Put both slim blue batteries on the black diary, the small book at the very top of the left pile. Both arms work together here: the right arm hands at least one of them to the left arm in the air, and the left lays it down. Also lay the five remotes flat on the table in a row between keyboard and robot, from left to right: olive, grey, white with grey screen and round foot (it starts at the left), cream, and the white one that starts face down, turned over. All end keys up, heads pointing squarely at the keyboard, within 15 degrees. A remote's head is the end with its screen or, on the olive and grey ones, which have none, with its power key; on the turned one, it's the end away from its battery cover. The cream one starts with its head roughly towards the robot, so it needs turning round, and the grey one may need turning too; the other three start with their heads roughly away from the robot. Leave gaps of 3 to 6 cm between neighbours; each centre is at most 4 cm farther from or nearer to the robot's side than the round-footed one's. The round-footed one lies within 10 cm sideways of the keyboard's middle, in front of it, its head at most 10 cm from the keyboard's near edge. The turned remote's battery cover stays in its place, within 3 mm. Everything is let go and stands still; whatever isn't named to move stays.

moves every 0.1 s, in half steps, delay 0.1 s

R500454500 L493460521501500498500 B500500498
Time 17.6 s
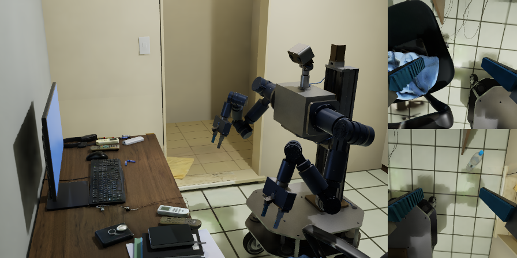C520 R532740830471595489468501595091e569718877 L580740618474596487465503594092e641718620 E500532

R500408500 L485418539501500498500
R499390497e378376537 L478400545503504499500e426398431
R499390504e394362540 L482400542501504496500e437376418
R497392503 L484400541501504496500
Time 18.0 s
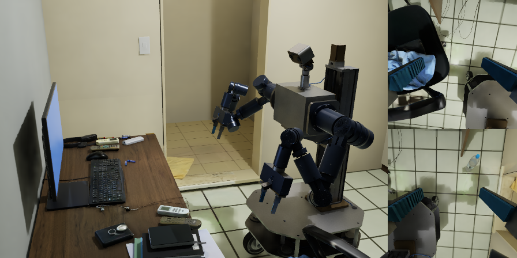C520 R532722830472595489470502595091e553703878 L577724627477597489465502594092e628705614 E500532

R497390503 L481398544
R497390501e454370512 L478400545501504498500e445382488
R495398503495496503500e477404505 L480400546e456380500
R499432502500500500500 L487436527
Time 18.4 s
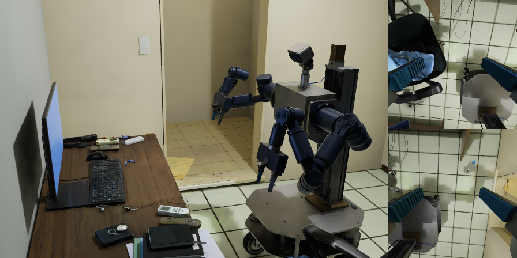C520 R532700830471595488468502595091e540679880 L574705636480597490467503594092e616682609 E500532

R500440500496498501500 L488438528503502499500
R503448499504498501500 L493454521e502426488
R499440502496498501500 L488436528503502499500e494402485
R499450502503500499500 L492452516
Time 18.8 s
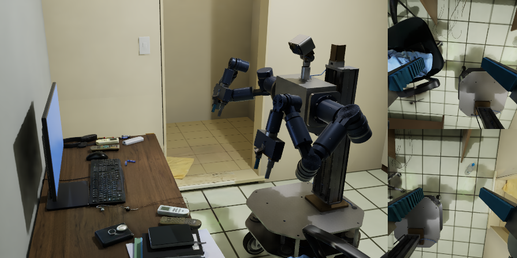C520 R532688830471595486468504595091e539668880 L572693642481598491468502595092e613666609 E500532

R502472501509502499500 L494478506
R499452502498498499500 L490454522e497424491
R502450501502500501500 L490456522e501416485
R499440502497498501500 L487436525503502499500
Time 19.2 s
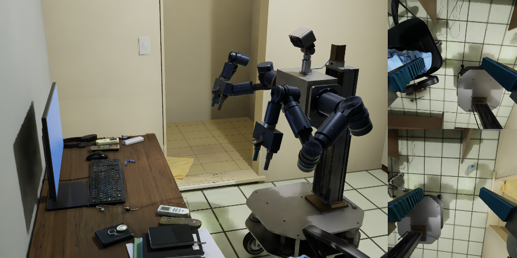C520 R532679830471595486468504595091e539660880 L571686646482598492468502595092e613653608 E500532

R500450500502498501500 L492454518
R503470499509502499500 L495476509
R499452502498498499500 L490454522
R502450501502500501500 L491454520e490444509
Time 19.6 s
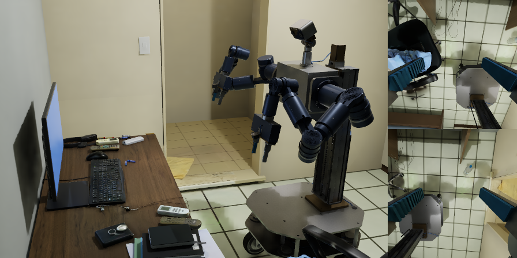C520 R532670830472595487468503595091e539650880 L570678649483598493468501595092e611642608 E500532

R499440502496498501500 L488436528503502499500e482430517
R500450500502498501500 L491454520
R502472501508504501500 L493478508
R503488499508500501500 L498496499
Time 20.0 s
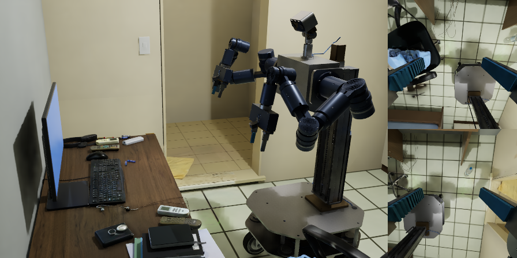C520 R532661831471595487469504595091e539641880 L568669654484599494469501595092e609632611 E500532

R500494500 L497496501
L497496501
L497496501
hold
B505499499
B510499497
B515498495
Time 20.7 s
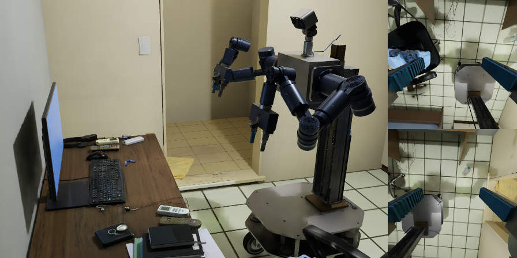C520 R532660831471595489469501595091e539639879 L568669654484599494469501595092e609631611 E500532

B519498494
B520497494
B520497493
B520497493
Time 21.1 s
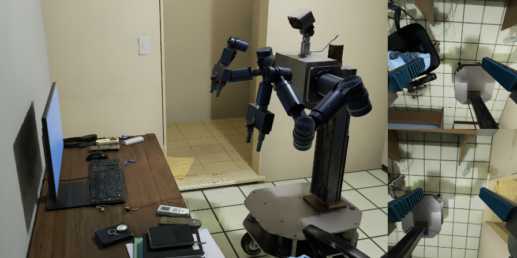C520 R529660830471595489469501595091e536638879 L563669653484599494470501595092e604631610 E500532

B520497493
B521497493
B521497493
B521497493
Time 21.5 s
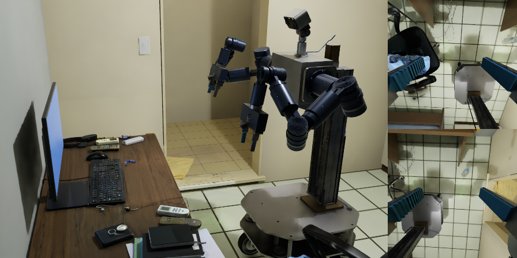C520 R525660831471595490470501596091e533638880 L557669653484599494471501596092e597631610 E500532

B521497493
B520497493
B520497494
B520497494
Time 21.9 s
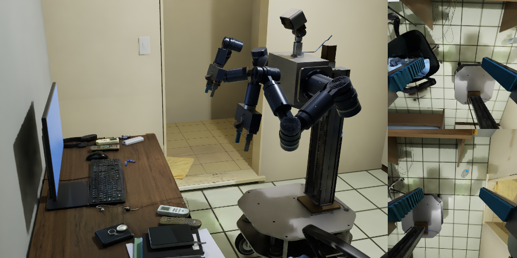C520 R521660831471595490472501596091e529638880 L551669654484599495472501596092e591631609 E500532

B520497493
B521497493
B521496493
B521496493
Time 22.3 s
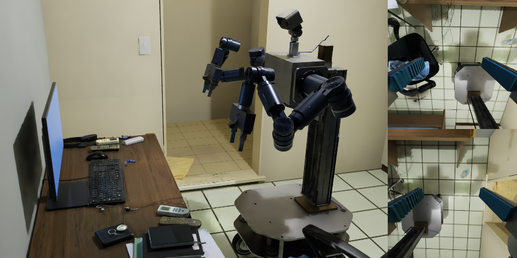C520 R517660832471595490473501596091e526638880 L545669654484599495473501596092e584631609 E500532

B521496493
B520497493
B520497493
B520497493
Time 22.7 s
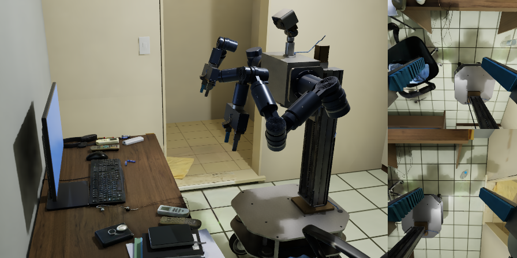C520 R513660833470595491474501597091e523638881 L538669654484599495475501597092e577631609 E500532

B520497493
B521497493
B521497494
B521497493
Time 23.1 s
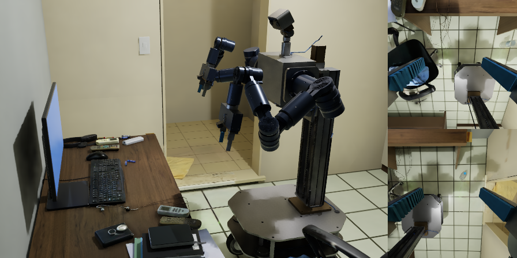C520 R509660833470595491475501597091e519638881 L532669654484599495476501597092e571631609 E500532

B521497493
B520497493
B520497493
B520497493
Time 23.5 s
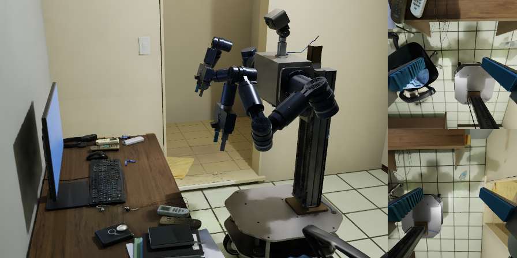C520 R505660834470595492476501597091e516638882 L526669655484599495477501597092e564631609 E500532

B520497493
B521497493
B521497494
B521497494
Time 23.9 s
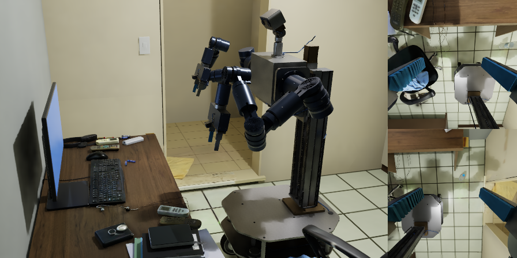C520 R502660835470595492478501597091e513638883 L520669655484599496478501598092e557631609 E500532

B521497493
B521497493
B520496493
B520496493
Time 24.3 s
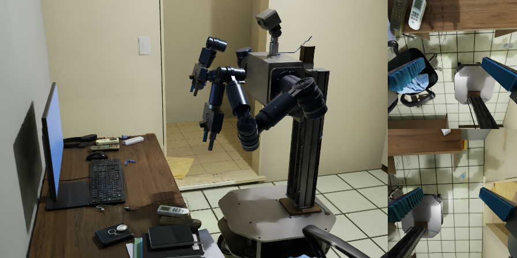C520 R497660835470595492479501598091e509638883 L514669656484599496479501598092e551631609 E500532

B520497493
B521497493
B521497493
B521497493
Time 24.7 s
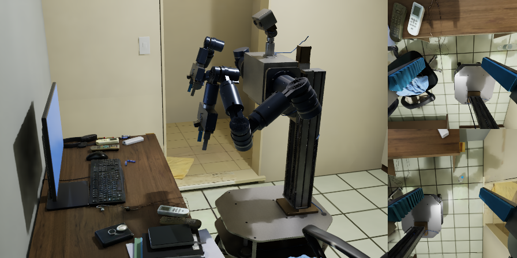C520 R494660836470595493480501598091e506638884 L508669657484599496481501598092e544631609 E500532

B521497493
B521497493
B520497493
B520497493
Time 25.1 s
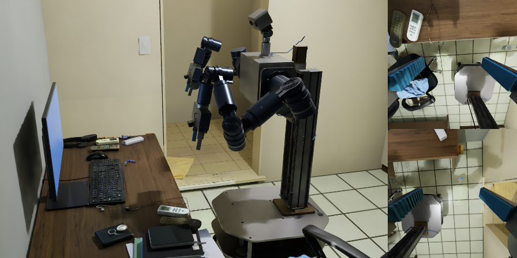C520 R490660837470595493481501598091e503638885 L502669657483599496482501598092e537631609 E500532

B520497494
B521497493
B521497493
B521497493
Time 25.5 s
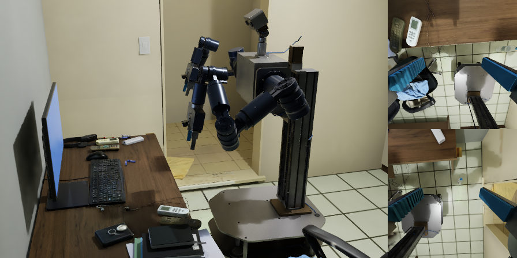C520 R486660838470595493482501598091e500638886 L496669658483599496483501599092e531631610 E500532

B521497493
B521497493
B520497494
B520497494
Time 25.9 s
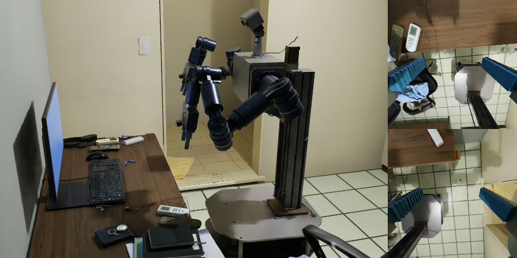C520 R482660839470595494484501599091e496638886 L490669659483599497484501599092e524631610 E500532

B520497493
B521497493
B521497493
B521497493
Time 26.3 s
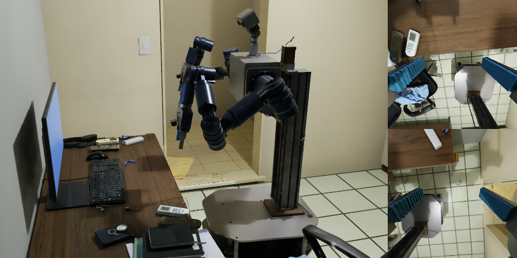C520 R478660840470595494485501599091e493638887 L484669660483599497485501599092e517631611 E500532

B521497493
B521497493
B521497493
B521497493
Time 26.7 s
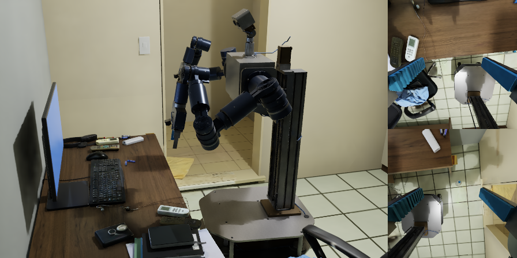C520 R474660841470595495486501599091e490638888 L478669661483599497487501599092e511631611 E500532

B520497493
B520497493
B520497493
B521497493
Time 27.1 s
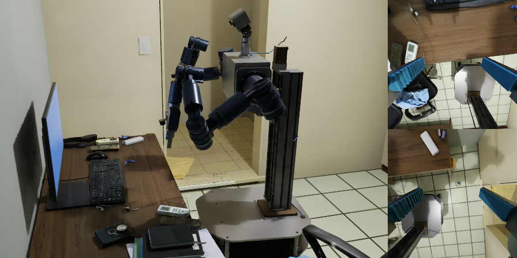C520 R471660843469595495487501599091e487638889 L472669662483599497488501599092e504631612 E500532

B521497494
B521497494
B521497493
B521497493
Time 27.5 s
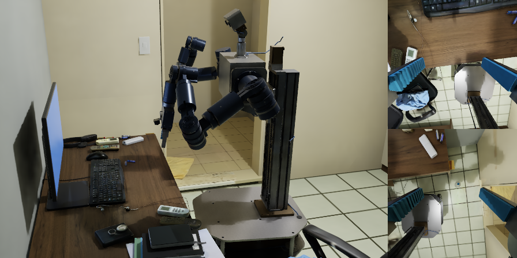C520 R467660844469595495489501599091e483638890 L466669663483599497489501599092e497631613 E500532

B521497493
B521497493
B520497493
B520497493
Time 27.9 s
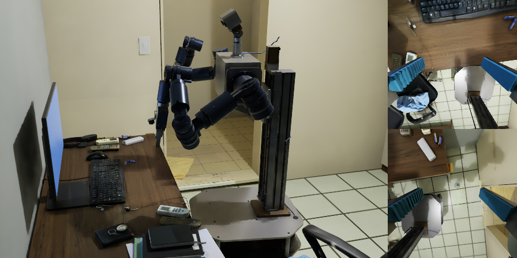C520 R463660845469595496490501599091e480638891 L460669665483599498490501600092e491631614 E500532

B520497493
B521497493
B521497493
B521497493
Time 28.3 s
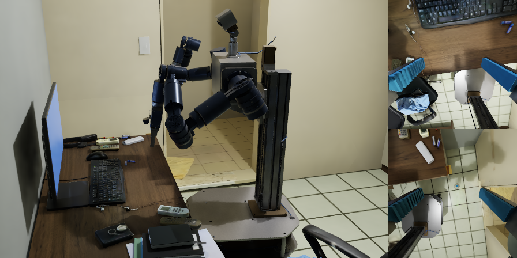C520 R459660846469595496491501600091e477638892 L454669666483599498492501600092e484631615 E500532

B521497493
B521497493
B521497493
B521497493
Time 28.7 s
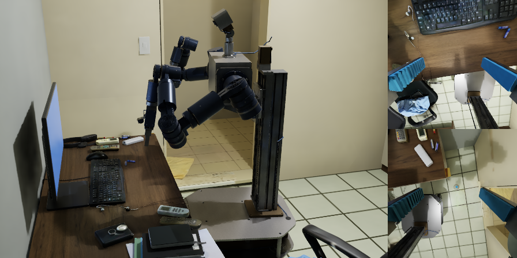C520 R456660848469595496492501600091e474638893 L448669668483599498493501600092e477631616 E500532

B521497494
B520497493
B520497493
B520497493
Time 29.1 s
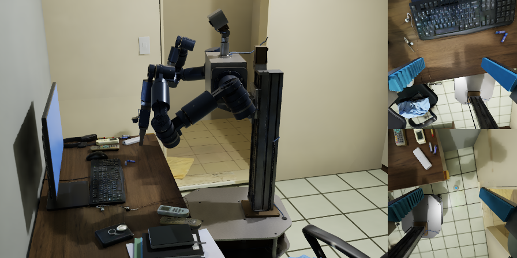C520 R452660849469595497494501600091e471638895 L442669669483599498494501600092e471631617 E500532

B521497493
B521498493
B521498493
B516498495
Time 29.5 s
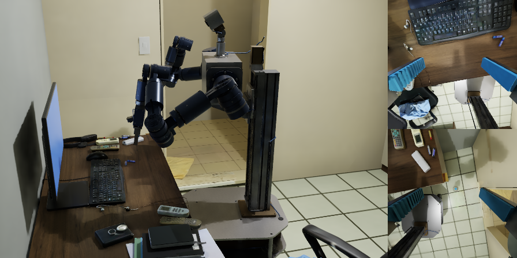C520 R448660851469595497495501600091e468638896 L436669671483599498495501600092e465631618 E500532

B511498497
B506498498
hold
hold
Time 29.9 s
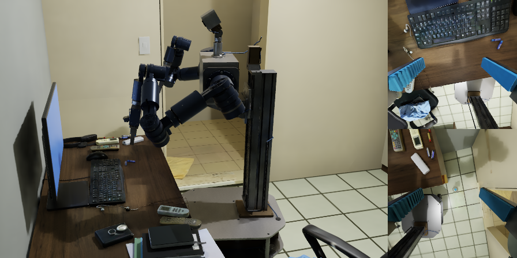C520 R446660851469595497495501600091e466638896 L432669671483599499496501600092e461631619 E500535

E500641
E500641
E500599
E500530
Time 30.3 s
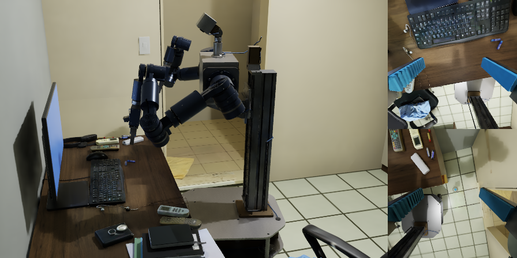C520 R446660851469595497496501600091e466638896 L432669672483599499496501600092e460631619 E500555

hold
hold
L496500504500496500500e498500504
L487504517504486498500e495504514
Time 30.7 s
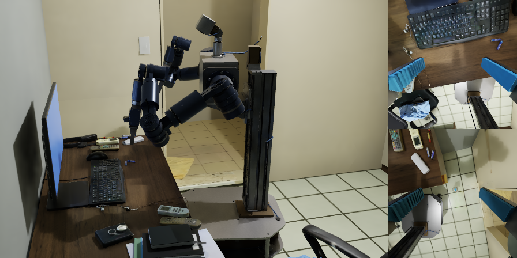C520 R446660851469595497496501600091e466638896 L432669672483599499496501600092e460632620 E500560

L476512535510474496500e493510528
L466520550514464497500e490516540
L457526562514454495500e487520553
L453532572514444493500e487522567
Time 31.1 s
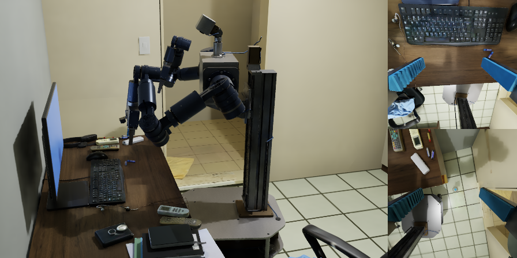C520 R446660851469595497496501600091e466638896 L426673680485599502473494596092e459634626 E500560

L452540580516438491500e490524576
L454548584515434489500e494524580
L458556584513432489500e498522586
L466560584509432488500e502522588
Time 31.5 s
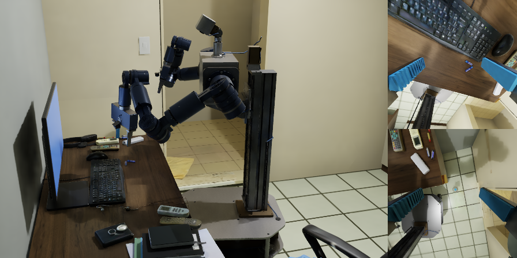C520 R446660851469595497496501600091e466638897 L416682696490599507431488571092e457639642 E500560

L476564581505434486500e506516590
L486564575503436488500e510514589
L497564568500440490500e516512583
L505560562496448490500e516506577
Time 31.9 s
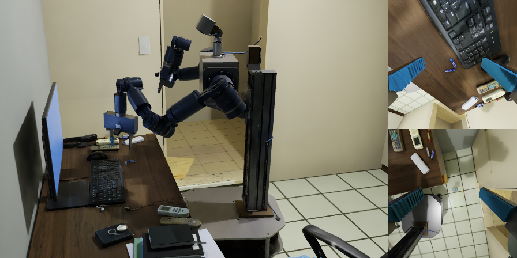C520 R446660852469595497496501600091e466638897 L412696712495600506404493528092e458643660 E500560

L511554555494454492500e517500571
L516546545494460494500e517502559
L516538535496470494500e516502547
L515528525496480496500e512500535
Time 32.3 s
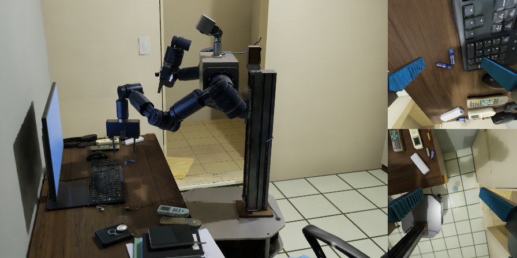C520 R446660852469595497496501600091e466638897 L414707723499600501400499495092e462643674 E500560

L509514514498488498500e507500520
L504504506e504500506
hold
hold
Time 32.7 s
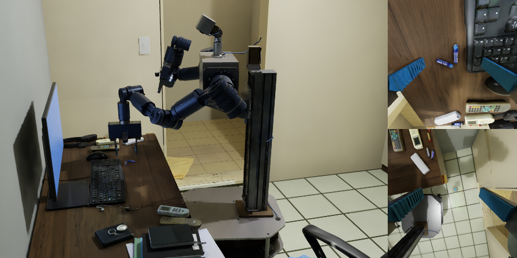C520 R446660852469595497496501600091e466638897 L416710725501600500401501487092e463644678 E500560

hold
hold
L498508498500498500460
L498514496498498500460
L498516496498500500460
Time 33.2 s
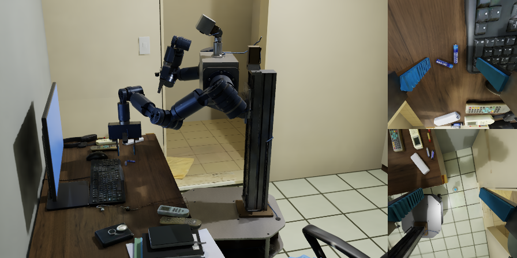C520 R446660852469595497496501600091e466638897 L416711725501600500401501486065e463644678 E500560

L498514496500500502466
L498514496500498502480
L498512496500498500494
L498510498
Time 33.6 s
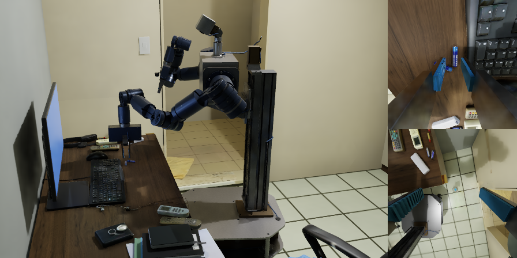C520 R446660852469595497496501600091e466638897 L416714725500600499401500486024e464645678 E500560

L500506498
L500506498
L498508498
L498508498
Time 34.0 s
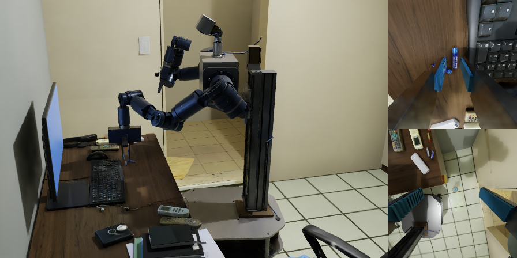C520 R446660852469595497496501600091e466638897 L415716724500600500401500485023e464646677 E500560

L500506498
L500504498
L498504498
L498504498
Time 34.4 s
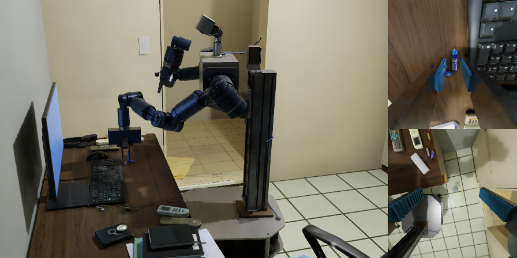C520 R446660852469595497496501600091e466638897 L415718724500600500401500485023e464647677 E500560

L500504498
L500504500
L500504500
L500502500
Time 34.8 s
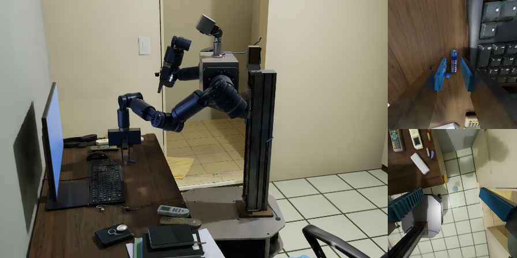C520 R446660852469595497496501600091e466638897 L415719723500600500401500485023e464647677 E500560

L500504500
hold
L500504500
L500504500
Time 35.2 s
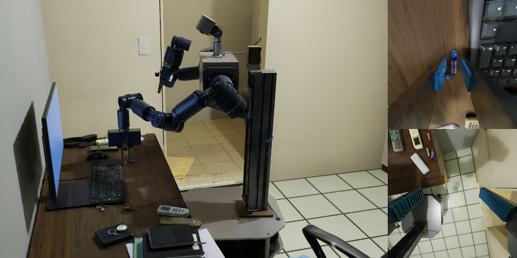C520 R446660852469595497496501600091e466638897 L415720723500600500401500485023e464647677 E500560

L500504500
L500504500
hold
hold
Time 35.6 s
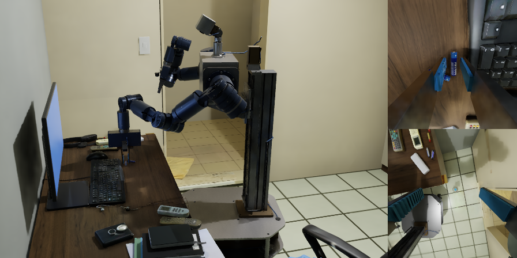C520 R446660852469595497496501600091e466638897 L415721723500600499401500485023e464647677 E500560

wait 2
L500498498
L500500498
L500502498
hold
L500502498
L500504498
hold
L500502500
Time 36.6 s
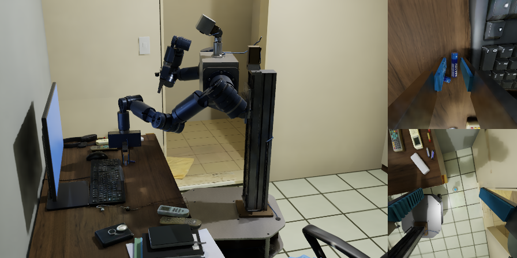C520 R446660852469595497496501600091e466638897 L415722723500600500401500485023e465648677 E500560

L500504500
L500504500
hold
L500502500
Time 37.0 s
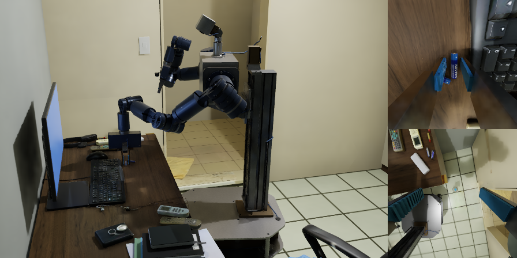C520 R446660852469595497496501600091e466638897 L415723723500600500401500485023e465648677 E500560

hold
L500502500
hold
L500502498
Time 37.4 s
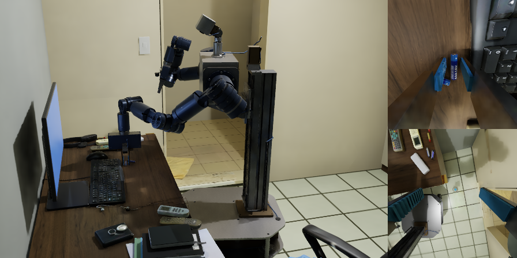C520 R446660852469595497496501600091e466638897 L415724723500600499401500485023e465648677 E500560

hold
L500502500
hold
L500502500
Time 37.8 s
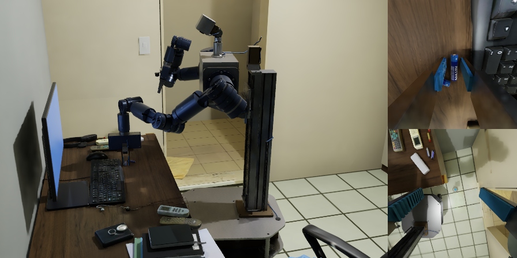C520 R446660852469595497496501600091e466638897 L415724723500600500401500485023e465649677 E500560

L500500500
L500500500
L500498500
L500496500
L502496498
L502496498
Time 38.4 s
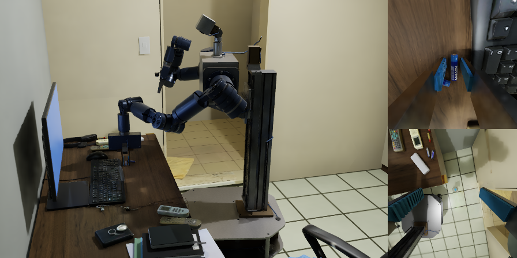C520 R446660851469595497496501600091e466638897 L415724723500600499401500485023e465649677 E500560

hold
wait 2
L500500498
L500502500
L500500500500500500477
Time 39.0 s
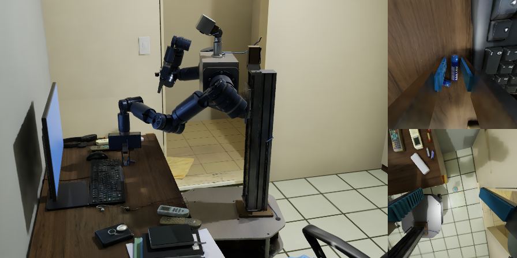C520 R446660851469595497496501600091e466638897 L415724723500600499401500485023e465649677 E500560

L500498500500500500477
L500498500500500500491
L500500500500500500491
L500500500500500500491
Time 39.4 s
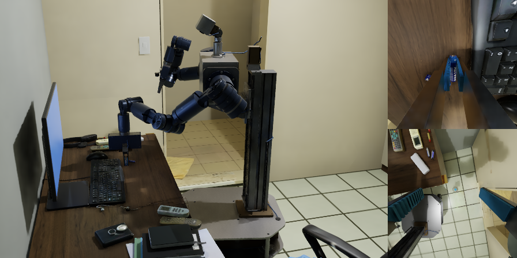C520 R446660851469595497496501600091e466638897 L415724723500600499401500485009e465649676 E500560

L500468500
L498438500
L503424482500516500491
L512418467500534500491
L519418445500538500491
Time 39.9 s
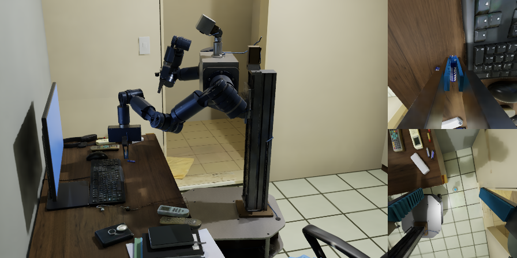C520 R446660852469595497496501600091e466638897 L416712721500600499400500494009e463647673 E500560

L521418431500538500491
L522420425498538500491
L521418427498536500491
L523418427500536500491
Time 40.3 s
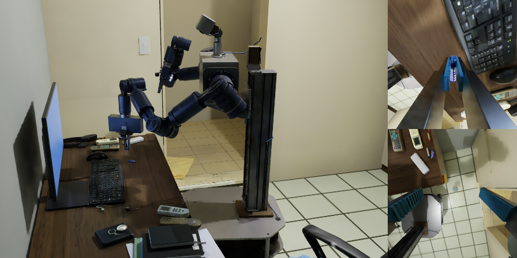C520 R446660852469595497496501600091e466638897 L421694707500600499403501523009e460647662 E500560

L523418427500538500491
L512452459500522500491
L501486488e493482478
Le495488486
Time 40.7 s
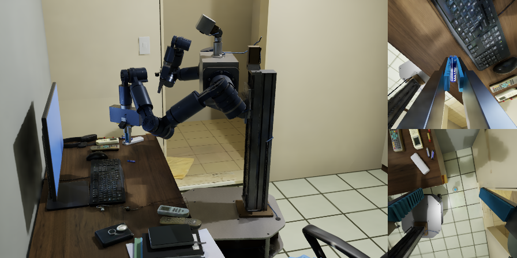C520 R446660852469595497496501600091e466638897 L424682695500600499409500542009e458644653 E500560

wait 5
B502505505
B502509511
B502514515
B502518516
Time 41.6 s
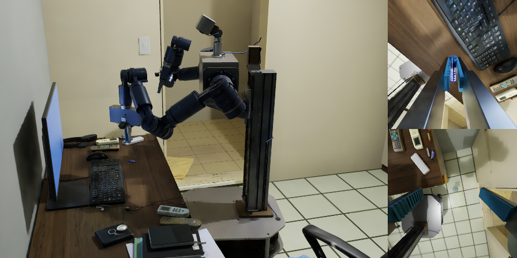C520 R446660851469595497495501600091e465638896 L424682694500600499409501542009e458643651 E500560

B502520518
B501520519
B501521519
B501520519
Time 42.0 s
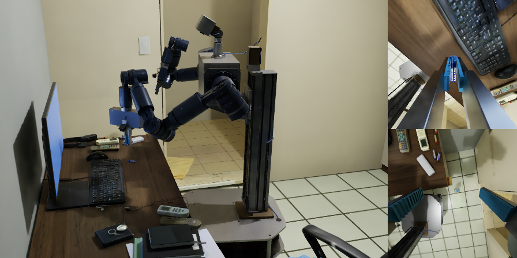C520 R443660843469595496492501600091e461638889 L426682686500600499408501539009e461643644 E500560

B501520520
B502520520
B502520519
B502521519
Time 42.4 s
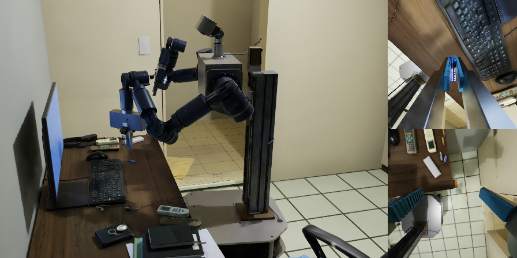C520 R440660834469595495489501599091e456638881 L428682677500600499407501536009e465642636 E500560

B502521519
B501521519
B501520519
B501520520
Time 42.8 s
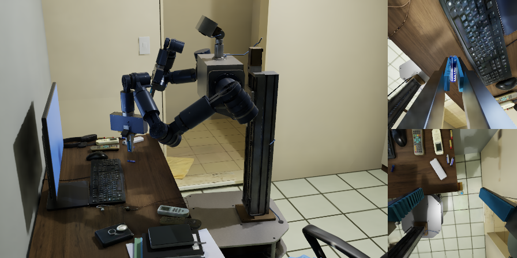C520 R437660826470595494485501599091e452638873 L431682668500600499406501533009e469642628 E500560

B502520520
B502520520
B502520519
B502520519
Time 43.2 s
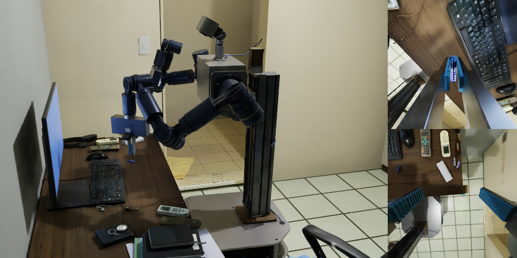C520 R434660817470595493482501598091e448638864 L434682659500600499404501529009e474642621 E500560

B502520519
B502520519
B501520520
B501521520
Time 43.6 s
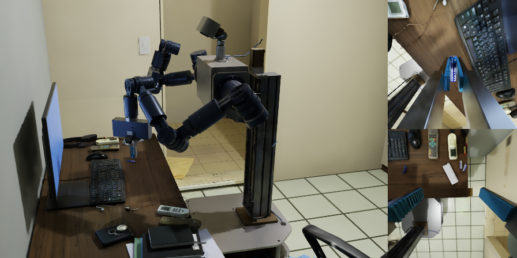C520 R432660808470595492478501598091e444638856 L437682651500600499403501526009e478642613 E500560

B501521519
B502521519
B502520519
B502520519
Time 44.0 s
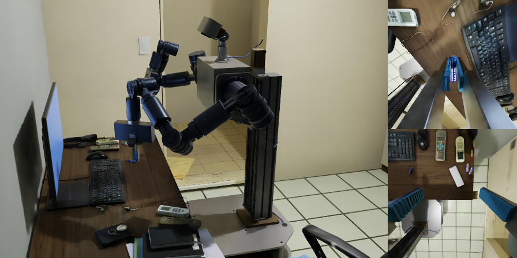C520 R430660799470595491475501597091e440638848 L441682642500600499403501523009e483642606 E500560

B502520520
B502520520
B502520520
B502520519
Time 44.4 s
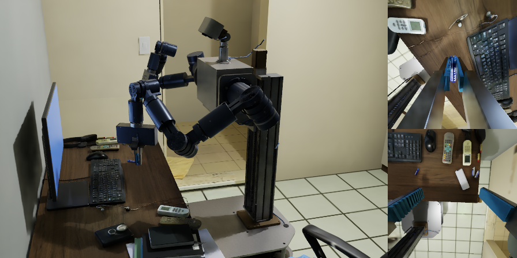C520 R429660790471595490471501596091e437638839 L445682633500600499402501519009e488642599 E500560

B502515514
B501510509
B501506505
hold
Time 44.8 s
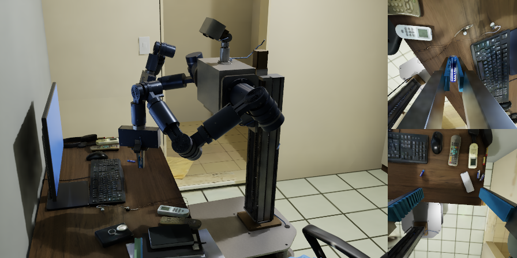C520 R428660784471595489469501595091e435638832 L448682627500600499401501517009e492642594 E500560

hold
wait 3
L501500498e500500500
L500502494500502500491e503502497
L500506487501506498491e505506491
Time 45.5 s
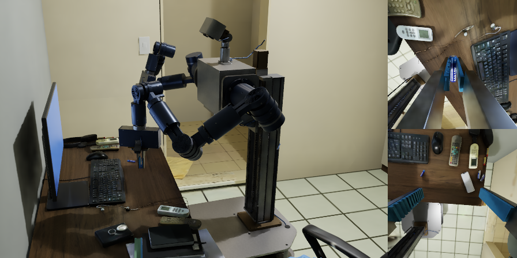C520 R428660783471595489469501595091e435638832 L449682626500600499401501517009e493643593 E500560

L503510480503510499491e509508486
L503512473503514499491e511512480
L503516467503516499491e513514479
L503518461504518499491e516518476
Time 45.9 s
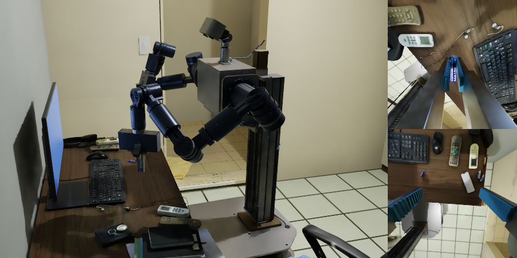C520 R428660783471595489469501595091e435638832 L449684622502600501403501526009e495645590 E500560

L504520455504520499491e520518473
L506522449504522499491e521518469
L508524444504524499491e523520468
L511526441504524499491e526520466
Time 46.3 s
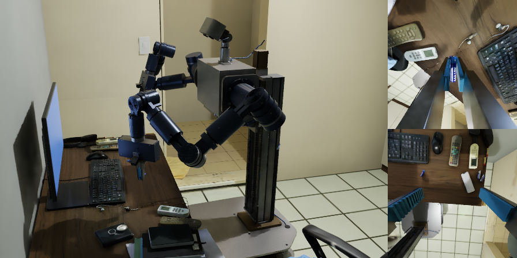C520 R428660783471595489469501595091e435638832 L450688613502600503408501540009e498648585 E500560

L513526437504526499491e528520465
L516524434504528501491e530518466
L516524432501528503491e533520465
L520524429501528503491e535518465
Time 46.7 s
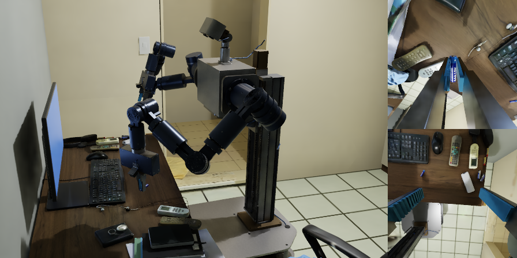C520 R428660783471595489469501595091e435638832 L452694598503600506420499560009e505653577 E500560

L522524427501528503491e537516466
L525522426501528503491e537514466
L527520427499530502491e537512466
L527518427499528502491e538510468
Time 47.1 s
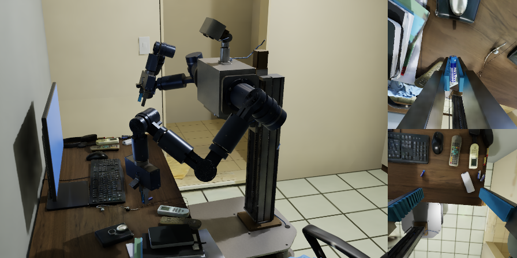C520 R428660783471595489469501595091e435638832 L457699583503600507436496577009e513656570 E500560

L529516427499528504491e537510470
L530514430497528503491e539508471
L531512432497526501491e536506474
L530508436497524501491e534504475
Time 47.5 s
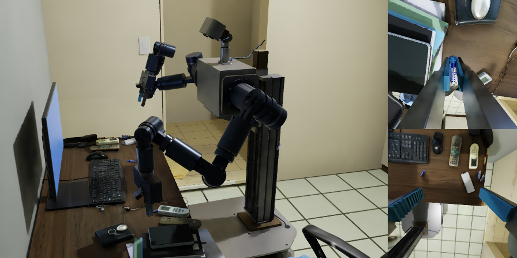C520 R428660783471595489469501595091e435638832 L462702569502600506455496589009e521659564 E500560

L530506441495522503491e533504477
L529506444495522503491e532504479
L525504449496520501491e527500482
L523502457496516501491e522500484
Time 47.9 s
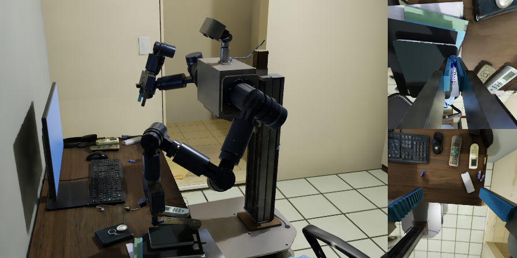C520 R428660783471595489469501595091e435638832 L468704557501600503472498596009e527660559 E500560

L520500465497514501491e521500488
L516500470498512499491e516498491
L511500479498508499491e511498493
L508498488e508500496
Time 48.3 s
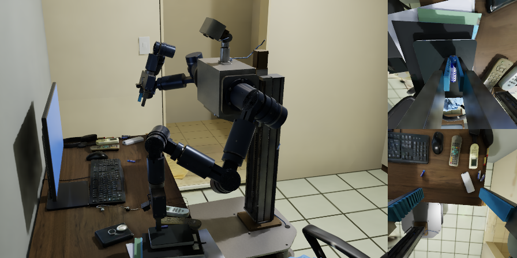C520 R428660783471595489469501595091e435638831 L472704550501600501482499598009e531659557 E500560

L504500495e504500499
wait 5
L500502500
hold
L500502500
L500504500e510492489
Le511490485
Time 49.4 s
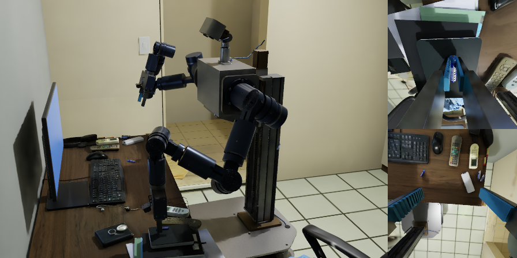C520 R428660783471595489469501595091e435638831 L472704549500600500483500599009e532660556 E500560

L500502500
L500504500
hold
hold
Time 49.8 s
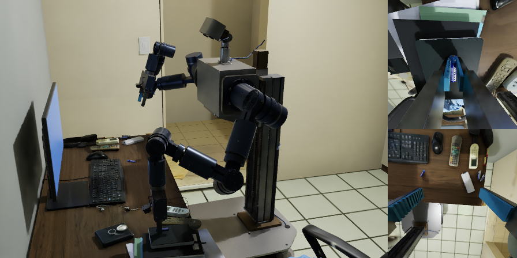C520 R428660783471595489469501595091e435638831 L472705548501600501483500599009e533658554 E500560

L500504500
Le508492490
Le508492490
L501502498
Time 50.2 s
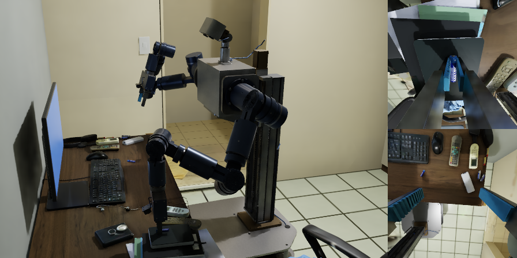C520 R428660783471595489469501595091e435638832 L472706549501600501483500599009e534658554 E500560

hold
L500502500
L499504502
hold
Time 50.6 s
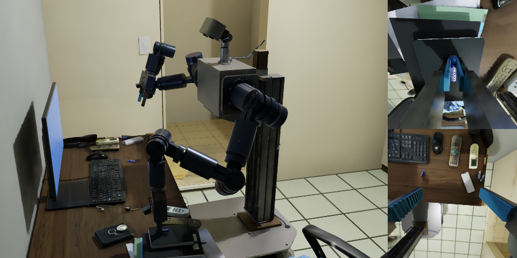C520 R428660783471595489469501595091e435638832 L472706549500600501483500599009e534658553 E500560

L500502500
L501504498
hold
hold
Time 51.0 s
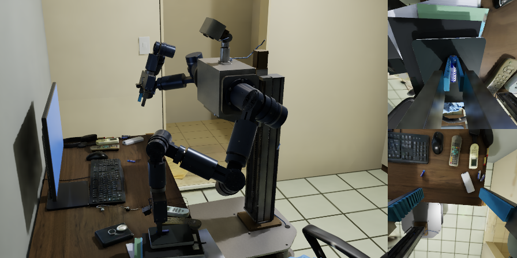C520 R428660783471595489469501595091e435638832 L472707549500600501483500598009e534658553 E500560

L500502500
hold
L500504500
L500504500
Le504494493
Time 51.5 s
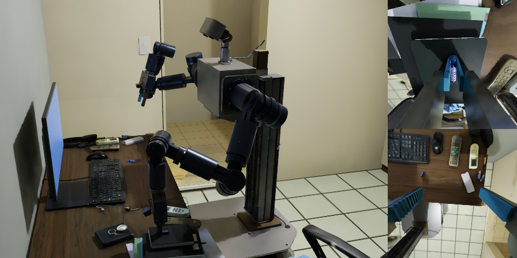C520 R428660783471595489469501595091e435638832 L472708548500600500483500598009e534658553 E500560

hold
hold
hold
hold
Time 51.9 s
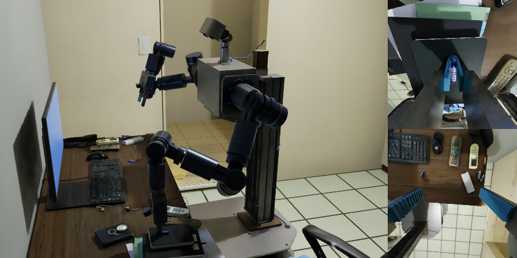C520 R428660783471595489469501595091e435638831 L472708548500600500483500599009e535658553 E500560

L500496500
L500492500
L500494500500500500517
L500498500500500500517
L499500502500500500508
hold
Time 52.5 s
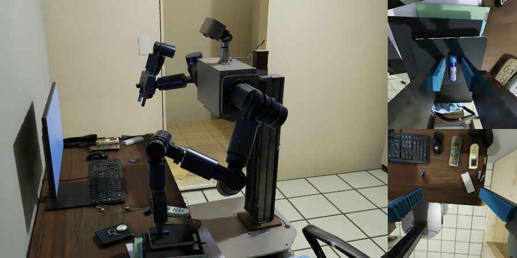C520 R428660783471595489469501595091e435638831 L472708548501600500483500599026e535657552 E500560

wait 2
L500468500
L500438500
L496422518500500500518
L494418536500500500518
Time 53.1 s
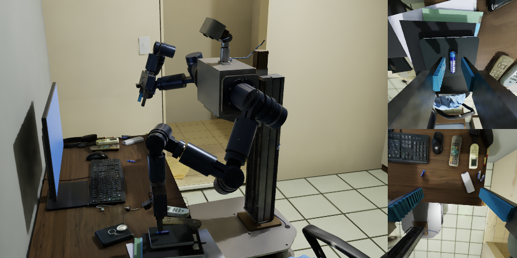C520 R428660783471595489469501595091e435638831 L473699549501600500483500598032e532654552 E500560

L494452523
L496486507e501484490
Le508490488
hold
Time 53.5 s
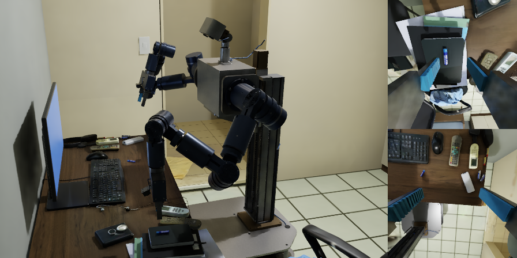C520 R428660783471595489469501595091e435638831 L472691553501600500483500599044e529651551 E500560

hold
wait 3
R499504489497502495500e499502496
R498518461496510486500e496510480
R496538429493518477500e492518460
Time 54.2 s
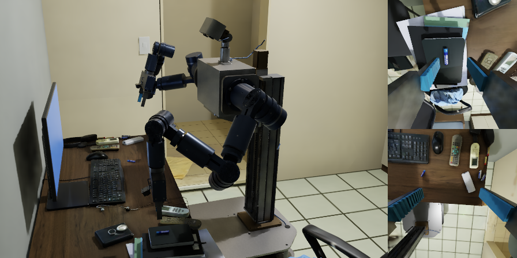C520 R427661781473596489470503596091e434639830 L472691553501600500483500599044e529650551 E500560

R493558401491526470500e494530443
R489580382494532466500e496538429
R487602375501536471500e502542418
R489620380506540477500e509544415
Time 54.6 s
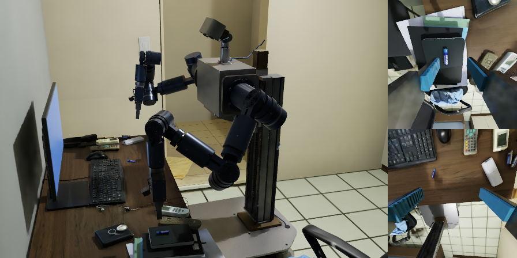C520 R425675760492599488493511599091e434646818 L472691553501600500483500599044e529650551 E500560

R492630392510538482500e517546417
R497628408512532489500e520542422
R499614428511526497500e522536434
R500588449510518501500e519526449
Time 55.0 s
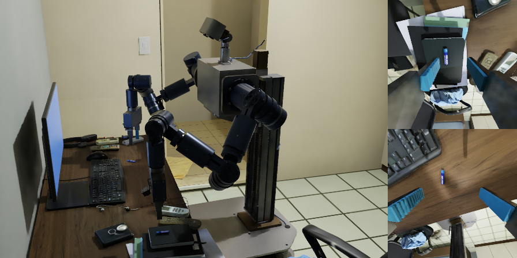C520 R423701738501600496520504598091e436654802 L472691553501600500483500599044e529650551 E500560

R503552472508508503500e513514468
R501520490e506506487
hold
hold
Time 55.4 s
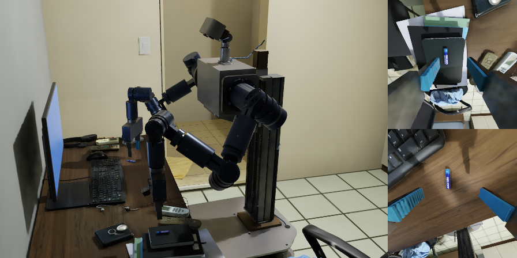C520 R423711733500600501526499596091e439658796 L472691553501600500483500599044e529650551 E500560

hold
hold
R499506497500500500460
R499512496500500500460
R501512496500500500460
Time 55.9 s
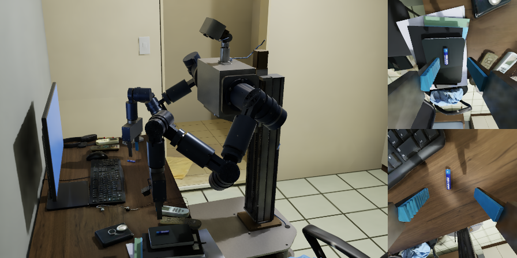C520 R423712733500600501526500596065e439658796 L472691553501600500483500599044e529650551 E500560

R501512496498500499471
R499512496499500497484e513516494
R499510497501500498495e512516489
R501510496
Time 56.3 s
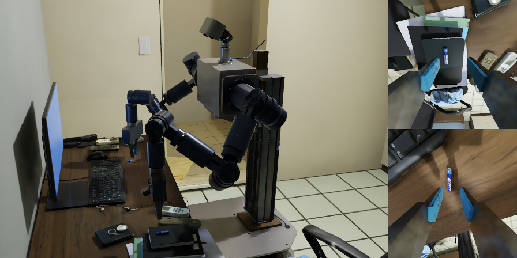C520 R423715732500600500526500597029e441660795 L472691553501600500483500599044e529650551 E500560

R501508498
R501506498
R501506498
R501506498
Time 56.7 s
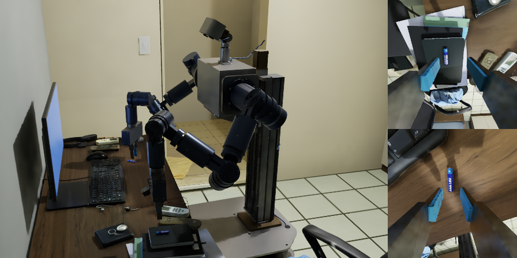C520 R423716732500600500527500596028e442661794 L472691553501600500483500599044e529650551 E500560

R501506498
R501504498
R500504500500498500500e510510495
R500504500e510512495
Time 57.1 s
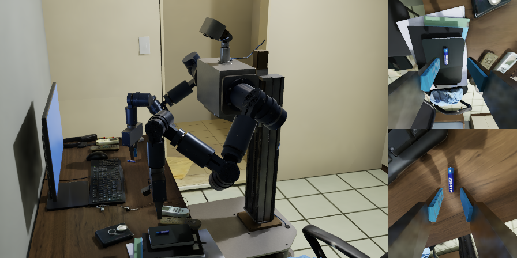C520 R423718731500600500526500597028e442662794 L472691553501600500483500599044e529650551 E500560

R500504500
R500504500
R500504500
R500504500
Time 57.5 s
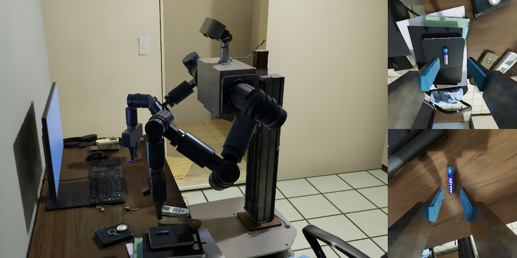C520 R423719731500600501526499597028e443663793 L472691553501600500483500599044e529650551 E500560

R500504500
R500504500
R500504500
R500504500
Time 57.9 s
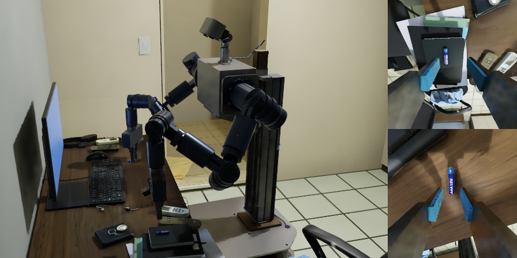C520 R423720731501600500526500597028e444664793 L472691553501600500483500599044e529650551 E500560

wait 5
R499500502
R499502502
hold
R500502500
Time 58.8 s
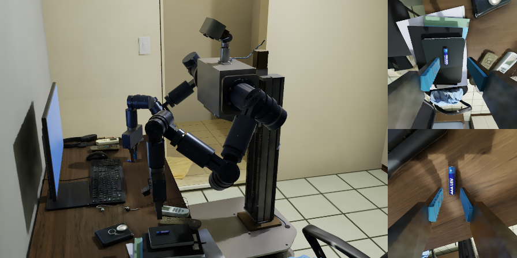C520 R423721731501600500525500597028e444664794 L472691553501600500483500599044e529650551 E500560

R500504500
R499504502
R499504502
R500504500
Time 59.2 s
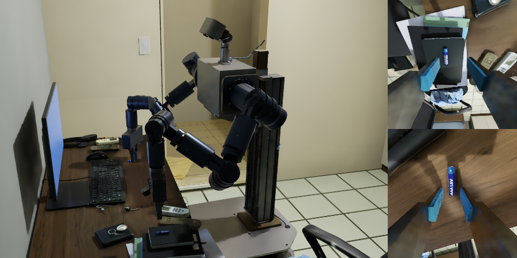C520 R423721731501600500525500597028e444664794 L472691553501600500483500599044e529650551 E500560

R500504500
R500504500
hold
R500504500
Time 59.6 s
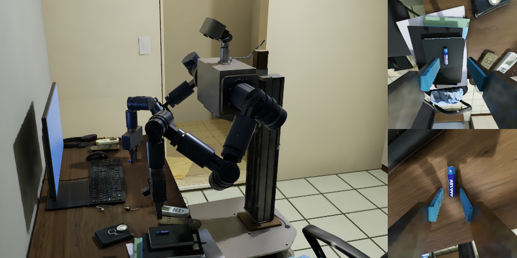C520 R423723731501600500525500597028e444665794 L472691553501600500483500599044e529650551 E500560

R500504500
R500502500
R500502500
hold
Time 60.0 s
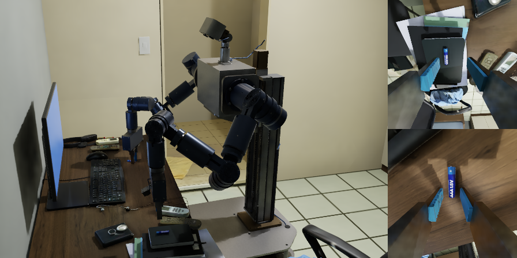C520 R423723731501600500525500597028e445665794 L472691553501600500483500599044e529650551 E500560

R499502502
R500502500
R500502500
hold
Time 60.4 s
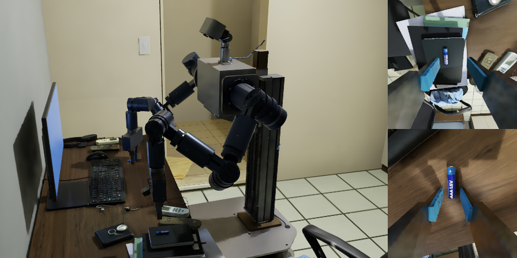C520 R423724731501600500525500597028e445665794 L472691553501600500483500599044e529650551 E500560

hold
R500498500
R502496501
R502494501
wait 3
R500500500
hold
R500500500500500500472
R500500500500500500472
R500500500500500500489
R500500500500500500491
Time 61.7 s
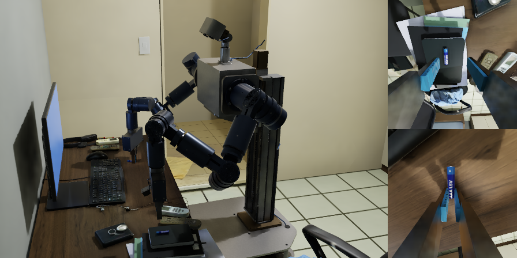C520 R423724731501600500525500597009e445665794 L472691553501600500483500599044e529650551 E500560

R500500500500500500491
R500498500500500500491
R500468500
R500440500
R506424483
R514418465
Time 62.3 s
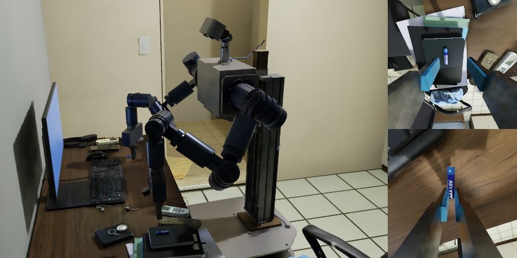C520 R423716731500600501526499597009e443662793 L472691553501600500483500599044e529650551 E500560

R511450474
R503484492
hold
hold
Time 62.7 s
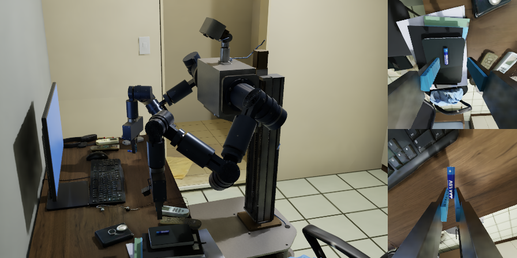C520 R425708727500600500525500597009e441659787 L472691553501600500483500599044e529650551 E500560

R506500489496496499491e503504499
R525504458485488495491e513514492
R547506417470476488491e527528482
R565500382456466485491e541540472
R579488360446464486491e554548465
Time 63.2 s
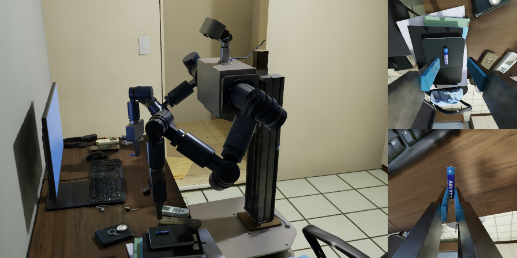C520 R432708715507599485512514598009e445663785 L472691553501600500483500599044e529650551 E500560

R584472349439464486491e563550462
R582456348436466489491e570548460
R570444359433474492491e576546462
R556438377435482497491e578542467
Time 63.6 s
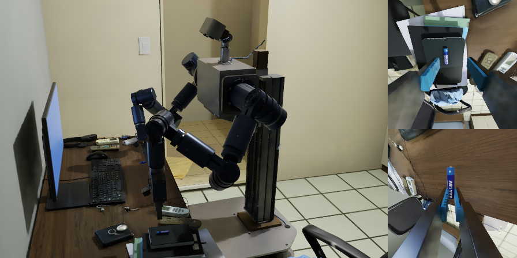C520 R448701683523582447490556582009e458673777 L472691553501600500483500599044e529650551 E500560

R538438399443490500491e575534470
R522444423451496501491e565524475
R511458447464500501491e551516481
R506474470481502500491e529508489
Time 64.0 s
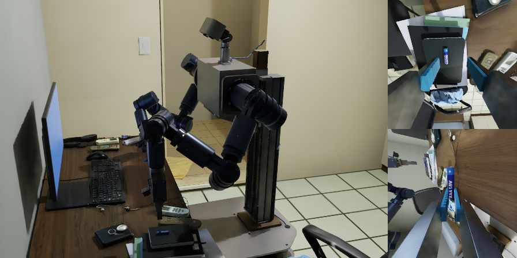C520 R455689664527555421484583553009e472680772 L472691553501600500483500599044e529650551 E500560

R502490488494500500491e510502495
hold
hold
hold
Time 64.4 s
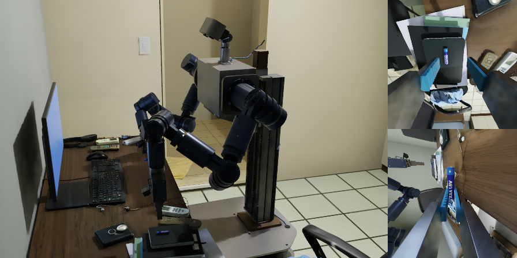C520 R455688661527551418484586549009e475681771 L472691553501600500483500599044e529651551 E500560

hold
L496502511503500503500e499506504
L482512542509502505500e492520518
L465524585518504508500e480538540
L451530627530506512500e473556563
L445530659539506515500e470568583
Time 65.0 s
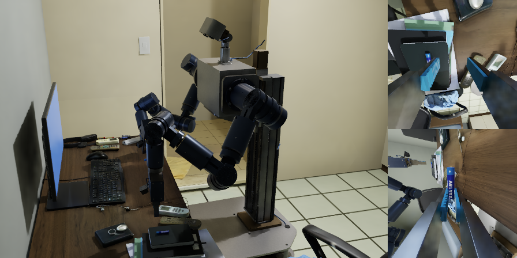C520 R455688661527551419484586549009e475681770 L467695565496599510485489598044e527656557 E500560

L446522685545504517500e473572600
L452510699550500515500e478572615
L459494704554496514500e483566627
L465478697557494513500e491556634
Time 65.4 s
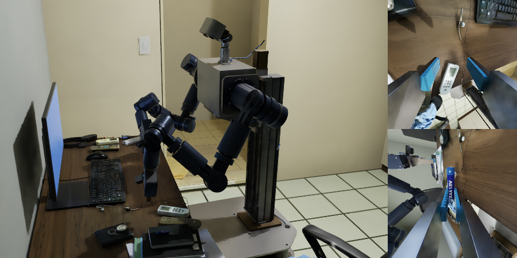C520 R455688661527551419484586549009e475681770 L456698605485589543489455589044e522670579 E500560

L474464683556492508500e497544634
L482454661553492505500e502530627
L487450633547490503500e506518614
L490452604540490501500e508510596
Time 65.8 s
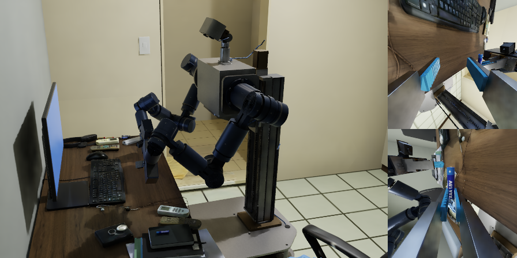C520 R455688661527551418484586549009e475681770 L451691641477565573488424564044e521679605 E500560

L494462574530492499500e507502572
L496476543517496499500e504500544
L499490516506498500500e501498515
hold
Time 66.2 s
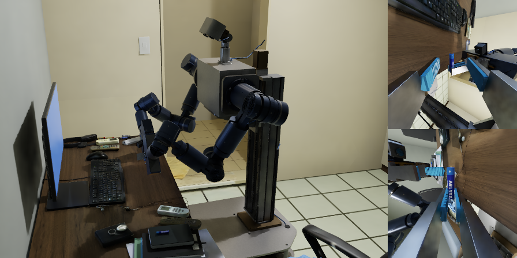C520 R455688661527551418484586549009e475681770 L449684654473551582485414549044e522680618 E500560

hold
hold
hold
L498504506500500500486
L495510509500500500486
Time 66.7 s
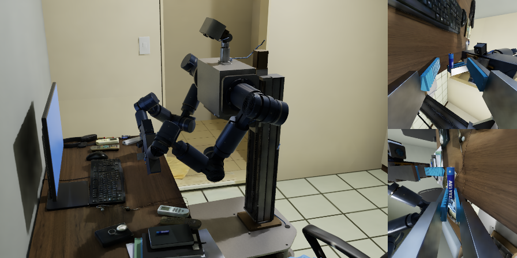C520 R455688661527551418484586549009e475681770 L449684654473550582485414548039e523680618 E500560

L495510509500502500495
L495508509e507506479
L495506509e510508476
L496508507
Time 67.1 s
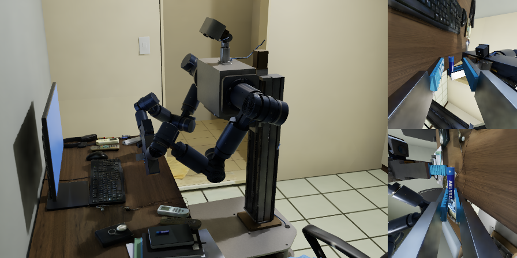C520 R455688661527551418484586549009e475681770 L448686657473550582485414548030e523681617 E500560

L497504503
L499502504
L498502506
L497502508e508506484
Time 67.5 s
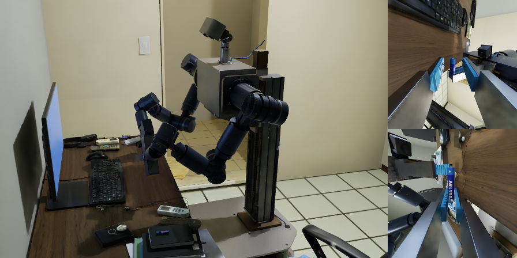C520 R455688661527551418484586549009e475681770 L447687657473550582485414548030e524682616 E500560

L497502508e508506482
L501504504
L501502504
L498502506
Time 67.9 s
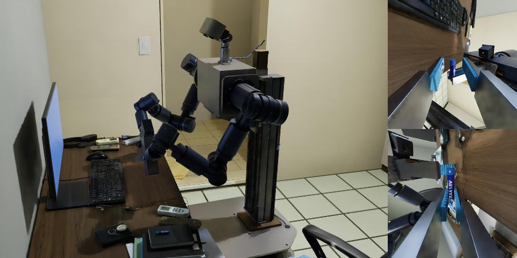C520 R455688661527551418484586549009e475681770 L447688659473550582485414548030e525682614 E500560

L498502506
L499500504
L499500504e506502487
L499500504e507504485
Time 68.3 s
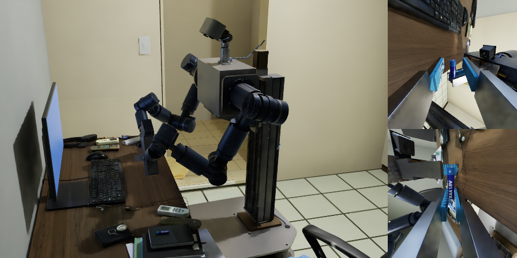C520 R455688661527551418484586549009e475681770 L447688660473550582485414548030e525683614 E500560

L499502502
L499502504
L499502504
L499502504
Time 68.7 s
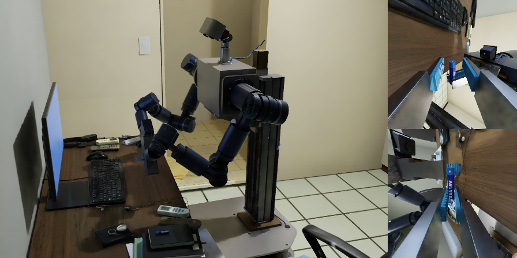C520 R455688661527551418484586549009e475681770 L446689660473550582485414548030e525683613 E500560

L498502506
L499500504
L499498502502500501470
L502500501500500500470e505502491
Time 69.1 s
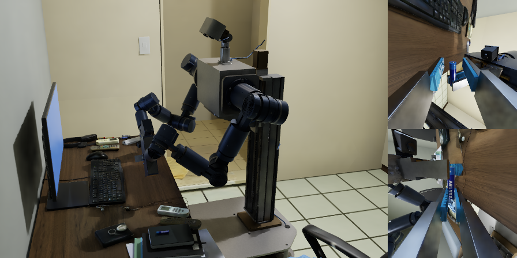C520 R455688661527551418484586549009e475681770 L446689661473550582485414548021e526683613 E500560

L502500501500500500487
L500498500500500500491
L500498500500500500491
L500498500500500500491
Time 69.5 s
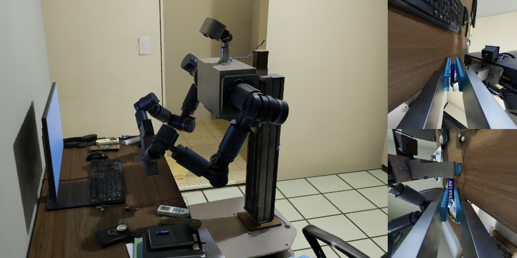C520 R455688661527551419484586549009e475681770 L446690661473550582485414548009e526683612 E500560

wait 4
R500498500500500500529
R500498500500500500529
R500498500500500500517
hold
hold
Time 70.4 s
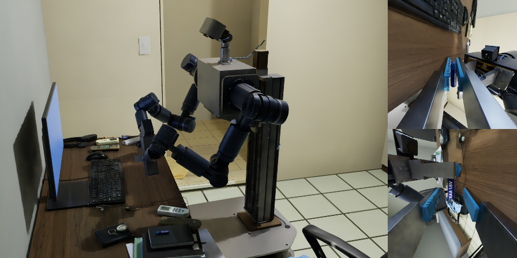C520 R455688661527551419484586549038e474680771 L446689661473550582485413548009e525683612 E500560

hold
R491464527 L510472472
R482428555 L519446443
R480418554515502507540 L519430443484502497491
R483418545528504516540 L515422454469504492491
R482416555533502522529e404418478 L517416444463504492491
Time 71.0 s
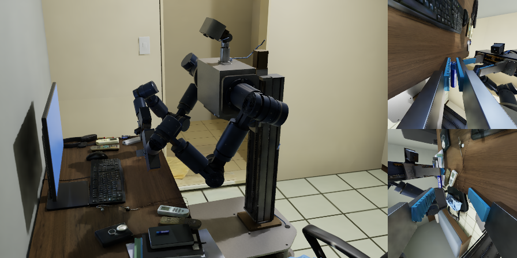C520 R452674670525557422483582555065e466676770 L450678652476557578482418554009e520678605 E500560

R475416568533502520507e401404481 L522416429460504493491
R482452542519502513500 L512450458478504497491
R495484509504500506500 L502484488494502500491e491482478
Le503500484
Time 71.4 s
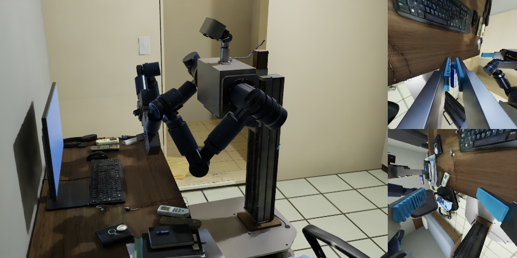C520 R449661680517572433476569568083e452662766 L453666642480573566481431570009e507665598 E500560

hold
hold
hold
L498510487497500501491e505504491
L500538449489498501491e518510470
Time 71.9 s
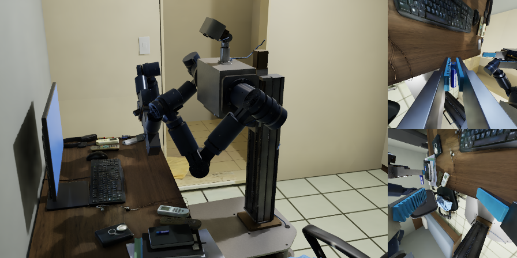C520 R449661680517572433476569568083e452662766 L453666642480573565481432570009e507665596 E500560

L506574401477496499491e536516443
L517600356466494495491e552518420
L535612320458496492491e567514406
L557612293453500490491e580508398
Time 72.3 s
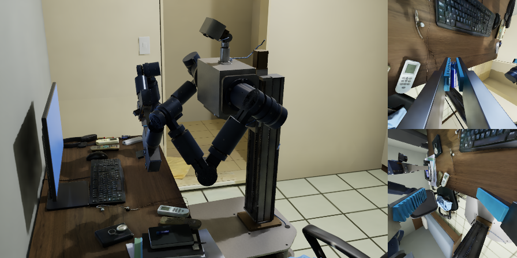C520 R449661680517572433476569568083e452662767 L455682618480584550479447582009e516668583 E500560

L577600283450502485491e587498398
L593580286451504482491e587486405
L598556301456506481491e584478414
L592532331462506481491e572472429
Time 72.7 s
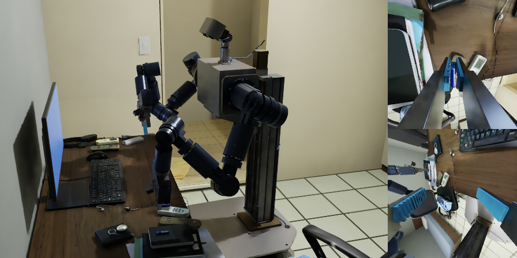C520 R449661680517572433476569568083e452662767 L471701573490598518479481596009e532667563 E500560

L577516372472506484491e555474449
L548506425482504490491e533484471
L518500472493500496491e512492489
L504500495
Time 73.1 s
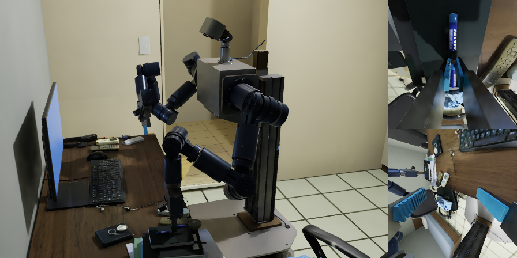C520 R449661680517572433476569568083e452662766 L485705551500600500481500598009e543663554 E500560

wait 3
L500500500
L500504500
hold
L500502500e513482481
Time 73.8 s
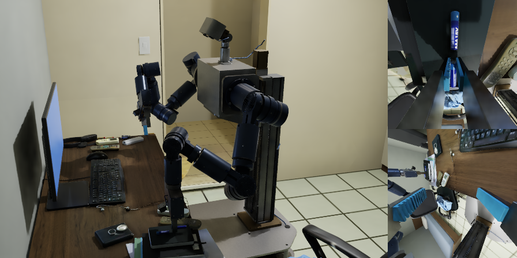C520 R449661680517572433476569568083e452662766 L485705550500600500481500598009e543663553 E500560

L500502500e514478477
hold
L500502500
L500504500
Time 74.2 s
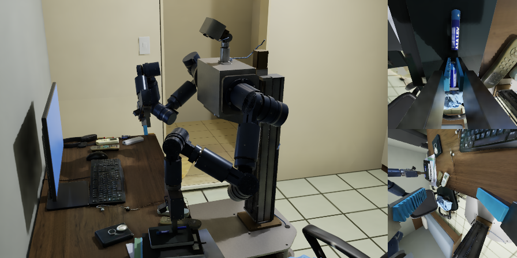C520 R449661680517572433476569568083e452662766 L485706550500600500481500598009e545661551 E500560

hold
L500504500e510484484
L500504500e512482483
hold
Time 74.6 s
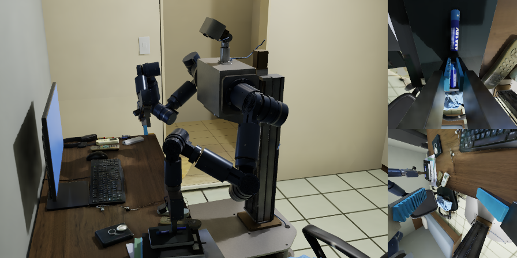C520 R449661680517572433476569568083e452662766 L485707550500600500481500598009e546660550 E500560

L500502500
L500504500
L500506500
L500506500
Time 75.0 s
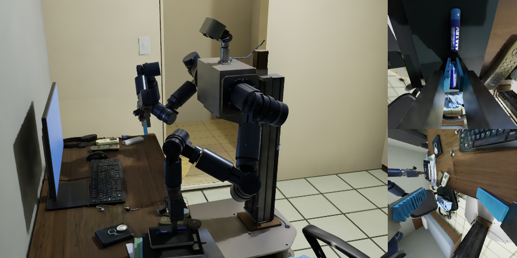C520 R449661680517572433476569568083e452662766 L485707550500600500481500598009e546660549 E500560

L502504501
L502504501
L500506500
L500500500
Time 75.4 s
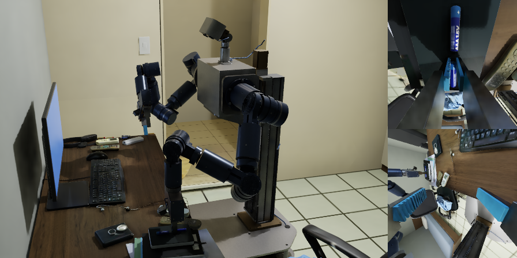C520 R449661680517572433476569568083e452662766 L485708550500600500481500598009e547660549 E500560

L500500500
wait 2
L500496500
L500492500
L500496500500500500517
L500500500500500500517
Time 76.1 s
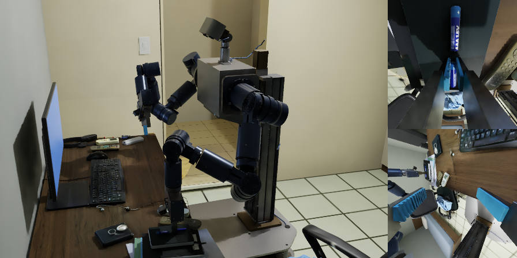C520 R449661680517572433476569568083e452662766 L485708550500600500481500598013e547660549 E500560

L500500500500500500509
hold
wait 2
L500470500
L500440500
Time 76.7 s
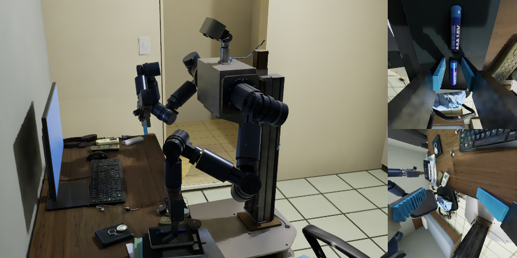C520 R449661680517572433476569568083e452662766 L485707550501600500481500598026e546659549 E500560

L501422511500500500540
L502416520500500500540e479446474
L500452513500502500536e492458478
L499486502499502502515
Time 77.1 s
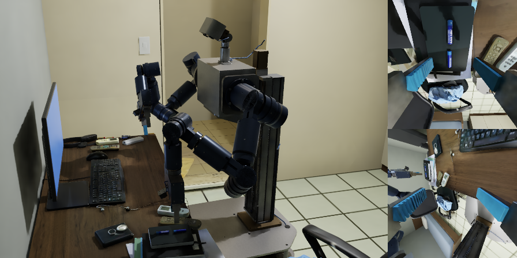C520 R449661680517572433476569568083e452662766 L485692552501600500480500598070e542652546 E500560

hold
hold
hold
hold
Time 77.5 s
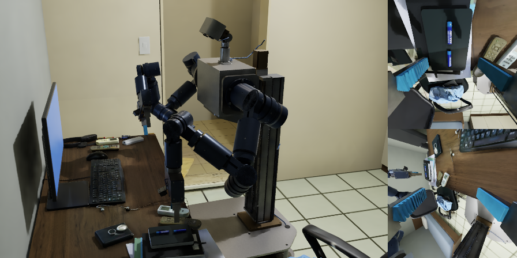C520 R449661680517572433476569568083e452662767 L485691553500600500481500598080e542651545 E500560

R485510508504500501500e496500507
R445538526511504506500e486500523
R392574557521510513500e477502545
R350602595532514519500e468502565
R325618638540516520500e463498580
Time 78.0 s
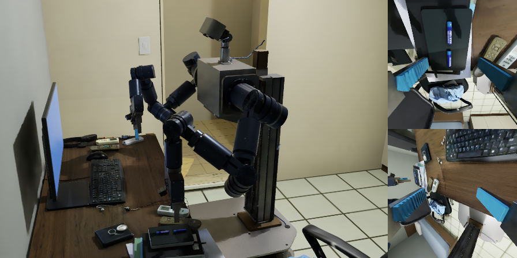C520 R433672688509580441474559577083e448662773 L485691553500600500481500598080e542651545 E500560

R316620677545516517500e463494591
R325614713548516514500e466490594
R348598734549516510500e473488594
R377578735546514507500e478484590
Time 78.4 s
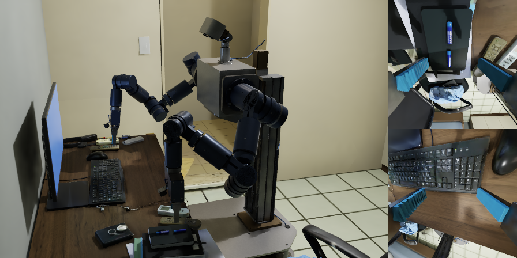C520 R396697727493595471477527594083e441661791 L485691553500600500481500598080e542651545 E500560

R410556717539510503500e487484578
R444536673530508499500e493486559
R471518606518506498500e495490534
R489506540507502498500e498494512
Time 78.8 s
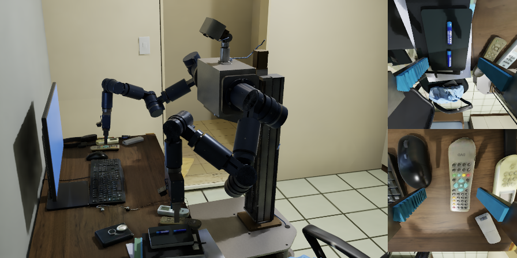C520 R380708768491600497483502599083e439659806 L485691553500600500481500598080e542651545 E500560

R497500508
hold
hold
hold
R506508502500500500482
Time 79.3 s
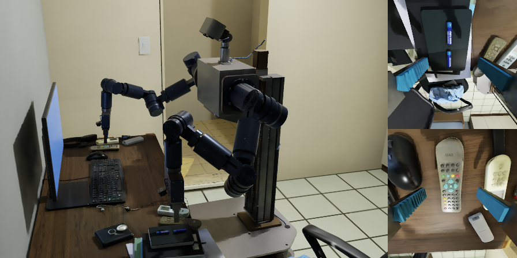C520 R379709771491600499484500599083e439658807 L485691553500600500481500598080e542651545 E500560

R512516502500500500482
R514518503500500500494
R516518503
R516520503
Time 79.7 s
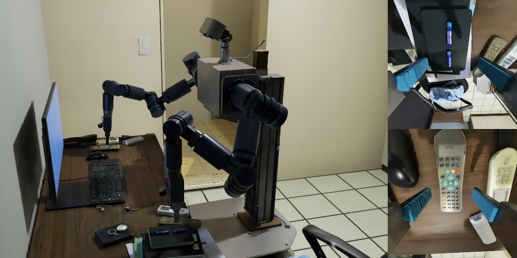C520 R381711771492600499483500599066e440660808 L485691553500600500481500598080e542651545 E500560

R513520504
R514520503
R514520503
R508524503
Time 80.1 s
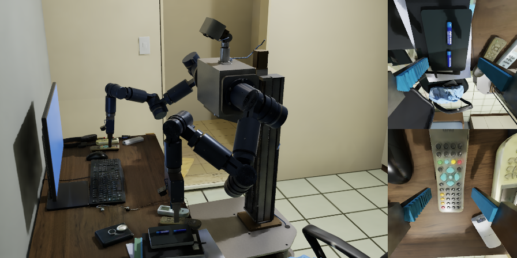C520 R384716772492600499483499599066e443664810 L485691553500600500481500598080e542651545 E500560

R502526501
R500518500
R499510502
R497510501
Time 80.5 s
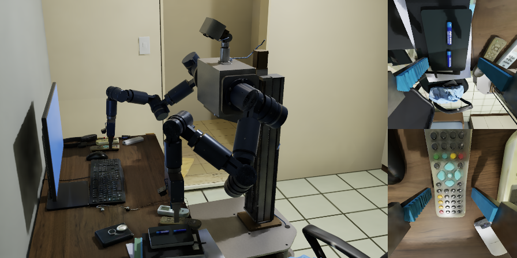C520 R385720772491600499484500599066e444666810 L485691553500600500481500598080e542651545 E500560

R500512500
R500508500
R500506500
R500506500
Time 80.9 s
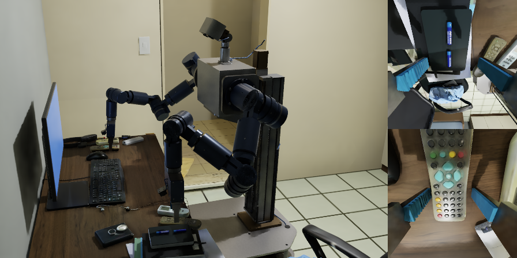C520 R384722772491600499484500599066e445666811 L485691553500600500481500598080e542651545 E500560

R500506500
R500504500499500502460
R500500500499500502460
R500500500500500500460
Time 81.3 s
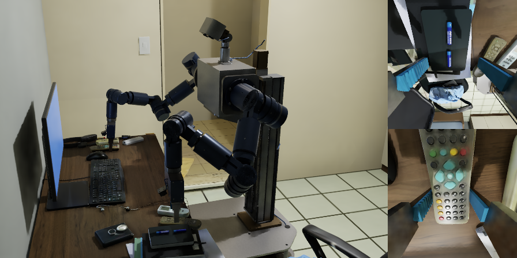C520 R384723772491600499484500599052e445667811 L485691553500600500481500598080e542651545 E500560

R500500500500500500460
R500500500500500500460
R500470500
R500438500
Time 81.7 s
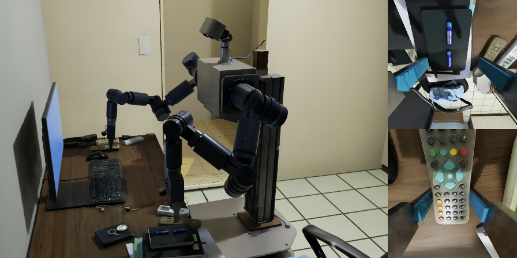C520 R385722772491600499483499599052e445666810 L485691553500600500481500598080e542651545 E500560

R508422484
R517418468
R512452477
R502486494
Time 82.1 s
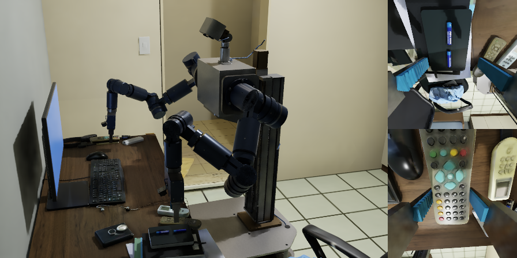C520 R386707769490600499484499599052e441662808 L485691553500600500481500598080e542651545 E500560

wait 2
R501500498e499498497
R503500492500504500490e497498495
R503500484499510497490e497496491
R506502475497514497490e496496486
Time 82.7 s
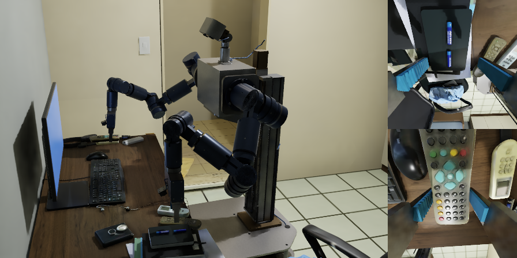C520 R387706768490600499485500599052e441662807 L485691553500600500481500598080e542651545 E500560

R509502467497520497490e497496484
R512500464497522497490e496494480
R514500458496524494490e495494477
R516500453496528494490e496492473
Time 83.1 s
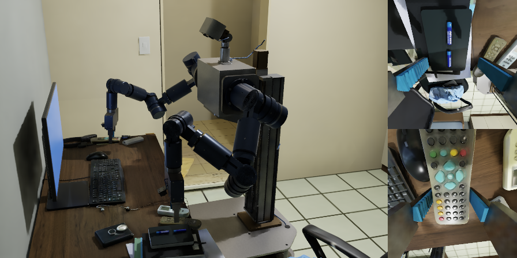C520 R389707761493600498502502600052e440661803 L485691553500600500481500598080e542651545 E500560

R517500449496532494490e495492471
R520500446496534494490e496490469
R521500444498536493490e496490467
R523498442498536493490e495488465
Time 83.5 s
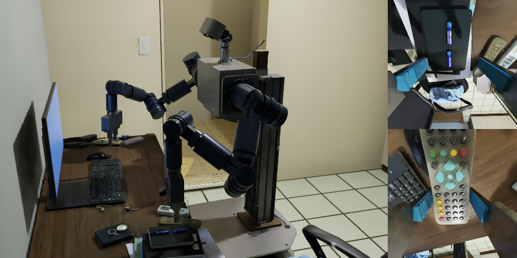C520 R393707750497600496528505596052e439659797 L485691553500600500481500598080e542651545 E500560

R526496441498538493490e497488465
R528498442498540493490e499488466
R527496444500540494490e499488466
R527496446500538494490e499486466
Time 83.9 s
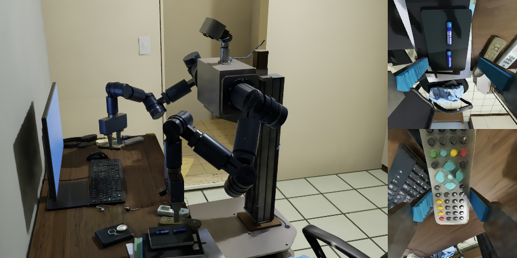C520 R398707738501600495556503583052e439657790 L485691553500600500481500598080e542651545 E500560

R528496446500538494490e501486466
R529496451503538492490e501486466
R528494453502538494490e501486466
R527494456502536494490e501488471
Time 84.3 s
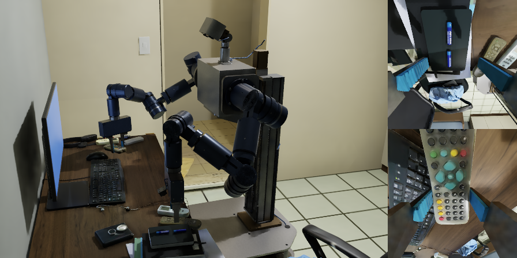C520 R404707727505600495579499562052e439654783 L485691553500600500481500598080e542651545 E500560

R526496460502532494490e503488472
R523494463503530497490e503488473
R522494467503528497490e503488478
R520496473503524497490e503490480
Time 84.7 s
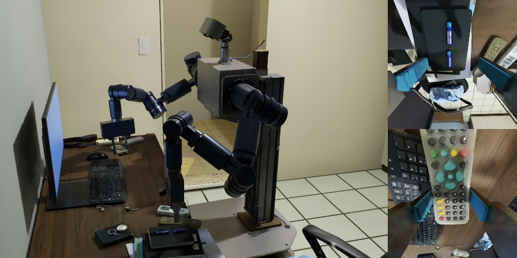C520 R409706719507600496592495540052e439652777 L485691553500600500481500598080e542651545 E500560

R516498476503520499490e503492484
R513496481501516498490e502494488
R511496487501512498490e501496492
R506498494501508498490e502496494
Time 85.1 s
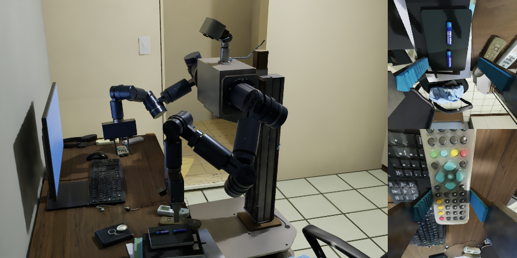C520 R412705715508600496596493527052e440650774 L485691553500600500481500598080e542651545 E500560

Re501498498
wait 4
R501500498e501498498
R504500495502504501490e501498496
R508502490502510501490e503498492
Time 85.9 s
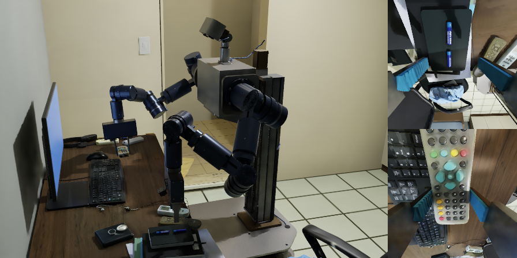C520 R413705714509600496597492523052e440650773 L485691553500600500481500598080e542651545 E500560

R512502483501516498490e504496489
R515504480503520497490e505494485
R518504477503524497490e506494481
R522504473503528499490e506494481
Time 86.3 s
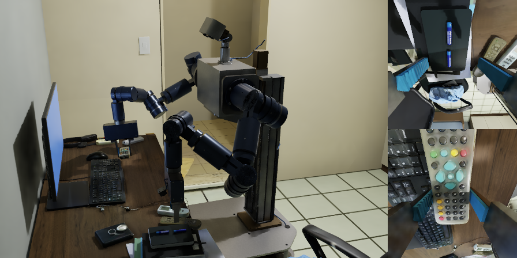C520 R416706711510599497599491509052e441649771 L485691553500600500481500598080e542651545 E500560

R525506470504530499490e507492479
R527506469505534497490e511490474
R528506467505536497490e511490472
R530506466505538497490e512488470
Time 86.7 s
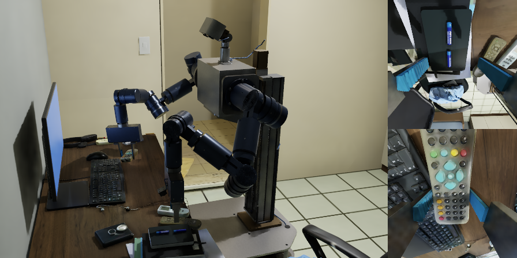C520 R421707705510599497598489484052e442648766 L485691553500600500481500598080e542651545 E500560

R530506466507540498490e514488471
R530506466507542498490e515488469
R533504465506544500490e516488472
R534506467506544500490e516488472
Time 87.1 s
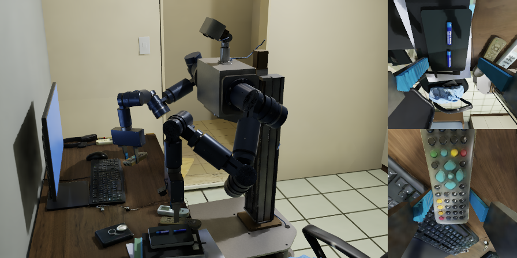C520 R428709698511599499588490453052e445645760 L485691553500600500481500598080e542651545 E500560

R532506468506542500490e516488472
R530504468506542500490e518488472
R529504470506542500490e518488472
R528504472506542502490e516488476
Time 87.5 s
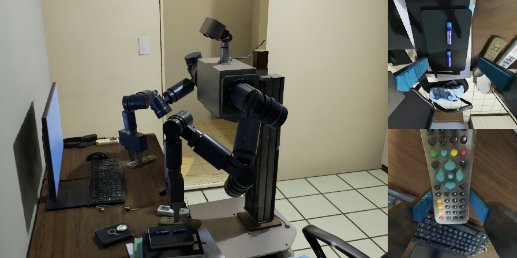C520 R434710691511599500567493426052e449643755 L485691553500600500481500598080e542651545 E500560

R528504473506540502490e516490478
R525502475504536501490e515490480
R524502479504534501490e515492482
R521502482504530501490e514492484
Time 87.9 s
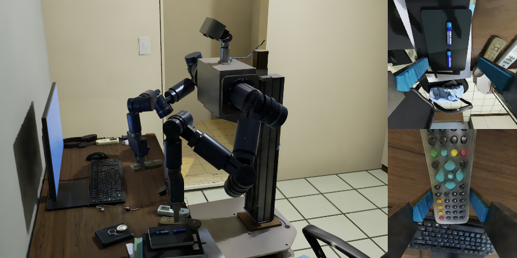C520 R440711686510599501541496409052e452641750 L485691553500600500481500598080e542651545 E500560

R516502482504526501490e513492485
R513500485501524503490e511494487
R513500487501518503490e507496492
R509502492502512501490e507494492
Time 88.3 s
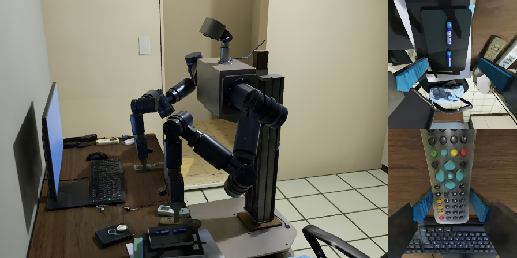C520 R443711683509600501523499403052e454640747 L485691553500600500481500598080e542651545 E500560

R506500496500508500490e504498495
Re503500499
hold
hold
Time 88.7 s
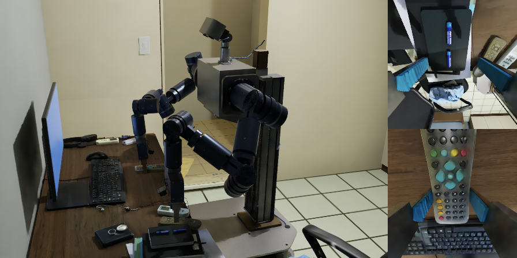C520 R444711682509600501518499402052e455640746 L485691553500600500481500598080e542651545 E500560

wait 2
R498510499
R498520499
R498522499502500501490
R499522497
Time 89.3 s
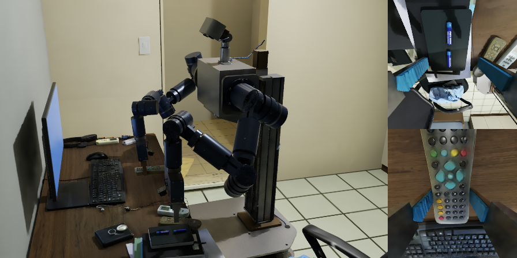C520 R444713682509600500518499402052e455640746 L485691553500600500481500598080e542651545 E500560

R501522498
R502522501
R502524501
R504524501
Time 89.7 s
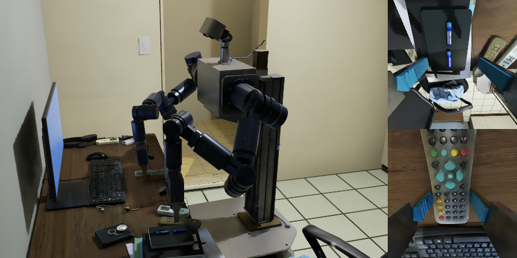C520 R444718681509600501518500402052e457642745 L485691553500600500481500598080e542651545 E500560

R504516501
R500508500
R500504500
R502506501
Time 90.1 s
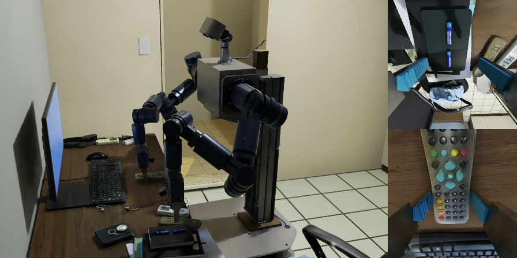C520 R444722682509600501518500402052e458643745 L485691553500600500481500598080e542651545 E500560

R500504500500500500524
R501500498500500500524
R500498500500500500517
hold
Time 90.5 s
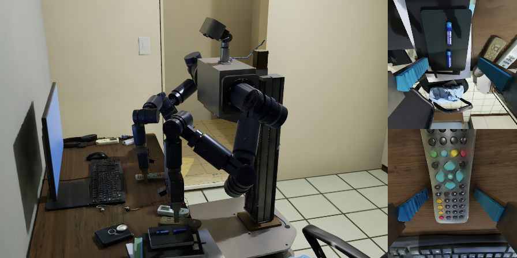C520 R445722682509600501518500402075e458643745 L485691553500600500481500598080e542651545 E500560

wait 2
R500470500
R500440500
R489424515498482499504
R480418529498466499500
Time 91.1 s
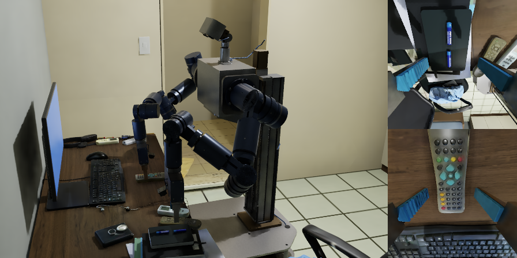C520 R444714682508600502521500402076e456641746 L485691553500600500481500598080e542651545 E500560

R482452521498480499500
R494486506
hold
hold
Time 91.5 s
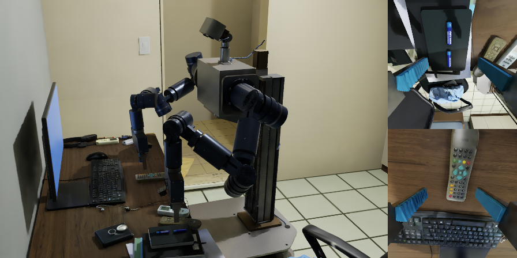C520 R442706685509600501533498405079e451638749 L485691553500600500481500598080e542651545 E500560

hold
R490500505e497500503
R464500520e489504515
R427500543498500499500e474510534
R394500570497500501500e461518552
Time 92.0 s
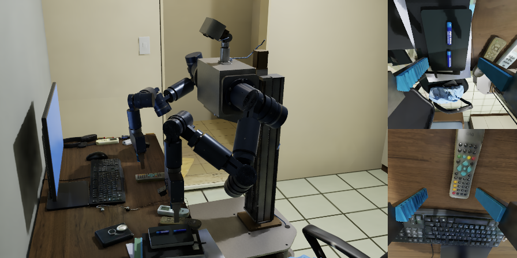C520 R437706688509600501533498406079e449639752 L485691553500600500481500598080e542651545 E500560

R370502598497500501500e456522570
R358504628e453524583
R352506657497504501500e456526595
R356508684e461530605
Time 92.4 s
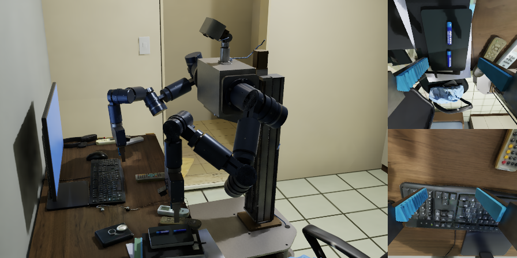C520 R409707711508600499534496406079e440643766 L485691553500600500481500598080e542651545 E500560

R370508705502506501500e468526607
R391506719504508501500e476522608
R415506721504508501500e485520609
R439504714504506499500e492518601
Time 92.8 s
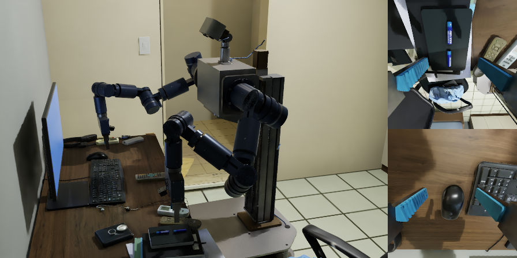C520 R384708754508600500532497405079e434648788 L485691553500600500481500598080e542651545 E500560

R462502694503506499500e498512588
R479500662503508499500e503510573
R491500621503506499500e504506552
R498498569e502502530
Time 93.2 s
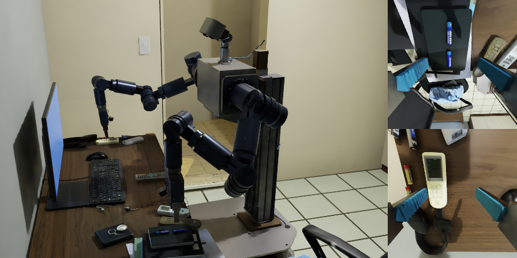C520 R376708792508600501528499404079e434651805 L485691553500600500481500598080e542651545 E500560

R500498525e502502513
R500498506
R500500500
hold
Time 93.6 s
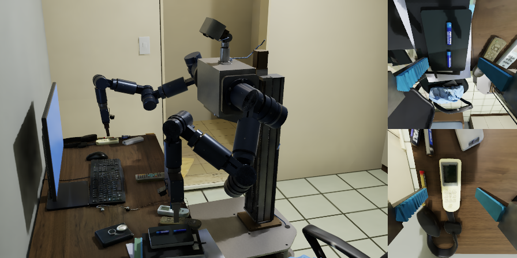C520 R377709798509600502527499404079e434651809 L485691553500600500481500598080e541651545 E500560

hold
L499508515499506497500e492504504
L497530552498520493500e480516516
L497552596499538489500e465530530
L502560627500550487500e457538540
L507554637501552490500e455538546
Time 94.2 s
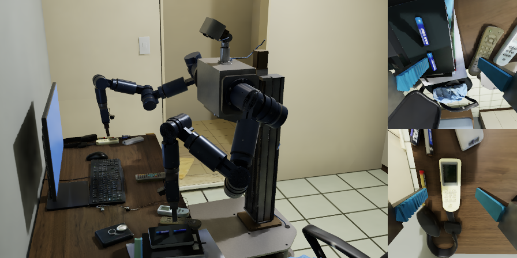C520 R377709797509600502527499404079e434651809 L485699567506600498501502600080e537655549 E500560

L511542620502546494500e465534543
L510524577503530497500e480522529
L504508531503512499500e492508512
L502502507
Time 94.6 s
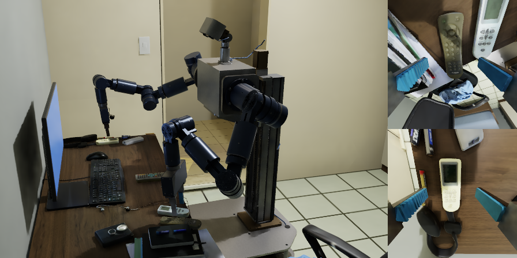C520 R377709797509600502527499404079e434651809 L486706588509600498528500596080e531661557 E500560

hold
hold
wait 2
R497506501500500500491 L500510500500496500493
R496514501500500500491 L501522498500494500493
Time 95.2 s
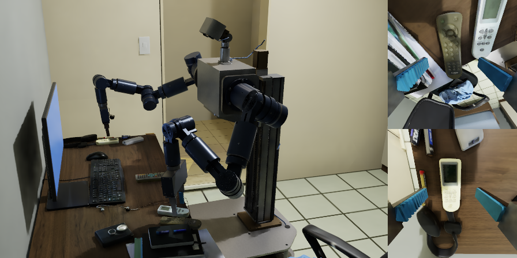C520 R376709798509600502527499404076e434651809 L487707588509600498528500596077e531661557 E500560

R496518499 L501526498500494500500e513492485
R496518499502498501500 L501524498498494499500e512488483
R496518499 L501524496
R496518499 L501526498500496500500
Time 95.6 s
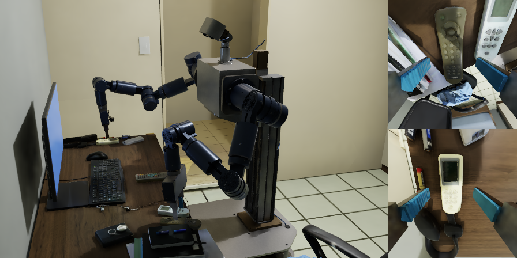C520 R376712798508600502528500404071e434652808 L487712588509600498524500597073e533661555 E500560

R497518501 L503526499500494500500
R497518501500498500500 L503526497500494500500
R498520499 L503524499
R500522500 L503522499
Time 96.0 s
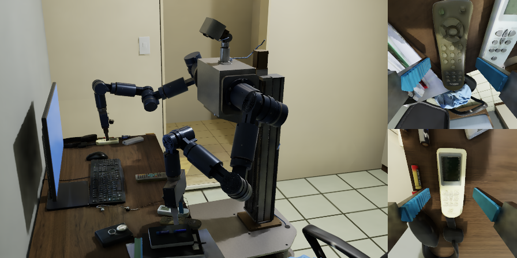C520 R375716798508600502528500404071e435653808 L487717587509600498521500598073e535662555 E500560

R502522501 L503524499
R504524501 L503524499
R502516501 L502516501
R500508500 L502508501
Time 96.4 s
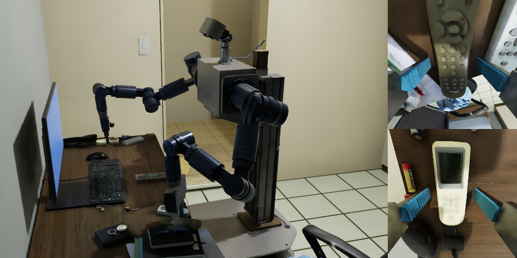C520 R375721798508600502529500404071e436654808 L487722587509600498520500598073e537664556 E500560

R500506500 L500504500
R502506501 L500506500
R500502500500500500460 L500504500500500500460
R500500500500500500460 L500500500500500500460
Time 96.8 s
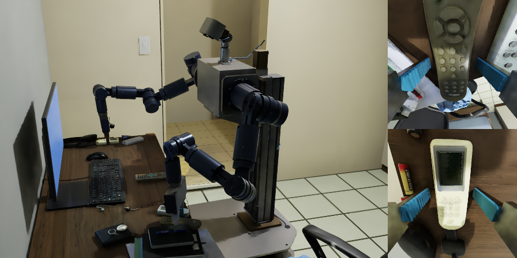C520 R376722798508600502529500404062e436655808 L487723587509600498520500598064e538665556 E500560

R500500500500500500460 L500498500500500500460
R500500500500500500460 L500500500500500500460
R500498500500500500460 L500500500500500500460
R500500500500500500460 L500500500500500500460
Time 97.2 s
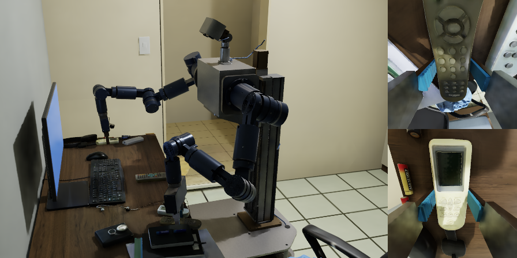C520 R376722798508600502528500404044e436655808 L487724587509600498520500598047e538665556 E500560

R500470500 L500470500
R501438498 L500438500
R511424485498484499490 L491422516
R523418474496466499490 L485418533
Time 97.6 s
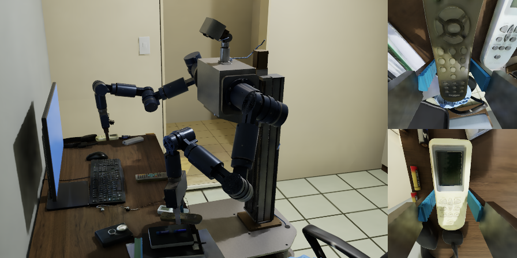C520 R376714797508600503531500405044e435653807 L488716588510599498520500598047e534662555 E500560

R537418460496462499490 L476418553e429454512
R547418448498464499490 L470418566e418442519
R551418443498462499490 L467414567
R551418443496460499490 L468414570
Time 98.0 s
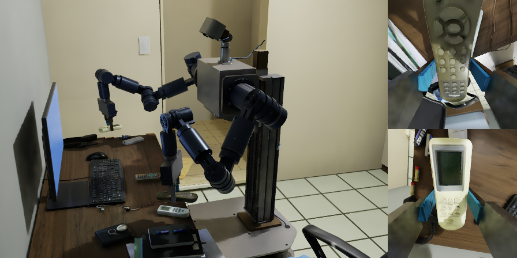C520 R384697788509600503555498417044e434652806 L483698599509600498520500598047e520654559 E500560

R528454467498478499490e493486496 L482452540
R507488492e497492508 L494486511e489476494
Le503484486
hold
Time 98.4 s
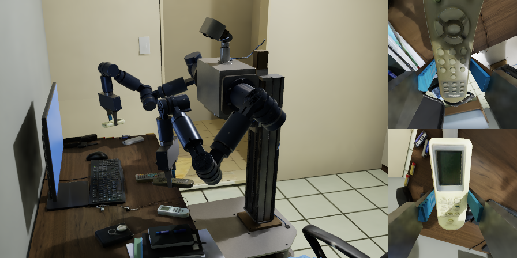C520 R389689782509600503566496425044e433650804 L480690606509600498521500598047e511648564 E500560

hold
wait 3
L493504508500498500490e498504506
L475516530502492501490e487514527
L458530558504484501490e476528553
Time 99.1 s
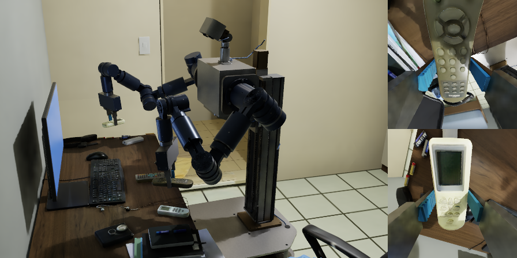C520 R389689782509600503566496425044e433650804 L479690606509600497520501598047e511647564 E500560

L444544585506478500490e467538580
L437552606504474499490e464540600
L439554619503474499490e465536617
L448552624503476499490e471532625
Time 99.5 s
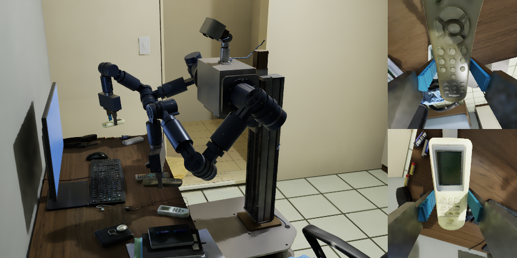C520 R389689782509600503566496425044e433650804 L466700625509600502501498600047e504655583 E500560

L459546623501476498490e479524624
L469538616496480499490e486512618
L481528601496484501490e493504603
L489516577497490501490e497500577
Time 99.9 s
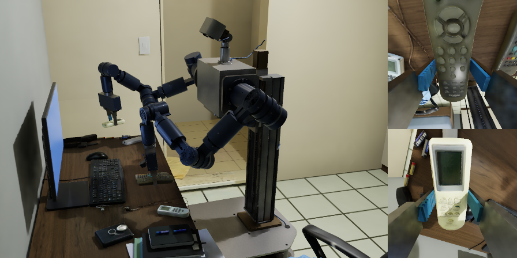C520 R389689782509600503566496425044e433650804 L459709647510600502486499599047e499659605 E500560

L494508544497494501490e499498546
L498502518e500498519
L501500504
hold
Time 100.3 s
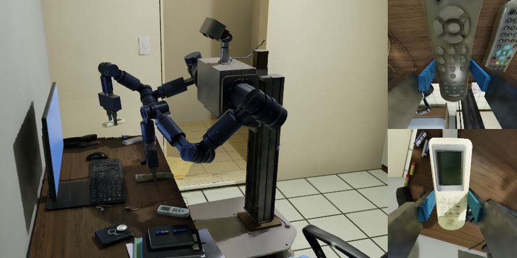C520 R389689782509600503566496425044e433650804 L457711658509600501480501598047e499659616 E500560

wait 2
R501500498500498500490e500500500
R502502494500492500490e501502498
R504506489499482502490e503504497
R506508483501472503490e504508493
R508512477501464503490e506510489
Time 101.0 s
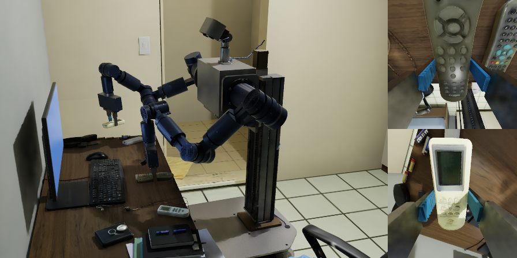C520 R389689781507600504573497432044e434651804 L457711658509600501480501598047e499659616 E500560

R510514470501458503490e508512488
R516518465503452503490e510514489
R520520460503444503490e511518487
R523522455504438501490e513518485
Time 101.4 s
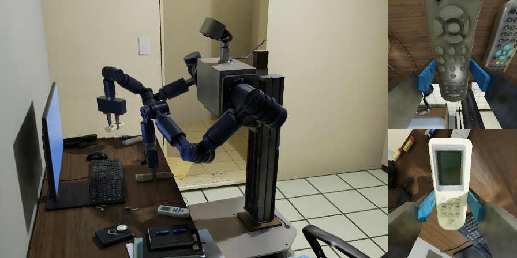C520 R392693775503600507592500460044e435654802 L457711658509600501480501598047e499659616 E500560

R527522450504434501490e514520484
R532524448502432501490e516522482
R537526445502428501490e518524483
R542526443502426501490e518522483
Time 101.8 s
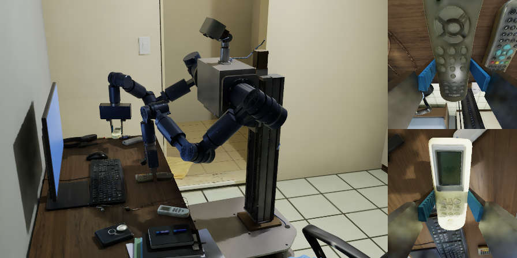C520 R397697764498599510600501510044e438658798 L457711658509600501480501598047e499659616 E500560

R547526442503424499490e519522481
R551526441503424499490e519522481
R556526441503424499490e521522482
R560524442503426499490e521522482
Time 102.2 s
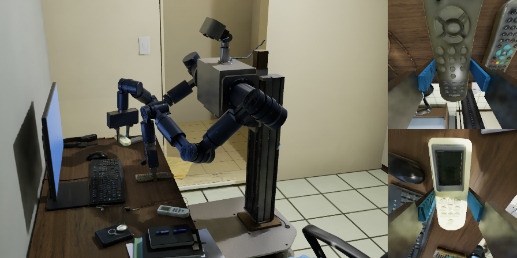C520 R407703751493599509578500562044e442663795 L457711658509600501480501598047e499659616 E500560

R563522445501428498490e520520484
R563522450501430496490e522520486
R562520453501434496490e520518485
R561516457499440497490e519516487
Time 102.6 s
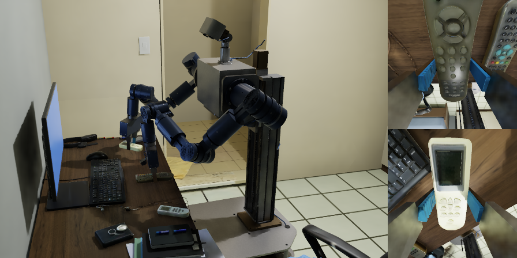C520 R420708740490599506535498594044e447667791 L457711658509600501480501598047e499659616 E500560

R560512461498446499490e518516489
R553510467498452499490e516512489
R545510473499458497490e514510490
R537508479499466497490e511508493
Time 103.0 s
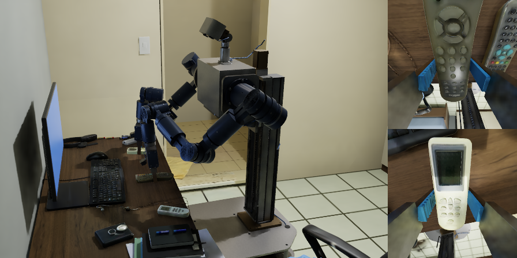C520 R431710732490600501496499600044e450670789 L457711658509600501480501598047e499659616 E500560

R528504484498476499490e508506494
R515502492500486500490e506502496
R505500497e501500496
hold
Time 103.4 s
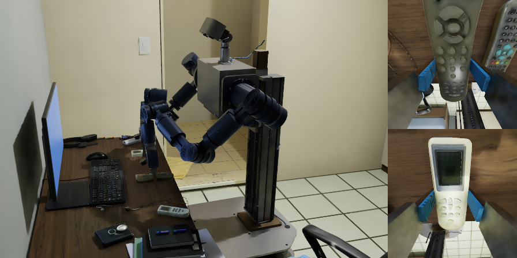C520 R436711729491600499481500598044e452671788 L457711658509600501480501598047e499659616 E500560

hold
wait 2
R503510499 L495510503501502498490
R504520499 L489520507
R504524499 L487522508502502501490
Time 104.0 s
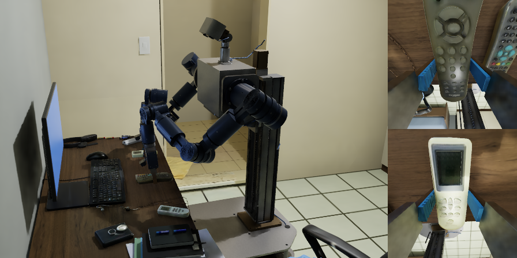C520 R437712729491600498480500598044e452671788 L457713658509600501481501598047e499659616 E500560

R503524499 L487522508
R501524498e497498514 L494522504
R500522500e495498515 L501522503
R497522501 L502524501e513516513
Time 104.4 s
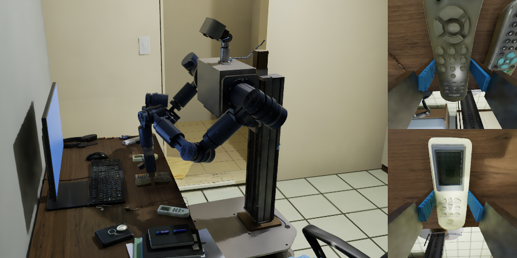C520 R438717728491600498480500598044e453672790 L454717660509600502481500598047e499659617 E500560

R497524501 L503524499e515516513
R498516499 L504516501
R500508500 L502508501
R500506500 L500504500
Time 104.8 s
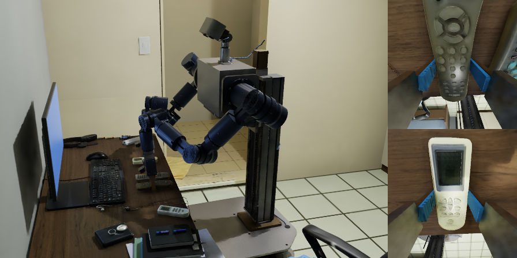C520 R437721728491600498480500598044e453673792 L455722660509600502482500598047e501662618 E500560

R499506502 L500506500
R500502500500502500524 L500504500500502500523
R500500500500502500524 L500500500500502500523
R500500500500500500518 L500500500500500500517
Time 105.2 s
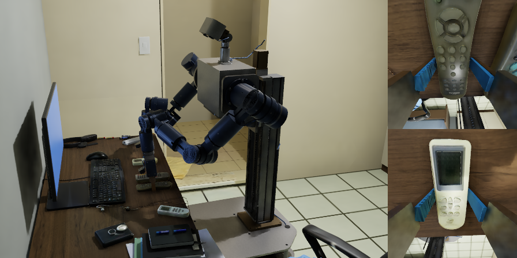C520 R437722728491600499481500598058e453673792 L455723660509600502482500598061e501662618 E500560

hold
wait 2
R500470500 L500468500
R500440500 L500438500
R493422515500484500512 L504424487500500500510
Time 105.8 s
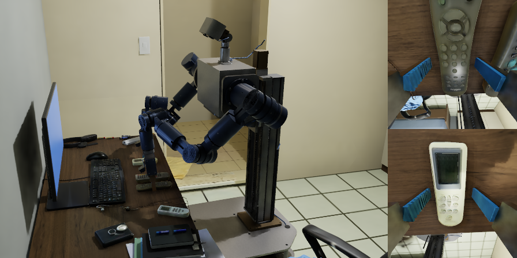C520 R437719729491600499481499598068e452672791 L455719659509600501482500598070e501661618 E500560

R487418533502466501512 L514420471500500500510
R488452523502480501500 L509452480
R496486505e483484507 L502488494
Re490490505
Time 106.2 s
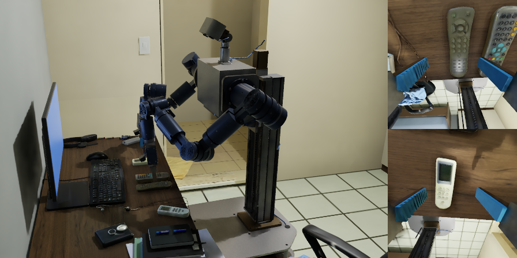C520 R435706733491600498467499594080e447667791 L457706656509600502483500598080e499659617 E500560

hold
hold
hold
R497502503500498500500e498498506
R487504513499496502500e493494521
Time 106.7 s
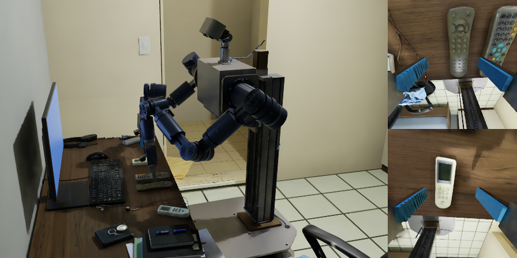C520 R435706733491600499467498594080e446666792 L457706656509600502483500598080e499659617 E500560

R475508523501494504500e485488539
R463512536501490504500e481482557
R454514550499488504500e480478573
R450516561499488504500e481472589
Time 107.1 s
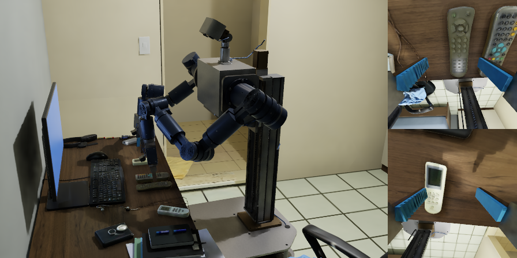C520 R430708738489599498461498592080e443663801 L457706656509600502482500598080e499659617 E500560

R448516573501486504500e484462598
R449514584501484504500e492456607
R450512591501486504500e500450614
R456510599499486504500e509442617
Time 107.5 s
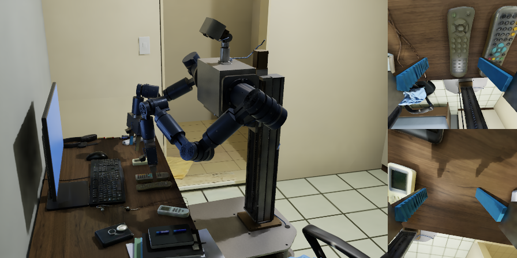C520 R419711754486599496450497587080e441656822 L457706656509600502482500598080e499659617 E500560

R461504603499486504500e522438617
R469500606497490503500e533436610
R476496602495492503500e545436606
R484494598495494503500e552438596
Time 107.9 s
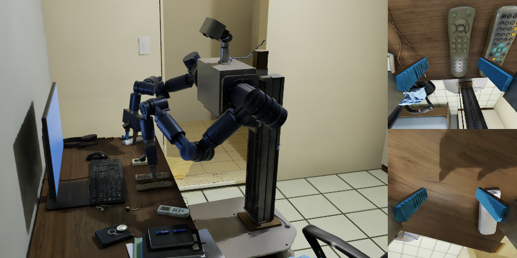C520 R412712775484598492441497581080e446643846 L457706656509600502482500598080e499659617 E500560

R490490592494496504500e556442584
R495488583494496504500e560446573
R498486573494498504500e558452560
R499486561494500504500e554458548
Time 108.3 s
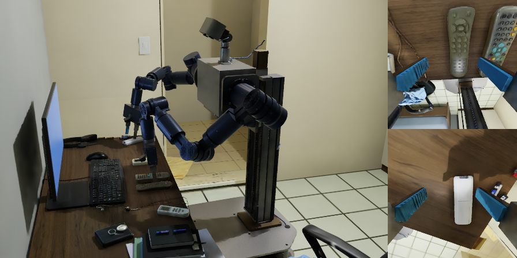C520 R410710793481597488438498578080e458632863 L457706656509600502482500598080e499659617 E500560

R501488547494500504500e547468537
R501490534e536476525
R501494522e521486513
R500496506e509494505
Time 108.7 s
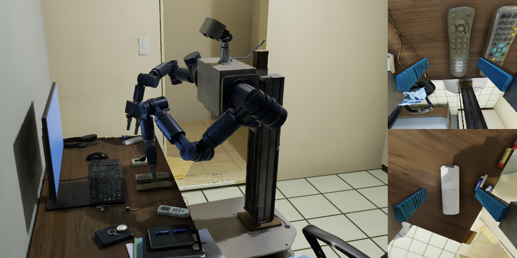C520 R410708802479597485437499578080e467626870 L457706656509600502483500598080e499659617 E500560

hold
hold
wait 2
L499502491e501502492
L499508472501504504500e506510470
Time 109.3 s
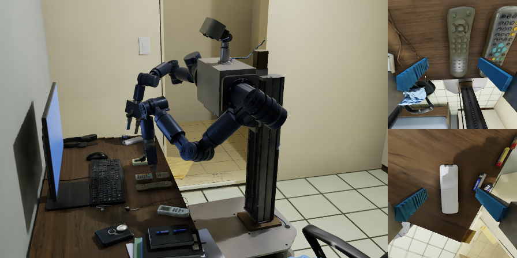C520 R410708802479597485437499578080e467625870 L457707656509600502482500598080e499659616 E500560

L501514446502510507500e515522442
L507518422503514509500e526528416
L515518404502516513500e537530396
L529518394500520513500e548526383
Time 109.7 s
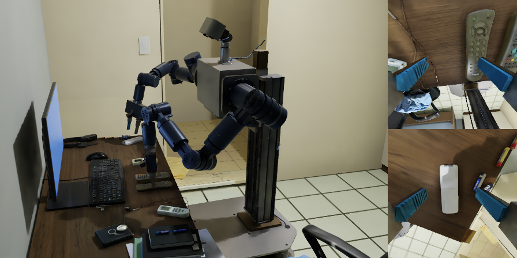C520 R410708802479597485437499578080e467625870 L457709643503600503490497599080e503663603 E500560

L545512391498524512500e555516379
L556504394497526509500e563506380
L564498403497528508500e565496387
L567492419496528507500e565488400
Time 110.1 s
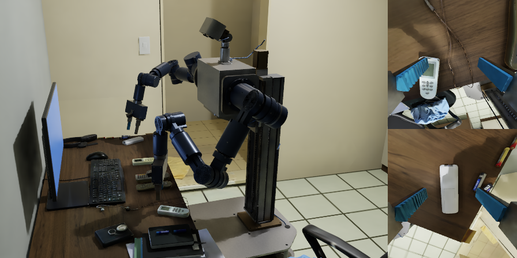C520 R410708802479597485437499578080e467625870 L467711622495600503509498600080e514666579 E500560

L564490435496524505500e557484418
L553492455497518503500e546484439
L532494473497510501500e527488465
L512496489e510494489
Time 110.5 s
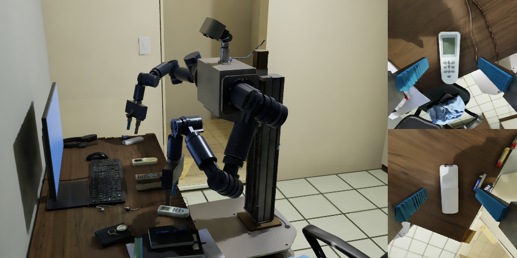C520 R410708802479597485437499578080e467625870 L479709610492600502524500597080e525664563 E500560

hold
hold
hold
hold
R497510497499500502490 L503510499500500500489
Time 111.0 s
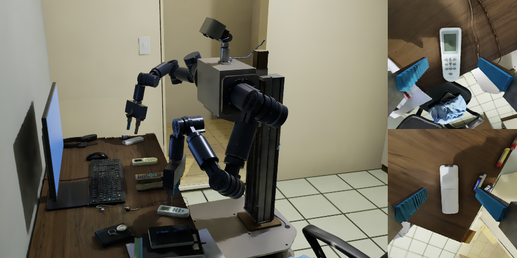C520 R410708802479597485437499578080e467625870 L480709609492600502525501597080e526663562 E500560

R494520492499498502490 L503522497500500500489
R495526490 L504526495
R495526490 L504524495e522536522
R495524490500498500500e494526492 L503524497e523540527
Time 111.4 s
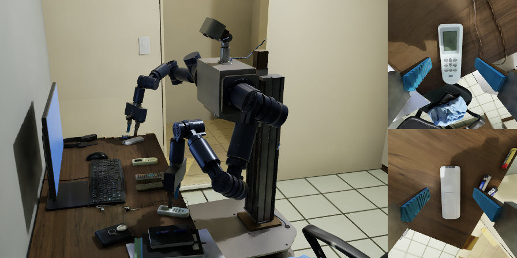C520 R409712800479596484437499577071e466626869 L480713609492600502526501597070e529665562 E500560

R493524489e494526492 L504526499
R499526491 L501524498
R497524495 L500524500
R495522496 L500524500e516526520
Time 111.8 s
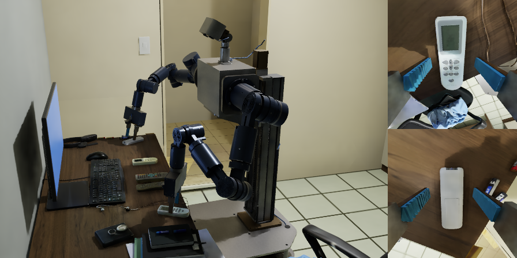C520 R408717799479596484436499577070e464630867 L480718608492600502526500597069e532671565 E500560

R495522496 L500524500e517528525
R497516497 L499516502
R499508497 L500508500
R499506497 L500504500
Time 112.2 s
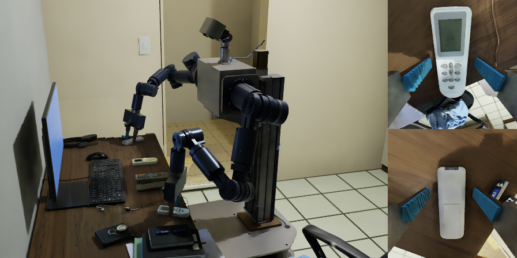C520 R407721798479596484436499577070e463632866 L481722608492600502526500597069e535674568 E500560

R500506500 L500506500e505514516
R500502500498498499460 L500504500501498498460e505512516
R500500500498498499460 L499500502501498498460
R500500500500500500460 L498498499500500500460
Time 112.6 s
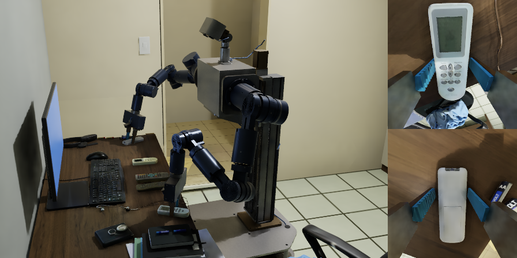C520 R407722797479596483435499576048e463632866 L480723608492600502526500597048e536676570 E500560

R500500500500500500460 L500500500500500500460
R500500500500500500460 L500500500500500500460
R500500500500500500460 L500498500500500500460
R500470500 L500470500
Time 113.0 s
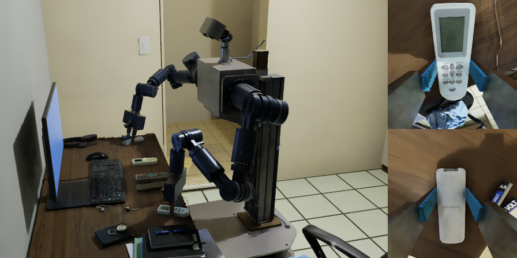C520 R407722797479596483435499576044e463632866 L480723608493600502525500597044e535676570 E500560

R500440500 L500440500
R504422482 L492422516
R510416465 L485418533
R512416445 L476416553
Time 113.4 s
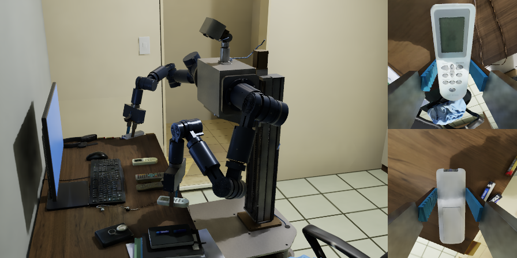C520 R408710796480596484436499576044e462630866 L480711610493600502525500597044e527672572 E500560

R517416432e453528459 L473416567e407442532
R510450457e470528471 L483450543e445454507
R504490487 L493484508
hold
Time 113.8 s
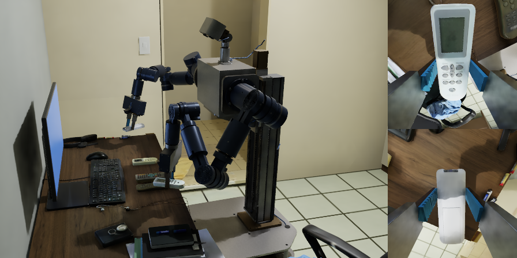C520 R410696785479596483435500576044e456633861 L476698620492600502525500597044e514665577 E500560

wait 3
R501500492e497504497
R500502468496498501490e489512488
R500504437487494500490e483526475
R504504406480490497490e479540463
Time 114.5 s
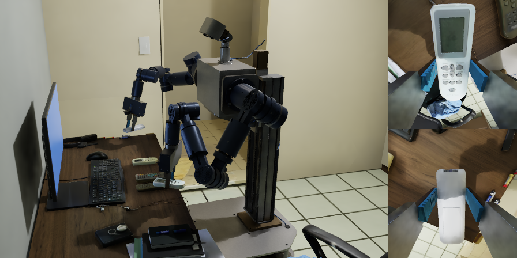C520 R411697781480596480434501575044e454635858 L476698620492600502525500597044e514665577 E500560

R512502377474488496490e473554449
R519500355470488494490e475568435
R529494337463488492490e481580424
R541488326458490488490e494590416
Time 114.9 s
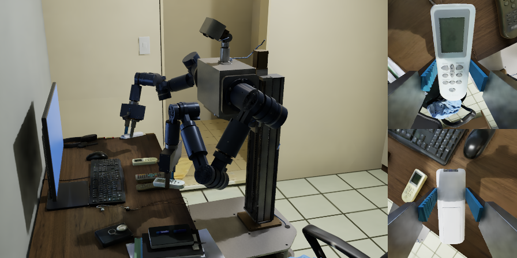C520 R413697754485590460429518568044e450648847 L476698620492600502525500597044e513665577 E500560

R553480322455494483490e508596406
R562472322451498477490e524600396
R564464329448502472490e544600393
R564458342449506468490e560594389
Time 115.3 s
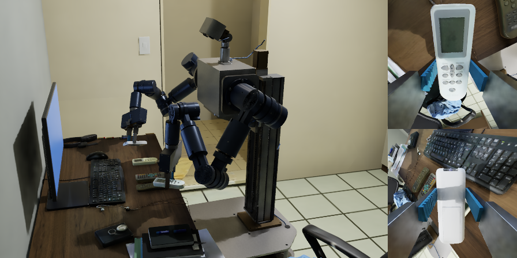C520 R424692717497572431432549554044e453667827 L476698620492600502525500597044e513665577 E500560

R560454358453508463490e575584388
R555452375455512459490e587572390
R548456389457514458490e598558396
R540464406462516458490e603544402
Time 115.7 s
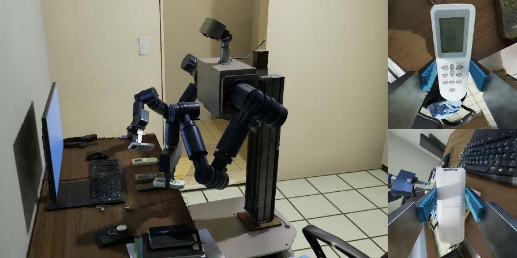C520 R435683689507544410453581536044e468684804 L476698620492600502525500597044e514665577 E500560

R533470420468516458490e600528409
R526478435474514459490e592516421
R522484448478512465490e581506434
R518490460482512471490e570500448
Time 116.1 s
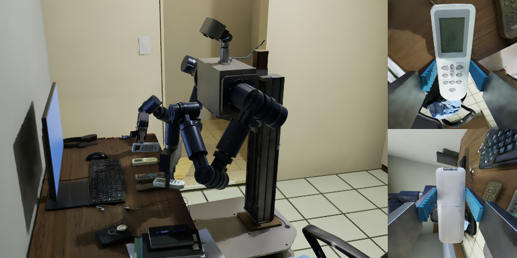C520 R441678673506521402482596519044e488690787 L476698620492600502525500597044e514665577 E500560

R513494473489508477490e553498463
R510496484494504487490e529496478
R504496493e511498491
hold
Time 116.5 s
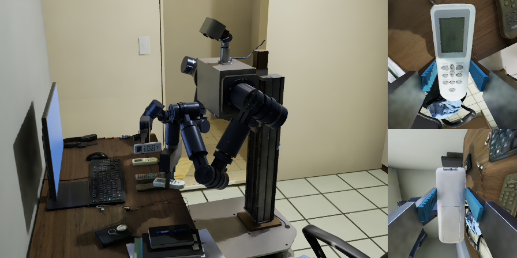C520 R444677668503513401496599513044e497690780 L476698620492600502525500597044e514665577 E500560

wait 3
B500496495
B500491491
B499486487
B499482485
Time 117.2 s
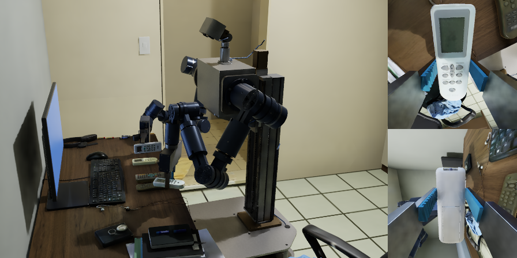C520 R444677668503513401496599513044e498690780 L476698620492600502525500597044e513665577 E500560

B498480483
B498480482
B498480482
B497480482
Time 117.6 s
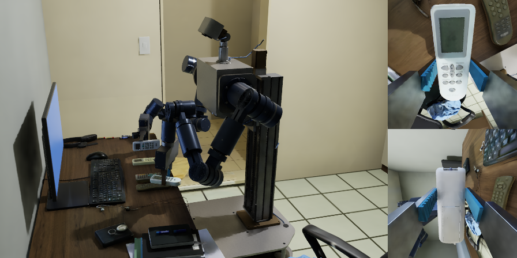C520 R441677677500513401497599513044e498690786 L471698627492600502528500596044e508665583 E500560

B497480482
B497480482
B497480482
B497479482
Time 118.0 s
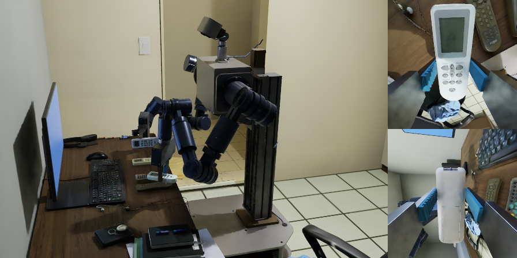C520 R439677685497513401497599513044e500690793 L467698634492600502532500595044e502665590 E500560

B497479482
B497479482
B497480482
B497480482
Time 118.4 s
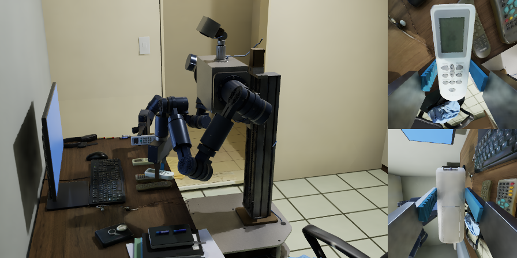C520 R437677694494513401497599513044e501690799 L464698642493600503535500594044e497665596 E500560

B497480482
B497480482
B497480482
B497479483
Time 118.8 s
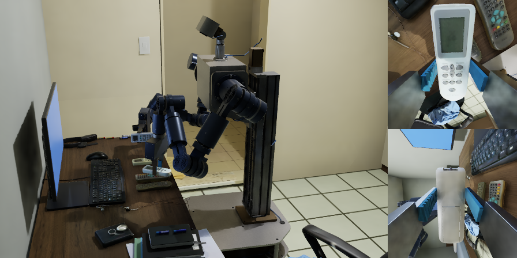C520 R435677702490513401498599513044e503690805 L460698650493600503538500593044e492665603 E500560

B497479483
B497479482
B497479482
B497480482
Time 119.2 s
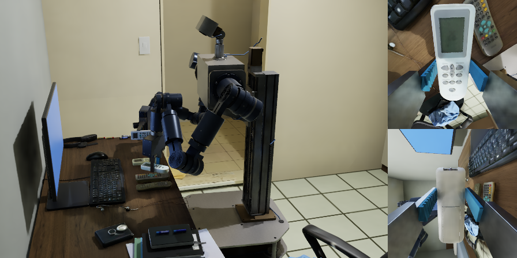C520 R434677711487513402498599513044e505690812 L457698657493600503541500591044e488665609 E500560

B497480482
B497480482
B497480482
B497480482
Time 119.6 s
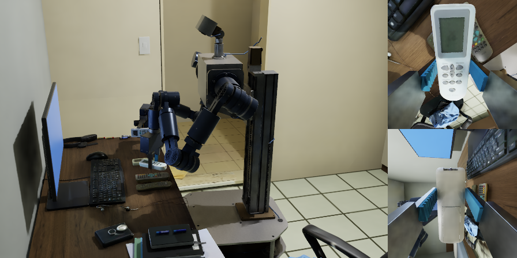C520 R433677719484513402499599513044e507690818 L455698665493600503544500590044e483665616 E500560

B497479482
B497479482
B497479482
B497479482
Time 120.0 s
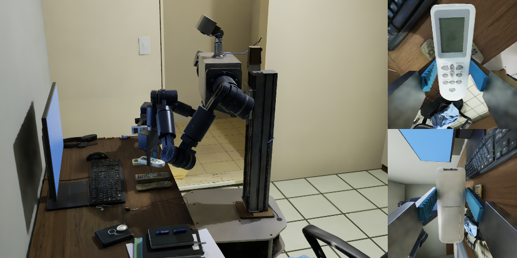C520 R432677728481513403499599513044e509690824 L452698673493600503547500589044e479665623 E500560

B497480482
B497480482
B497480482
B497480482
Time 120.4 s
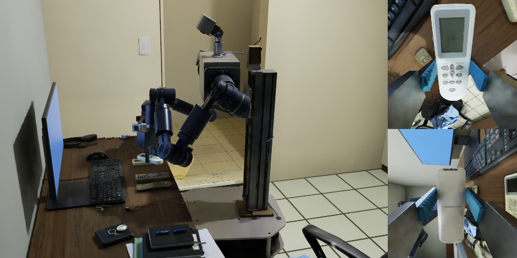C520 R431677736478513403500599513044e512690830 L450698681493600504549500587044e475665630 E500560

B497479482
B497479482
B497479482
B497479482
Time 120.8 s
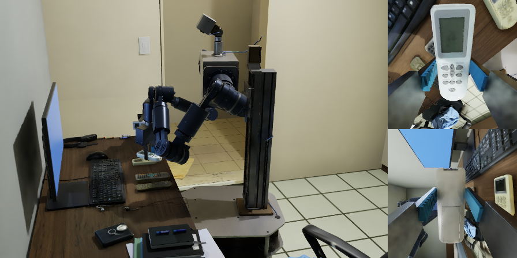C520 R431677745474513404500599513044e515690836 L448698689493600504552500585044e472665638 E500560

B497480482
B498485487
B499490492
B499494495
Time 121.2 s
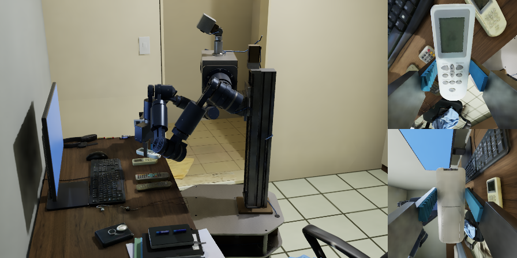C520 R431677753472513405500599513044e517690841 L446698696493600504555500584044e469665644 E500560

hold
hold
hold
hold
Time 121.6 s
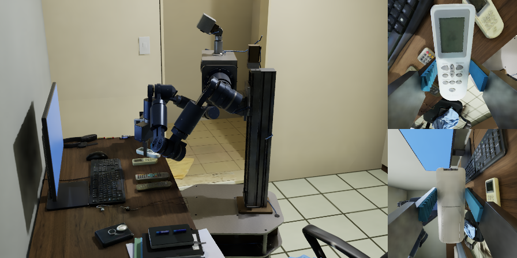C520 R431677754471513405501599513044e518690842 L446698698493600504555500583044e468665646 E500560

hold
L500502502500494500490e502502502
L498512508500480500490e504508506
L494522514502464500490e508514514
L492530516502452498490e512518520
L492536518500444498490e512520526
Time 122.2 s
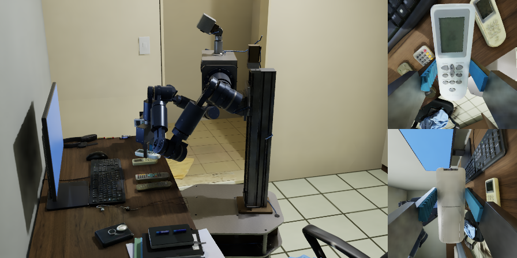C520 R431677754471513405501599513044e518690842 L445701700493600503537500593044e469667648 E500560

L492538520498440500490e512520528
L494536520498444500490e512518528
L496532518500450502490e512516524
L496524514500460502490e512514518
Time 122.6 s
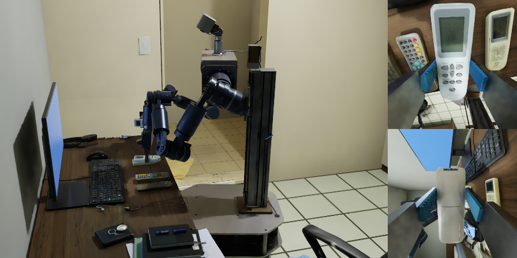C520 R431677754471513405501599513044e518690842 L443709703492600499495501600044e472670653 E500560

L498514508500478500490e506508512
L500506504500492500490e502502504
hold
hold
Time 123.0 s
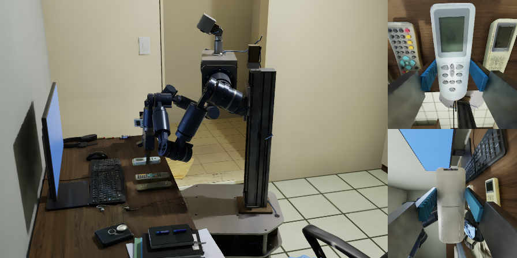C520 R431677755471513405501599513044e518690842 L443712705492600498480501598044e473672655 E500560

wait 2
L500508500
L502518502
L504524504
L504524504
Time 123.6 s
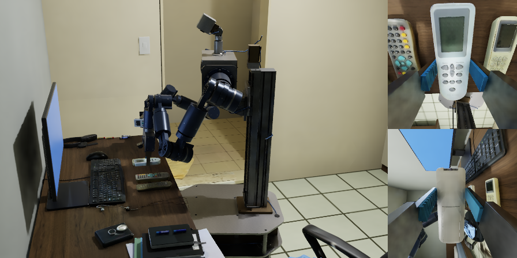C520 R431677755471513405501599513044e518690842 L443714705492600498480500598044e474673655 E500560

L500522502
L498522500e520518508
L498524498e524522510
L500524500
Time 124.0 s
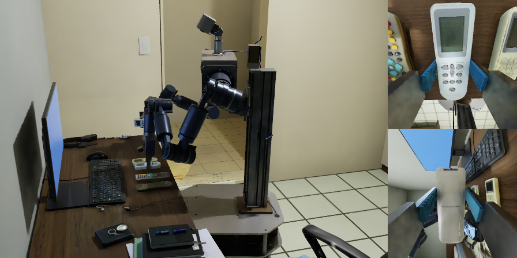C520 R431677755471513405501599513044e518690842 L443719705492600498480501598044e477676655 E500560

L500516500
L500508500
L500504500e514512512
L498504500e518514516
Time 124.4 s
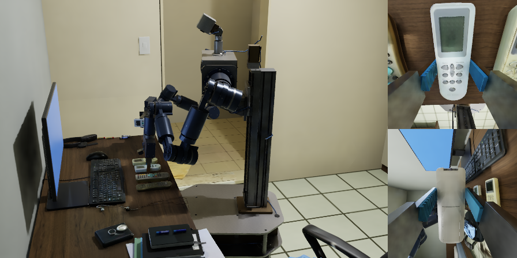C520 R431677755471513405501599513044e518690842 L443722706492600498480500598044e479678655 E500560

L500504500500500500523
L500500500500500500523
L500500500500500500517
hold
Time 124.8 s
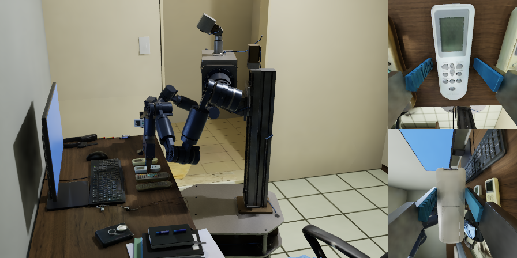C520 R431677755471513405501599513044e518690842 L443723705492600498480501598066e480679657 E500560

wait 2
L500466500
L500432500
L500442514516500504505
L500466528532500506505
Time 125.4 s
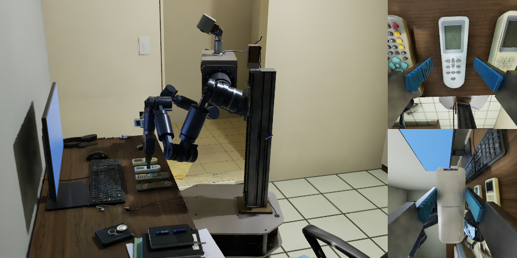C520 R431677755471513405501599513044e518690842 L443715706491600500481498598068e479678658 E500560

L502474530536500506500
L502474530536500506500
L502474530538500506500
L502474528538500506500e538518464
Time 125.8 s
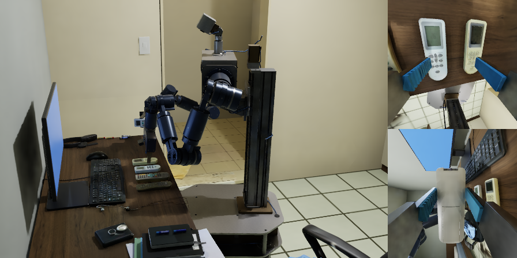C520 R431677755471513405501599513044e518690843 L443709713487596526482472594071e484681654 E500560

L502474528536500506500e540518466
L502474530536502506500
L502474530536502506500
L502472528536500506500
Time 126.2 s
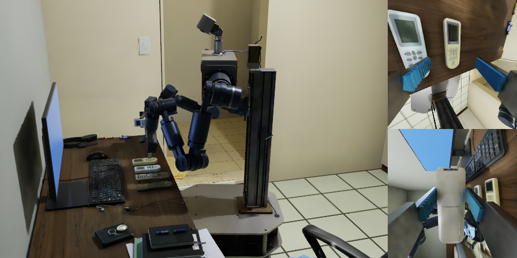C520 R431677755471513405501599513044e518690843 L443703720483584552485446583071e494685648 E500560

L502472530538500504500
L502472530538500504500
L502472530536500506500
L502472528536500506500
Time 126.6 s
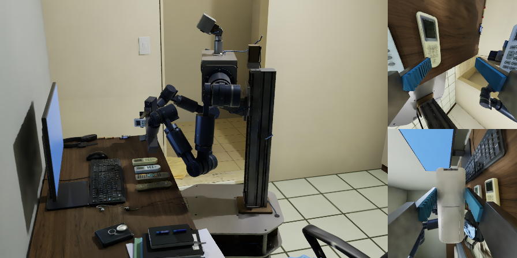C520 R431677755471513405501599513044e518690843 L444697727481566573488425565071e506690645 E500560

L502472528538500504500
L502472530538500504500
L502472530538500504500
L502472528538500504500
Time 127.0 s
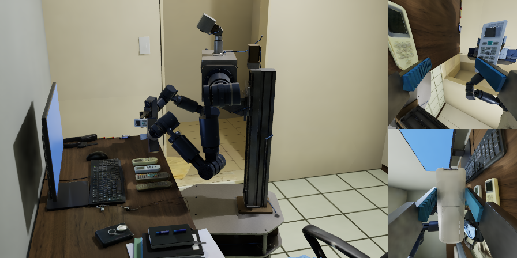C520 R431677755471513405501599513044e518690843 L444691733479542588492409541071e518692646 E500560

L502472528536500506500
L502470528536500506500
L502470528538500504500
L500470528538500504500
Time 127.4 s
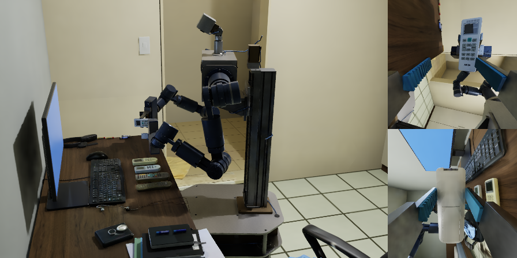C520 R431677755471513405501599513044e518690842 L445684740478515596497401515071e526694650 E500560

L500470528538500504500
L502470528538500504500
L500482516522500500500
L498494504506500498500
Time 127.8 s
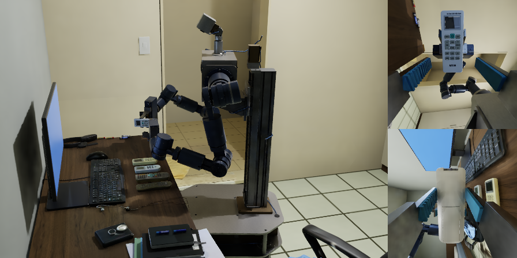C520 R431677755471513405501599513044e518690842 L445678745478489597501401489071e530694657 E500560

hold
hold
L496500506
L494500514
L492500516
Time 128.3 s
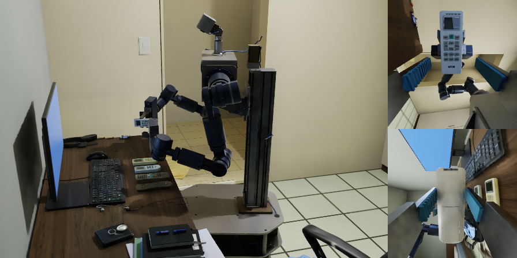C520 R431677755471513405501599513044e518690842 L444678746478488597500401488071e529694658 E500560

L492500514
L492500512
L496500508
L498498506
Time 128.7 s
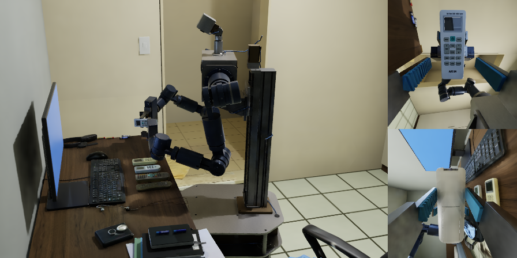C520 R431677755471513405501599513044e518690842 L443678749478488597500401488071e528695660 E500560

L498498508
L498498510
L498498510
L498498508
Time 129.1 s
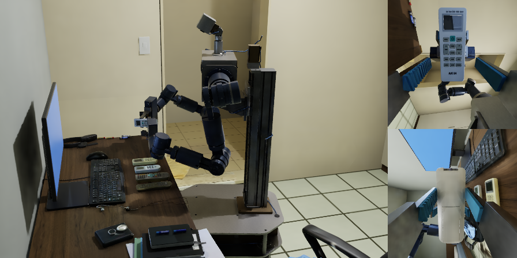C520 R431677755471513405501599513044e518690843 L442678751478488597500401488071e527695661 E500560

L498500508
L498500508
L498498506
L498498504
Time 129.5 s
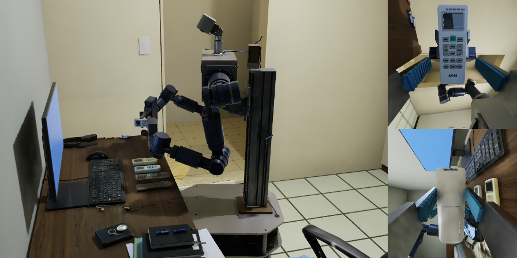C520 R431677755471513405501599513044e518690843 L442678752478488597500401488071e527695662 E500560

L498500504
L498498506
L498498506
L498498504
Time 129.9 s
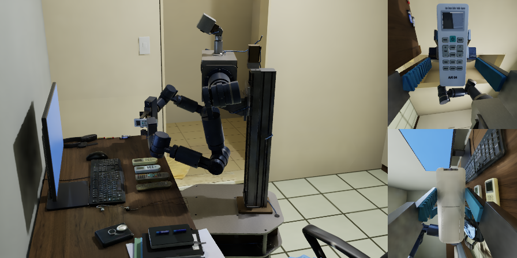C520 R431677755471513405501599513044e518690843 L441678753478488597500401488071e526695663 E500560

L500500504
L500500504
L498498506
L498498506
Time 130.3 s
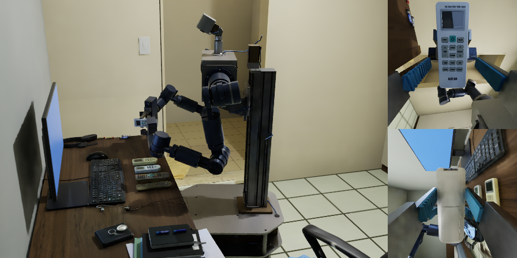C520 R431677755471513405501599513044e518690843 L441678754478488597500401488071e526695663 E500560

L500500504
L500500504
L498498502500500500460
L498498500500500500460
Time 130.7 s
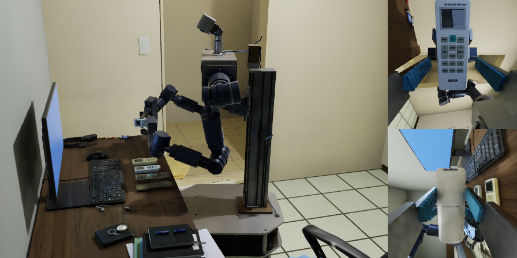C520 R431677755471513405501599513044e518690843 L441678755478488597500401488062e526695664 E500560

L500500500500500500460
L500500500500500500460
L500500500500500500460
L500500500500500500460
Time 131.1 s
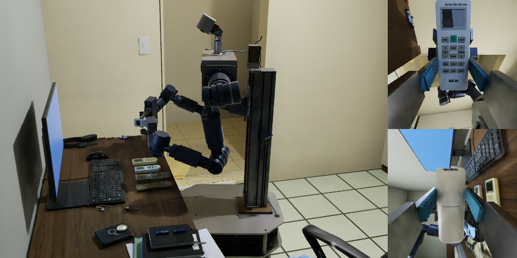C520 R431677755471513405501599513044e518690842 L441678755478488597501401488044e526695664 E500560

hold
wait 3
R500500500500500500528
R498500500500500500528
R498498502500500500521
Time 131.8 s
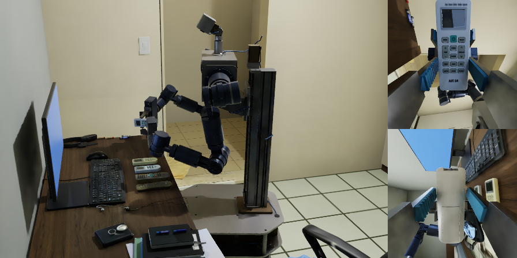C520 R431677755471513405501599513060e518690843 L441678755478488597501401488044e526695664 E500560

R500500500
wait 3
R504498512
R508498524
R508500528
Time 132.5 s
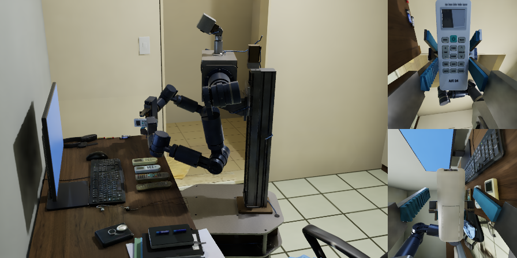C520 R431677755471513405500599513071e518690843 L441678755478488597501401488044e526695664 E500560

R508502526e504508538
R514470550e500508548
R523440574
R525430580
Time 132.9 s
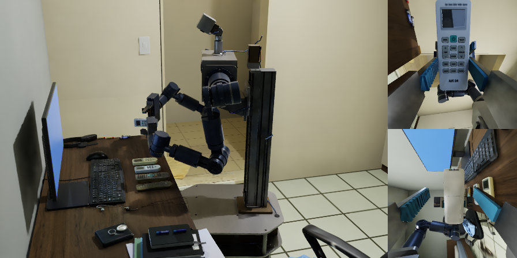C520 R434672765471513405501599513071e519692851 L441678755478488597501401488044e526695664 E500560

R525428580
R512460548
R502490512
hold
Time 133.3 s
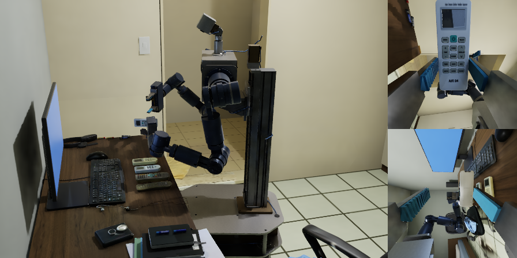C520 R438661778470512405501599512071e517692857 L441678755478488597501401488044e526695664 E500560

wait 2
L498510500484498498490
L496522500468496496490
L496526498462496498490
L496528498462496498490
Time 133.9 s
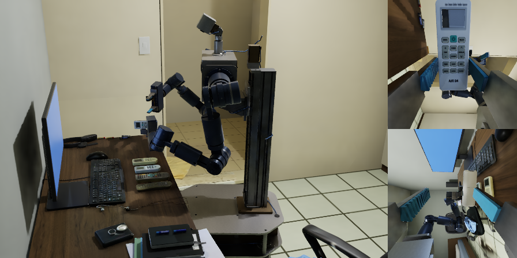C520 R438661778470512405501599513071e517692857 L441681755476503597497400503044e524695663 E500560

L496528498462496498490
L494526498462496498490
L494524498462496498490
L494524498462496498490
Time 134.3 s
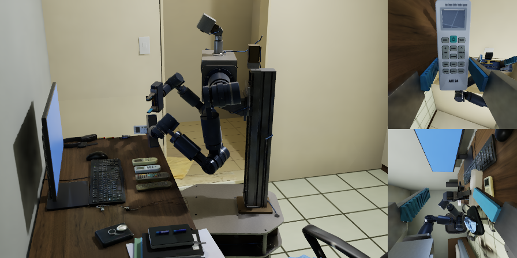C520 R438661778470512405501599513071e517692857 L440688755474531591494405531044e519694665 E500560

L494524498462496498490
L494524498464496498490
L494524496464496498490
L496524496462496498490
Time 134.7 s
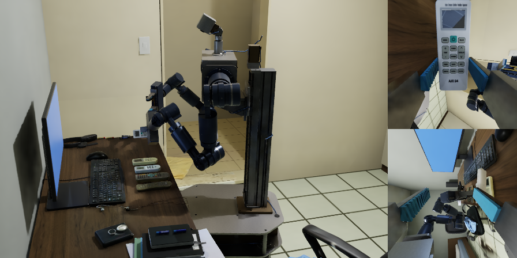C520 R438661778470512405501599513071e517692857 L439693754472556578491417556044e510692670 E500560

L494522498462496498490
L494522498462496498490
L494522498462498498490
L494522498464498498490
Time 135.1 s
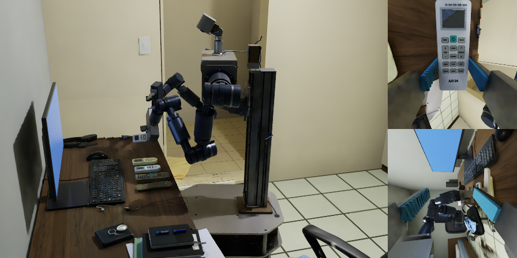C520 R438661778470512405501599513071e517692857 L438699753472576558487437576044e499688678 E500560

L494522496464496496490
L496522496462496496490
L496520498462496498490
L494520498462496498490
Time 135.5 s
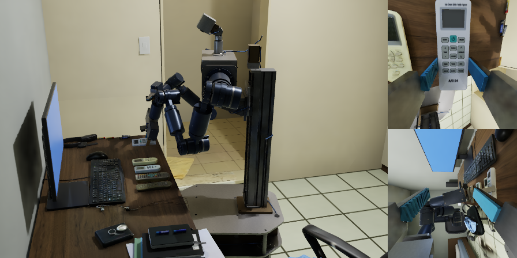C520 R438661778470512405501599513071e517692857 L437705752473590534484461591044e490681686 E500560

L494520496464496496490
L494520496464496496490
L496522498462496498490
L496520498462496498490
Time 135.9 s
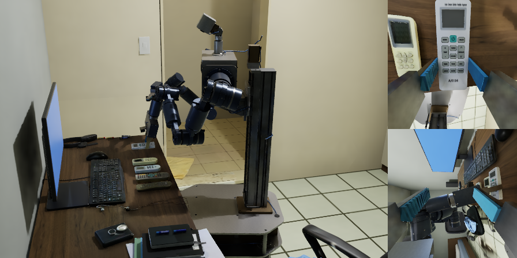C520 R438661778470512405501599513071e517692857 L436710751475596507480488597044e485673696 E500560

L496520500480498498490
L498522502
L500516500
L500516498
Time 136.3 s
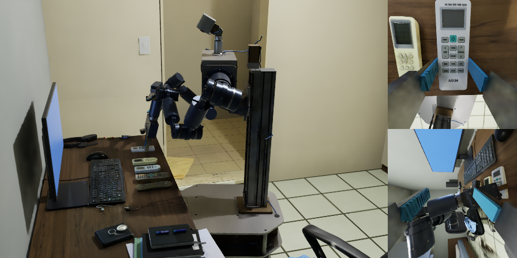C520 R438661778470512405501599513071e517692858 L436714751475597494479500598044e483669701 E500560

L500524500
L500516500
L500516500
L500524500
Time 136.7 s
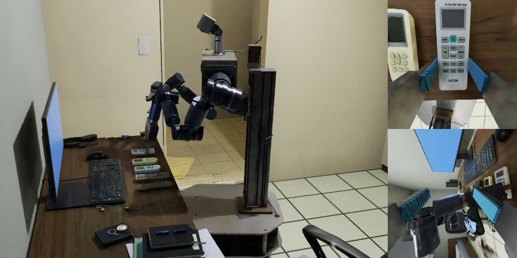C520 R438661778470512405501599513071e517692858 L436718751475597494479500598044e484670700 E500560

L500516500
L500506500e512506506
L500504500e514506506
L502506500
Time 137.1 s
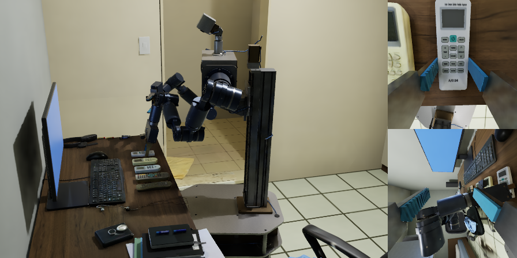C520 R438661778470512405501599513071e517692858 L436721751475597494479500598044e485672700 E500560

L500506500
L500502500500500500523
L500500500500500500523
L500500500500500500518
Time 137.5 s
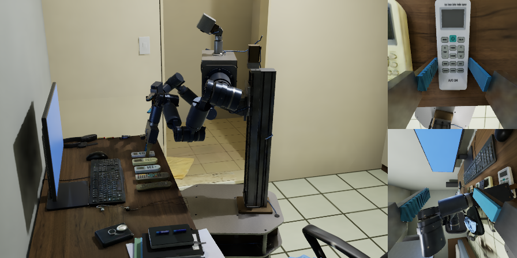C520 R438661778470512405501599513071e517692858 L436721751475597494479500598058e486672700 E500560

hold
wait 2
L500468500
L500440500
L500422484500500500512
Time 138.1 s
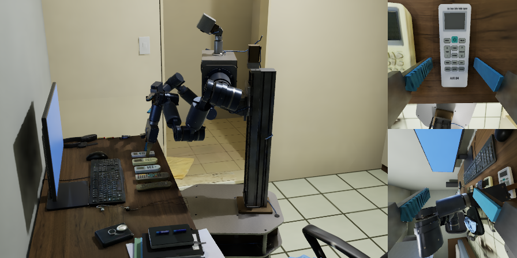C520 R438661778470512405501599513071e517692858 L436718751475597494478501598067e485671700 E500560

L502418464500500500512
L500452476
L500488494
hold
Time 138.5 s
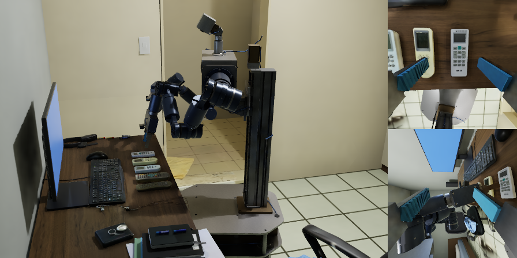C520 R438661778470512405501599513071e517692858 L436705747475597494478500598079e483668701 E500560

hold
L498502494e496502492
L490506480500502500500e488506474
L484512460502504498500e476510448
L477512440504506498500e463512422
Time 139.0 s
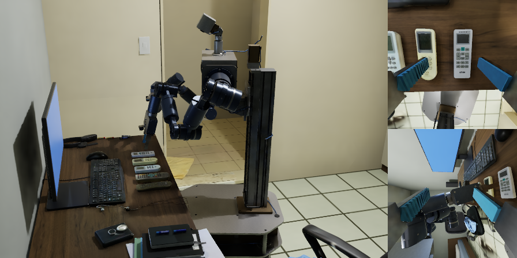C520 R438661778470512405501599513071e517692858 L435707743476597495480500598079e481669697 E500560

L473508420504506498500e455508398
L473500404504508498500e451498380
L475490390502510498500e451486364
L483478380502510498500e455470356
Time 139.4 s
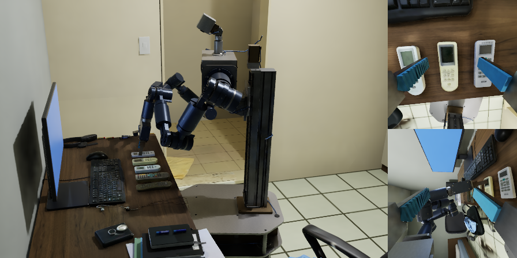C520 R438661778470512405501599513071e517692858 L430708726478597499486497599079e472669675 E500560

L495466376500512498500e463456352
L507456376498512498500e473442354
L519450380498512498500e483434362
L531450388496510496500e495430374
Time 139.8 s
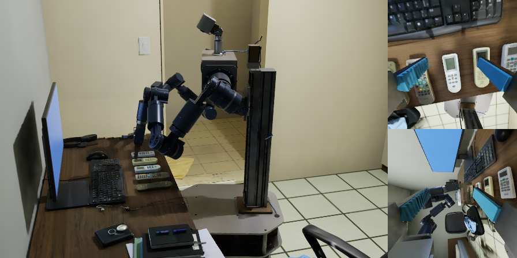C520 R438661778470512405501599513071e517692858 L430700701480598502495497600079e465660646 E500560

L537452402494508496500e503430392
L537458420496508496500e509438414
L531468440496506496500e511454436
L520482464e508472464
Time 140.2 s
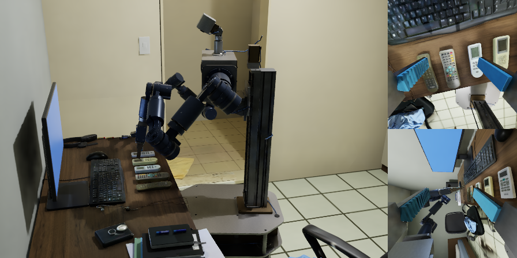C520 R438661778470512405501599513071e517692858 L438691682483599500501500600079e465648625 E500560

L506492486e504488486
L500498498
hold
hold
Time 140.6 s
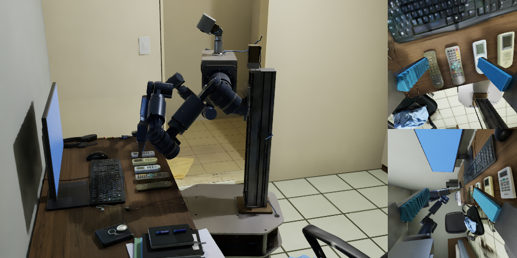C520 R438661778470512405501599513071e517692858 L440690679483599499502501600079e466645621 E500560

hold
hold
hold
hold
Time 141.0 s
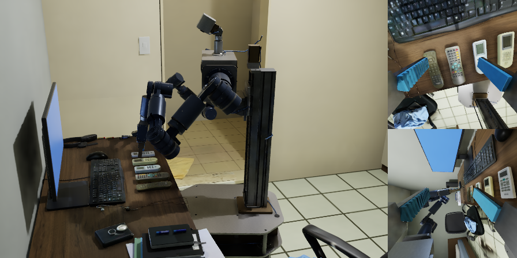C520 R438661778470512405501599513071e517692858 L440690679483599499502501600079e466645621 E500560

hold
hold
hold
hold
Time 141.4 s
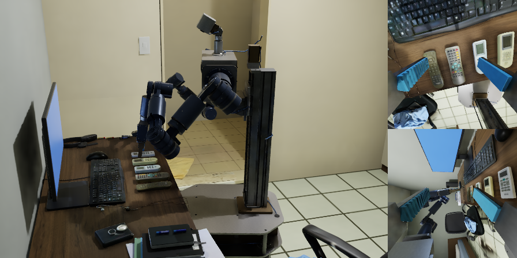C520 R438661778470512405501599513071e517692858 L440690679483599499502501600079e466645621 E500560

hold
hold
hold
hold
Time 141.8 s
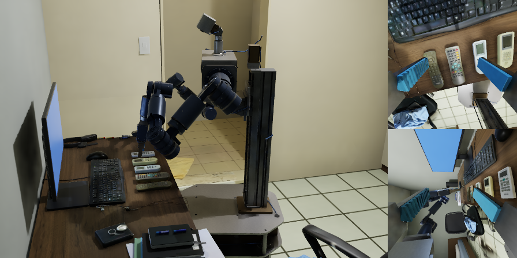C520 R438661778470512405501599513071e517692858 L440690679483599499502501600079e466645621 E500560

done
